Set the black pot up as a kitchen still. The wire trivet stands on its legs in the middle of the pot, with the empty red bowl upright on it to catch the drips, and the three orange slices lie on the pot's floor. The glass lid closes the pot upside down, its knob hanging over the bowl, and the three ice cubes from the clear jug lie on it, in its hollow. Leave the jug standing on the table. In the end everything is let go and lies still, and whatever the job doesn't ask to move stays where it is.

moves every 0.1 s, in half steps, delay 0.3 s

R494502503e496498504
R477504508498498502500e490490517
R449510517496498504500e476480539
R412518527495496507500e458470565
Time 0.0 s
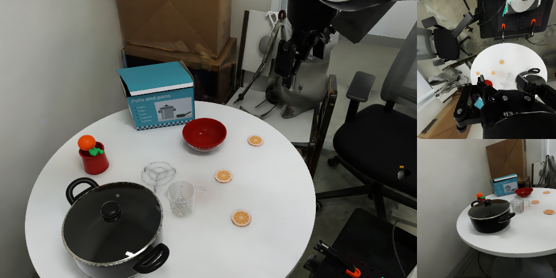C541 R546579386511597520433523429089e617518282

R377528535491494509500e437460593
R343540542487496509500e413456617
R318556546485496510500e387458636
R296574549483498510500e364466648
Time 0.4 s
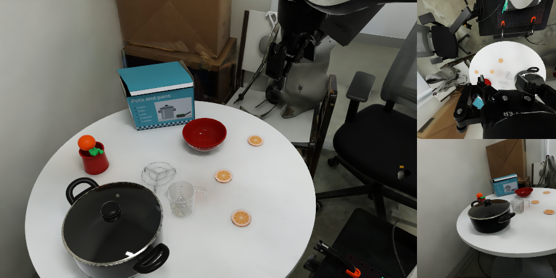C541 R540581387509598520435521427089e614516286

R279596544481500508500e343482655
R269616537481500506500e324500652
R266636528482502506500e311522644
R327602521488502503500e356524603
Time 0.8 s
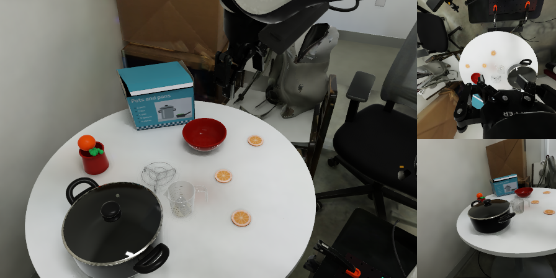C541 R512591392503599514437513423089e599511303

R330614511488504503500e354542591
R327626497490504503500e349556580
R314648485490504505500e336574571
R312672473492504503500e327592562
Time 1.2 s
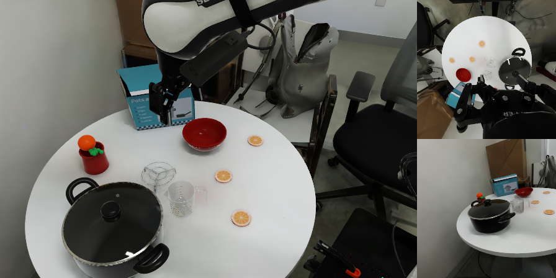C541 R485611393501600507438506422089e576513320

R326684467492504501500e330606551
R348680467494504499500e343612538
R372664471496504498500e366610524
R395636476e391598513
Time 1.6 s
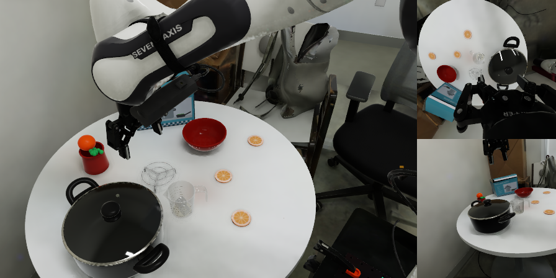C541 R463631388499600502438502421089e559521328

R418604482e418580506
R439564492500506502500e444556502
R460528502502506502500e468534499
R473504509502506504500
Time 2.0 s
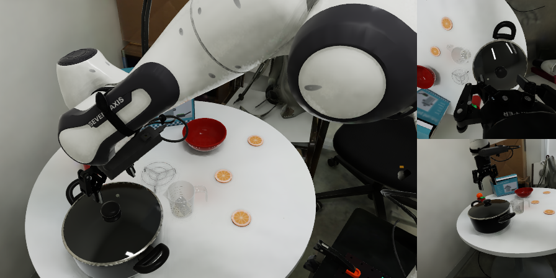C541 R446659380501600499439500421089e540535332

R481492512502506504500
R485490510
R489492507
R490494505
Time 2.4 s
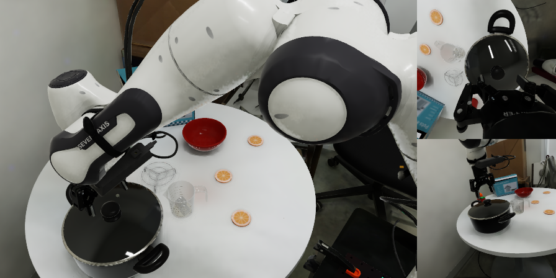C541 R442664380501600500438500421089e535540332

R490496503
R494498501
R496500500
hold
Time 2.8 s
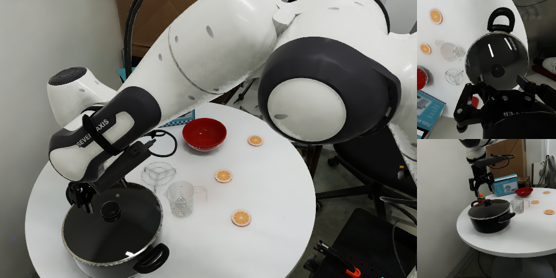C541 R441663380500600500437500422089e535540332

hold
hold
hold
hold
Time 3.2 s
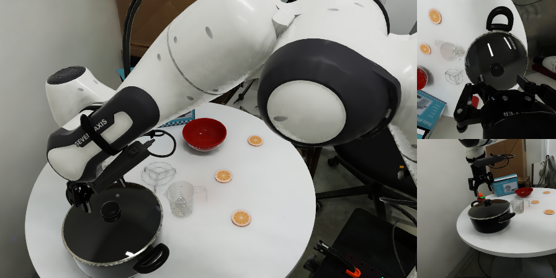C541 R441662380500600500436500423089e535541332

hold
hold
R502518498500498500483
R504538496498498500483
R504560496498498500486
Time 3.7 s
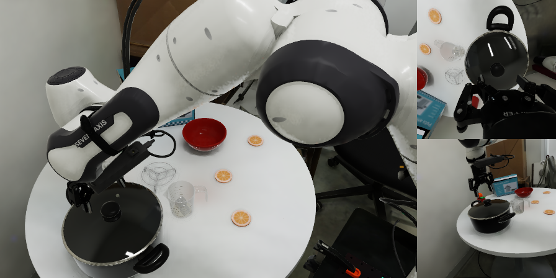C541 R441663381500600500436500423089e534541332

R506574495498498500495
R504566496
R502554496
R500528496
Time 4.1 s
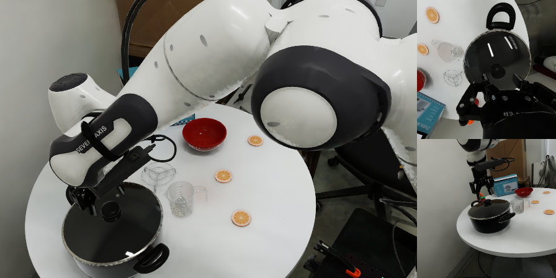C541 R441667380500600500436500423072e533543333

R498510496
R496498496
R496496496
R498496496498498500460
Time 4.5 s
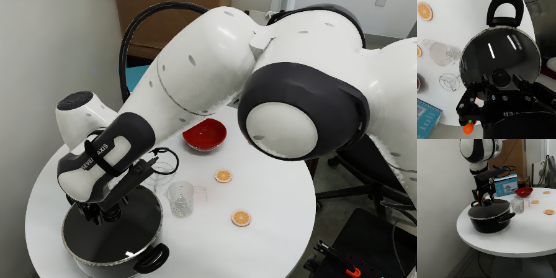C541 R442676380501600500436501423072e530547333

R500498496498498500460
R502498496498498500460
R502500498498498500460
R504498500500498500460
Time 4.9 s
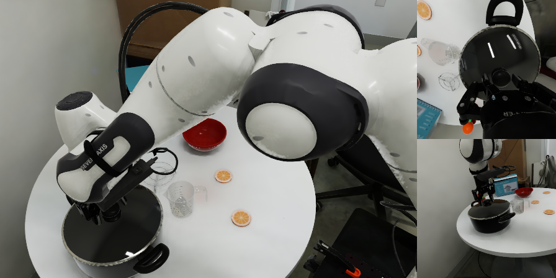C541 R441676380500600501436500423064e530547334

R504498500500498500460
R504498500500498500460
R504498500500498500460
hold
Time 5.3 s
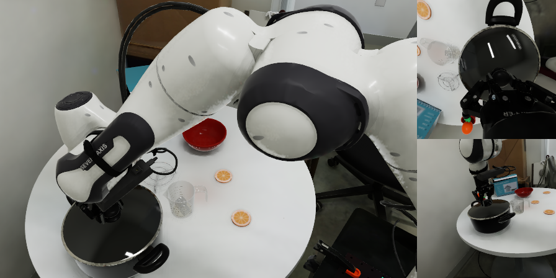C541 R441676380500600500436500423048e530547334

hold
hold
hold
R504480498
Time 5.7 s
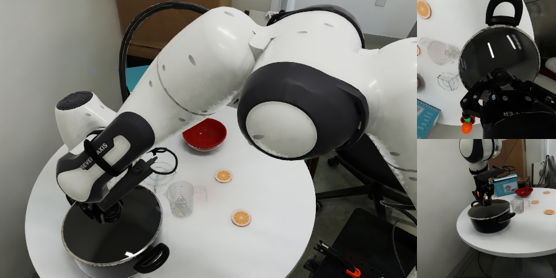C541 R441676380500600500437500423048e530547334

R504460498
R516436494
R529412491
R555406484
R576408478
R594420474
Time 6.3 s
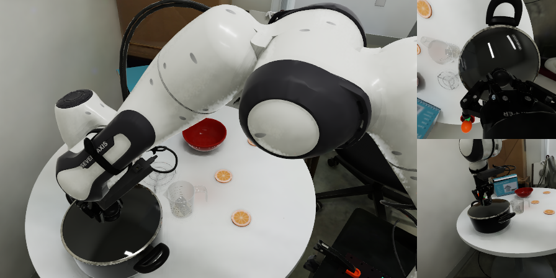C541 R441674380499600500437500422048e532545333

R604432471
R608442471
R608448473
R606454475
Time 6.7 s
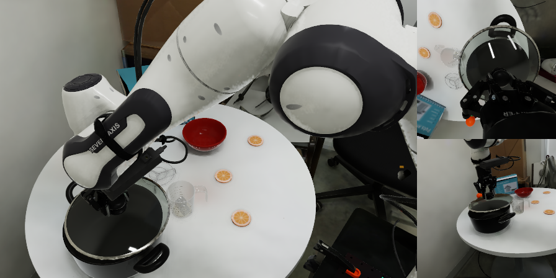C541 R448664378499600499437499422048e538536331

R604458477
R602460478
R600462478
R600464478
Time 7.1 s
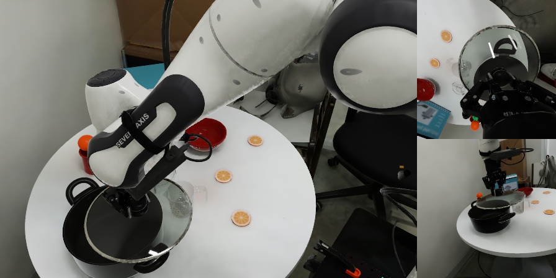C541 R464660373501600498437499422048e549527328

R598466478
R598470478
R598472480504502504490
R597476480504502504490
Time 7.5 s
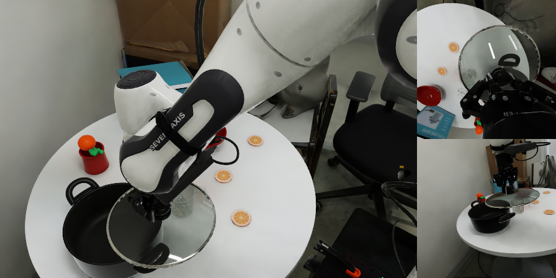C541 R478659369502600498437499422048e558520325

R595480480504502504490
R593484481505502506490
R591488481505502506490
R589494481505500506490
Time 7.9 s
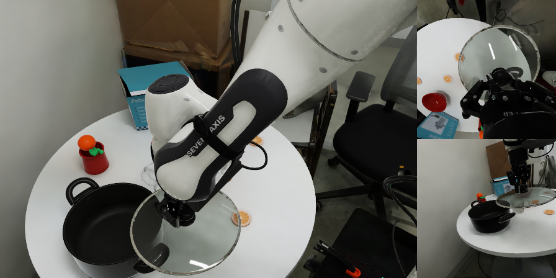C541 R492659365502600498437500422048e566516322

R587500481505500506490
R577514484505500506490
R567528487505502506490
R542546496505502506490
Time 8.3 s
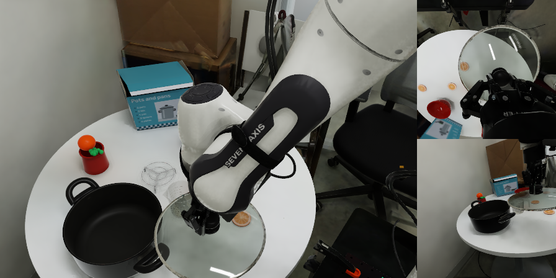C541 R506662361503600498437500422048e573514320

R520560502505502506490
R503574510504502504490
R491586513
R487594513
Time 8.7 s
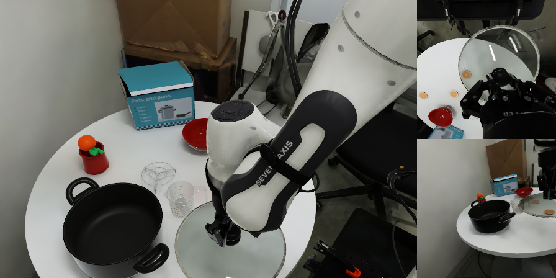C541 R516668358501600499437500422048e573514321

R483598514
R480594516
R476586519
R476572521
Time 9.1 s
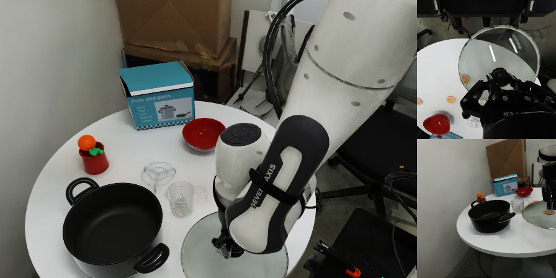C541 R518681357501600499437500422048e563519326

R476560521
R476548519
R478538518
R478530516
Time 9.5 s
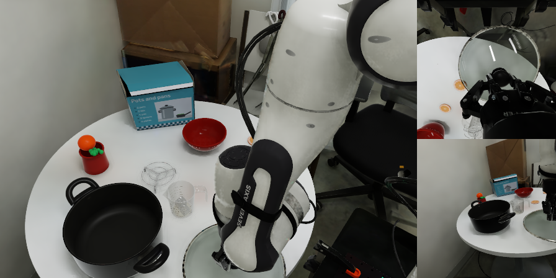C541 R518691357502600499438500422048e552525331

R480524516
R480516516
R482514516
R481514514
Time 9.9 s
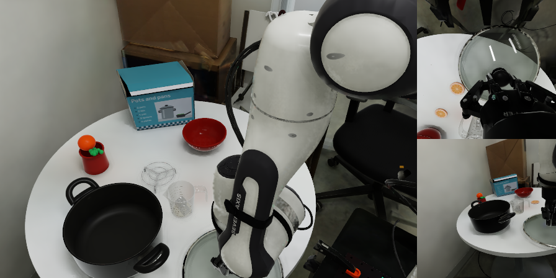C541 R517697358502600499438500422048e547530335

R483516514
R483516514
R483512514
R483506516
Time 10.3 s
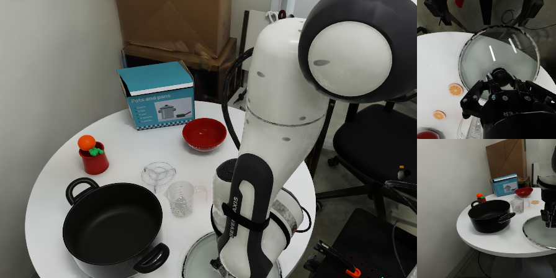C541 R517700358502600499438500422048e545532337

R483502516
R483498514
R485498514
R485498514
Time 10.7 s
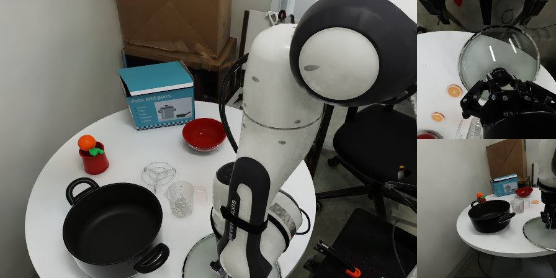C541 R517702358502600499438500422048e544534338

R487498511
R491500507
R496500504
hold
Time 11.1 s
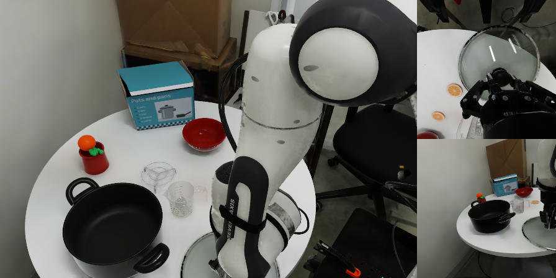C541 R515701359501600500437500423048e544534338

hold
hold
hold
R500500500500500500527
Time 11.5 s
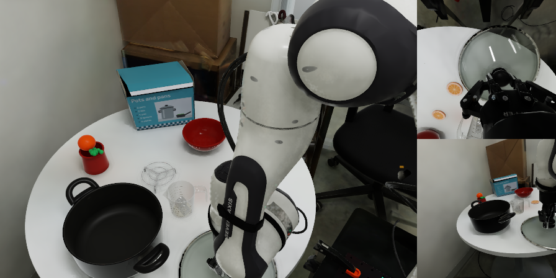C541 R515702359500600500436500423048e544534338

R500500500500500500527
R500500500500500500527
R502500498500500500520
R504500498500500500512
R504500498
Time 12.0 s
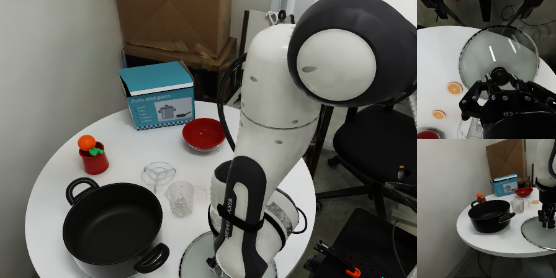C541 R514701360500600500436500423063e544534338

R504502496
R504502496
R504502496
R504502496
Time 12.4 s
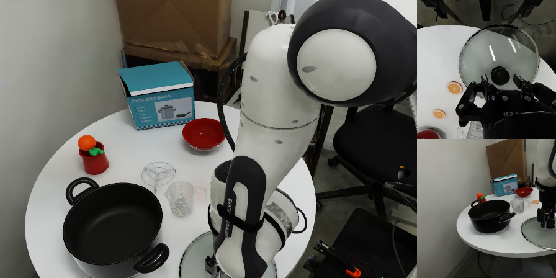C541 R514701360500600500436500423075e544534338

R504502496
R504500498
hold
R500480500
R500458500
R503432510500506500514
R508410517498512498514
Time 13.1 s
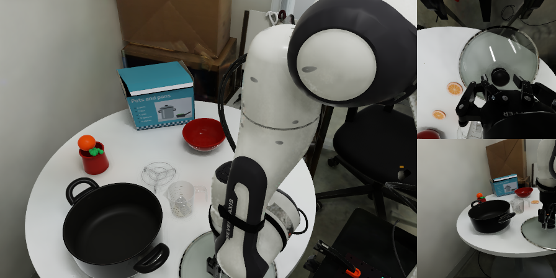C541 R515702359500600500436500423075e544534338

R518414540498522498511
R526424558498532498500
R533448573498542496500
R538470579496548496500
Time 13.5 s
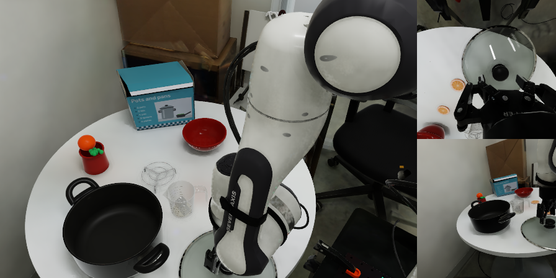C541 R514696362499600501435500424088e548530336

R536490581496554496500
R529502584496556496500
R522512582494558497500
R518522583494560497500
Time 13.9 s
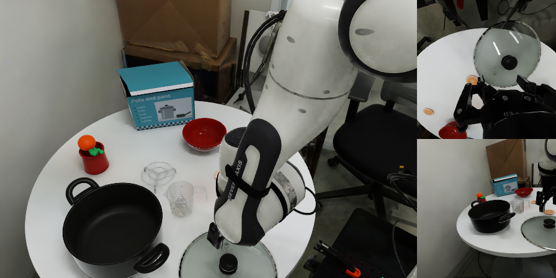C541 R519688372499600502422500438090e555525335

R516538583494560497500
R519550585496558496500
R516562577496552496500
R513568567496544496500
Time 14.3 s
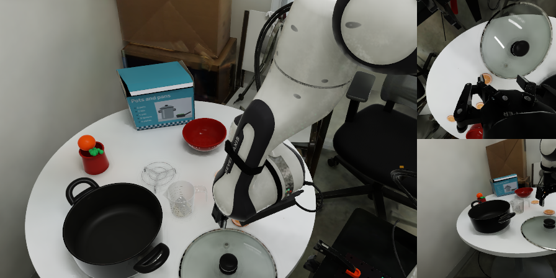C541 R523689384498600502408499462090e556527339

R506562556496534498500
R498560540496526498500
R493554529496522500500
R490548521498518500500
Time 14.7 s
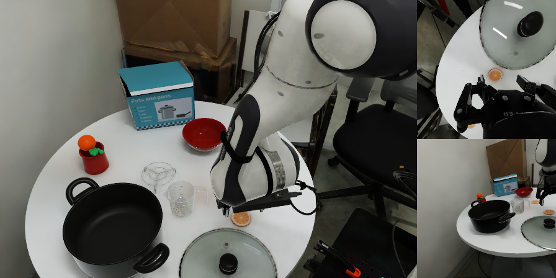C541 R528696395500600501401500487090e553533347

R490542517498516500500
R490536517500514500500
R489528515500510500500
R489526515500508500500
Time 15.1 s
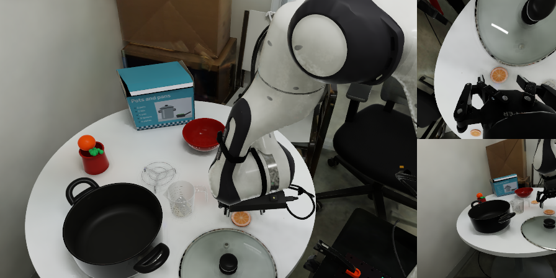C541 R528701397500600500400500494090e551538351

R491526513500506500500
R491526513
R491526513
R491522511
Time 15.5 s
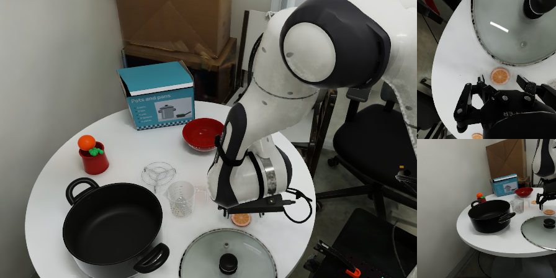C541 R528705398500600500400500496090e549540353

R491516511
R491512511
R491510511
R493508511
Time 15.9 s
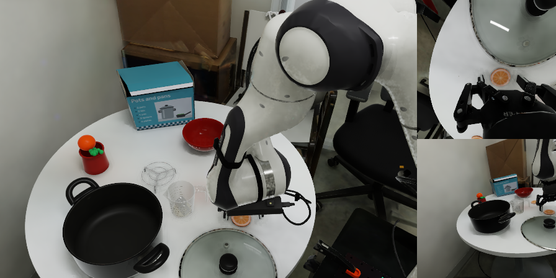C541 R528707398501600500400501497090e548542354

R493508511
R495508509
R497506506
R498504502
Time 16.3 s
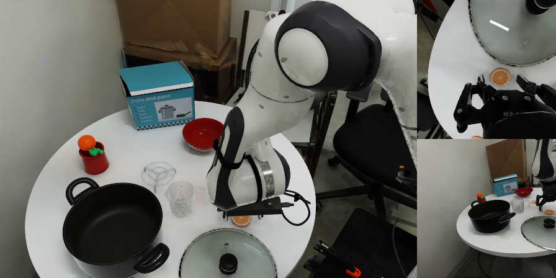C541 R527707398500600500400500498090e548543355

hold
hold
hold
hold
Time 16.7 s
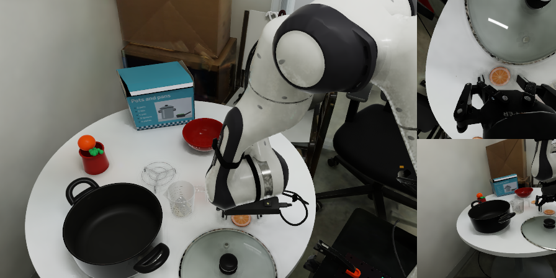C541 R527708399500600500400500499090e548544355

R500498500500500500460
R500498500500500500460
R500498500500500500460
R500498500500500500460
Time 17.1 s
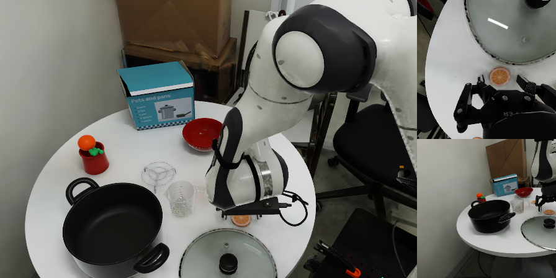C541 R527708399500600500400500499087e548544356

R500498500500500500460
R502498498500500500460
R504500498500500500460
R504500498500500500460
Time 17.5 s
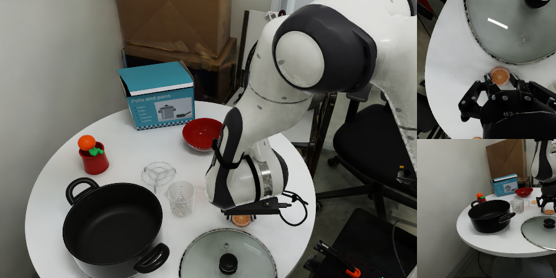C541 R526708399500600500400500499057e548544356

R504500498500500500460
hold
hold
hold
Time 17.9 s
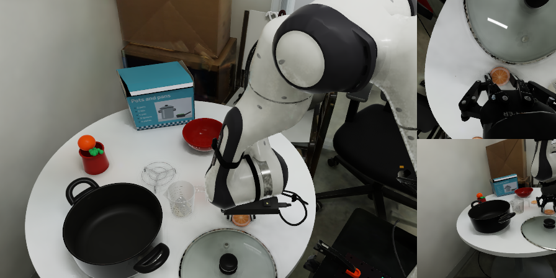C541 R527708399500600500400500499057e548543355

hold
R500480498
R500458498
R490432497500498500490
R479406494
R465396489498496498490
R452394485
R444402482496496498490
R440412480
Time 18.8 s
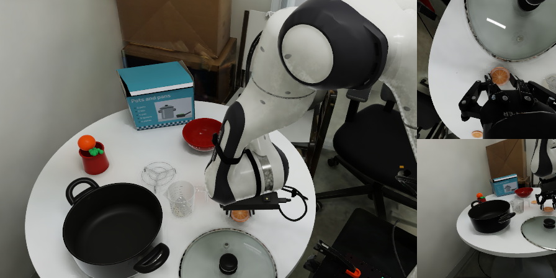C541 R524701401500600501400500498057e549539351

R436422482498496498490
R432430485
R425436490498496498490
R419442492
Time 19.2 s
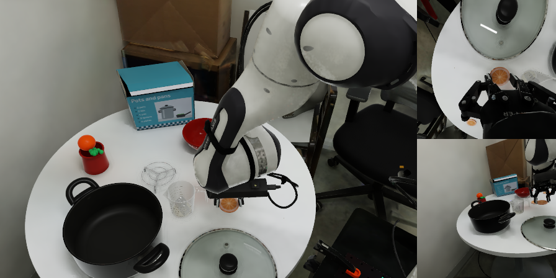C541 R516690399499600501400499496057e550532343

R415448494496496498490
R413452497498496496490
R411456497498494496490
R409460497498494496490
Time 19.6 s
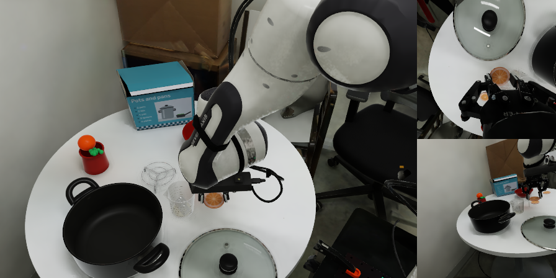C541 R505682396499600501400499494057e550529337

R407466497498494496490
R405472499498494496490
R403480500500496496490
R400488500499496494490
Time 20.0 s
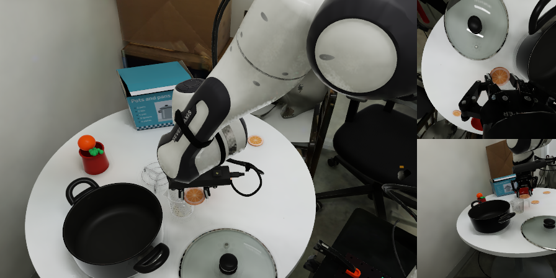C541 R492676395498600501400498491057e548529334

R397496498499494494490
R395502498499494494490
R395508498499494494490
R395512498499496494490
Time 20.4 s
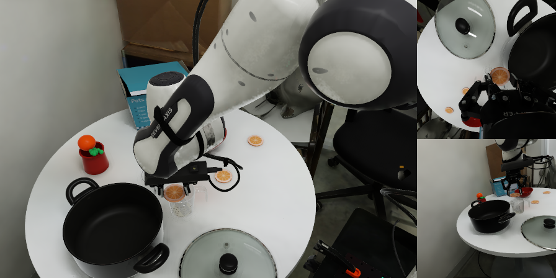C541 R477672393498600501401498488057e545531333

R395518498499496494490
R393524499500496496490
R395534498500496496490
R400544500500496496490
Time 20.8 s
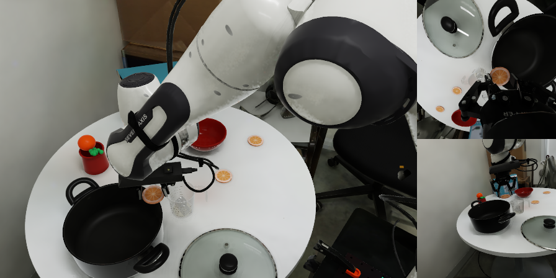C541 R465672392498600500401498486057e539536333

R409558499499496494490
R418570500499496494490
R436584500499496494490
R452592503
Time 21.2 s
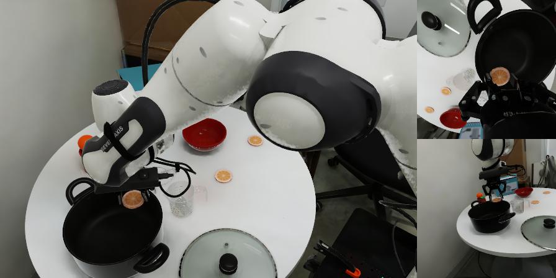C541 R452676391498600500401498484057e533544333

R466594503
R472586505
R474570505
R472556505
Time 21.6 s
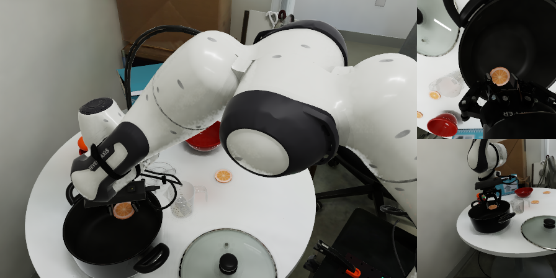C541 R446688390500600500402500483057e526554335

R472546505
R474538503
R474532503
R476528502
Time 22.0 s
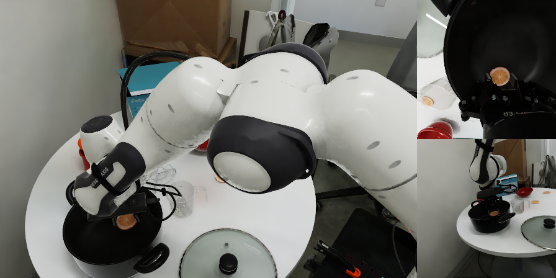C541 R446699390502600500402502482057e523563337

R476520502
R476518500
R476518500
R476520500
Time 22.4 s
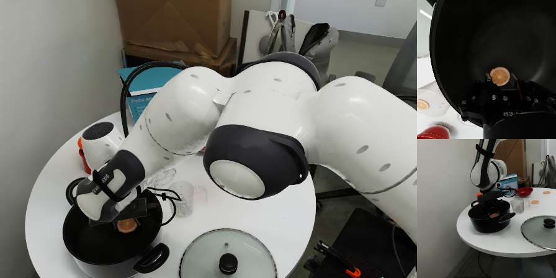C541 R445703391502600501402502482057e522566337

R478520500
R478516500
R478512500
R478508498
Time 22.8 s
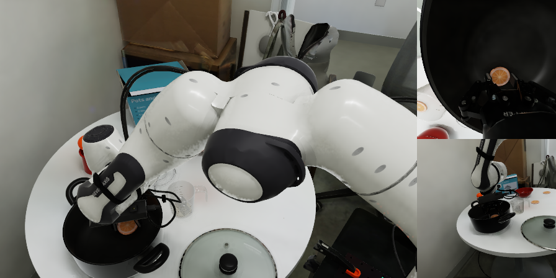C541 R445705391502600501402502482057e521568338

R478504498
R478504498
R478504498
R482504500
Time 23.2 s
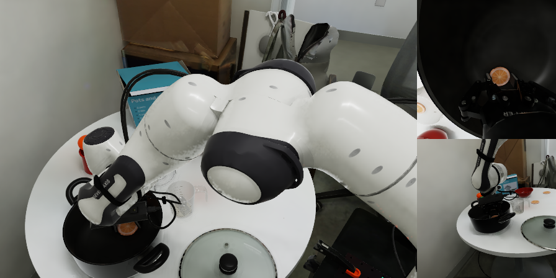C541 R445706391502600501402502482057e521569338

R488504499
R494504499
hold
hold
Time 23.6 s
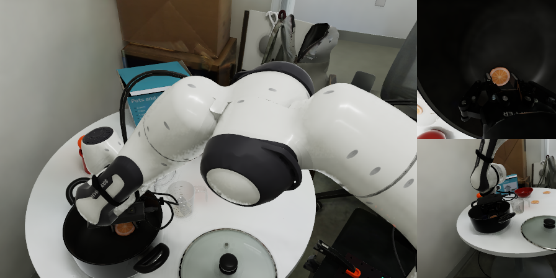C541 R443707391501600500402501483057e521570338

hold
R504496498
R504496498
R504496500
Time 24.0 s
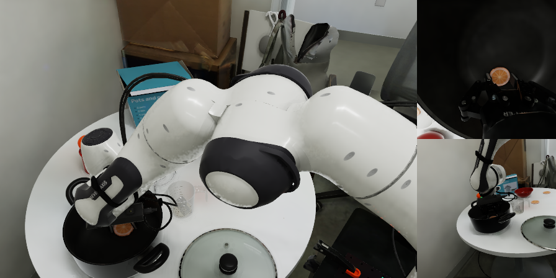C541 R442707391500600500401500483057e520571338

R504496500
R504496500
R504496500
R504496500500498500514
R504496500500498500510
R504496500500500500510
R504496500
R504496500
R504496500
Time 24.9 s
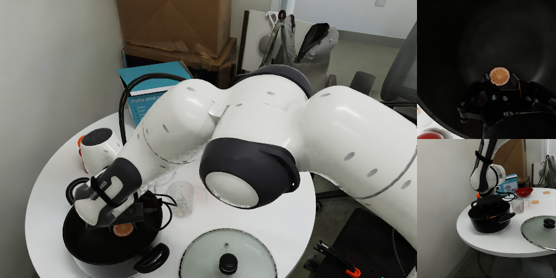C541 R442707391500600500402500482065e520571338

R504498500
R504498498
R506498497
R504500498
hold
R502478500
R500458500
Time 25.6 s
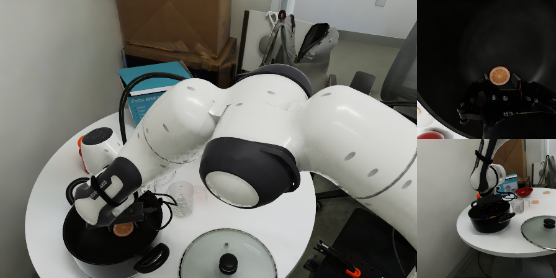C541 R442707391500600500402500482067e521571338

R500426500
R502400498
R506378495498498498523
R510366495498498498523
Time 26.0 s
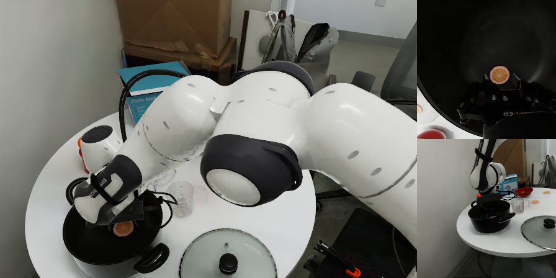C541 R442704391500600501402500483067e521568337

R525378506498496496520
R540394518500494496511
R558424534500490496500
R569446549502490496500
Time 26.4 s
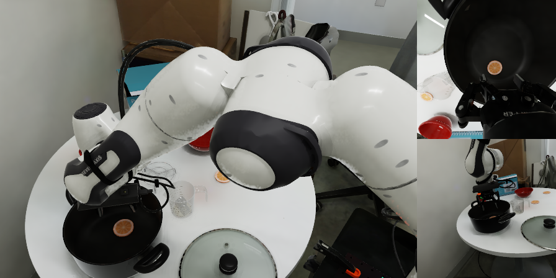C541 R441687391498600500402498482083e524558336

R578466558502488496500
R581476564502488496500
R579484566502488496500
R577488567502488496500
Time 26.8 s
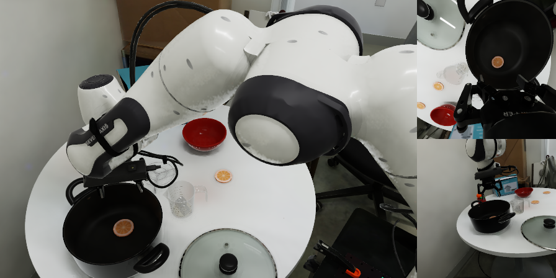C541 R448674397498600500402498479090e531548336

R573492567502486498500
R571494567502486498500
R569498569504484498500
R568500572504484500500
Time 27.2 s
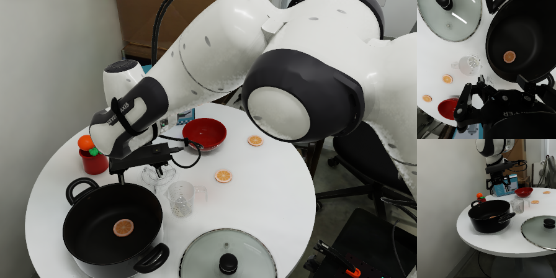C541 R460672407499600499403499474090e535544339

R568504572504482500500
R566506574504482500500
R566508574506482501500
R564510576506482501500
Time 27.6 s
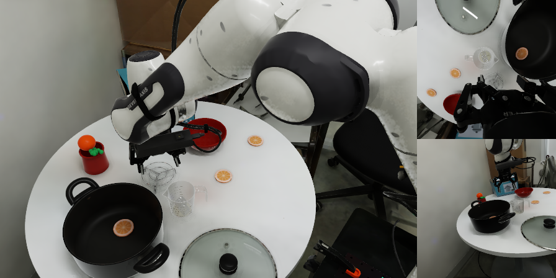C541 R472672416500600498405500468090e539543344

R562512574506480501500
R562512574506480501500
R560514574504480502500
R558518577504478502500
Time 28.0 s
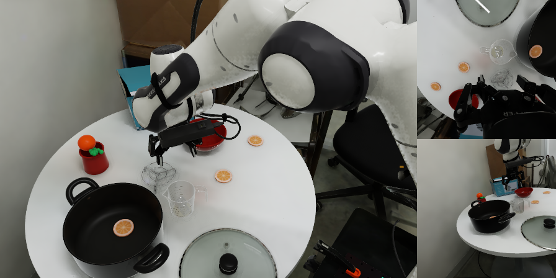C541 R482674425500600498408499461090e542543348

R556522577504478500500
R556528579506478499500
R552532581506480499500
R551536585506480501500
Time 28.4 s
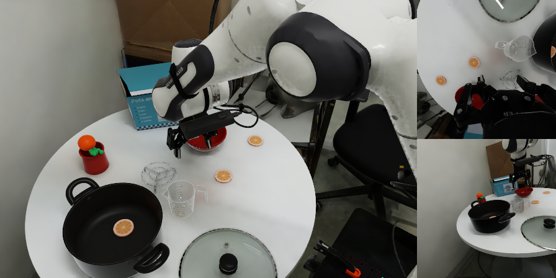C541 R493674434500600497412499453090e546543352

R549538590506480501500
R550538594506478501500
R550540595506480499500
R548540596506480499500
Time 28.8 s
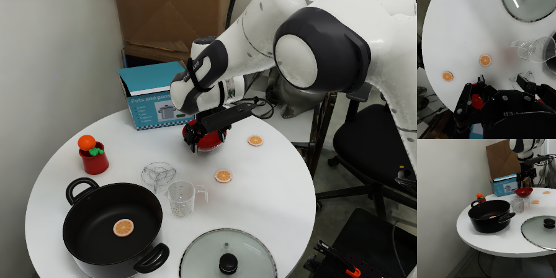C541 R504677442500600497416499446090e550544357

R548542596506480499500
R548544594506482499500
R550546594504482500500
R550548594504484500500
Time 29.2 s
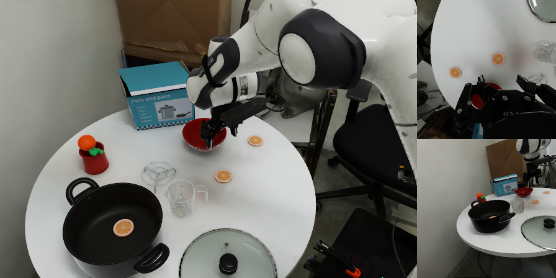C541 R516681452500600498422499438090e554548364

R550550594504484500500
R552552593504484500500
R551552591502484500500
R551554591502486500500
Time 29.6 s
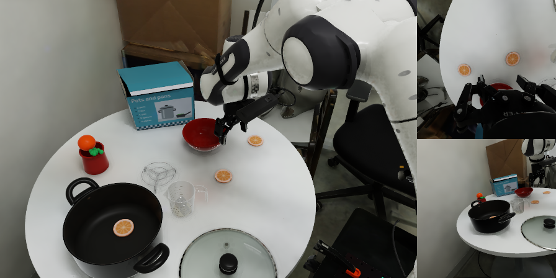C541 R524684461500600498426499433090e557553369

R553556589502488500500
R553560589502488498500
R549562584502488498500
R542562576500490498500
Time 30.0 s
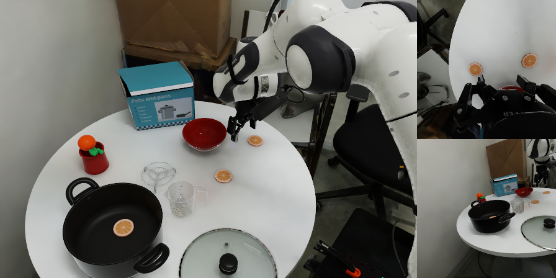C541 R535690471499600499431499428090e561561375

R531556567500492500500
R522556556502492500500
R513552549502494500500
R510548541502494500500
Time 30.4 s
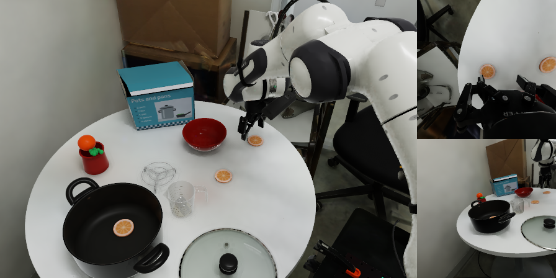C541 R543697479500600499434499425090e565569380

R506544538
R507538533
R505530530
R505530526
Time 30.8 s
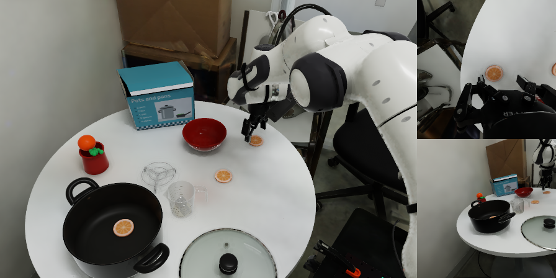C541 R545701482500600499435499424090e566575382

R502530524
R500532522
R502532520
R502528520
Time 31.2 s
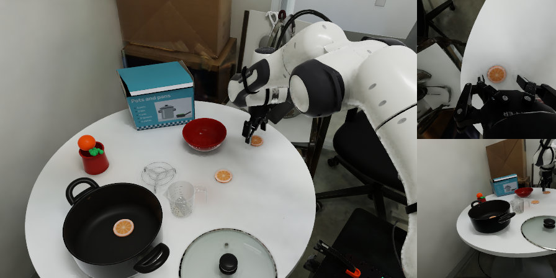C541 R546704484500600500436499423090e567578383

R502522520
R502518522
R502516522
R502514520
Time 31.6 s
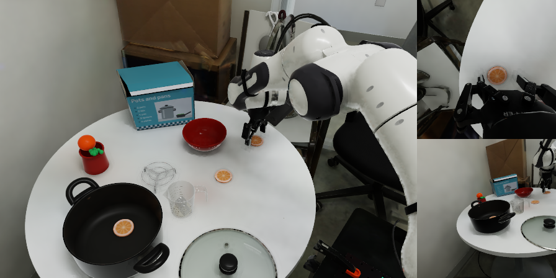C541 R545706484500600499436499423090e567580384

R502512520
R498504522
R494494521
R491488515
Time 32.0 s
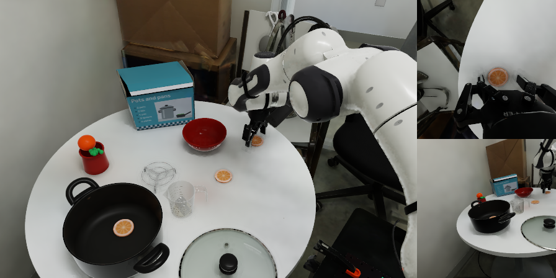C541 R547709484500600498437499422090e568583384

R491488509
R494492503
R500496498
R502500496
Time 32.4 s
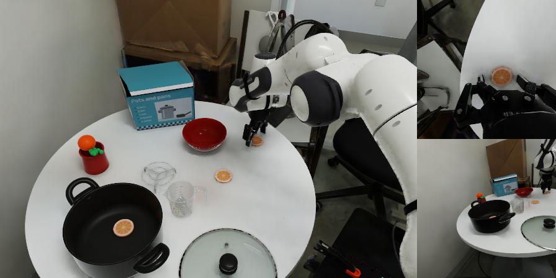C541 R546709487499600500437500423090e568585385

R501502494
R501502494
R501500494
R502500496
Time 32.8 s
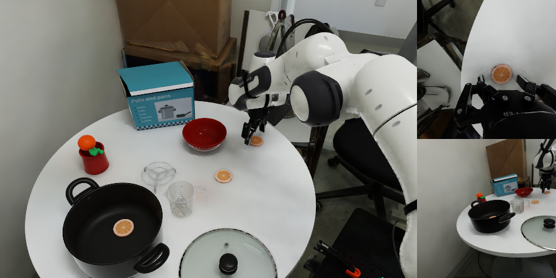C541 R545709487499600500436500423090e568585385

R504500496
R504500496
R504498498
R504498498
R502496500
R502496500
R502496500
R500496500
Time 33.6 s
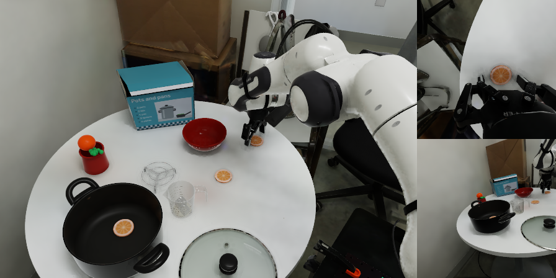C541 R546709486500600500436499423090e568585385

R500496500500500500460
R500496500500500500460
R500496500500500500460
R500498500500500500460
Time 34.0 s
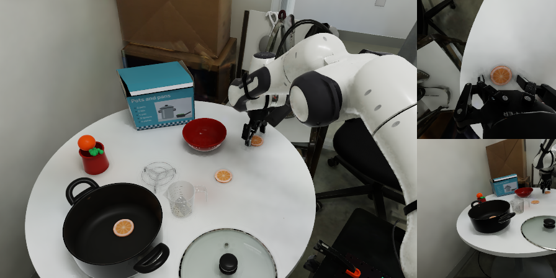C541 R546709486500600500436500423088e568585385

R500498500500500500460
R500500500500500500460
R500502500500500500460
R500502500500500500460
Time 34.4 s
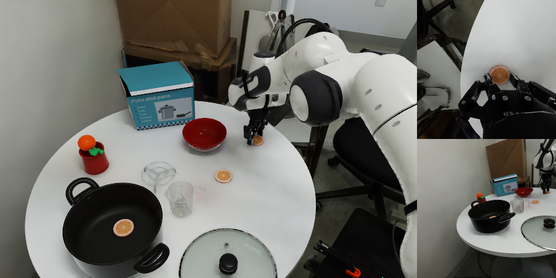C541 R546708486500600500436500423058e568585385

R500502502500500500460
hold
hold
hold
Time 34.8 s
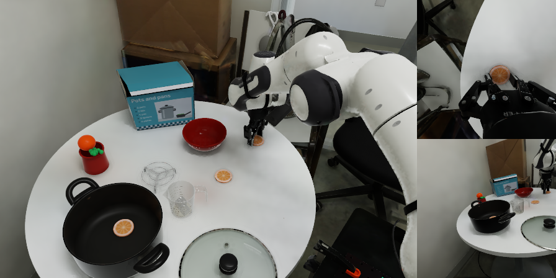C541 R546708486500600500436500423057e568583384

hold
R498482498
R496462496
R482444480
R470432463
R458430442
R451434431
R450442423
R452448420
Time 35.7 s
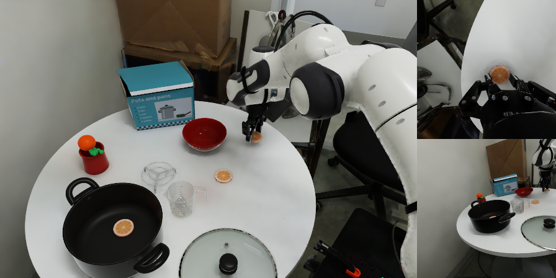C541 R542701484500600500436500423057e566577383

R454452418
R456454420
R454456420
R454456420
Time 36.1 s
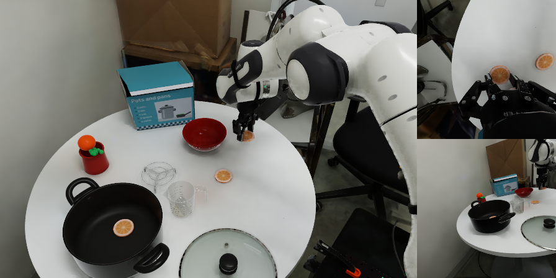C541 R533694475500600499436499423057e562566378

R452458420
R452460422
R450460423
R450462425
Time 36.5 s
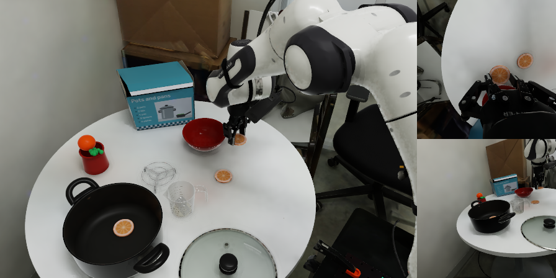C541 R526689465500600499436499423057e559558373

R450462425
R450464427
R448466427
R449466429
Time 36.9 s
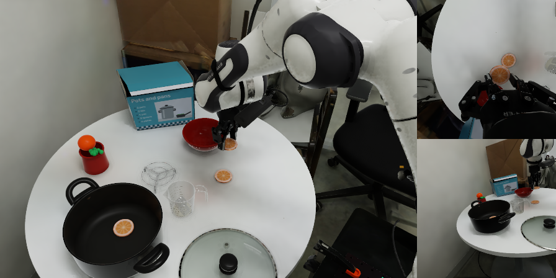C541 R517685454500600499436499423057e556551367

R449468429
R447468429
R447470429
R447470429
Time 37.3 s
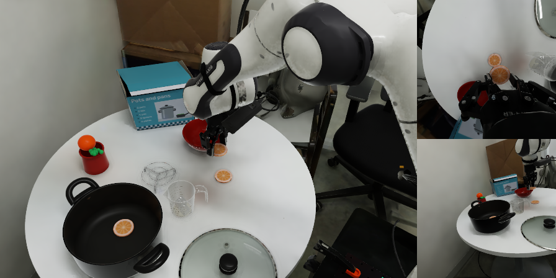C541 R508681444500600498436499423057e553545361

R445472429
R445472429
R445474431
R443476431
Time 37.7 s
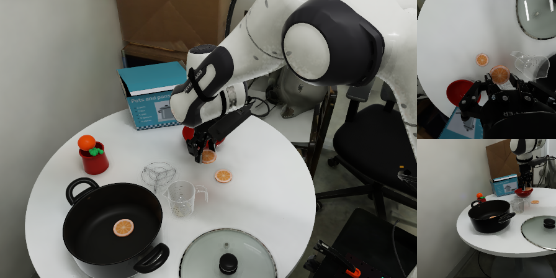C541 R498678432501600498436499423057e551541355

R443478431
R441478432
R441480430
R439482430
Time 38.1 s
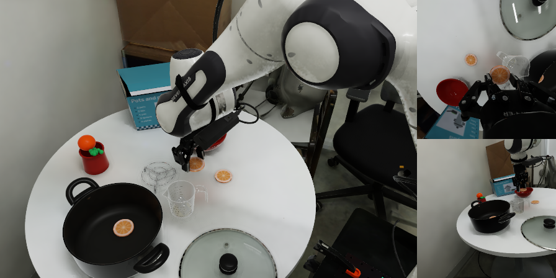C541 R491675422501600499436499423057e549538350

R439484430
R439486430
R437488430
R437490430
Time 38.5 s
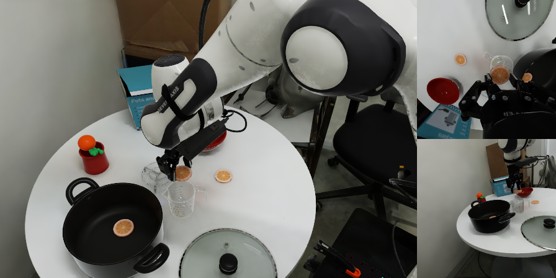C541 R482674412501600499436500423057e546536345

R437492430
R437494430
R435498430
R433502432
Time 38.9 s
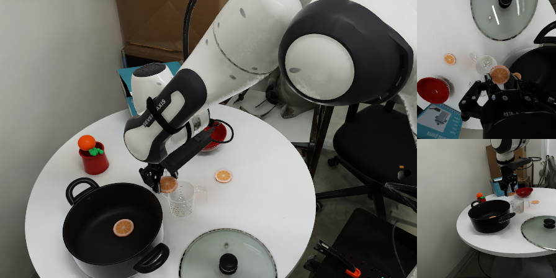C541 R473673401501600499436500423057e544536340

R433510434
R429518437
R430532441
R426544445
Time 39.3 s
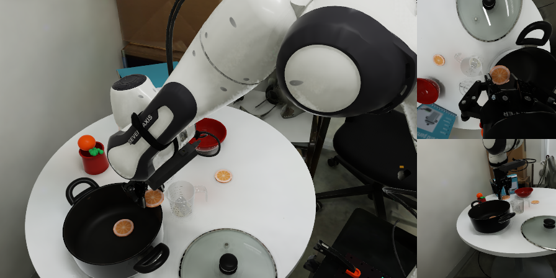C541 R465673389501600499436500423057e541536336

R429562455
R434574462
R445588477
R455598490
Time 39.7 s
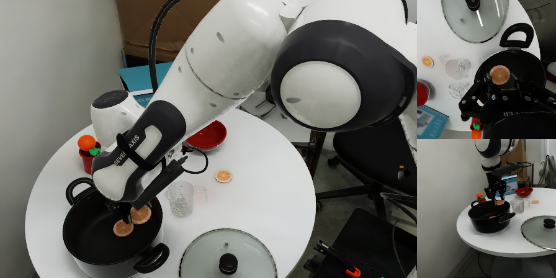C541 R457677377501600499436500423057e537539333

R464600502
R469594507
R471578507
R468564505
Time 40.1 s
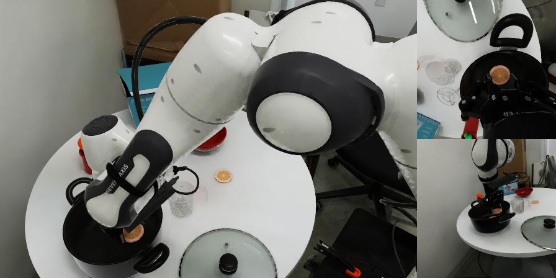C541 R454687373501600500436501423057e532545333

R468552505
R470544503
R472538503
R472534503
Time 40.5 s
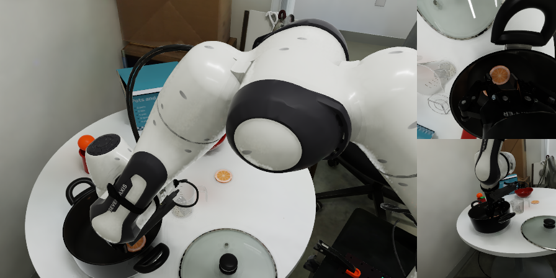C541 R453699374502600500437502423057e527552334

R474526503
R474526503
R474526503
R476528500
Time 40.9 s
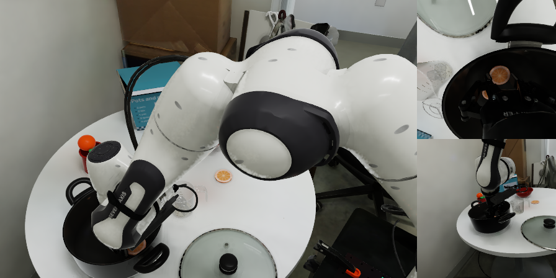C541 R453702374502600501437502423057e525555335

R476528500
R476524500
R476518500
R476514502
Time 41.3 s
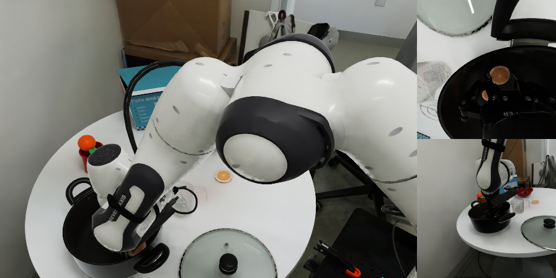C541 R453704374502600501437502423057e525557335

R476510502
R476510502
R476510500
R480510500
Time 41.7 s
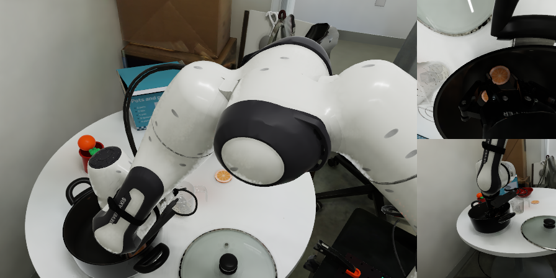C541 R453706374502600501437502423057e524558335

R486510501
R492506501
R496502500
hold
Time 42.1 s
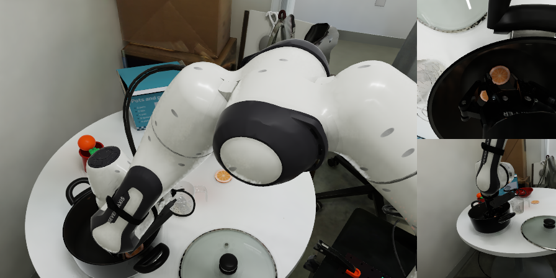C541 R450706374501600500436501423057e524559336

R502496498
R502496498
R504498498
R504498498
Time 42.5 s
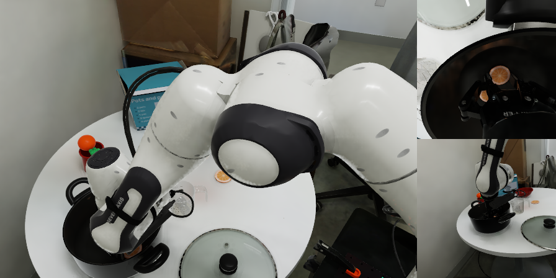C541 R449707374500600500436500423057e524561337

R504498498
R504498498
R504498498
R504498498
R504498498500498500514
R504498498500498500510
R504498498500498500510
R504498498
R504498498
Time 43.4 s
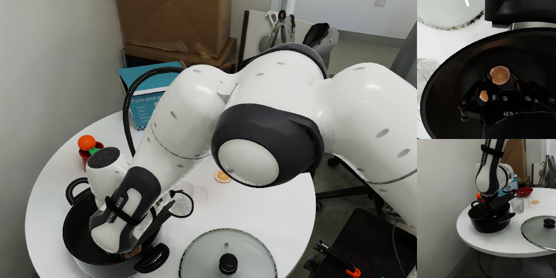C541 R449707374500600500436500423063e524561337

R502496498
R502496500
R502496500
R502496500
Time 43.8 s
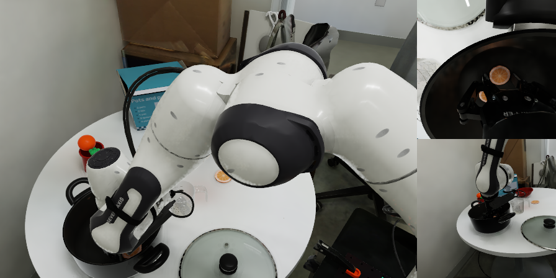C541 R450707374500600500437500423067e524561337

R502496500
hold
R500478500
R500458500
R500428500500500500523
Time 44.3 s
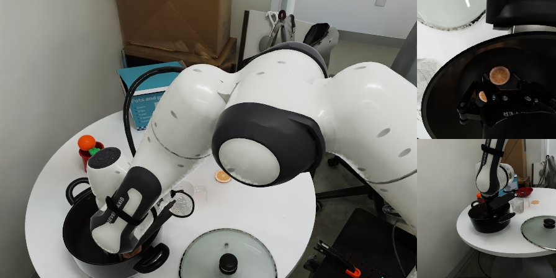C541 R450707374500600500437500423067e524560336

R504402500500498498523
R515386505500494496520
R527378509499490494511
R542388522499488494500
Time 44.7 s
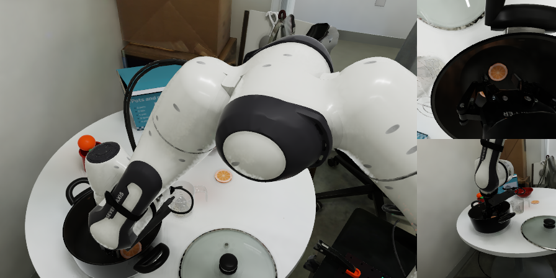C541 R448701374498600500437499423074e526556336

R554402533499486492500
R565422544499484492500
R570436553499484492500
R575448563501482494500
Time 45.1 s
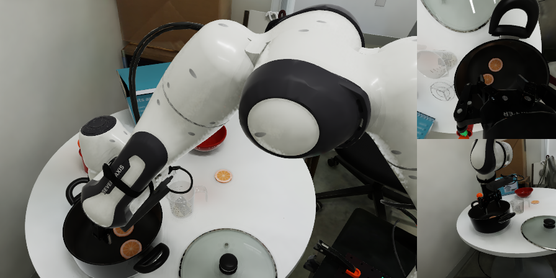C541 R450683376497600500441498419090e532545334

R577456567501480494500
R579464568501480494500
R579468568501478492500
R579474568501476492500
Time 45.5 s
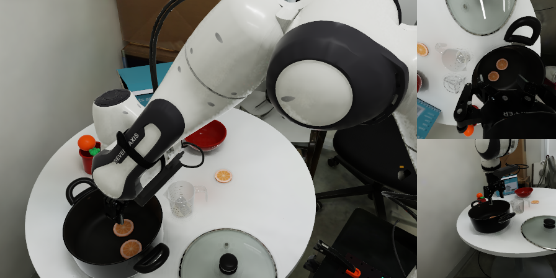C541 R458674385497600500447498415090e539538336

R577480569501476492500
R577486569501474494500
R577490569501474494500
R575496571501472494500
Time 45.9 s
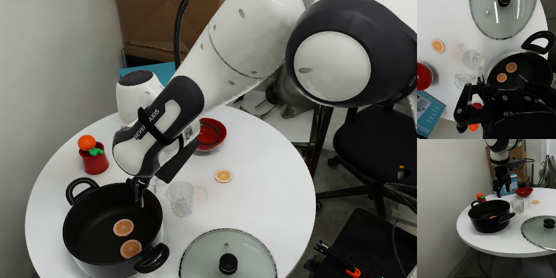C541 R467671393497600500455499411090e544534339

R573500571502472496500
R569504571502470496500
R568508572502470496500
R564514572502470498500
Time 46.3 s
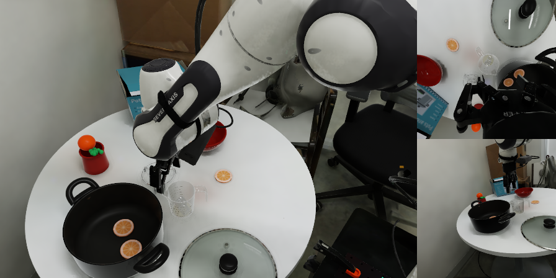C541 R479670405498600500468499405090e549533343

R562520572502472498500
R560528574502472498500
R558536577502472498500
R554544577502474498500
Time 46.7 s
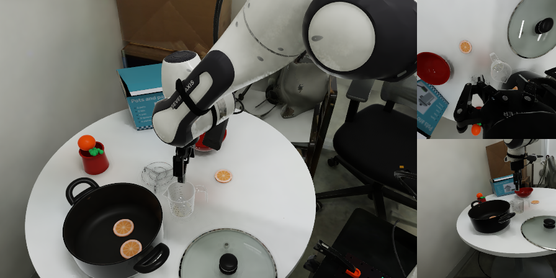C541 R489671413499600499480499402090e553533346

R550552579504474500500
R546558580504476500500
R542562582504476500500
R538570581502478498500
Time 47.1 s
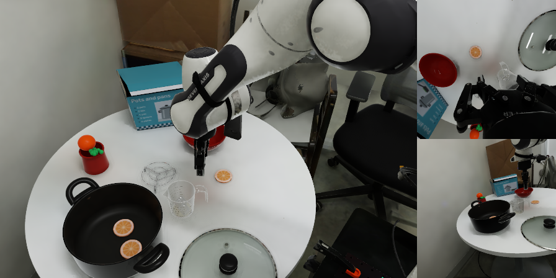C541 R500674421500600498493498400090e556534351

R534574581502478498500
R530582577502480500500
R526590574504482500500
R519594564504484500500
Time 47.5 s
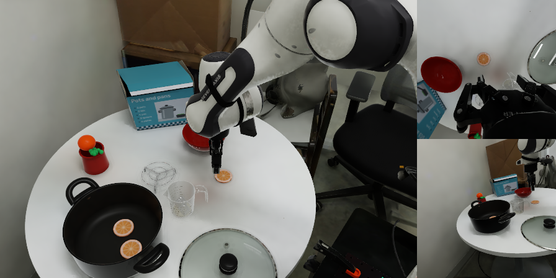C541 R510682430500600499505499400090e558539358

R512592557502486500500
R503580548502488500500
R496572543502490500500
R494562537504492500500
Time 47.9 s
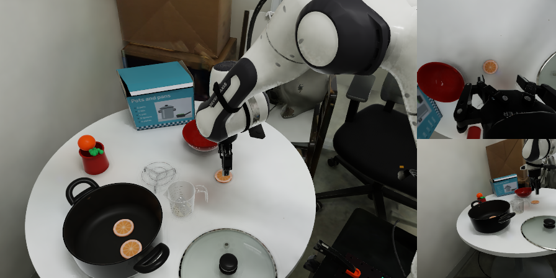C541 R515691436500600499512499401090e558545364

R491554533504492500500
R491548531502494500500
R491542529502494500500
R493534531
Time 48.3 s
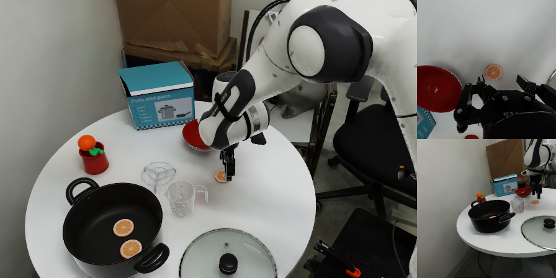C541 R516700438500600499516499401090e557551368

R493532529
R493534527
R492536525
R492536525
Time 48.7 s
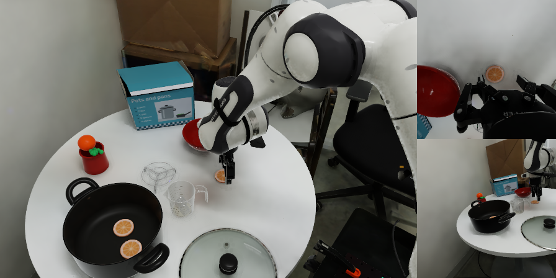C541 R516703438500600499518499402090e557554370

R492532525
R493526527
R493522527
R492518525
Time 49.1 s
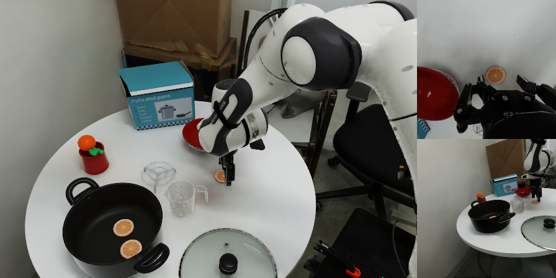C541 R516706439500600499518499402090e556556371

R494518525
R494518523
R496516521
R495514515
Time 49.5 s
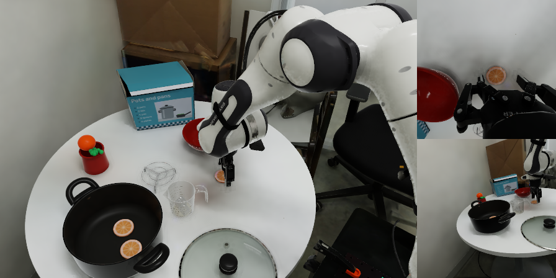C541 R516706439500600499518499402090e556557371

R497508508
R496502502
R498498500
R500494498
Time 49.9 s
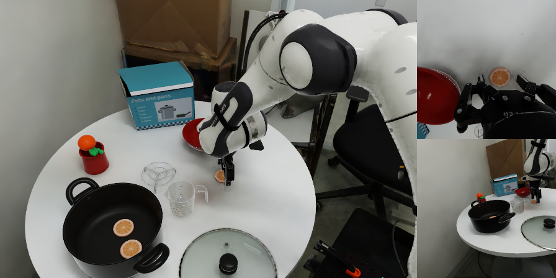C541 R515709442500600500520500402090e556559373

R502494496
R502496496
R502496496
R502496496
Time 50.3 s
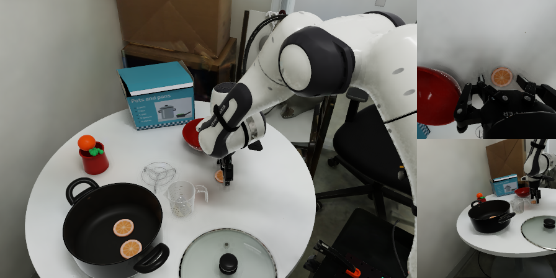C541 R515709442500600500519500402090e556560373

R502496496
R502496496
R502496496
R502496496500500500460
R502496496500500500460
R504496496500500500460
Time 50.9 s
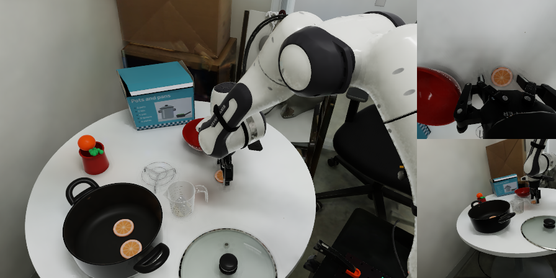C541 R515709442500600500518500402090e556560373

R504496496500500500460
R504496496500500500460
R504500496500500500460
R504502498500500500460
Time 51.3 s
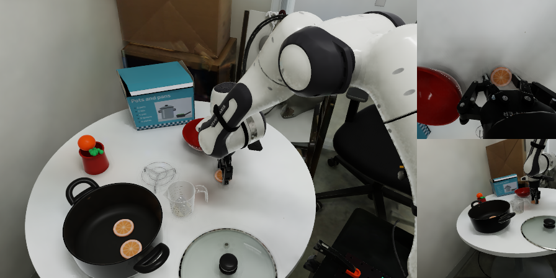C541 R515709442500600500519500402063e556560373

R502500500500500500460
R502500500500500500460
hold
hold
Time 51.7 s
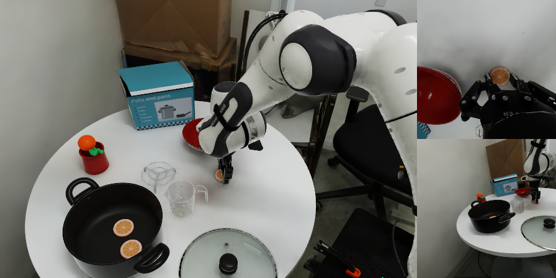C541 R515708442500600500519500402057e557559373

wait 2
R500480500
R500460500
R494430497
R489404493
R480394480
R473392469
R463402455
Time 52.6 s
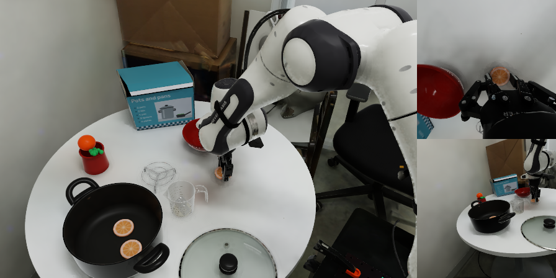C541 R514702442499600501519501402057e557555371

R459412450
R452424445
R448432443
R444440441
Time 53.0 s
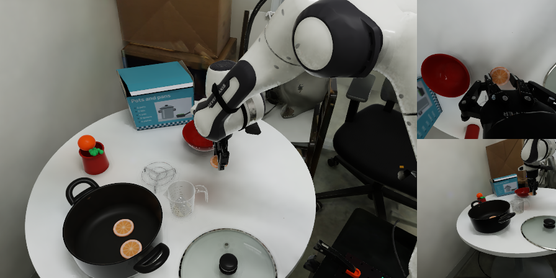C541 R509688439499600502519502402057e558546365

R440444442
R438450440
R436454440
R436460440
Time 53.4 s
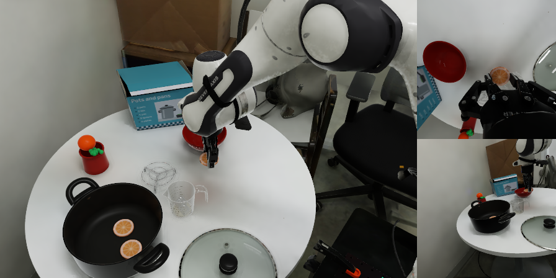C541 R501679431499600501519501402057e557540359

R434466440
R434472440
R432474441
R432478441
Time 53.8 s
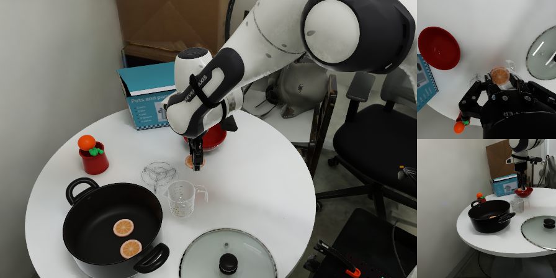C541 R490674423498600501519501402057e555537354

R430480443
R428484445
R424488447
R421492450
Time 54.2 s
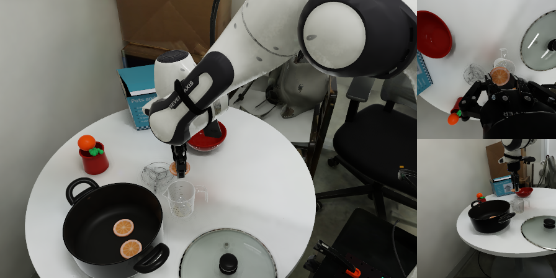C541 R480671413498600501519501402057e552536349

R419496452
R417502454
R415510456
R413518456
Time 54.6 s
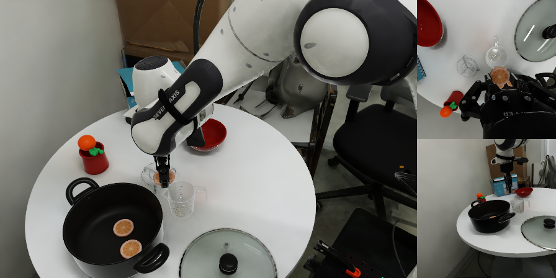C541 R470670403498600500519501402057e548536346

R411524457
R411530457
R411534457
R411538459
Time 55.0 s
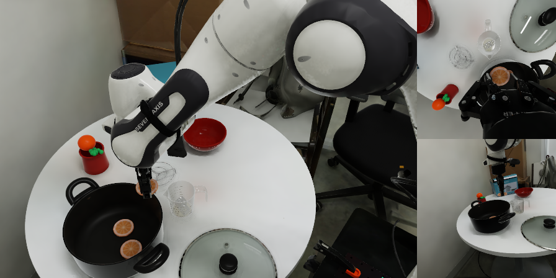C541 R460670394498600500519501402057e544537343

R411542459
R414548460
R414552462
R418560464
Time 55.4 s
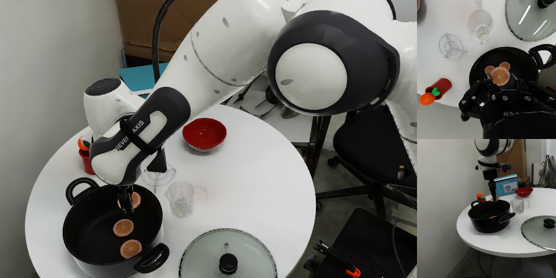C541 R450673386498600500519501402057e539541341

R420568468
R429580473
R436588478
R451594491
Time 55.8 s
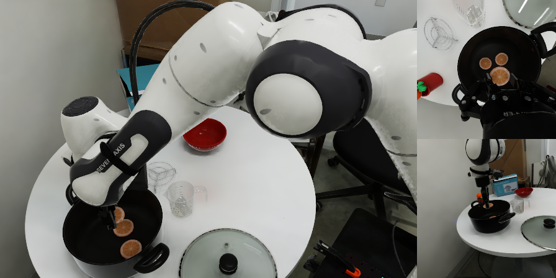C541 R440680378498600500519500402057e532549340

R462592502
R469580509
R471568515
R471556515
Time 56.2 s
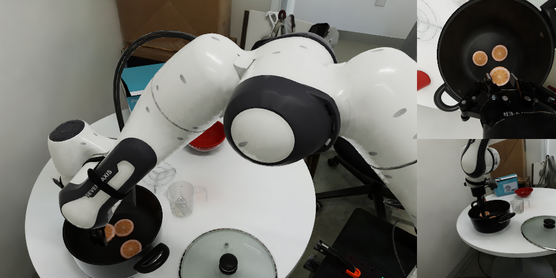C541 R435690373500600499519499402057e527557339

R473548515
R475542515
R475538513
R477530512
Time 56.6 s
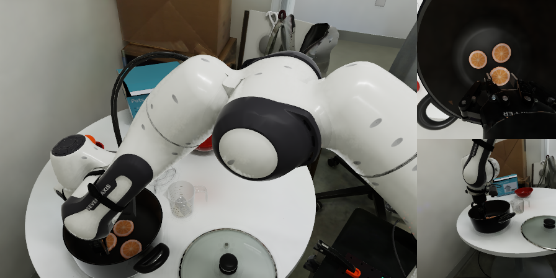C541 R435699373501600499519499402057e524564340

R477530512
R477530512
R479532512
R479530512
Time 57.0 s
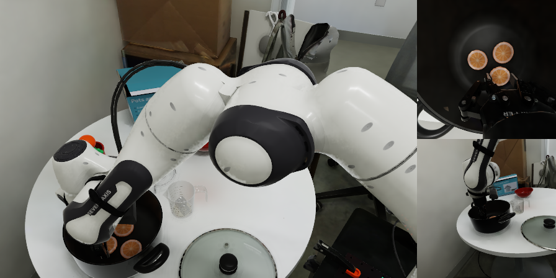C541 R434703373501600499519498402057e523567341

R479526512
R479520512
R479516512
R479514512
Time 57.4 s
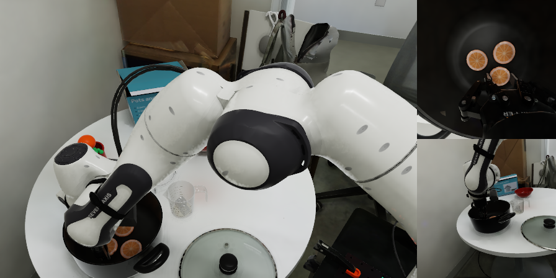C541 R434705373501600498519498402057e523569341

R481514512
R483514510
R487510507
R488504505
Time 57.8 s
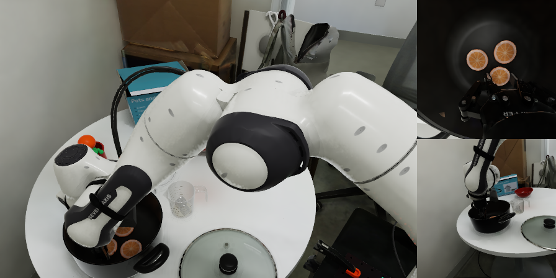C541 R433706374500600499519499402057e522570341

R494500503
R498496502
R502496500
R504496500
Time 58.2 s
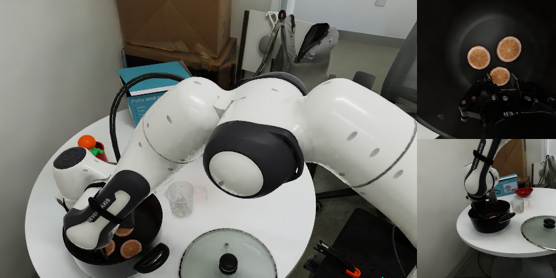C541 R431707375500600500519500402057e521573341

R506496499
R506498497
R506498497
R506498497
R506498497
R506498497
R506498497500502498514
R506498497500502498510
R506496497500502498510
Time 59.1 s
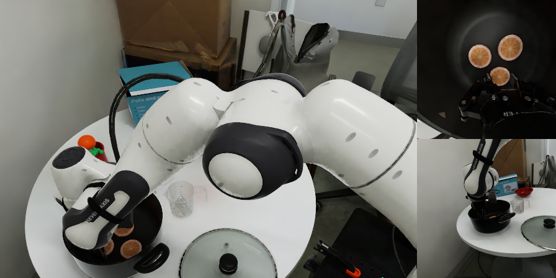C541 R431707375499600500519500402057e521573341

R504496498
R502496498
R502496500
R502496500
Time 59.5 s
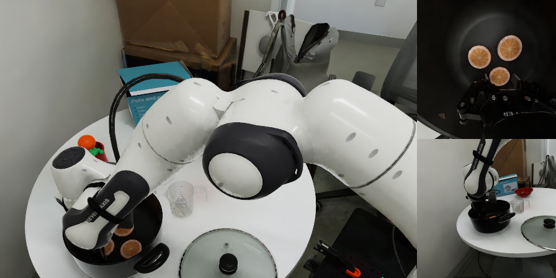C541 R431707375500600500518500402067e521573341

R502496500
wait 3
R502480500
R502460500
R502426500
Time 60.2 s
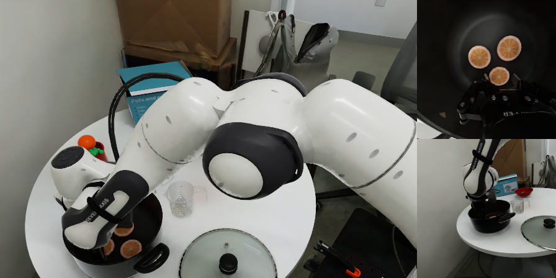C541 R431707375500600500518500402067e521573341

R502402500
R509388507498506500500
R513384513498512500500
R523398526498516500500
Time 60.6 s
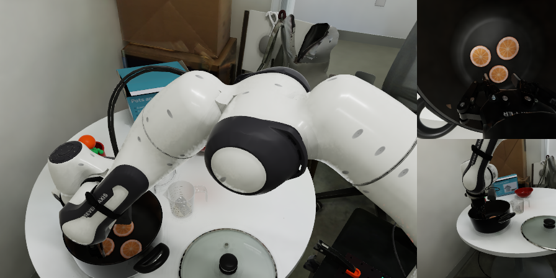C541 R431700376500600501518501402067e523568340

R530412537496518500500
R535432551496520502500
R536444559494520503500
R537456567494522503500
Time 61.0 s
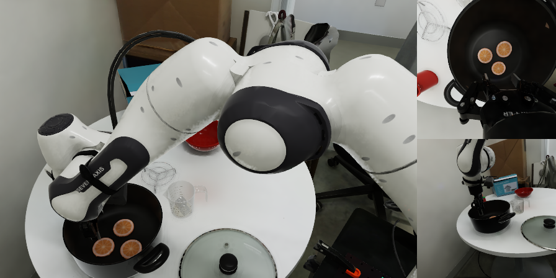C541 R432683380501600502512502401067e527558340

R535464569494524503500
R533472571494526503500
R531478573494528503500
R530486575494530503500
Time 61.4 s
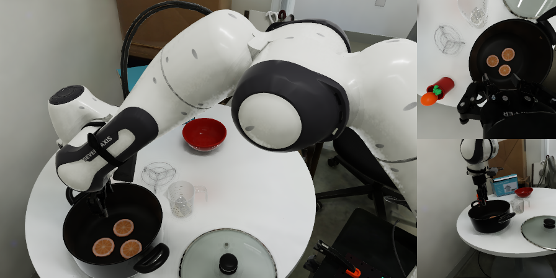C541 R438674391501600502501502400067e531552342

R528490578496532504500
R524496580496532504500
R520502582496532504500
R518508583496532504500
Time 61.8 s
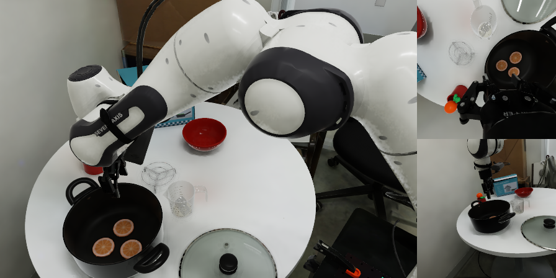C541 R445672401502600502488502401067e534550345

R515516585496530504500
R511530587496530504500
R509540588497528506500
R507552588497526506500
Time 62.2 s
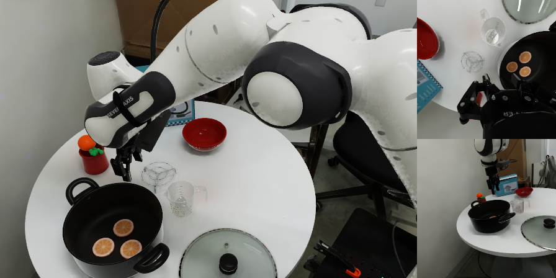C541 R453670415502600502470503405067e536551349

R507560586497524506500
R502570582496522504500
R500578578496522504500
R493586567497520506500
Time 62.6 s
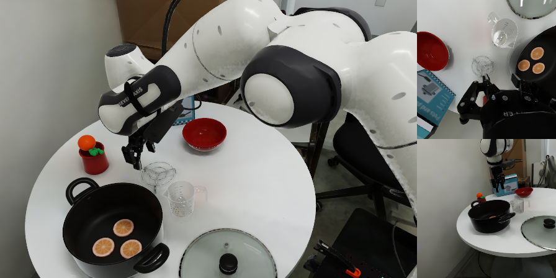C541 R458673425502600502458502409067e537555353

R487588556497516506500
R484580544499512506500
R479572534499510506500
R475562527499508506500
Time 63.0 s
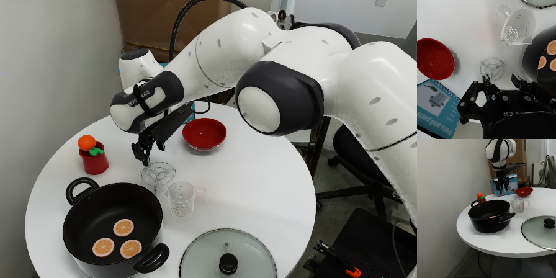C541 R463683435503600501448502415067e536563358

R474554521499506508500
R474548519499504508500
R478544518499504508500
R478536518501504508500
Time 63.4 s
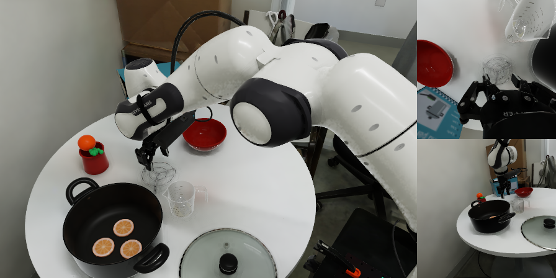C541 R463690438503600500445502417067e535570360

R478536518501502508500
R478536518501502508500
R478538516501502508500
R480538516501502508500
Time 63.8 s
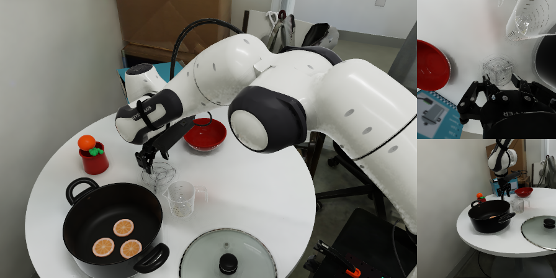C541 R463693438504600500444502417067e535573361

R480534516501502508500
R478528518501500508500
R478524518501500508500
R478520518501500508500
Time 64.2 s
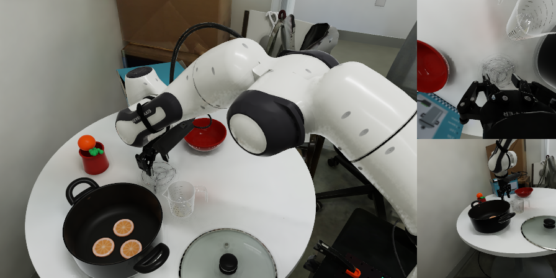C541 R463695438504600500443502418067e534575361

R480520516501500508500
R482520516501500508500
R483520514501500508500
R485512514501500508500
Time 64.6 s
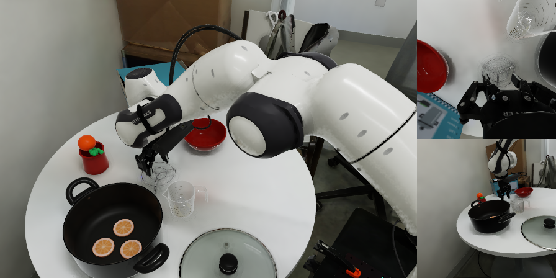C541 R462696438503600500443502418067e534577362

R487504509
R490496505
R492494501
R496494496
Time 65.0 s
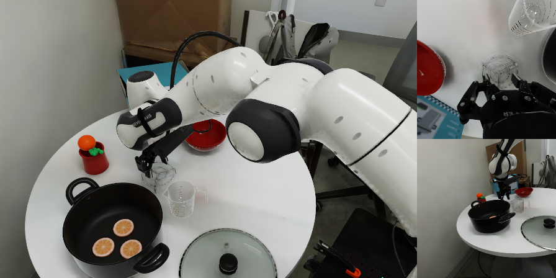C541 R461699440501600500442501418067e534580362

R500496496
R502498496
R504498496
R504498498
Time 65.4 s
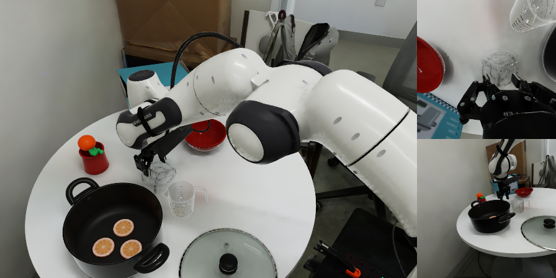C541 R460699440500600500443500418067e534580363

R504498498
R504498498
R504498498
R504498496
R504498496
R504498496
R507504491
R509510487
R509514487
R507516489
R505514493
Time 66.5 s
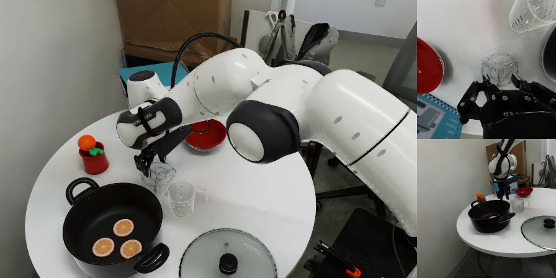C541 R460699440500600500443500418067e534580363

R502514496
R500516498
R498516500
R498514502
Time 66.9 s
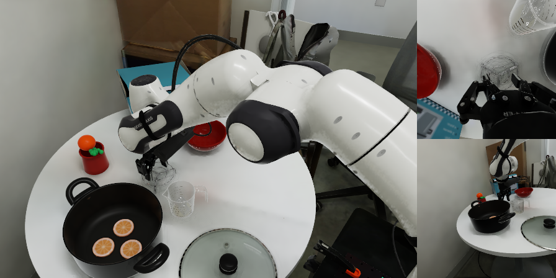C541 R461702438500600499443499418067e534580363

R496514502
R496512504
R496510504
R496510504
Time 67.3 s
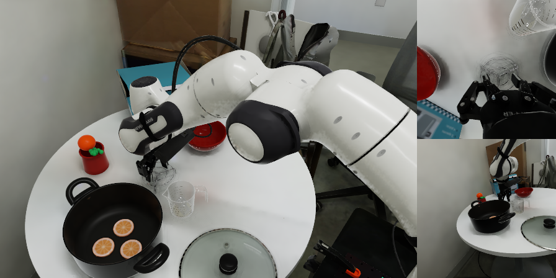C541 R462703438500600499443499418067e534581363

R496510504
R496510504
R496506502
R496504502
R496500502
R496498502
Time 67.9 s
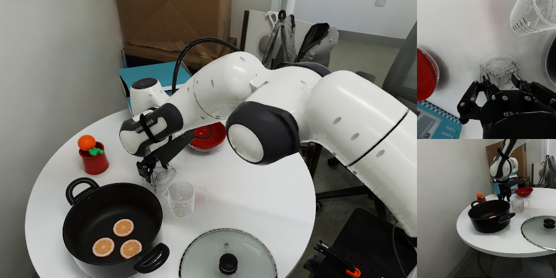C541 R462704438500600499443499418067e534581363

R496498502
R496498502
hold
hold
hold
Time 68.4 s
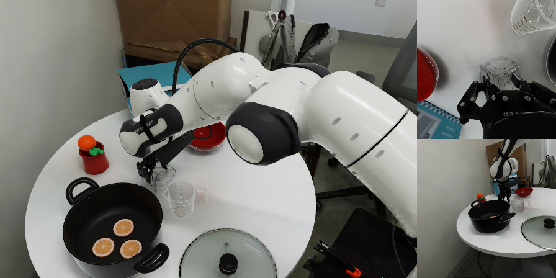C541 R461704438499600500443500418067e534581363

hold
hold
hold
hold
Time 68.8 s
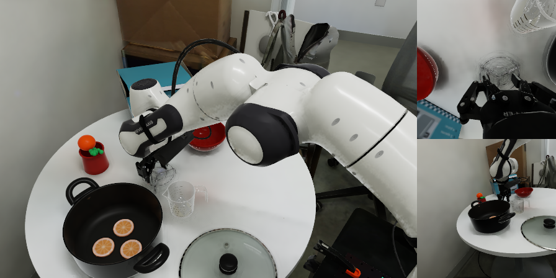C541 R461704438499600500443500418067e534582363

R504498500500502498460
R504498500500502498460
R504500500500502498460
R502500498500502498460
R502500498500502498460
R502500498498502498460
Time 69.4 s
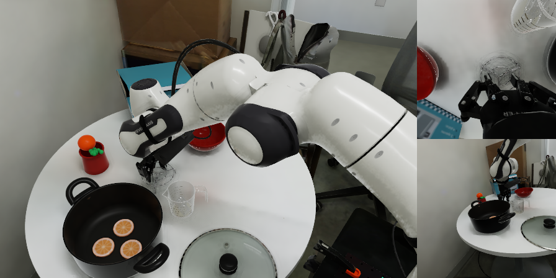C541 R461704439499600500443500418059e534582363

hold
hold
hold
hold
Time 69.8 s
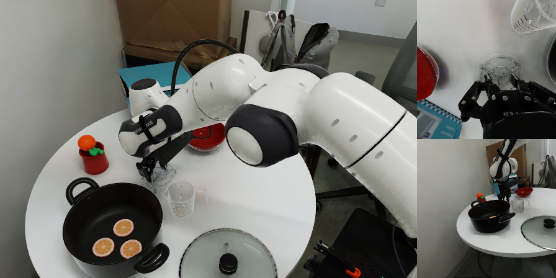C541 R461704438500600500443500418059e534582362

R500480500
R500460500
R500428498
R502398496
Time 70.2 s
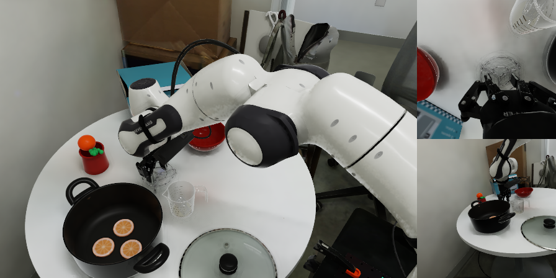C541 R461704438501600500443500418059e534582362

R500372484
R503358472
R507366453
R508378441
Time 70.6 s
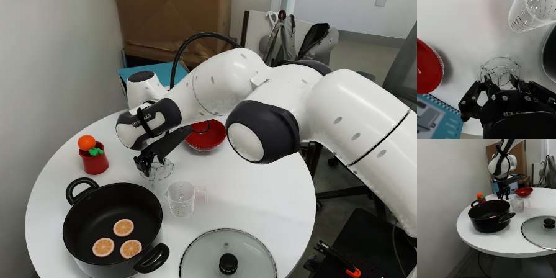C541 R459697440500600500442500418059e534579362

R509398429
R510410421
R507424413
R507432407
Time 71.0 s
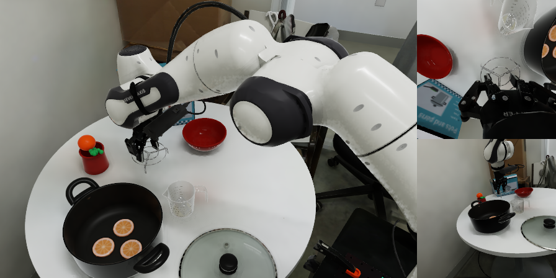C541 R456677437499600500442499418059e535566358

R504442401
R504450397
R504462395
R502472395
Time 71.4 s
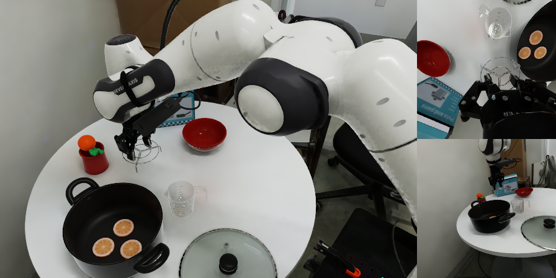C541 R453669428499600499442499419059e535557353

R502484397
R498492400
R496504404506496501490
R495512406506496501490
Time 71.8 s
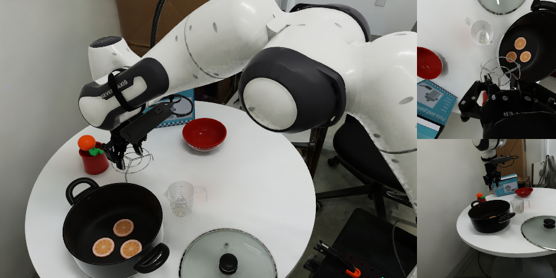C541 R448665412500600497442498419059e535551347

R495522410506496501490
R495528412506498501490
R494536418506498501490
R494542422506496501490
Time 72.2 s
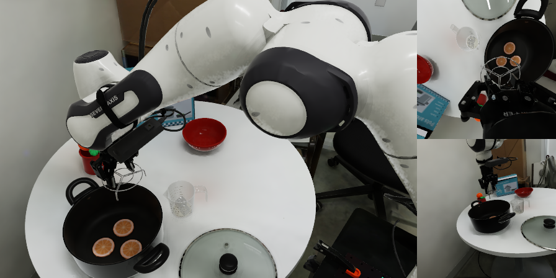C541 R445667400501600497442498419059e533548342

R493554432504496504490
R492566441504496504490
R495578452504496504490
R496586462504496504490
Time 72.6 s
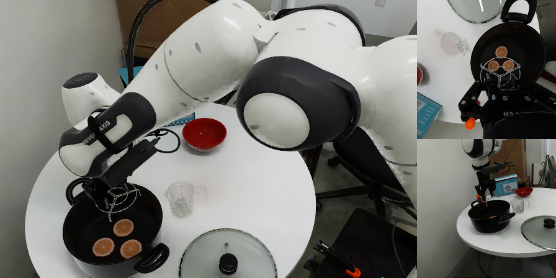C541 R442674387501600498441499419059e531549338

R497588474504496504490
R498582484504496504490
R497564490504496504490
R493552495504496504490
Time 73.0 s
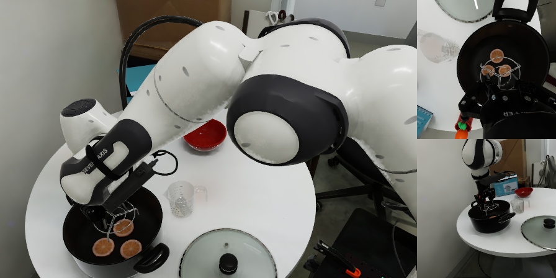C541 R442686381501600498442499419059e527553337

R489538495504496504490
R487532495504496504490
R487526495505496506490
R487522495505496506490
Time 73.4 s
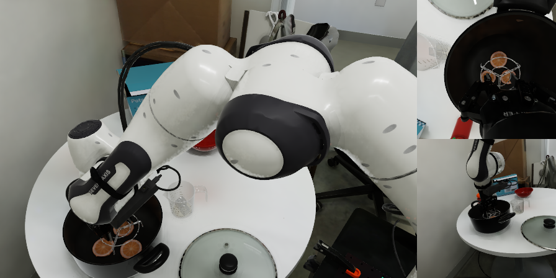C541 R443695380502600498442500419059e525558337

R489516495503496506490
R489514495
R489514495
R489516495
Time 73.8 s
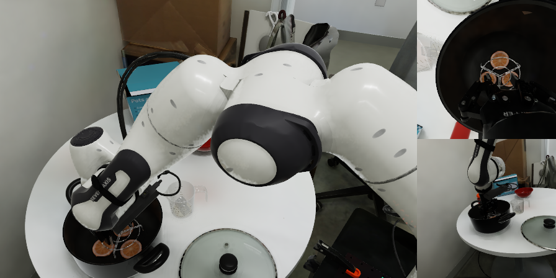C541 R443699381502600499442500419059e524562338

R489516495
R489510495
R489506495
R489500495
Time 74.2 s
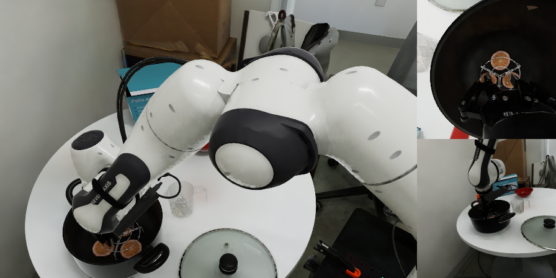C541 R443702381502600499442500419059e523563338

R489498495
R491498495
R491498495
R495500494
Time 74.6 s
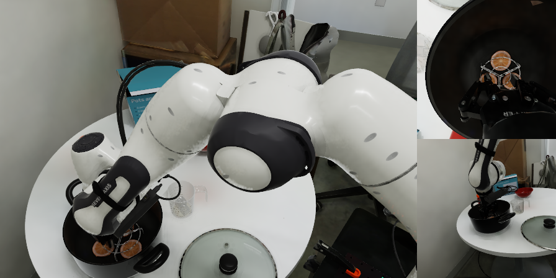C541 R442703381502600499442500419059e523564338

hold
R504500498
R506500499
R506498497
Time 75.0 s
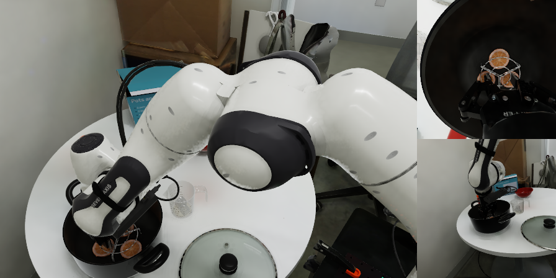C541 R440703380500600499443499418059e523564338

R506496497
R504496498
R504494498
R504494498
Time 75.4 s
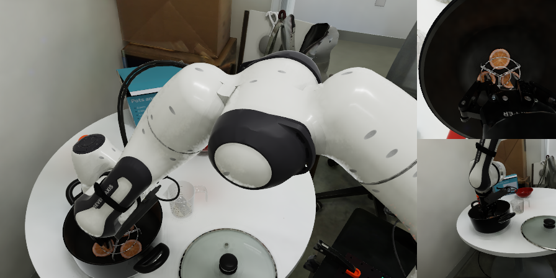C541 R441703380499600500443499418059e523564339

R504494498
R504494498500502498514
R502494498500500498508
R502496500500500498508
R502496498
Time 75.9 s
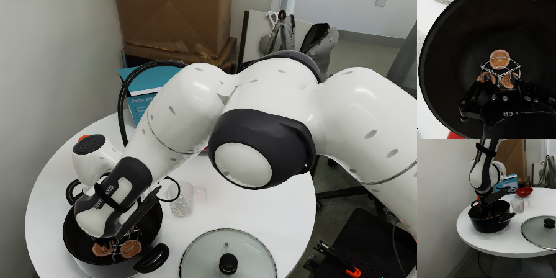C541 R441703380500600500443499418059e523564339

hold
hold
hold
hold
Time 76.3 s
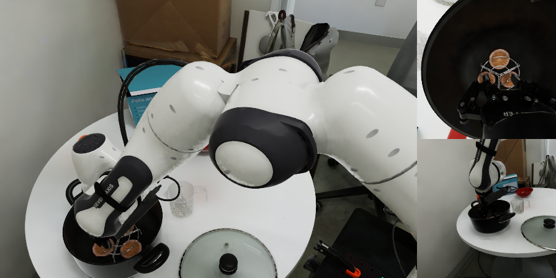C541 R441702380499600500443499418066e523564339

hold
hold
hold
R498480504
R498458504
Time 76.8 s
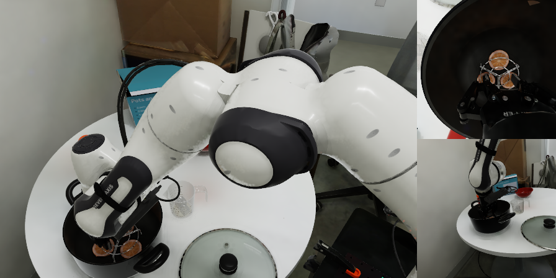C541 R441703380500600499443500418066e523564339

R498428504502500500469
R502402504502500500469
R513396513502500500472
R523398524504500498482
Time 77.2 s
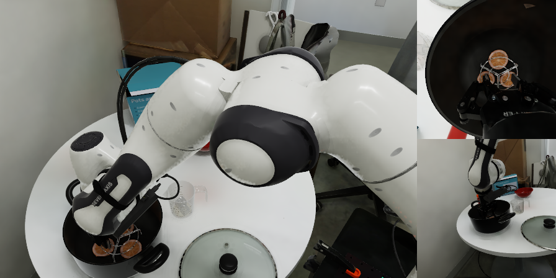C541 R441700380500600499443500418065e524562338

R536414543504498498491
R544432556
R549448565504496498500
R552460573504494498500
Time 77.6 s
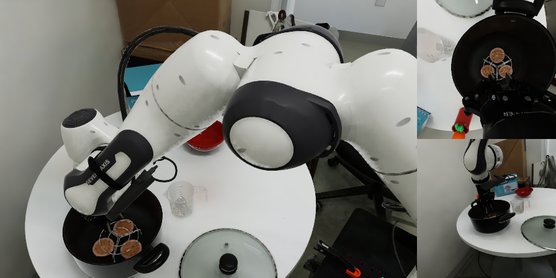C541 R441683383501600501443501418035e528553337

R550468577504492498500
R548474578504492498500
R548478578504492498500
R546480578504492498500
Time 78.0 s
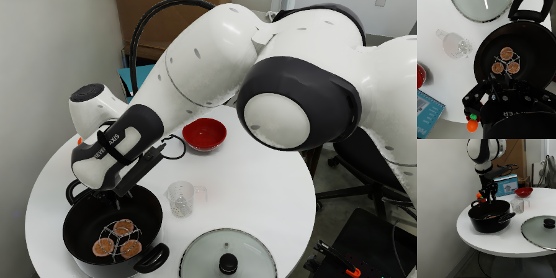C541 R448675394502600504442505419035e532547338

R546484580504490496500
R544486580506490495500
R543490584506490495500
R539492585506490497500
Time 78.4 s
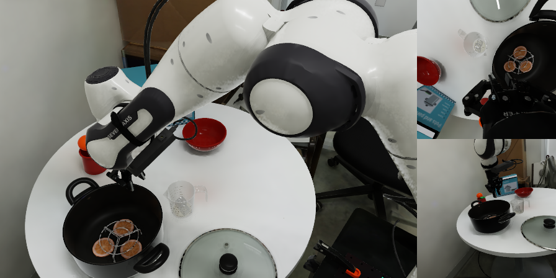C541 R456672406505600507443508418035e535546341

R537494587506490497500
R535496589506490497500
R533500593508490497500
R532506593508488497500
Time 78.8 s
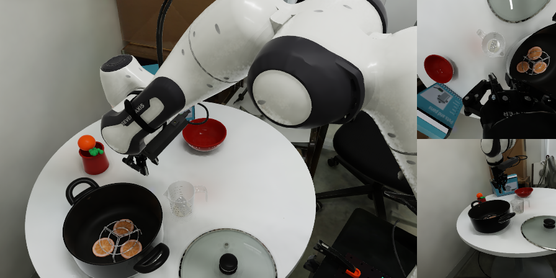C541 R463670417507599510444512418035e537545344

R530512596508488495500
R526520598508488497500
R524526600506490497500
R524532602506490497500
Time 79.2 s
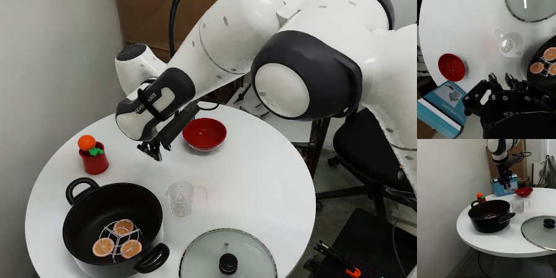C541 R472668430510599514446517417035e539546348

R524536602506490497500
R525540604508490497500
R522546602506490497500
R520552600506490499500
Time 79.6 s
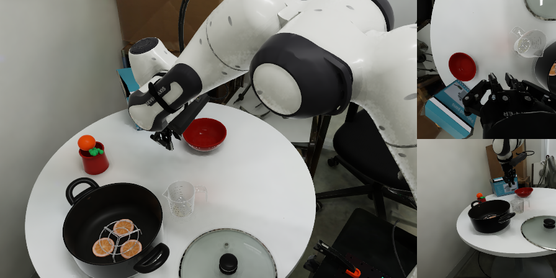C541 R479669442512598517448520417035e540549352

R516560595506490499500
R511562587506490499500
R503558574506490501500
R494558561506490501500
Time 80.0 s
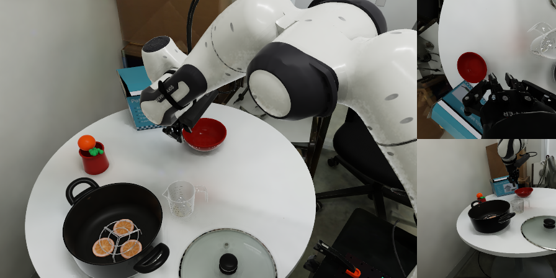C541 R485673452513597518448523417035e540554357

R489554549506490503500
R484552544506490503500
R484548540506490503500
R486542538504490504500
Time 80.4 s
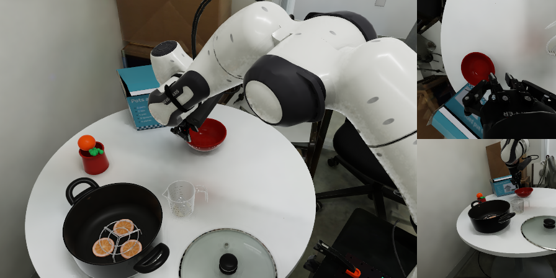C541 R489680460515597519449524417035e540561361

R485534536504490504500
R485532534504490504500
R485534532504490504500
R485536530505490506500
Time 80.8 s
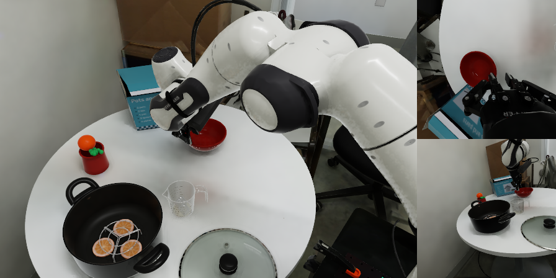C541 R490684462516597520450525417035e540564363

R485536528505492506500
R485532528505492506500
R484526526505492506500
R484522524505492506500
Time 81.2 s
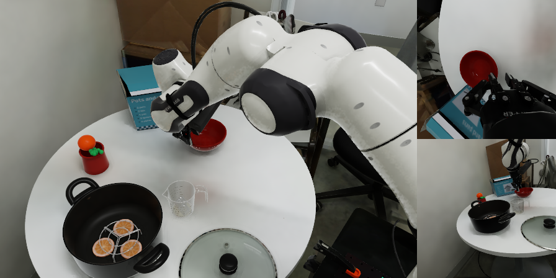C541 R490685463516597520450525417035e540566363

R484520524502492504500
R484520524502492504500
R484520522502492504500
R488520519502494504500
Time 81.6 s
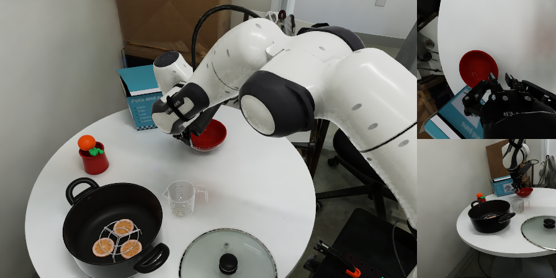C541 R490687463515597521450526417035e540568364

R489516513502496504500
R491510507
R492502501
R494496497
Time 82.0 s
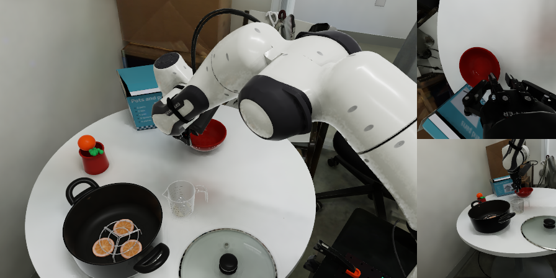C541 R489688466514596522452526416035e539569365

R497494494
R499496494
R503498494
R503498494
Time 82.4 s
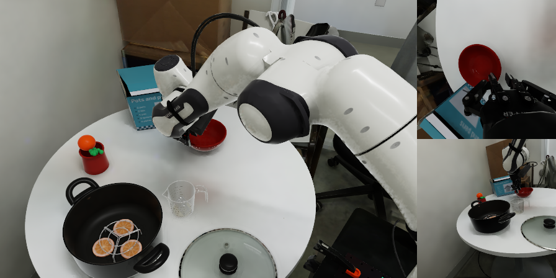C541 R488690467513596523453527416035e539571365

R503496494
R503496494
R503496494
R503496494
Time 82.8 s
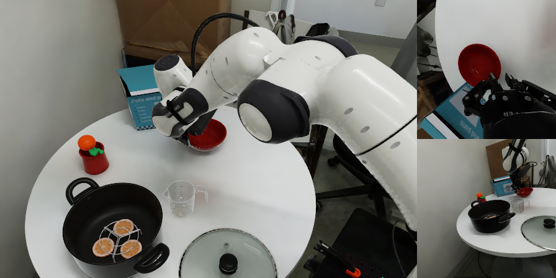C541 R488690467513596523453527416035e539571365

R509510491
R515522488
R517536490
R516544496
R510542501
R505540508
R501530508
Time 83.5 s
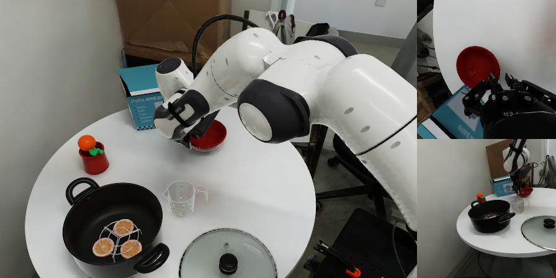C541 R490693465513597522453526416035e539572365

R499522510
R495514511
R495512511
R493510511502498500465
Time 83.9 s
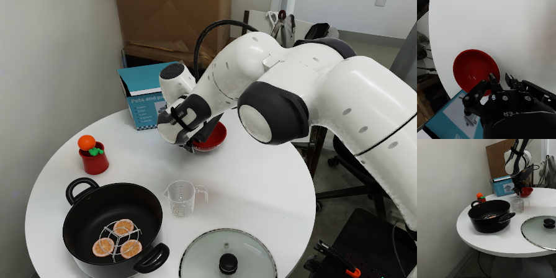C541 R491696465513597522452525416035e540573366

R493510511502498500465
R495510511502500500468
R495510509502500500477
R497508508502500500487
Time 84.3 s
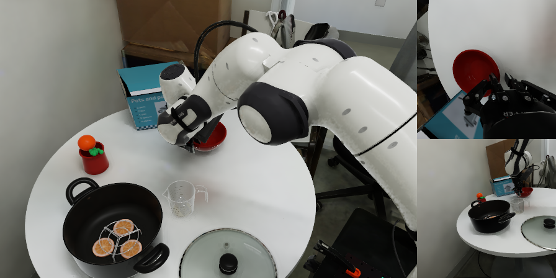C541 R491696465513597522453525416028e540573366

R498506504500500500492
R500504502500500500492
R502504500500500500492
R504504498
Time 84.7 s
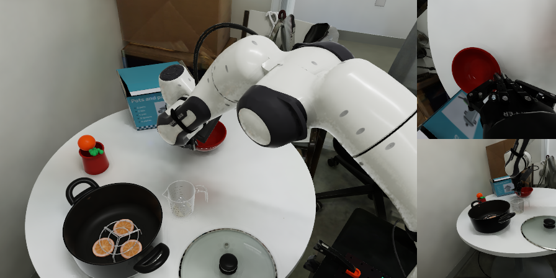C541 R490697466513597523453526416008e539575366

R504504498
R504504498
R504504498
R504484498
R504464496
R494440481
R487418467
R476402446
R472396426
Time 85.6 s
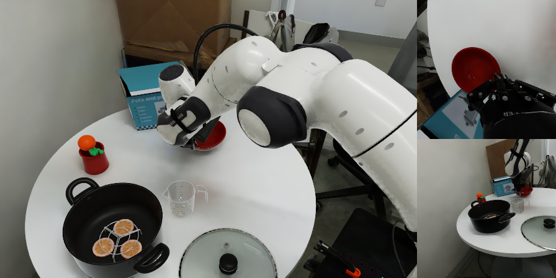C541 R490697466512597523453526416008e539574366

R473400410
R478404404498504496492
R484412399497506494492
R488416399497506494492
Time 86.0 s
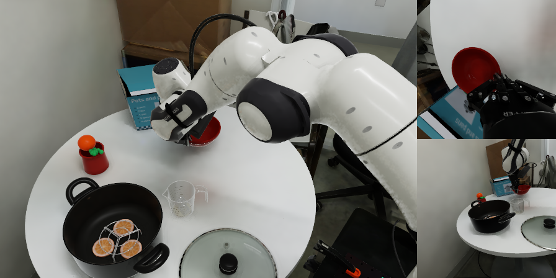C541 R484689463510597524454526415008e538569363

R490418401497506492492
R490420401499506492492
R490422402499506492492
R490424402499506494492
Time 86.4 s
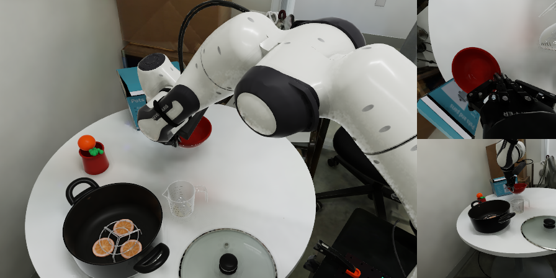C541 R476681452509597523454525415008e536560357

R490426402501506494492
R492428402501506492492
R492430402501506492492
R490430402501504492492
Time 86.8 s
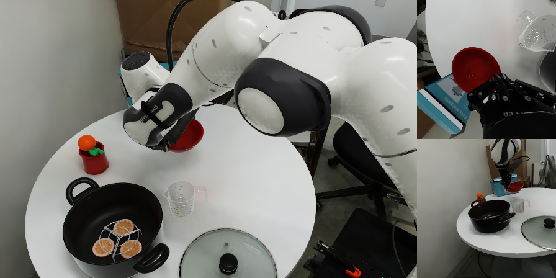C541 R469674438509597522454524414008e535553349

R490432404501504494492
R490434404503504494492
R490438404503506494492
R490440404503506492492
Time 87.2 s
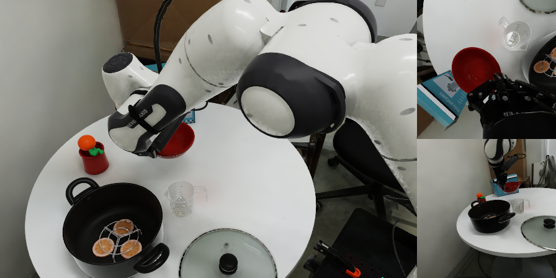C541 R462669426509597522454523414008e534548343

R490444404501504492492
R489446407503504494492
R489448407503504494492
R489450407503504494492
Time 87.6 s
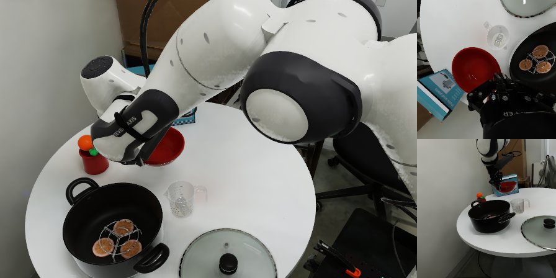C541 R455665413510597521454524415008e533545337

R488454405503504494492
R486456405501504494492
R487462407501504494492
R485464409503506494492
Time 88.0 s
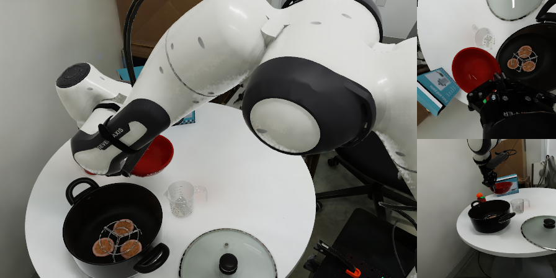C541 R449662403510597522454524414008e532543332

R483470411503506494492
R479474412504504496492
R475484416506504495492
R474492420506504495492
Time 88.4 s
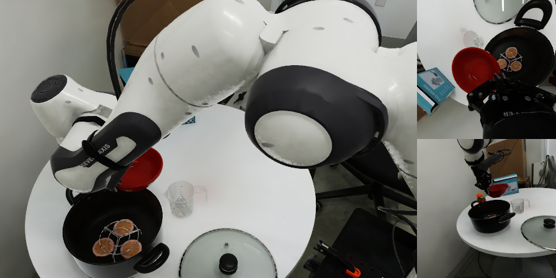C541 R444662389510597521454523414008e531543328

R474508426505504493492
R473522434505504493492
R476540446505504493492
R479552456507504493492
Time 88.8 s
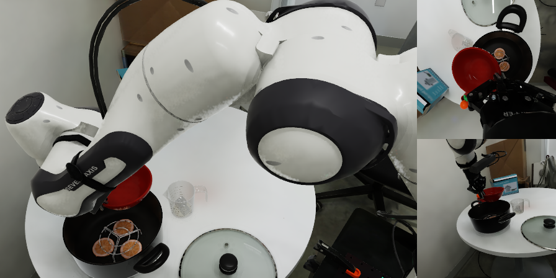C541 R437663374510597520454522414008e529544323

R485560471508504495492
R488558483508504497492
R489544491506504499492
R490532499506504499492
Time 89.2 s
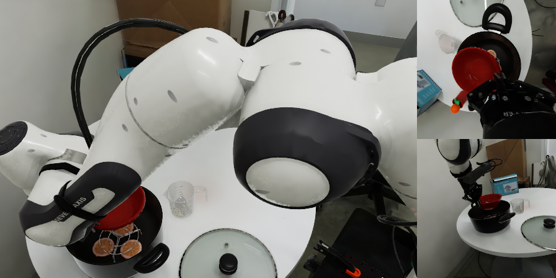C541 R434671367512597520454523414008e526548321

R490520501506504501492
R490514501506504501492
R492508501506502501492
R494504501
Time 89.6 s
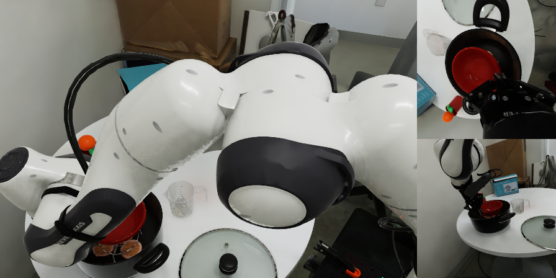C541 R434682365513597520454524415008e522555320

R494496501
R494494501
R494494501504504502492
R494496501504504502492
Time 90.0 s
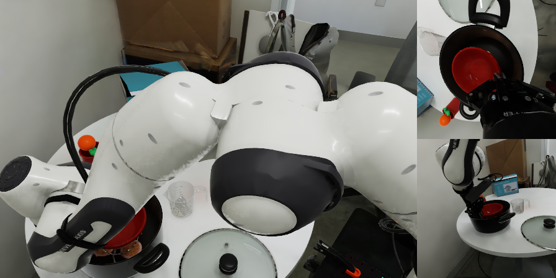C541 R434686365513597521454524415008e520558320

R494496501
R494492501
R494488501
R496486500
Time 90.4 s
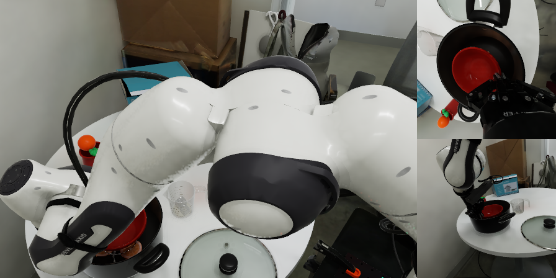C541 R434688365513597521454524415008e520559321

R496486500
R496486500
R498486500
R500488500
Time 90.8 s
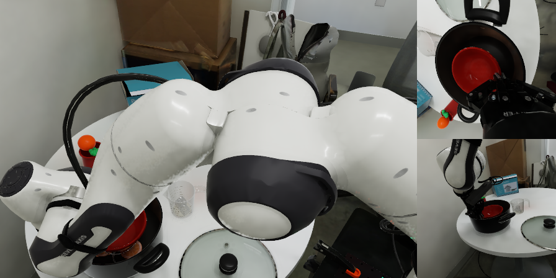C541 R433689365513597521453525415008e519559321

R504490500
R506492499
R506492499
R508494499
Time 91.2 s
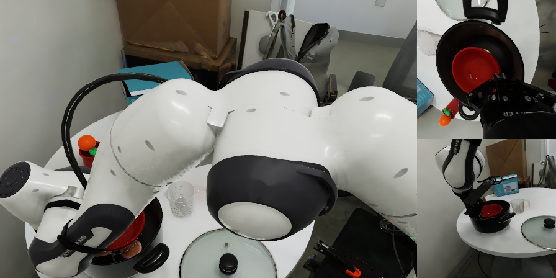C541 R432688365512597522452525416008e519559321

R508494499
R508496497
R510498497
R510500497
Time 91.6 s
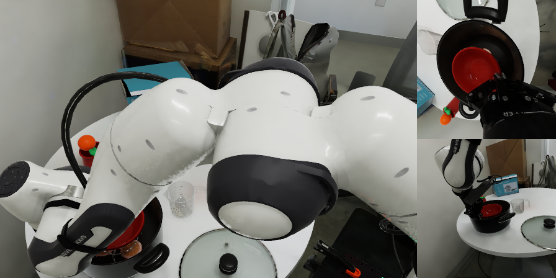C541 R432687365512597523452525416008e520559320

R510500497
R506500497
hold
hold
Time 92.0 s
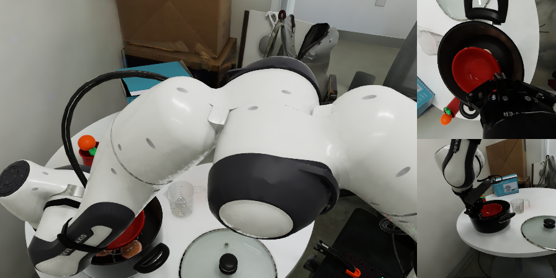C541 R433687365513597522452526416008e520559320

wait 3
R498506500
R498510500
R496516498
R496518498
R494518499
R492516501
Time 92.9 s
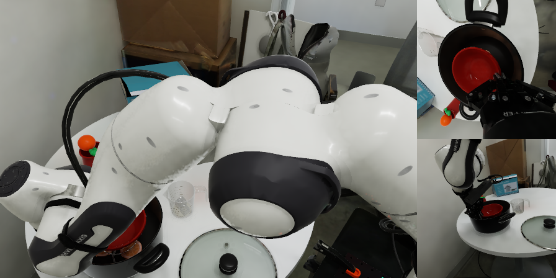C541 R433687365513597522452526416008e520558320

R492516503502500502517
R492514505502500502517
R492514505502500502516
R492514503502500502507
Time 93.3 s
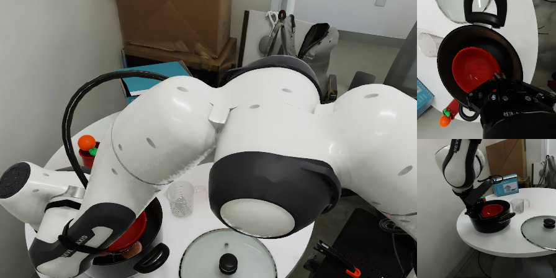C541 R434688364513597522453525416008e520558320

R490514503
R490512503
R488508503
R486506503
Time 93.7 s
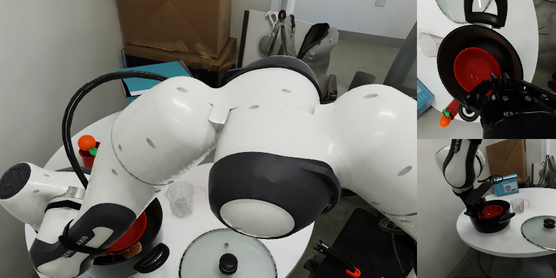C541 R434688364514597522453526416025e520559320

R488506503
R492506503
R496506502
R498484498
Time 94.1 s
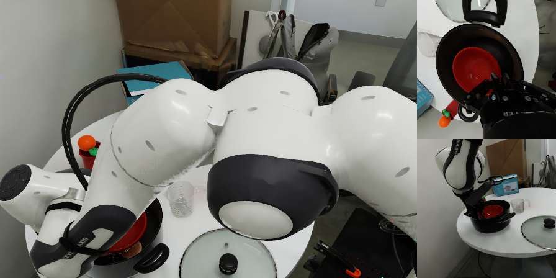C541 R433689364513597522453526416025e519559320

R498464496
R503434492500504500540
R511406489498510500540
R539396488498516500540
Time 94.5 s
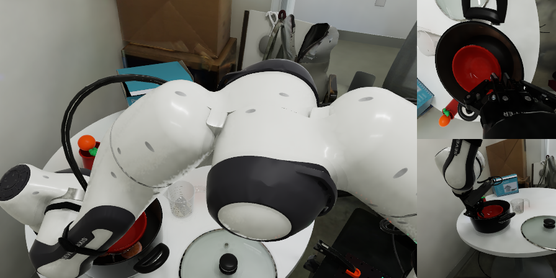C541 R432689364512597523453526416025e520559320

R569394485496522500540
R601410482494526501540
R622426478492530499536
R632442475490532501527
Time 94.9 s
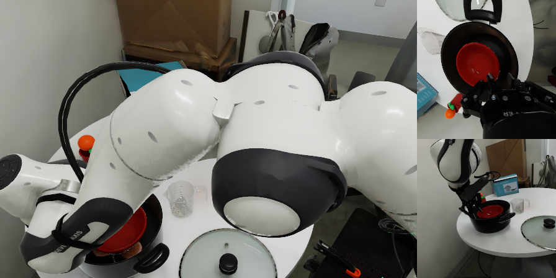C541 R430681364510597523448525418049e521555320

R634452472490534505518
R634462470489538507510
R636468470489540509500
R634472470489544509500
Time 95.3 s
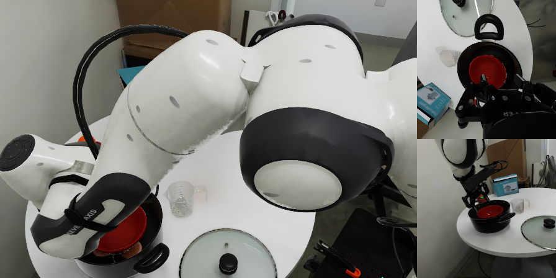C541 R443672365513597521436524427088e529543319

R634474470489546511500
R632478469489548511500
R630480469489548513500
R628484469489548513500
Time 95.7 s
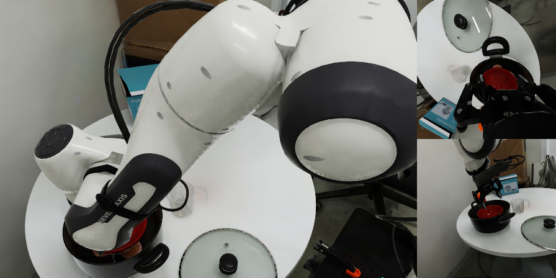C541 R456671365513598517423521439089e536535318

R627488467489550513500
R625492467489550513500
R623496467489548513500
R621500468489546513500
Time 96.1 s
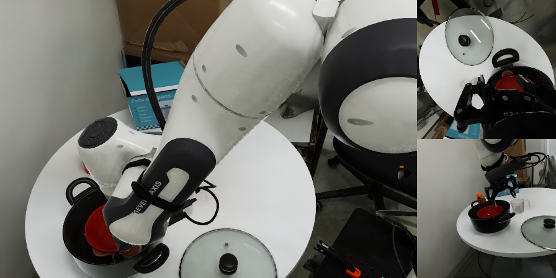C541 R473671364511599512409515462089e544528318

R620502470489544513500
R618508470489542513500
R616510472489540513500
R612518473491536511500
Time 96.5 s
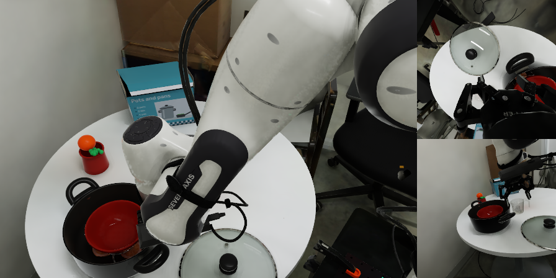C541 R488674363508599507402509483089e550523319

R608524475491534511500
R596532474493530511500
R582534474493524509500
R564532477495516507500
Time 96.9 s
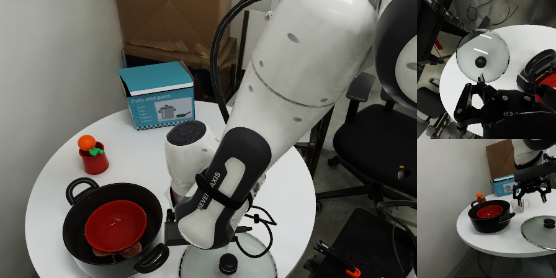C541 R502679363505600504400505502089e553522321

R546534481494512505500
R535534486496508504500
R527532487496506504500
R523528490
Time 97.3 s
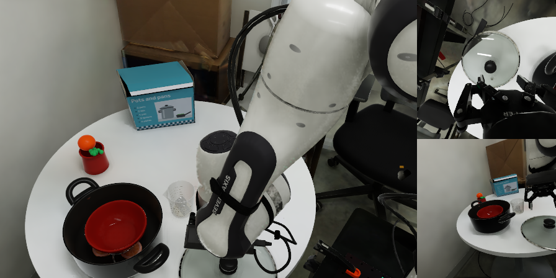C541 R511684361502600502401501514089e553523324

R521522490496502502500
R517512492
R513510493
R512510495
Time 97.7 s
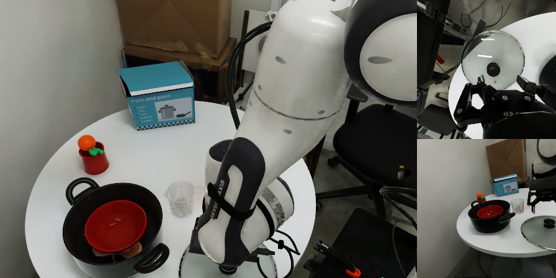C541 R513690361501600501402500518089e550525327

R510514495
R510514495
R510510495
R508504495
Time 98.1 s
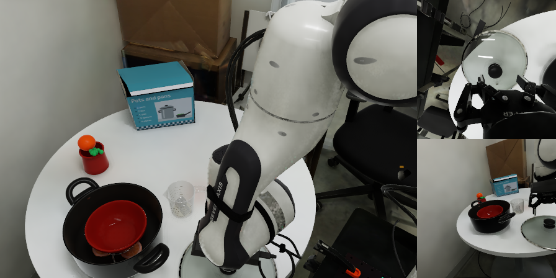C541 R513691360500600501402500519089e549527329

R508498495
R508496495
R508494495
R508494497
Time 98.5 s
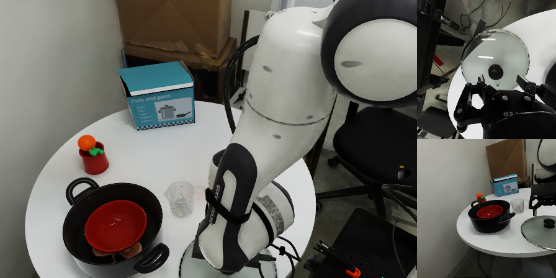C541 R513694360500600501402500519089e547528330

R508494497
R508494497
R506494497
R506494495
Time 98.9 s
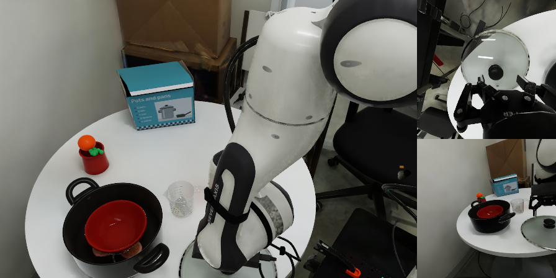C541 R514694360500600500402500518089e547528330

R504494496
R504492496
R502492498
R502494498
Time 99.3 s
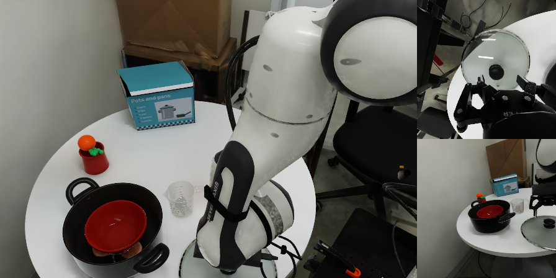C541 R514694360500600500402500517089e548528331

R500496498
hold
hold
hold
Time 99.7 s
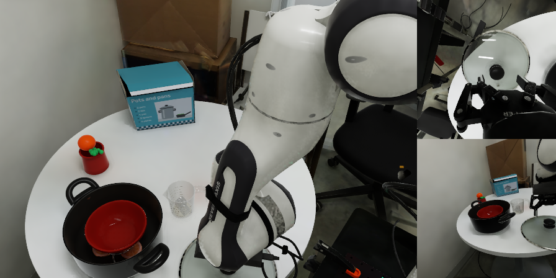C541 R514693360500600500402500517089e548528331

hold
R502516498500500498483
R504530498500502498483
R504546498500502498486
R504560500500502500495
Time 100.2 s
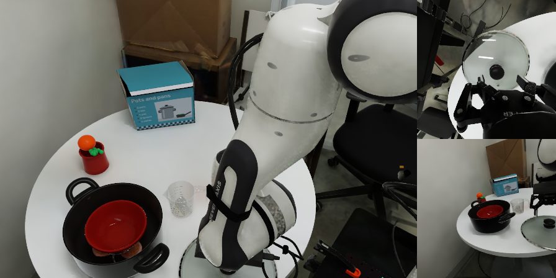C541 R514693360500600500402500517088e548528331

R502560504
R499556508
R495544511
R489532511
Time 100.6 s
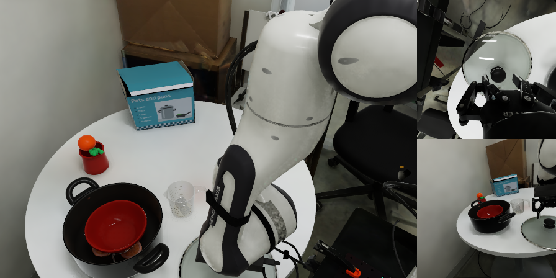C541 R516697358500600500402500518072e546530333

R489524509
R489520509
R489518507500498500460
R491518509500498500460
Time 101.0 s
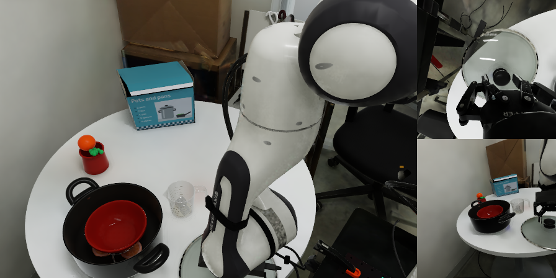C541 R516700358500600500402500518072e544533336

R493516507500500500460
R497514506500500500460
R498508502500500500460
R500506500500500498460
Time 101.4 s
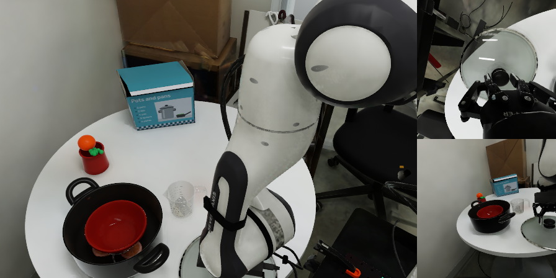C541 R515701359500600500402500518055e544534336

R500504500500500498460
R500506500500500498460
R500504500
R500504500
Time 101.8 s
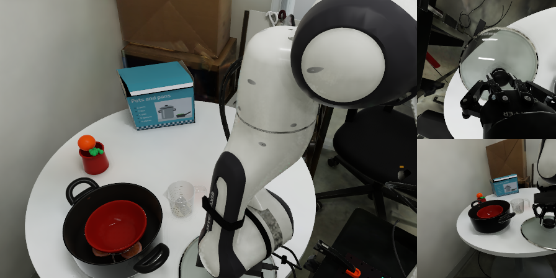C541 R515701359499600500402500518048e543534337

R500504500
R500504500
R500484500
R500462500
R500428500
R502394498
R499354492
R498326484
R503354472496504504490
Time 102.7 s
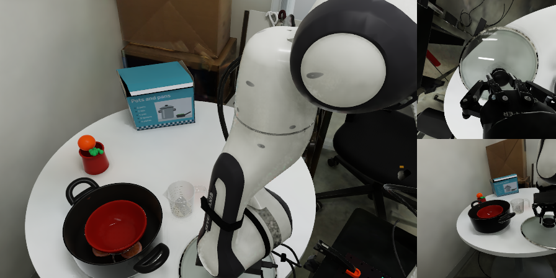C541 R515700361501600501401501517048e544533334

R512354461494504505490
R522356458492504505490
R507364469492512503490
R487372475492522505490
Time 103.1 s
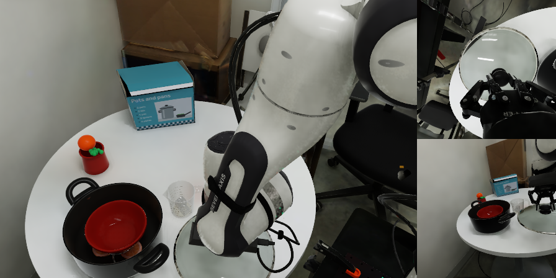C541 R512681364501600503401501516048e556521323

R462394484492532505490
R443416494494536505490
R428436505496540502490
R419452512498544500490
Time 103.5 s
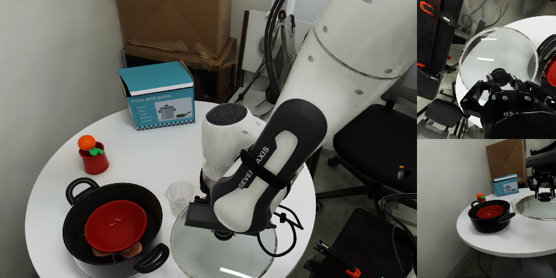C541 R511668364501600502402500521048e569515320

R413464515496552498490
R409472517496556496490
R409480519496558496490
R412484521498560496490
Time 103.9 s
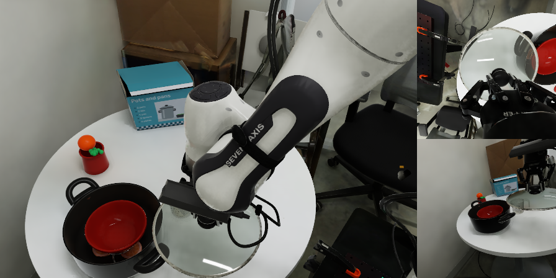C541 R500660366498600502408498539048e571514319

R414488521498560496490
R416488521496562496490
R414490521496562496490
R412490523496562496490
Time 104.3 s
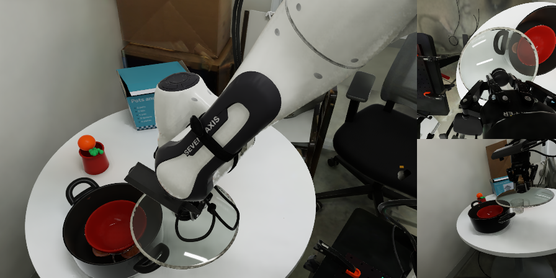C541 R486659371498600502424498565048e561518319

R410492525498560496490
R406494526498560498490
R406502526498556498490
R406506526496552498490
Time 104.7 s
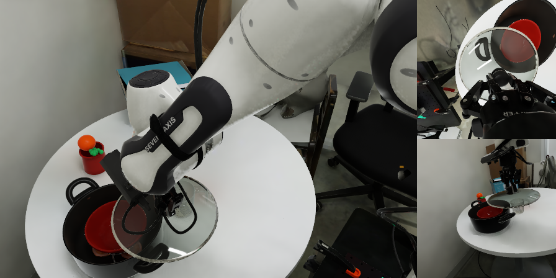C541 R474660375499600501445498584048e550524319

R414516525496546496490
R424520522496540496490
R440516520498532498490
R459516514498526498490
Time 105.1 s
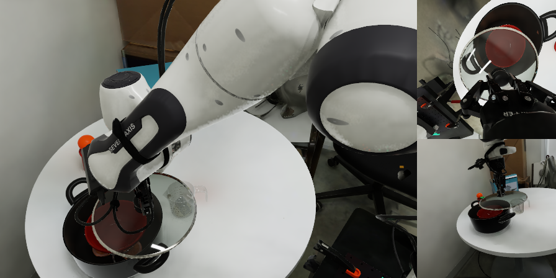C541 R462663378499600501465498594048e541530319

R475512511496522498490
R484506506496518500490
R488500503496516500490
R490492503496514500490
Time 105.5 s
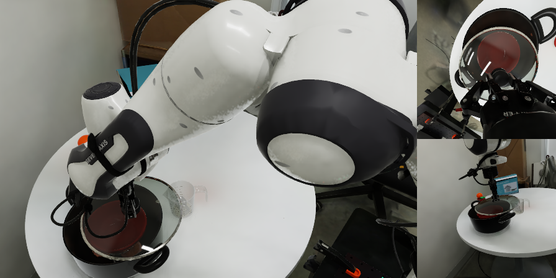C541 R454670381500600502477498597048e532539320

R490484501496512502490
R494488501496510500490
R496494498496510500490
R498498498498508500490
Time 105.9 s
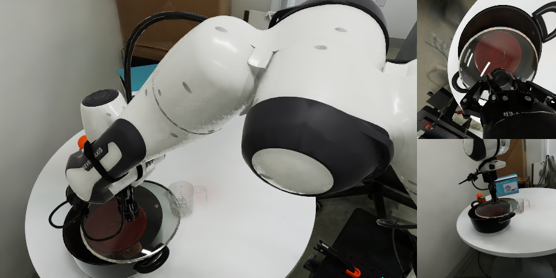C541 R453674382500600501481499598048e530542321

R500502498498508500490
R500502498498508500490
R500502498498508500490
R500502498498508500490
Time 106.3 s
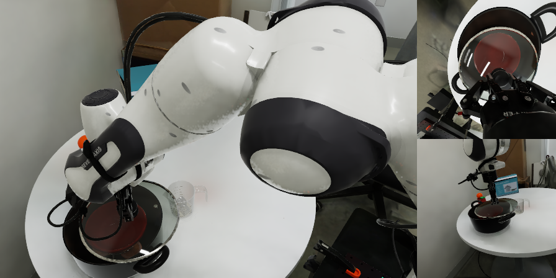C541 R452674382500600501482499598048e530542321

R500502498498508500490
R500502498498508500490
R500502496498506500490
R502502496
R504502498
R504502498
R506502497
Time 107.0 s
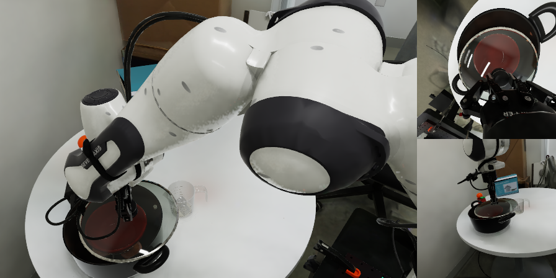C541 R452674382499600501484499599048e530543321

R506502497
R506502497
R506502497
R506502497498500498527
R506502497498500498527
R506502497498500498527
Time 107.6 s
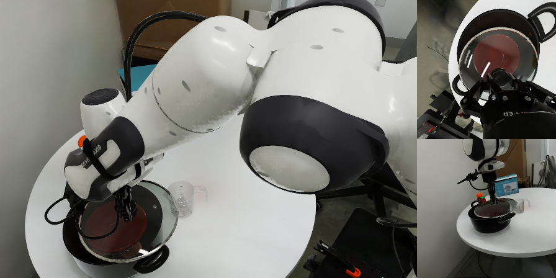C541 R452674382499600501485499599048e529543322

R504498498500500498520
R500488500500498500512
R496484500
R496482500
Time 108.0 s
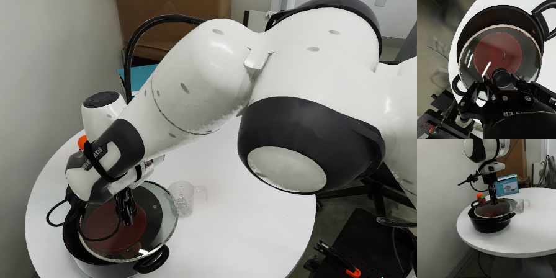C541 R453677381500600500485500599072e529543322

R500484500
R502488500
R506490497
R508494499
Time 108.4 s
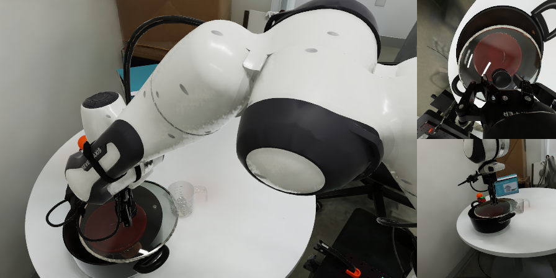C541 R452676382500600500485500599075e529543322

R508498499
R508500499
R506482497
R506462497
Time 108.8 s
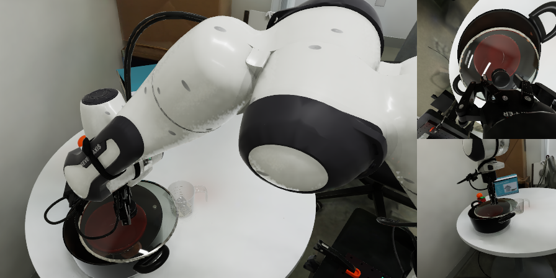C541 R451675382499600500485500599075e530543322

R506436497494504505475
R510414497489512509475
R526412499478520516478
R540416500470528521488
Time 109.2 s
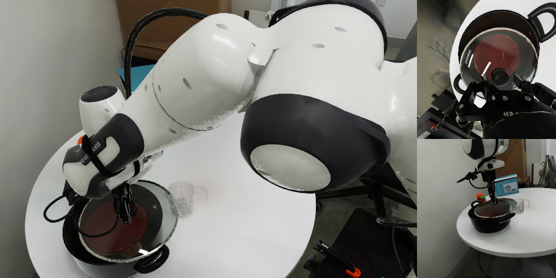C541 R452672382500600499485501599074e531541322

R559438502464532526500
R566458501463532528500
R568480497463530530500
R564494494465530530500
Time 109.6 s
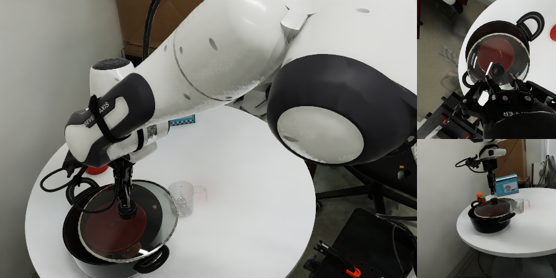C541 R454660383492599490494509599050e537535323

R558502492465530528500
R552506495465532528500
R548508497467532527500
R544510500467532527500
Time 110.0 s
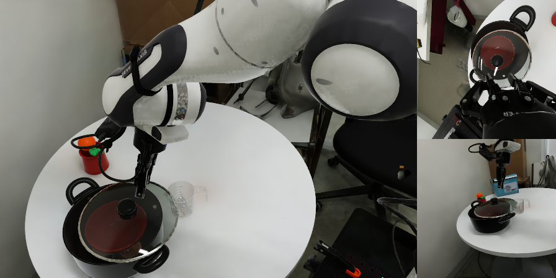C541 R464657384476594475507528596050e546529329

R542510502467532527500
R541512504467532527500
R539514506467534527500
R539516508466534525500
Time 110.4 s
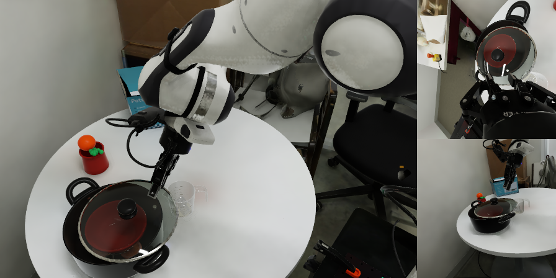C541 R471658384459584463517546587050e551527334

R539522508466534525500
R537528510466534524500
R537536510466534524500
R537542512466534524500
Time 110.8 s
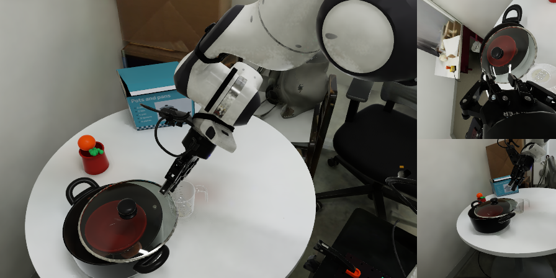C541 R478659384439567457522566572050e555528340

R537546512466532524500
R538548514464532522500
R538552514464534522500
R540554514464534522500
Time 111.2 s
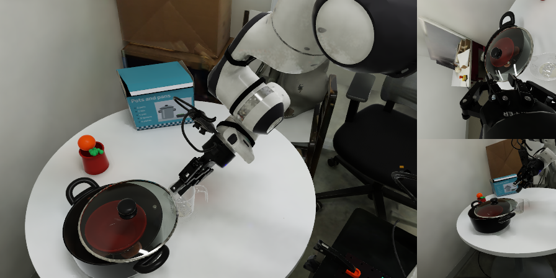C541 R483661384424550457522581555050e556531347

R539560512464534522500
R541564512464534522500
R539574512464534522500
R537582510462532524500
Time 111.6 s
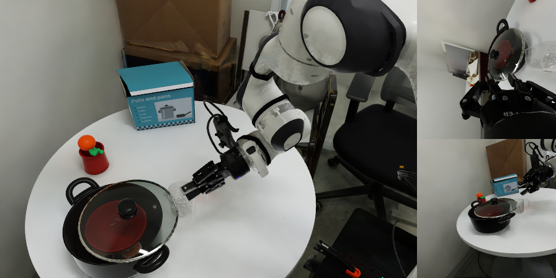C541 R489664386413531463517591536050e557537356

R507586507462532524500
R478588504462532524500
R446574501468526519500
R431558497475518515500
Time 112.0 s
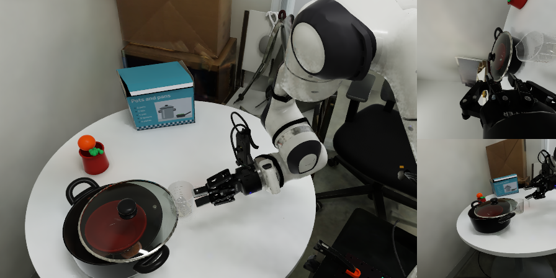C541 R493670387405516472510597520050e558546365

R433542497481512508500
R442530500486508503500
R456526502490504499500
R466526503492502497500
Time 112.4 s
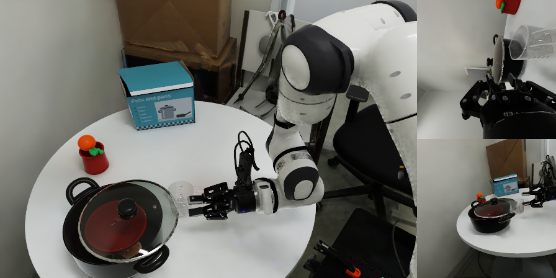C541 R487676386401502484501600505050e557558372

R472530503491502495500
R474534501491502493500
R480538500491500491500
R480540498491500491500
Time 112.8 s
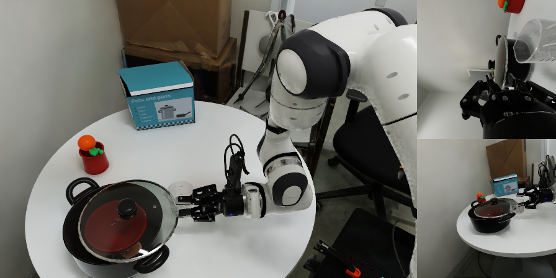C541 R480675386401497486496600504050e555560372

R480542498491500491500
R478542498491500489500
R480542498491500489500
R484542500493500489500
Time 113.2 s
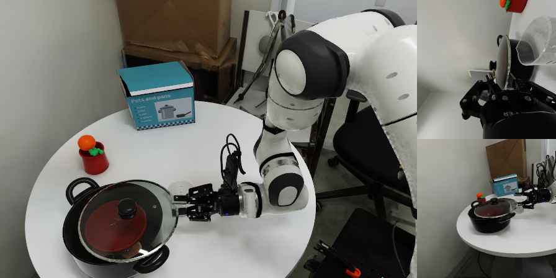C541 R478675385401496486495600504050e555560372

R488542499493500489500
R492542501493500489500
R494542501491500489500
R496542500491500489500
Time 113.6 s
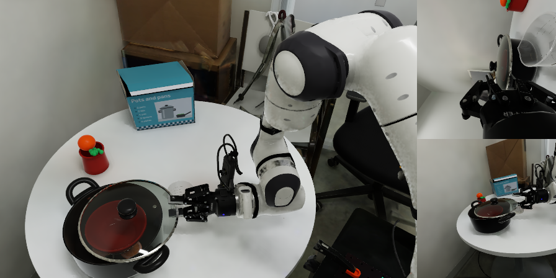C541 R476675385401496486495600504050e554561372

R496542500491500489500
R496536500493500491500
R496524500495500494500
R498512500
R498504500
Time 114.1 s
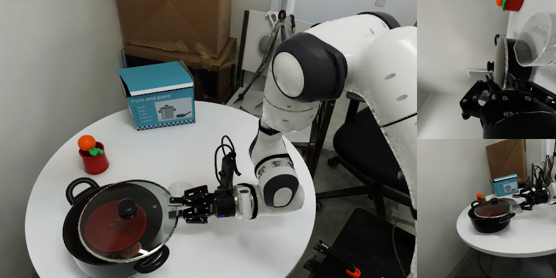C541 R476678385401499486499600501050e554561372

hold
R500496502
R502496500
R502496500
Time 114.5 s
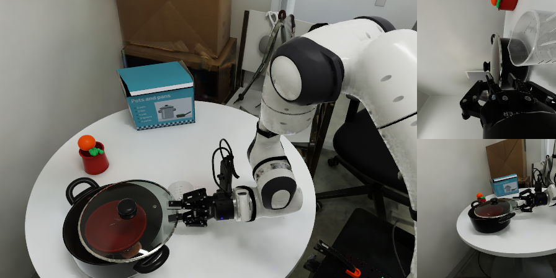C541 R475680385401500486500600500050e553563372

R502496500
R502496500
R502496500
R502496500
R502496500
R502496500500502500460
R502496500500502500460
R502496500500502500460
R502496498500500500462
R502496498500500500471
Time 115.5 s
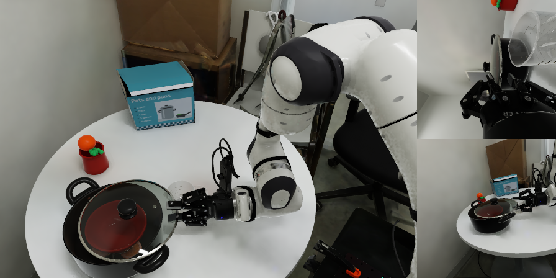C541 R475680385401500486500600500038e553563372

R502498498502500500480
R504508496500500498489
R504510496500500498489
R504510496500500498489
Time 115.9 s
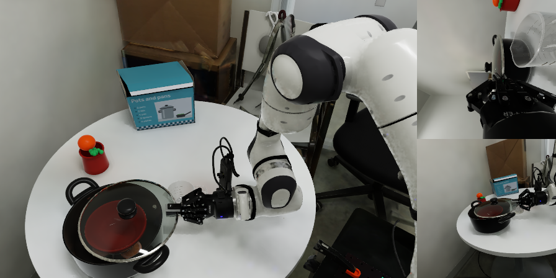C541 R475679386401499487499600500012e554562372

R504510496
R504510496
R504510498
R504510498
R502490498
R502470498
R502438498
R502410498
R502380500502500496490
R502360500501500492490
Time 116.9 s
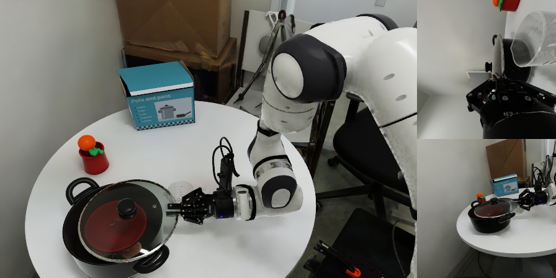C541 R475678385401500487500600500011e554559371

R502344502504500478491
R502334502505500467493
R502362498503500474494
R497354494505498473494
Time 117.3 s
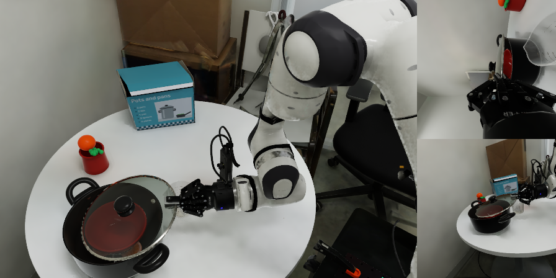C541 R475669385401504487504600501007e557550366

R497354490507498469494
R495356490511496465494
R493350491514494460494
R493354489518492462494
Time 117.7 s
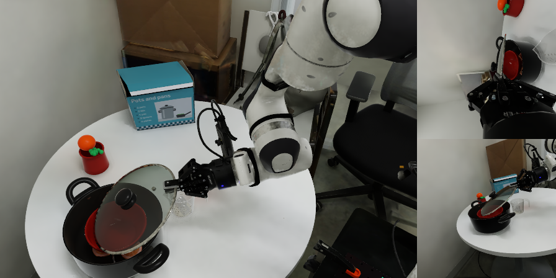C541 R476656386404525488525597504006e563530351

R493364487520490462494
R493378487525486465494
R493392487525482467494
R486402485525478471494
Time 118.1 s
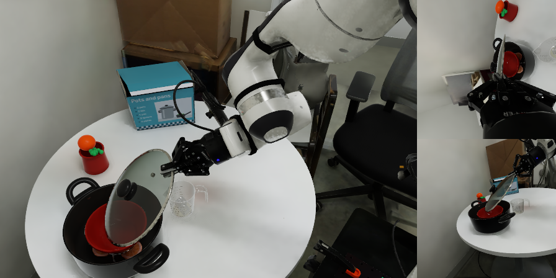C541 R476642387413549489548587513006e571518334

R480408484525474473494
R474412484526472475494
R471416487528468477494
R469422489526466481494
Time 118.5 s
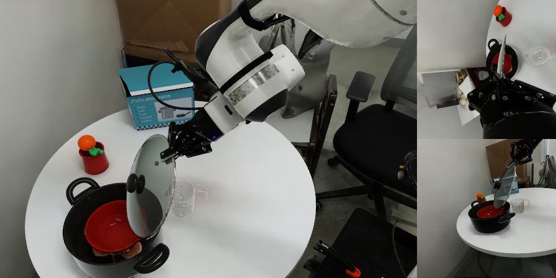C541 R478632387430571492566569532006e578513322

R471428491526464481494
R473436491524462481494
R475442492524462481494
R475448490522460482494
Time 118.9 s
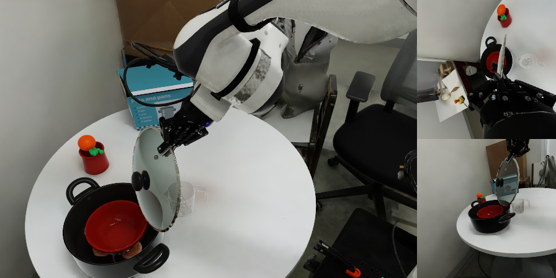C541 R477627386441581493568553550006e581512319

R477452490520458482494
R479456488518454482494
R483460488516454480494
R485466489514452480494
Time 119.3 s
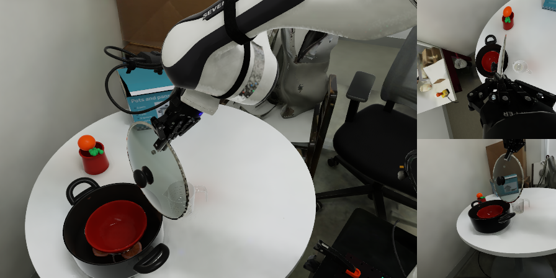C541 R475623386453588497560534572006e581512317

R485470493514450480494
R485474495512448481494
R484478498512446481494
R484480500512446479494
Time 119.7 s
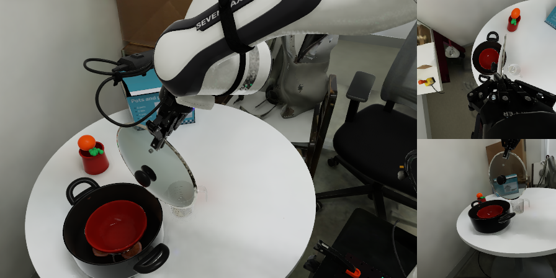C541 R475621385463593499545520587006e580512317

R486482499512446479494
R486482499510446479494
R488482499510444479494
R490482501508444479494
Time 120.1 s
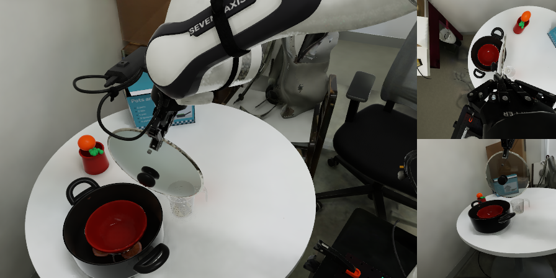C541 R474621385470595499526509596006e579512318

R490480501508444479494
R492480503509436485494
R494478503509426489494
R498478504513406493494
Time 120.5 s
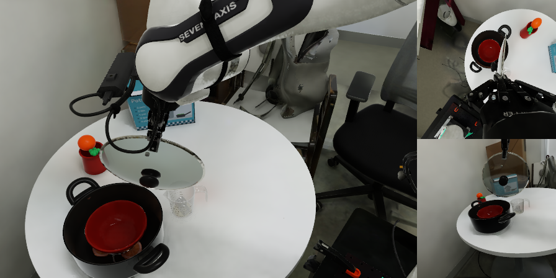C541 R473622384480598500497500600006e576513320

R500476504515388492494
R502476502516388494494
R502476502514396495494
R500482502512416501494
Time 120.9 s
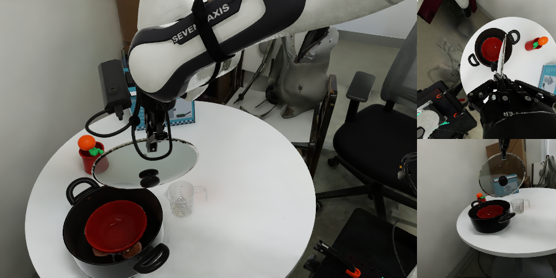C541 R472622384481598500463493593006e575513321

R500486500509430509494
R498494500506442518494
R498500500505448526494
R502506502507452529494
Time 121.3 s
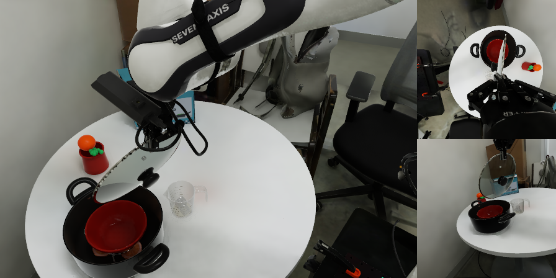C541 R471622384480598499421485560006e575513321

R504506500507454531494
R504508498509458533494
R501508494512458535494
R497512494514460537494
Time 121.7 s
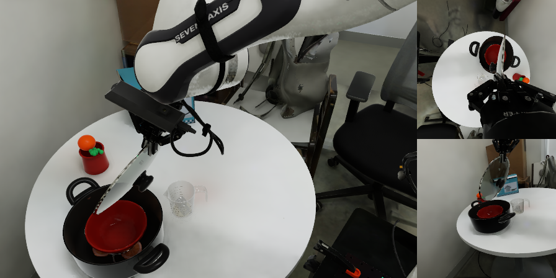C541 R470626385467594497412471538006e575513322

R493516493514462539494
R487520493514464543494
R481526494513466545494
R475532494513470547494
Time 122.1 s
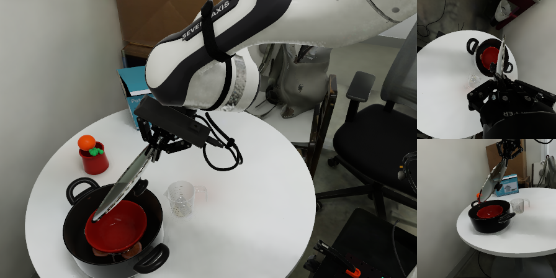C541 R471631385454589495413456522006e575514322

R470534497513472551494
R462538498512476555494
R455536496508476559494
R450532499506480564494
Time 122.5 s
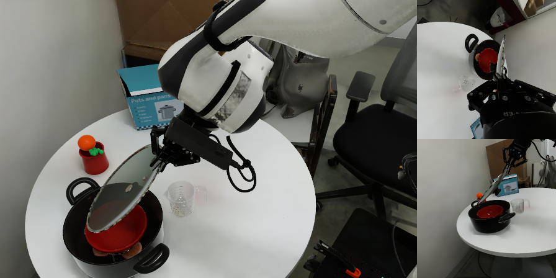C541 R473641384437577494423437505006e571515326

R446522505504486562494
R447506513504490556494
R447496515503492550494
R445484518503494546494
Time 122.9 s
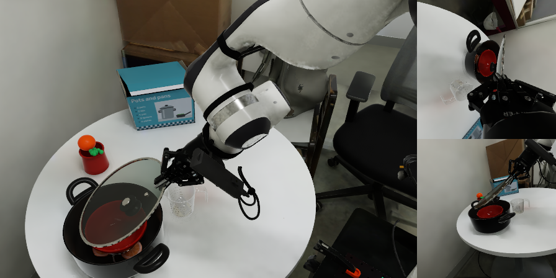C541 R473652382424564490436423498006e567519333

R444474520500496544494
R446470520500498540494
R448466521502498538494
R452460523501498532494
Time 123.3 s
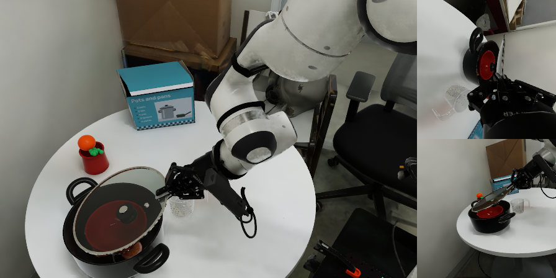C541 R472660380415551488449414496006e562525343

R452458523501498532494
R454458523501498532494
R454460521501498534494
R456458521501500532494
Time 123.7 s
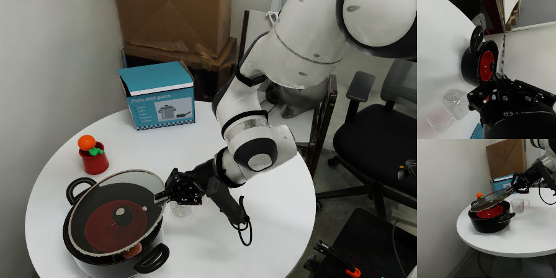C541 R471663381412545488455411496006e560528347

R458456520501500528494
R458450522501500526494
R458444522502498524494
R458442522502498524494
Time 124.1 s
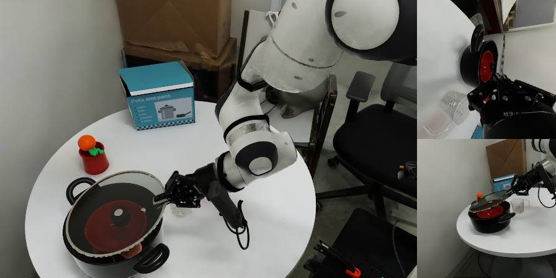C541 R470665380410541487459409497006e559530349

R460442520502498524494
R465448516502500522494
R475460509500500516494
R484474500499498510494
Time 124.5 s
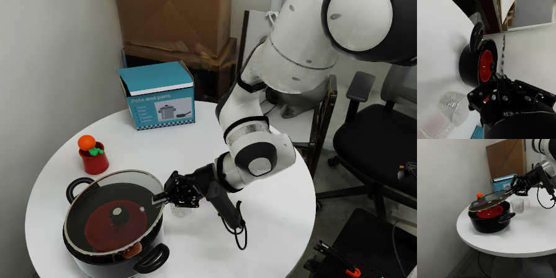C541 R469664382409539488461408496006e559531350

R493486495499498506494
R497494494
R501498494
R504502496
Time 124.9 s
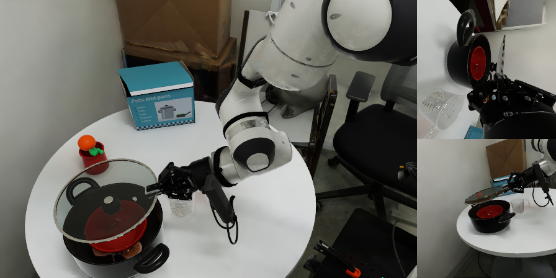C541 R465659384406532488468405496006e559531350

R504502496
R504502496
R504502496
R504502496
R504502496
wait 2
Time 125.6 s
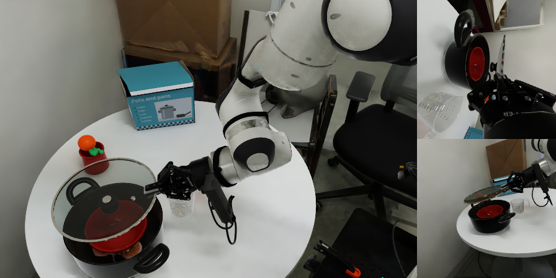C541 R465658384406531488469405496006e559531350

hold
hold
hold
R500518498
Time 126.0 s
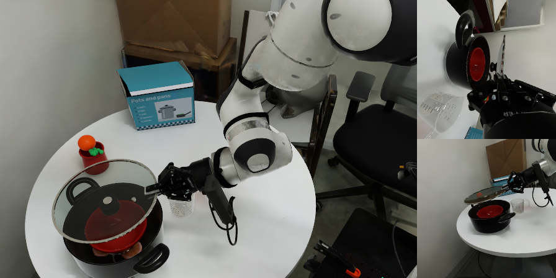C541 R465659383406531487469405496006e559532351

R500538496
R499558494
R498568496
R492566503
R489552509
R485542514
R485534516
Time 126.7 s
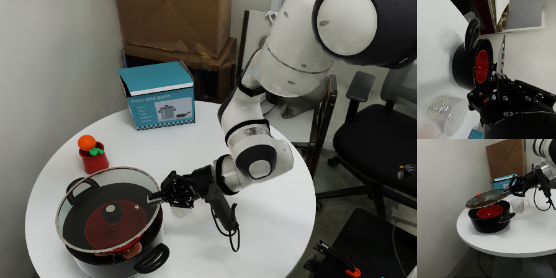C541 R467666380406532486469405496006e557535353

R485530514
R487528513
R487524511
R487524511
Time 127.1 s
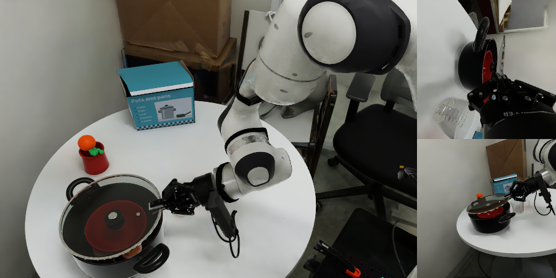C541 R466671381406532486469405496006e555539356

R487524511
R489524511
R489520509
R489516509
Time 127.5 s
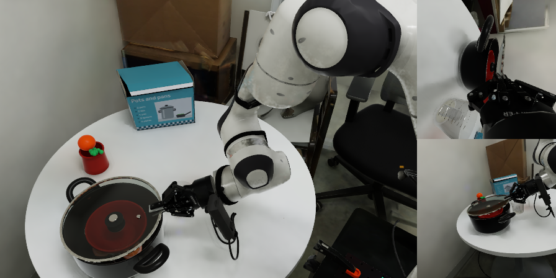C541 R466673381406531486469405496006e554541357

R489512509
R489508509
R489508509
R489508509
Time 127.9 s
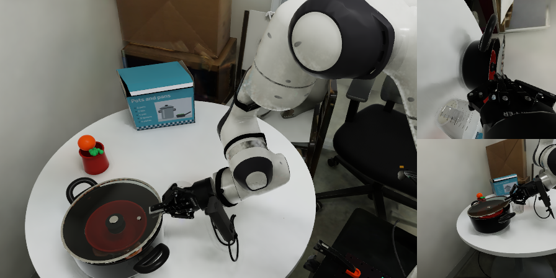C541 R466675381406531486469405496006e553542358

R491508507
R492508503
R496504498
R496502496
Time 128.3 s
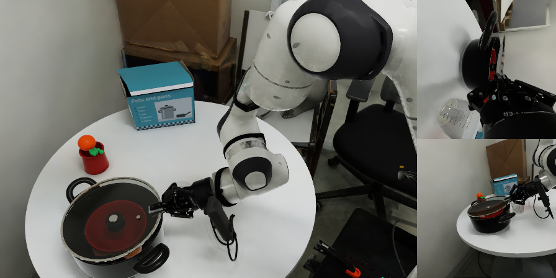C541 R465675382406531487469405496006e553543359

R498498496
R498498496
R500498498
hold
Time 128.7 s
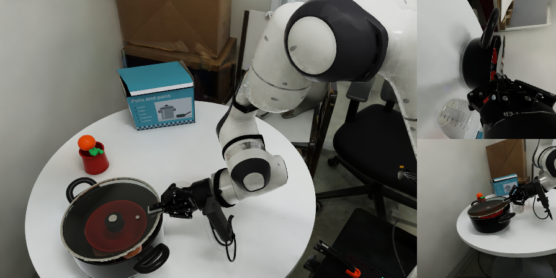C541 R465676382406531487469405496006e552544359

hold
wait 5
R502496500500500500514
R502494500500500500511
R502492500500500500510
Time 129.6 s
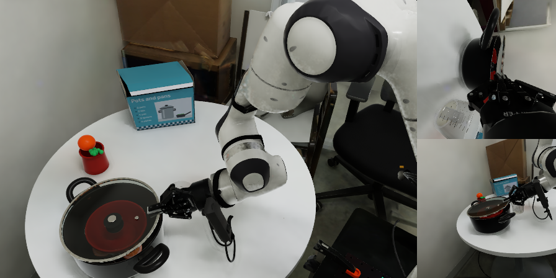C541 R465676382406531487469405496006e552544359

R504494502
R516496500
R528496501
R540498502
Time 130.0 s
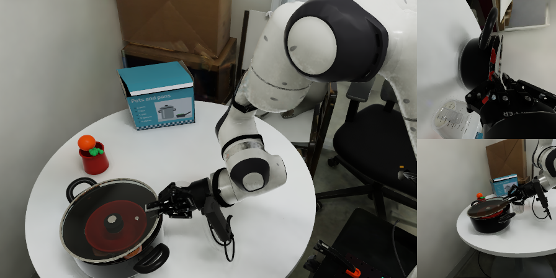C541 R464675382405530487470405496017e552543359

R550498501
R556498498
R560498496
R560498494500496496500
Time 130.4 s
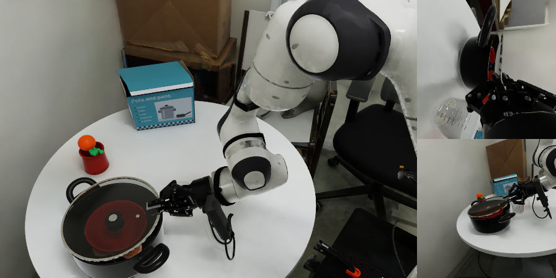C541 R466674384405529489471404496017e553543359

R559498492500496496500
R564488494493498493534
R566478495487500489534
R575472505474506484531
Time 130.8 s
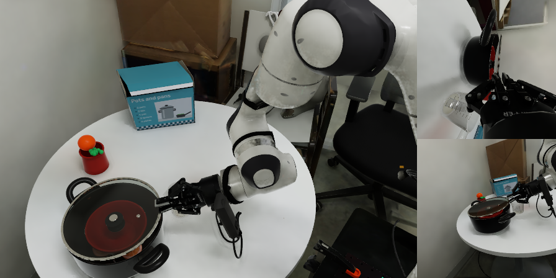C541 R471674385405529489471404496017e556542360

R584472512464510480522
R584482520455514476514
R583496524451514473505
R577510524451516471500
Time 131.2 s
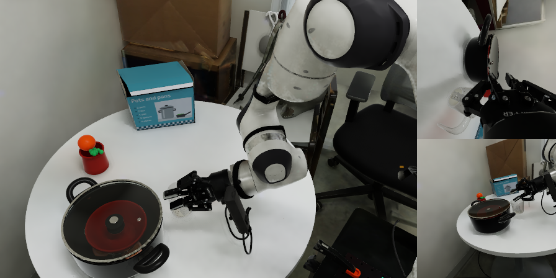C541 R478669388405530490470405505045e560538358

R571518523451516469500
R564524522449516469500
R561526522449516469500
R557528524449516469500
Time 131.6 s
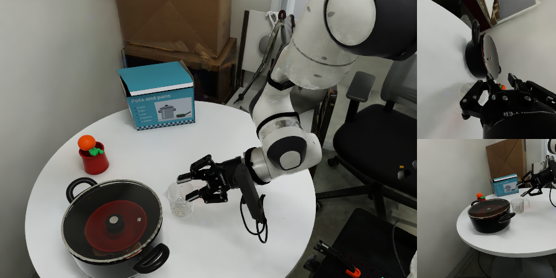C541 R486666393406534491465410526051e564533357

R553530529451516469500
R550534533451516469500
R548536535451518469500
R548538535451518469500
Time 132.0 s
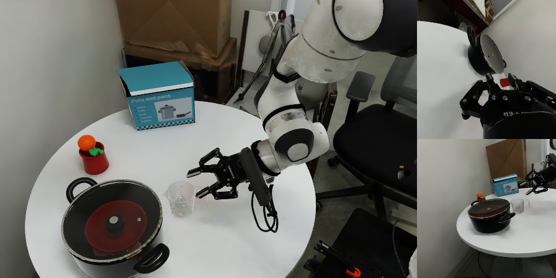C541 R492666396409539489461423550051e566532356

R548540537451518469500
R548544539451518469500
R549550543451518469500
R549558547449518469500
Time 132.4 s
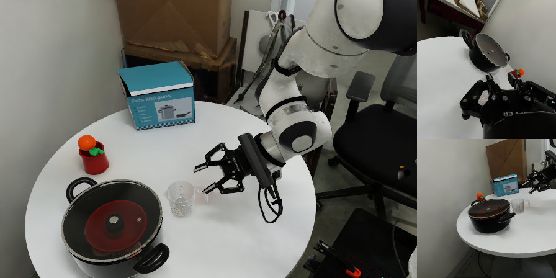C541 R497667401412545487460443572051e568532357

R549566551449516469500
R546576554451516469500
R539578552455514470500
R532574543461512476500
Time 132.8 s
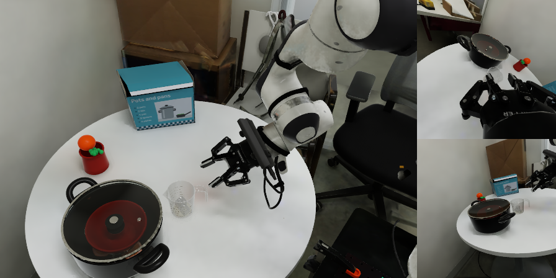C541 R501668406415549484462463585051e568533358

R519572532468510479500
R510568521472506483500
R508562515476504484500
R505558512478504486500
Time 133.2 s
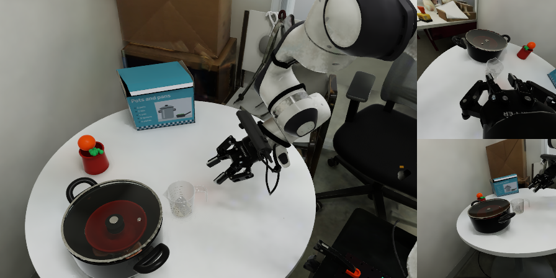C541 R504674413418554480467483593051e567538363

R505552508480502486500
R502548504485500487500
R500546498489498489500
R498544496493498489500
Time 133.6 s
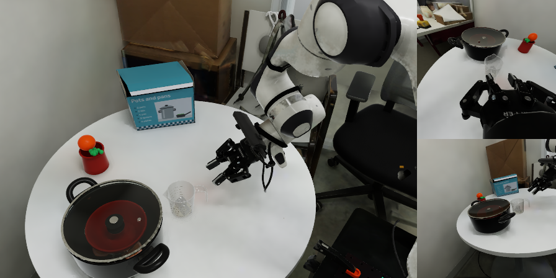C541 R503679415419555478471494595051e565542366

R502542496493498491500
R506538497495498490500
R508536501495500490500
R510534503495500490500
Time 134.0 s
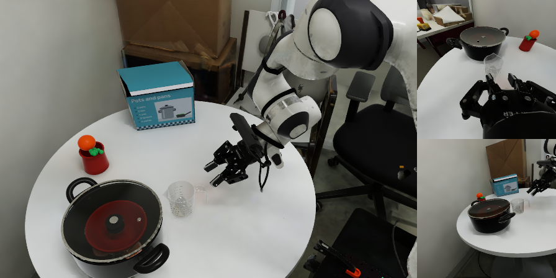C541 R502681415419555477470496595051e564544367

R510534503495500490500
R512534503495500490500
R512532503497500490500
R510526503497498492500
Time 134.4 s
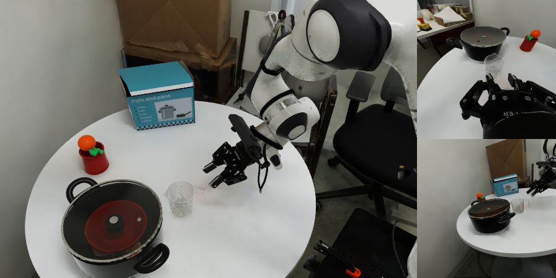C541 R501681415420555477470497595051e564544367

R508516503499498494500
R504506504
R504498502
R502496500
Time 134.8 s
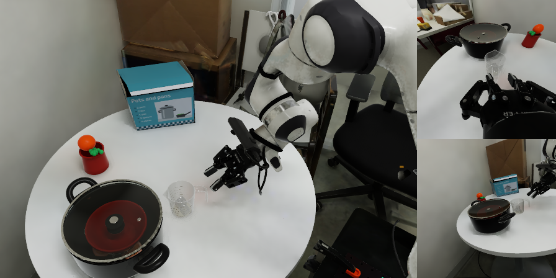C541 R502685414421556475470500595051e563546368

R502494498
R500494498
R500494498
R500494498
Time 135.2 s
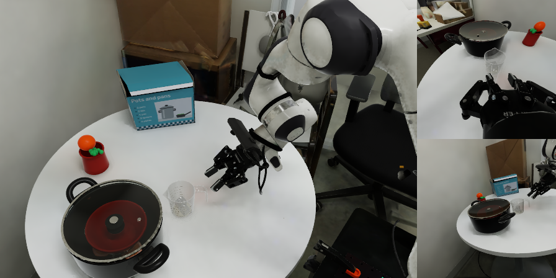C541 R503686415422557475470500595051e563547369

R502494498
R502494498
R502494498
R491504489500504500500
R482514480500508500500
R469524475500510500500
R459530472500510500500
R462528478500506502500
R466528485
R479524494
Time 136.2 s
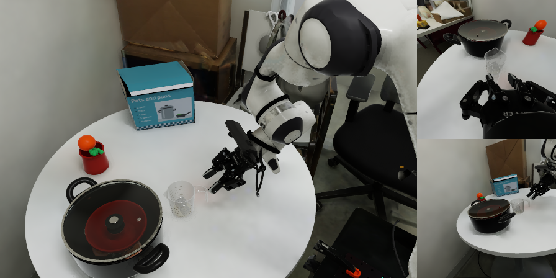C541 R500687413422558477472501596051e561547368

R488520501502504504500
R493518507502504504500
R493516507502504504500
R493514507502504504460
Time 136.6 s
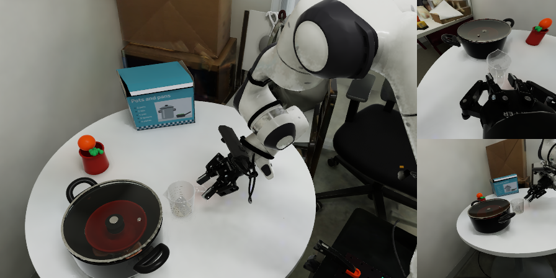C541 R497689410422558476472502596051e560548367

R493514507502504504460
R493514507504502504460
R494512505502502504462
R494506505502500502471
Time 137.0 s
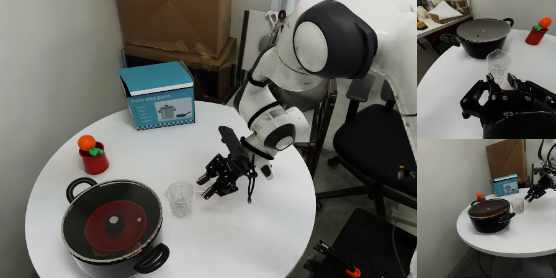C541 R496689410422558477473502596043e559548367

R498504504502500502477
R500504504500500500477
R502504502500500500477
R502504502
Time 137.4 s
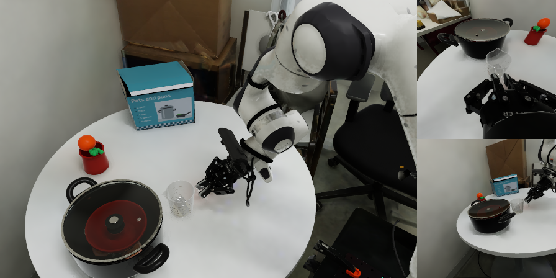C541 R495690411421557478474500596024e559549368

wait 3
R502482500
R502462500
R505430506503496494490
R505398510505492487490
R508368517510484479490
R506350519513480471490
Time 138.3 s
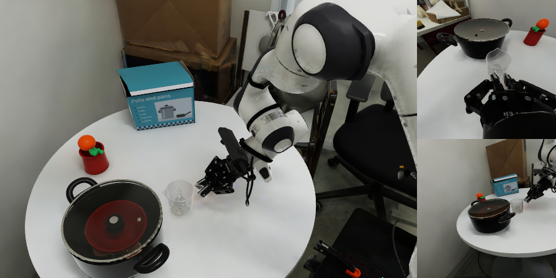C541 R495690412421557479474499596024e560548368

R504350518516476462490
R501358514518476458490
R495374509518474458490
R493386507520476458490
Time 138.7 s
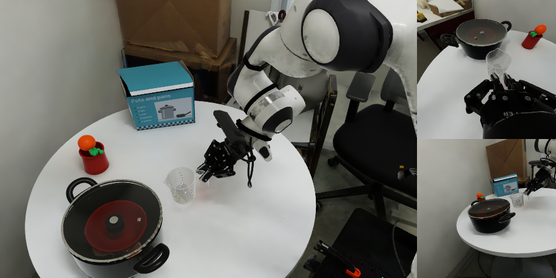C541 R496676418431568476464495593024e561540361

R486400503522476458490
R482408502522476458490
R473416495524478457490
R467420491526478459490
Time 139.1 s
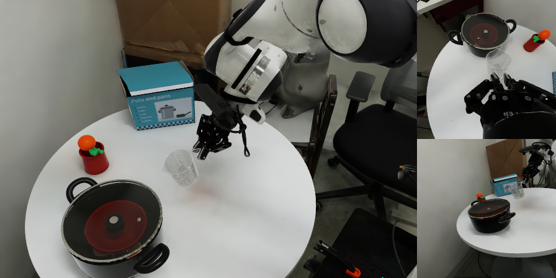C541 R494660422450584477449494586024e560531351

R460428484528478461490
R456432478528478461490
R451440471530480461490
R446446467532480463490
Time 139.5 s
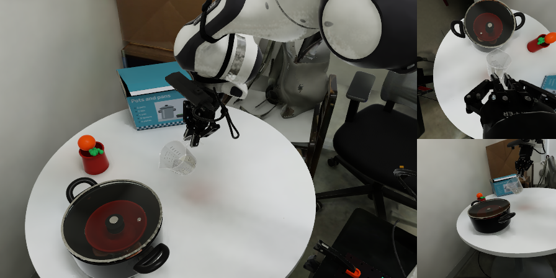C541 R488651422471594484437494577024e557528344

R442454462533482465490
R439462458533482467490
R439472458533484469490
R438482460533486469490
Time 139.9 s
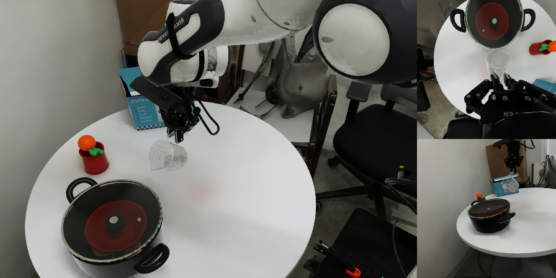C541 R479646419489599496427495568024e552528338

R440490460533486471490
R440494462531488471490
R442496462533488471490
R444494461533490471490
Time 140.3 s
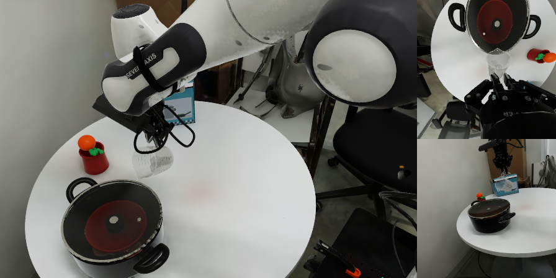C541 R465643410504599514418495557024e546529330

R450492459537492468490
R454488458541492468490
R462488460547494467490
R468486463549496469490
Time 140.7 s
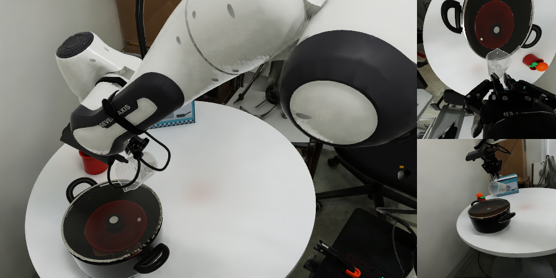C541 R455646402512595528413496550024e539534324

R476486466551498471490
R481486472552498473490
R485486475552500475490
R486484477552500475490
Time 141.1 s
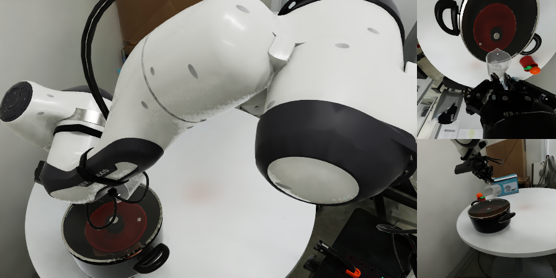C541 R447648393521586547410499543024e531540315

R488480481550502477490
R488478485546504481490
R491474489545504483490
R493470493543506486490
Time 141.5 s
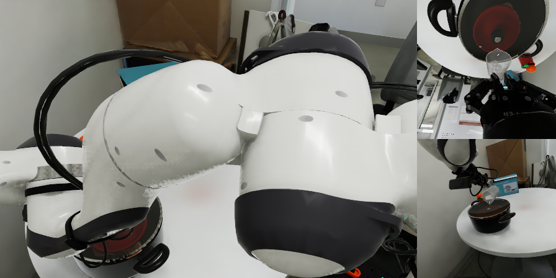C541 R444651386529571565408501539024e524549305

R493468495541506486490
R493468495539506486490
R494464499533506491490
R496464500529504491490
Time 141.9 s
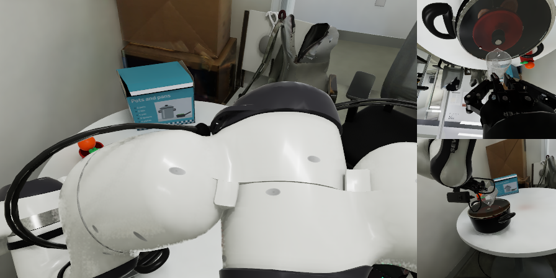C541 R442654381533556576408502539024e519558298

R496462500529504493490
R498460500529506493490
R498458500525506493490
R498460500525504493490
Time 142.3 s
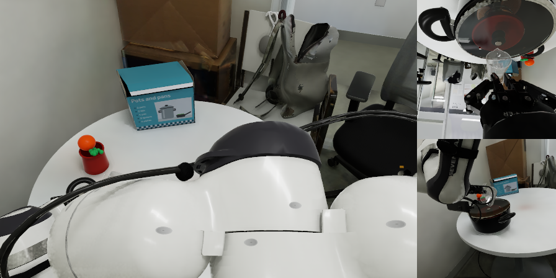C541 R440656379536545582408502539024e517566294

R498460498525504493490
R500458500524504496490
R500458502520506498490
R501454506516506498490
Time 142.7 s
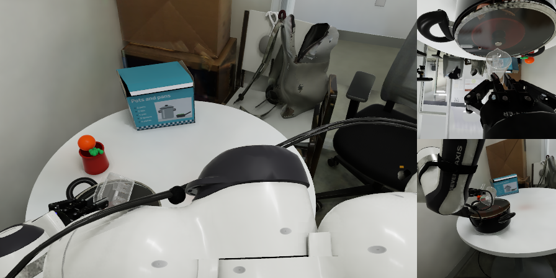C541 R439657377537537585408503539024e515573292

R503452508514506501490
R503452510512506501490
R505452508510506501490
R505460506508504501490
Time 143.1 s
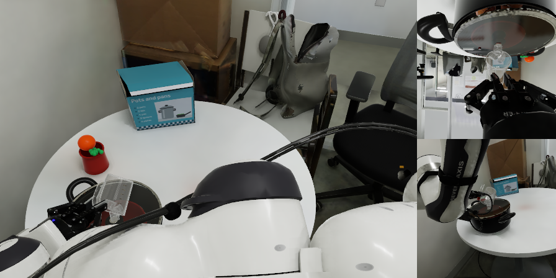C541 R439657376538533587408502539024e515576292

R504474502
R506488497
R506496497
R506500497
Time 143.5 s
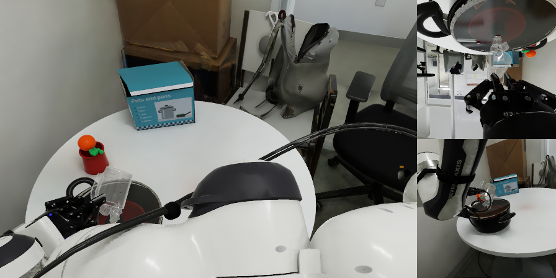C541 R439652378539529587409500541024e515576292

R504500500
R504500500
R504500500
R506502499
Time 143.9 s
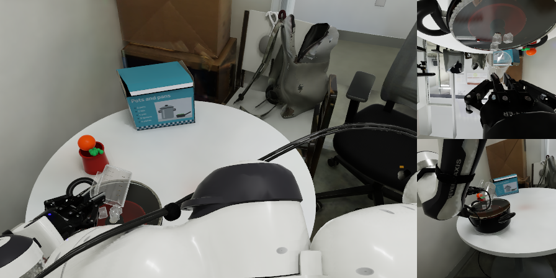C541 R439651378539528588409500541024e515576291

R506502499
R504504500
R502504498
R498504498
R498504498
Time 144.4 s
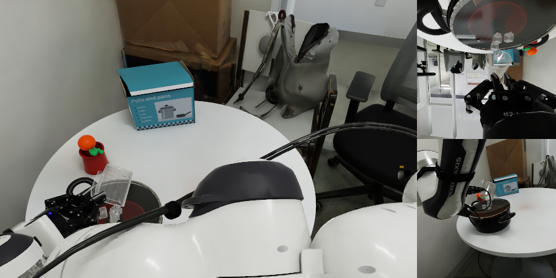C541 R440651378540528587409500542024e515575291

R496502498
hold
hold
hold
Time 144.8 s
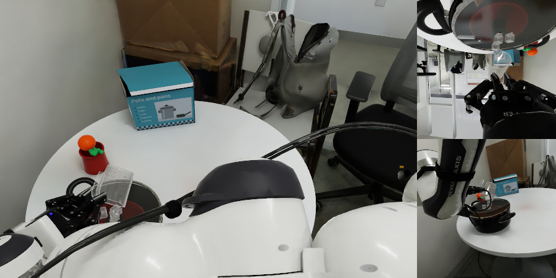C541 R440651377540529587409500542024e515575291

hold
R499502494
R501502486
R502502480
R501500474
R501500472
R501498472
R504498479
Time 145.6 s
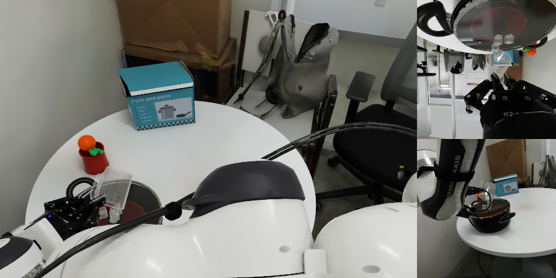C541 R439652375539529587409500541024e515575290

R506498481
R508498481
R508496481
R508496479
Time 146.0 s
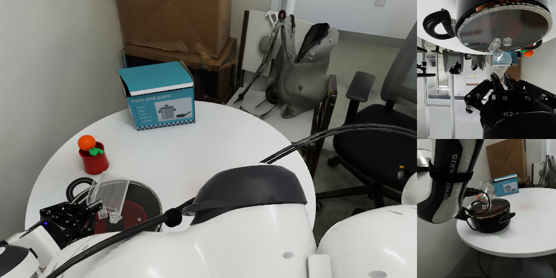C541 R438652372537529588408500539024e516575289

R508496475500506498490
R506496479500506498490
R506496483500506498490
R507496489500506500490
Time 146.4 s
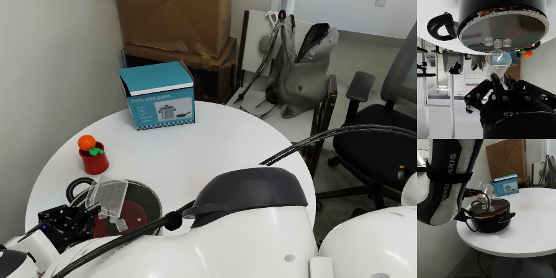C541 R438652370537529588408500539024e516575288

R507496493500506500490
R507496493500506500490
R508498495500506498490
R505498493500506498490
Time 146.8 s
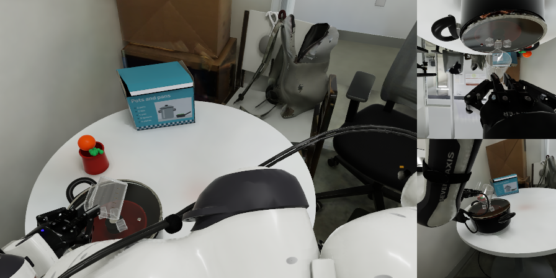C541 R438652369537529588408500538024e516574288

R503502494
R498502496
R496504500
R496504502
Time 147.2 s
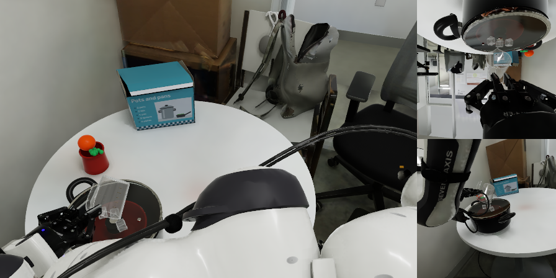C541 R439651368539529587409500541024e516574288

R496506504
R496506504
R496504504
R496502504
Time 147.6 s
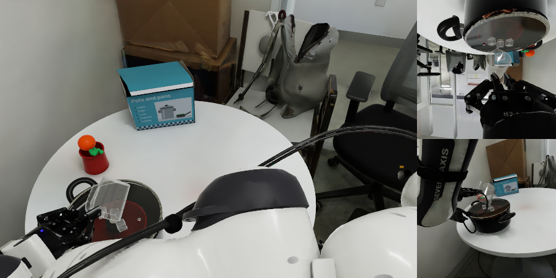C541 R439651367540530587409500541024e516575288

hold
hold
hold
hold
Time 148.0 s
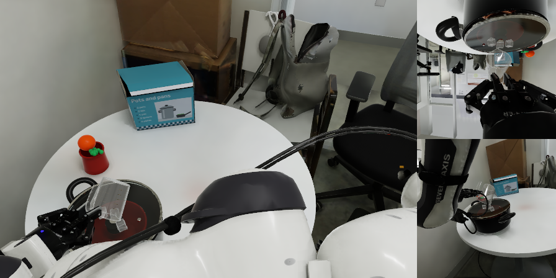C541 R439652368540529587409501541024e516576288

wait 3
R503486514492500505490
R503472530485500508490
R507458550473500513490
R513450565462500518490
R528450574456500523490
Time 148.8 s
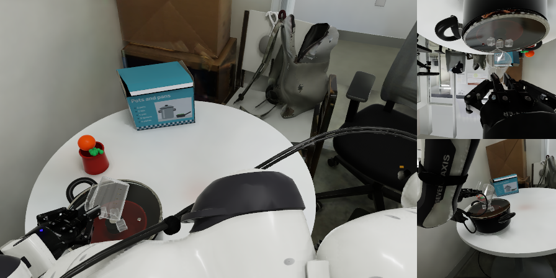C541 R438651369540530587409501542024e516574289

R539454572452502523490
R551466567450502523490
R556476561450502523490
R560486554450502525490
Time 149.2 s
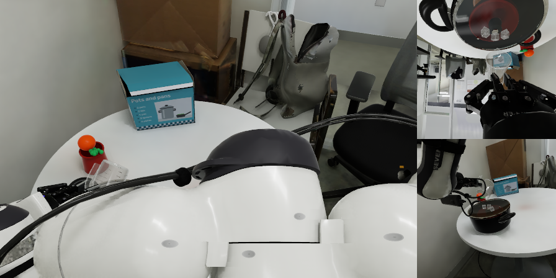C541 R438643381538546580410500543024e518563296

R561490550452502525490
R565494546452502527490
R565496542453502529490
R568498535455504529490
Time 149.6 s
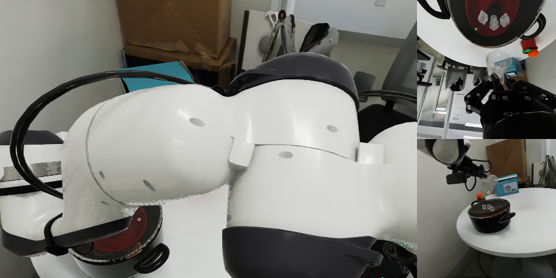C541 R445637395535565567411500546024e524550305

R570498533455506531490
R573500527457508530490
R575502525459510532490
R576504520461510532490
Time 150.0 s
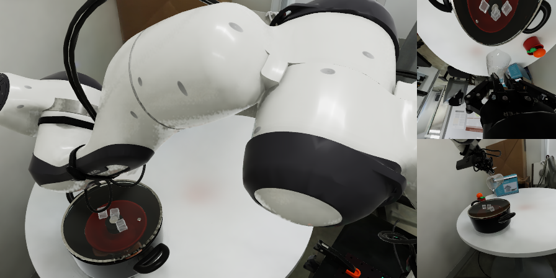C541 R454636406529581551414500550024e531540315

R578504516463512534490
R580508514465514534490
R580508512465516536490
R579514510464516538490
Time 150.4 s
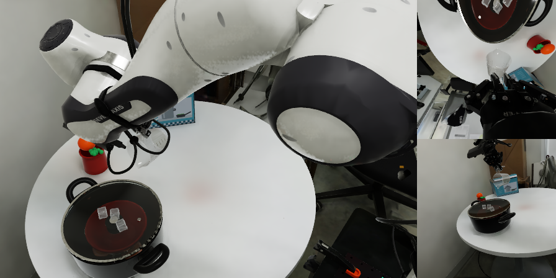C541 R463635414522591535417499556024e538534323

R579518508464518540490
R577524504466520540490
R575526503466522542490
R568532495468522541490
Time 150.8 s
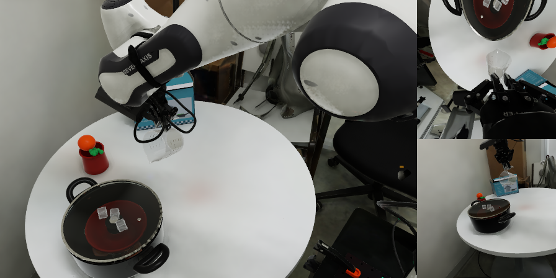C541 R476637422508599513424497565024e547529331

R563536492470522541490
R557542486472524541490
R552548481472524541490
R546554475474526539490
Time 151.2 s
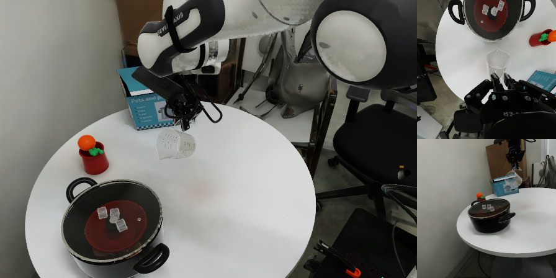C541 R487642426488599495432496573024e554527338

R543558472474526539490
R535564466474528537490
R530572461474528537490
R523580453474528537490
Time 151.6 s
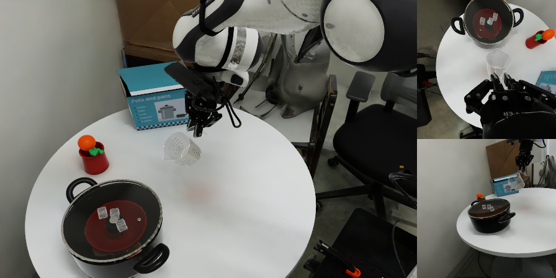C541 R494649425466592483442494581024e558528344

R519584448472526537490
R512588442473526535490
R506590439473526535490
R502592440475526531490
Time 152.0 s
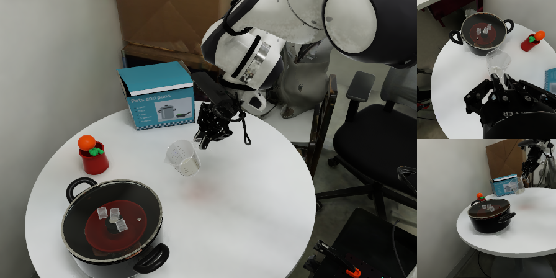C541 R496657423446582478454493588024e561530349

R500594442477522526490
R503570453483516516490
R506566461487512509490
R505558465489510507490
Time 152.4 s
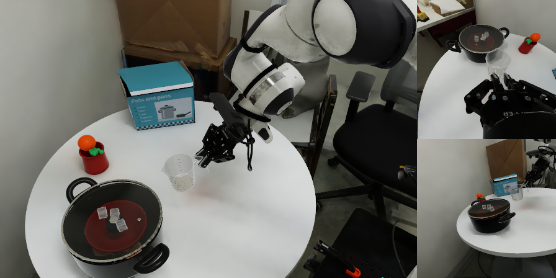C541 R495669417428566478466495594024e561535357

R503554470488508505490
R505546471490506503490
R508544477492504499490
R508540481492502497490
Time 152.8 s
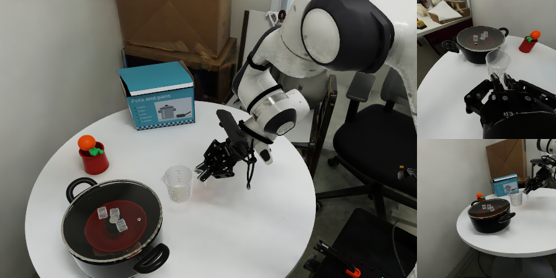C541 R495678414422559479472496596024e560541362

R508538483492502497490
R506536483492502497490
R508534481494502497490
R508534481494502497490
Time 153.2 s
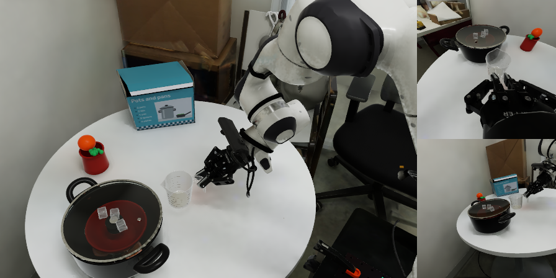C541 R495683413420557479473496596024e559545365

R508532481493502495490
R508532481491504495490
R510526481491504495490
R510522481493502495490
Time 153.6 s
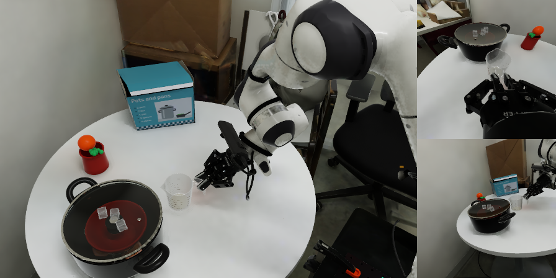C541 R495686413420557479472496596024e558547366

R510518481493502495490
R510514481493502495490
R510514481493502495490
R510514479493502495490
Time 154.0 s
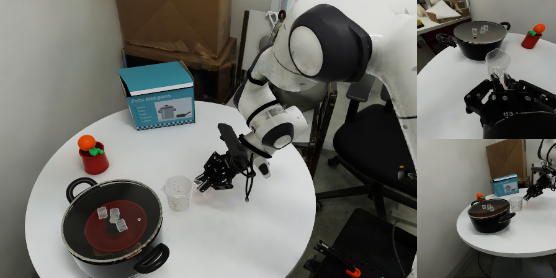C541 R494688414420557479473496596024e558549367

R510512481493502495490
R510510483493502495490
R509504487496502496490
R507500493
R504498498
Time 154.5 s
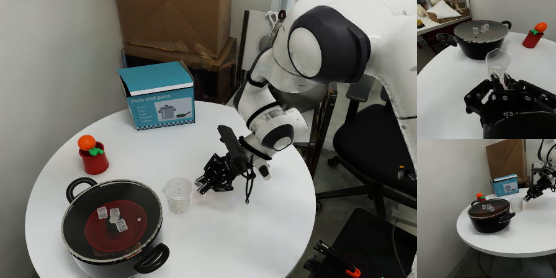C541 R495689412420557479473498596024e558549367

R502496500
R502496500
R500494500
R502494500
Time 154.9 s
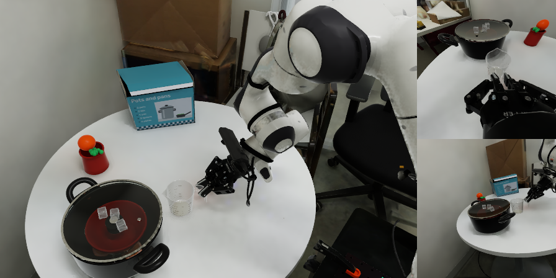C541 R496690411421557478474500596024e558549367

R502494500
R502496498
R502498498
hold
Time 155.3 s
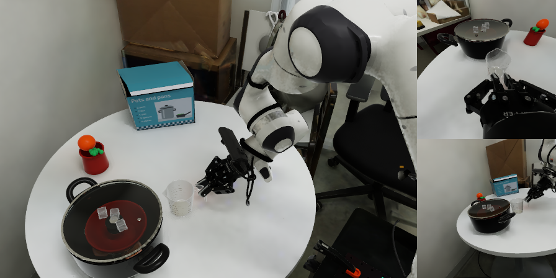C541 R495690411421557479474500597024e558549367

hold
hold
hold
R500500500500500500527
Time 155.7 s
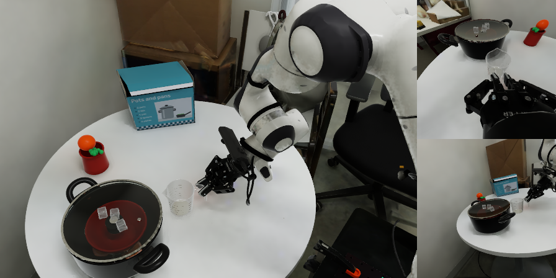C541 R496689411421557479474500596024e558549367

R500500500500500500527
R500500500500500500527
R500500500500500500518
R500500500500500500510
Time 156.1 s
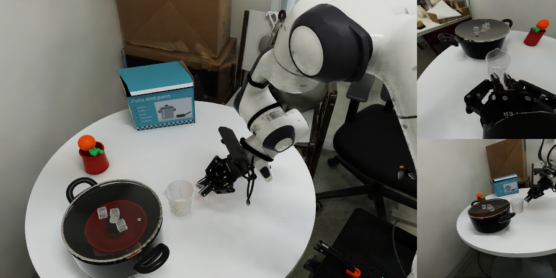C541 R496689411421557478473500596028e558549367

hold
hold
hold
hold
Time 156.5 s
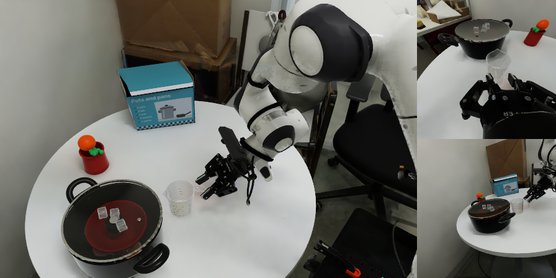C541 R496689411421557478473500596051e558548367

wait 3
R514490503
R527482507
R543466512
R556454516
R554436515
R545420510
R530406501
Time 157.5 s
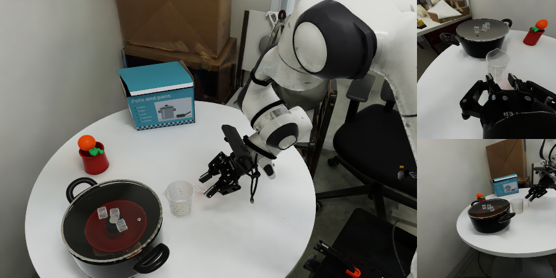C541 R500687413422559479473499596051e561546366

R518398496
R509404491
R505412489
R505432487
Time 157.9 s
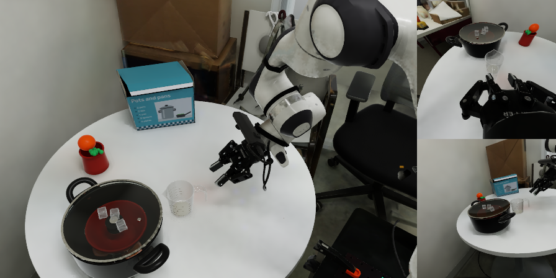C541 R507677415422559480474499597051e565539363

R503448488
R501468490
R499482490
R499492492
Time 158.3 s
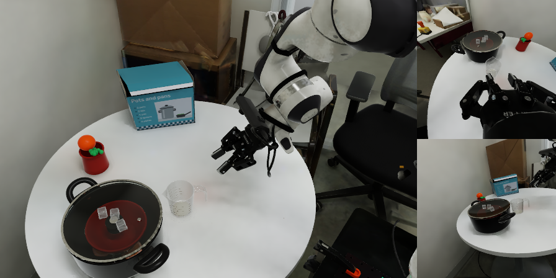C541 R507666415422559480474499597051e568533358

R497494492
R497494494
R497494494
R498496496
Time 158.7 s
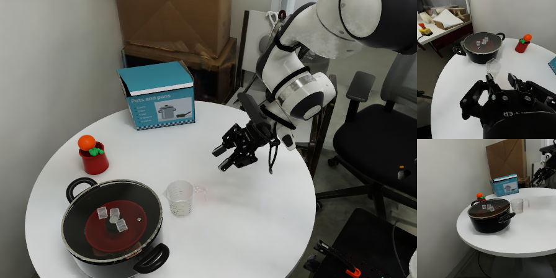C541 R508664415422559480474499597051e569531356

hold
hold
hold
hold
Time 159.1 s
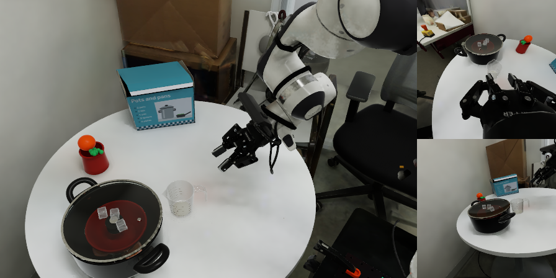C541 R508664414421558479474500596051e569531356

hold
hold
hold
hold
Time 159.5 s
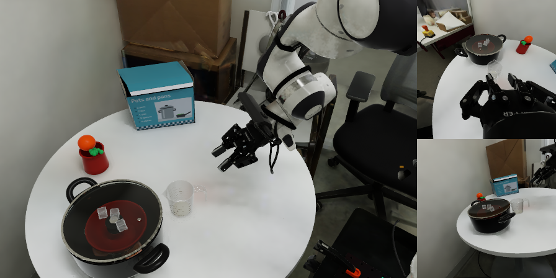C541 R508663414421557478473500596051e569531356

hold
hold
hold
hold
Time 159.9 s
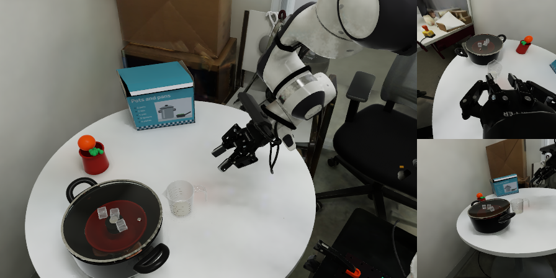C541 R508663414421557478473500596051e569531356

hold
hold
hold
R498500504
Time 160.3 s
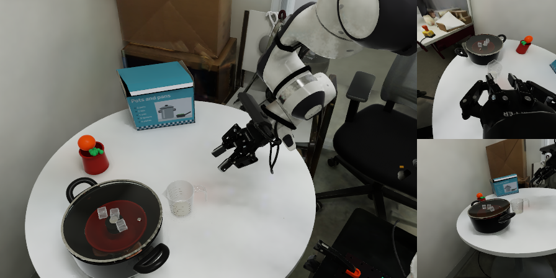C541 R508664414421557478473500596051e569531356

R498500504
R498500504
hold
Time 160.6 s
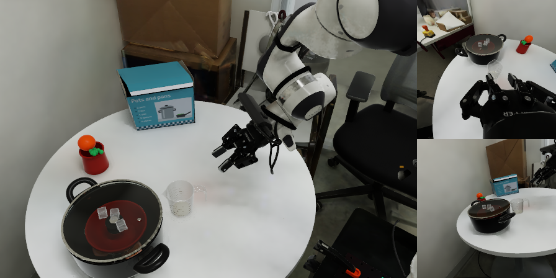C541 R508664414421557478473500596051e569531356

done
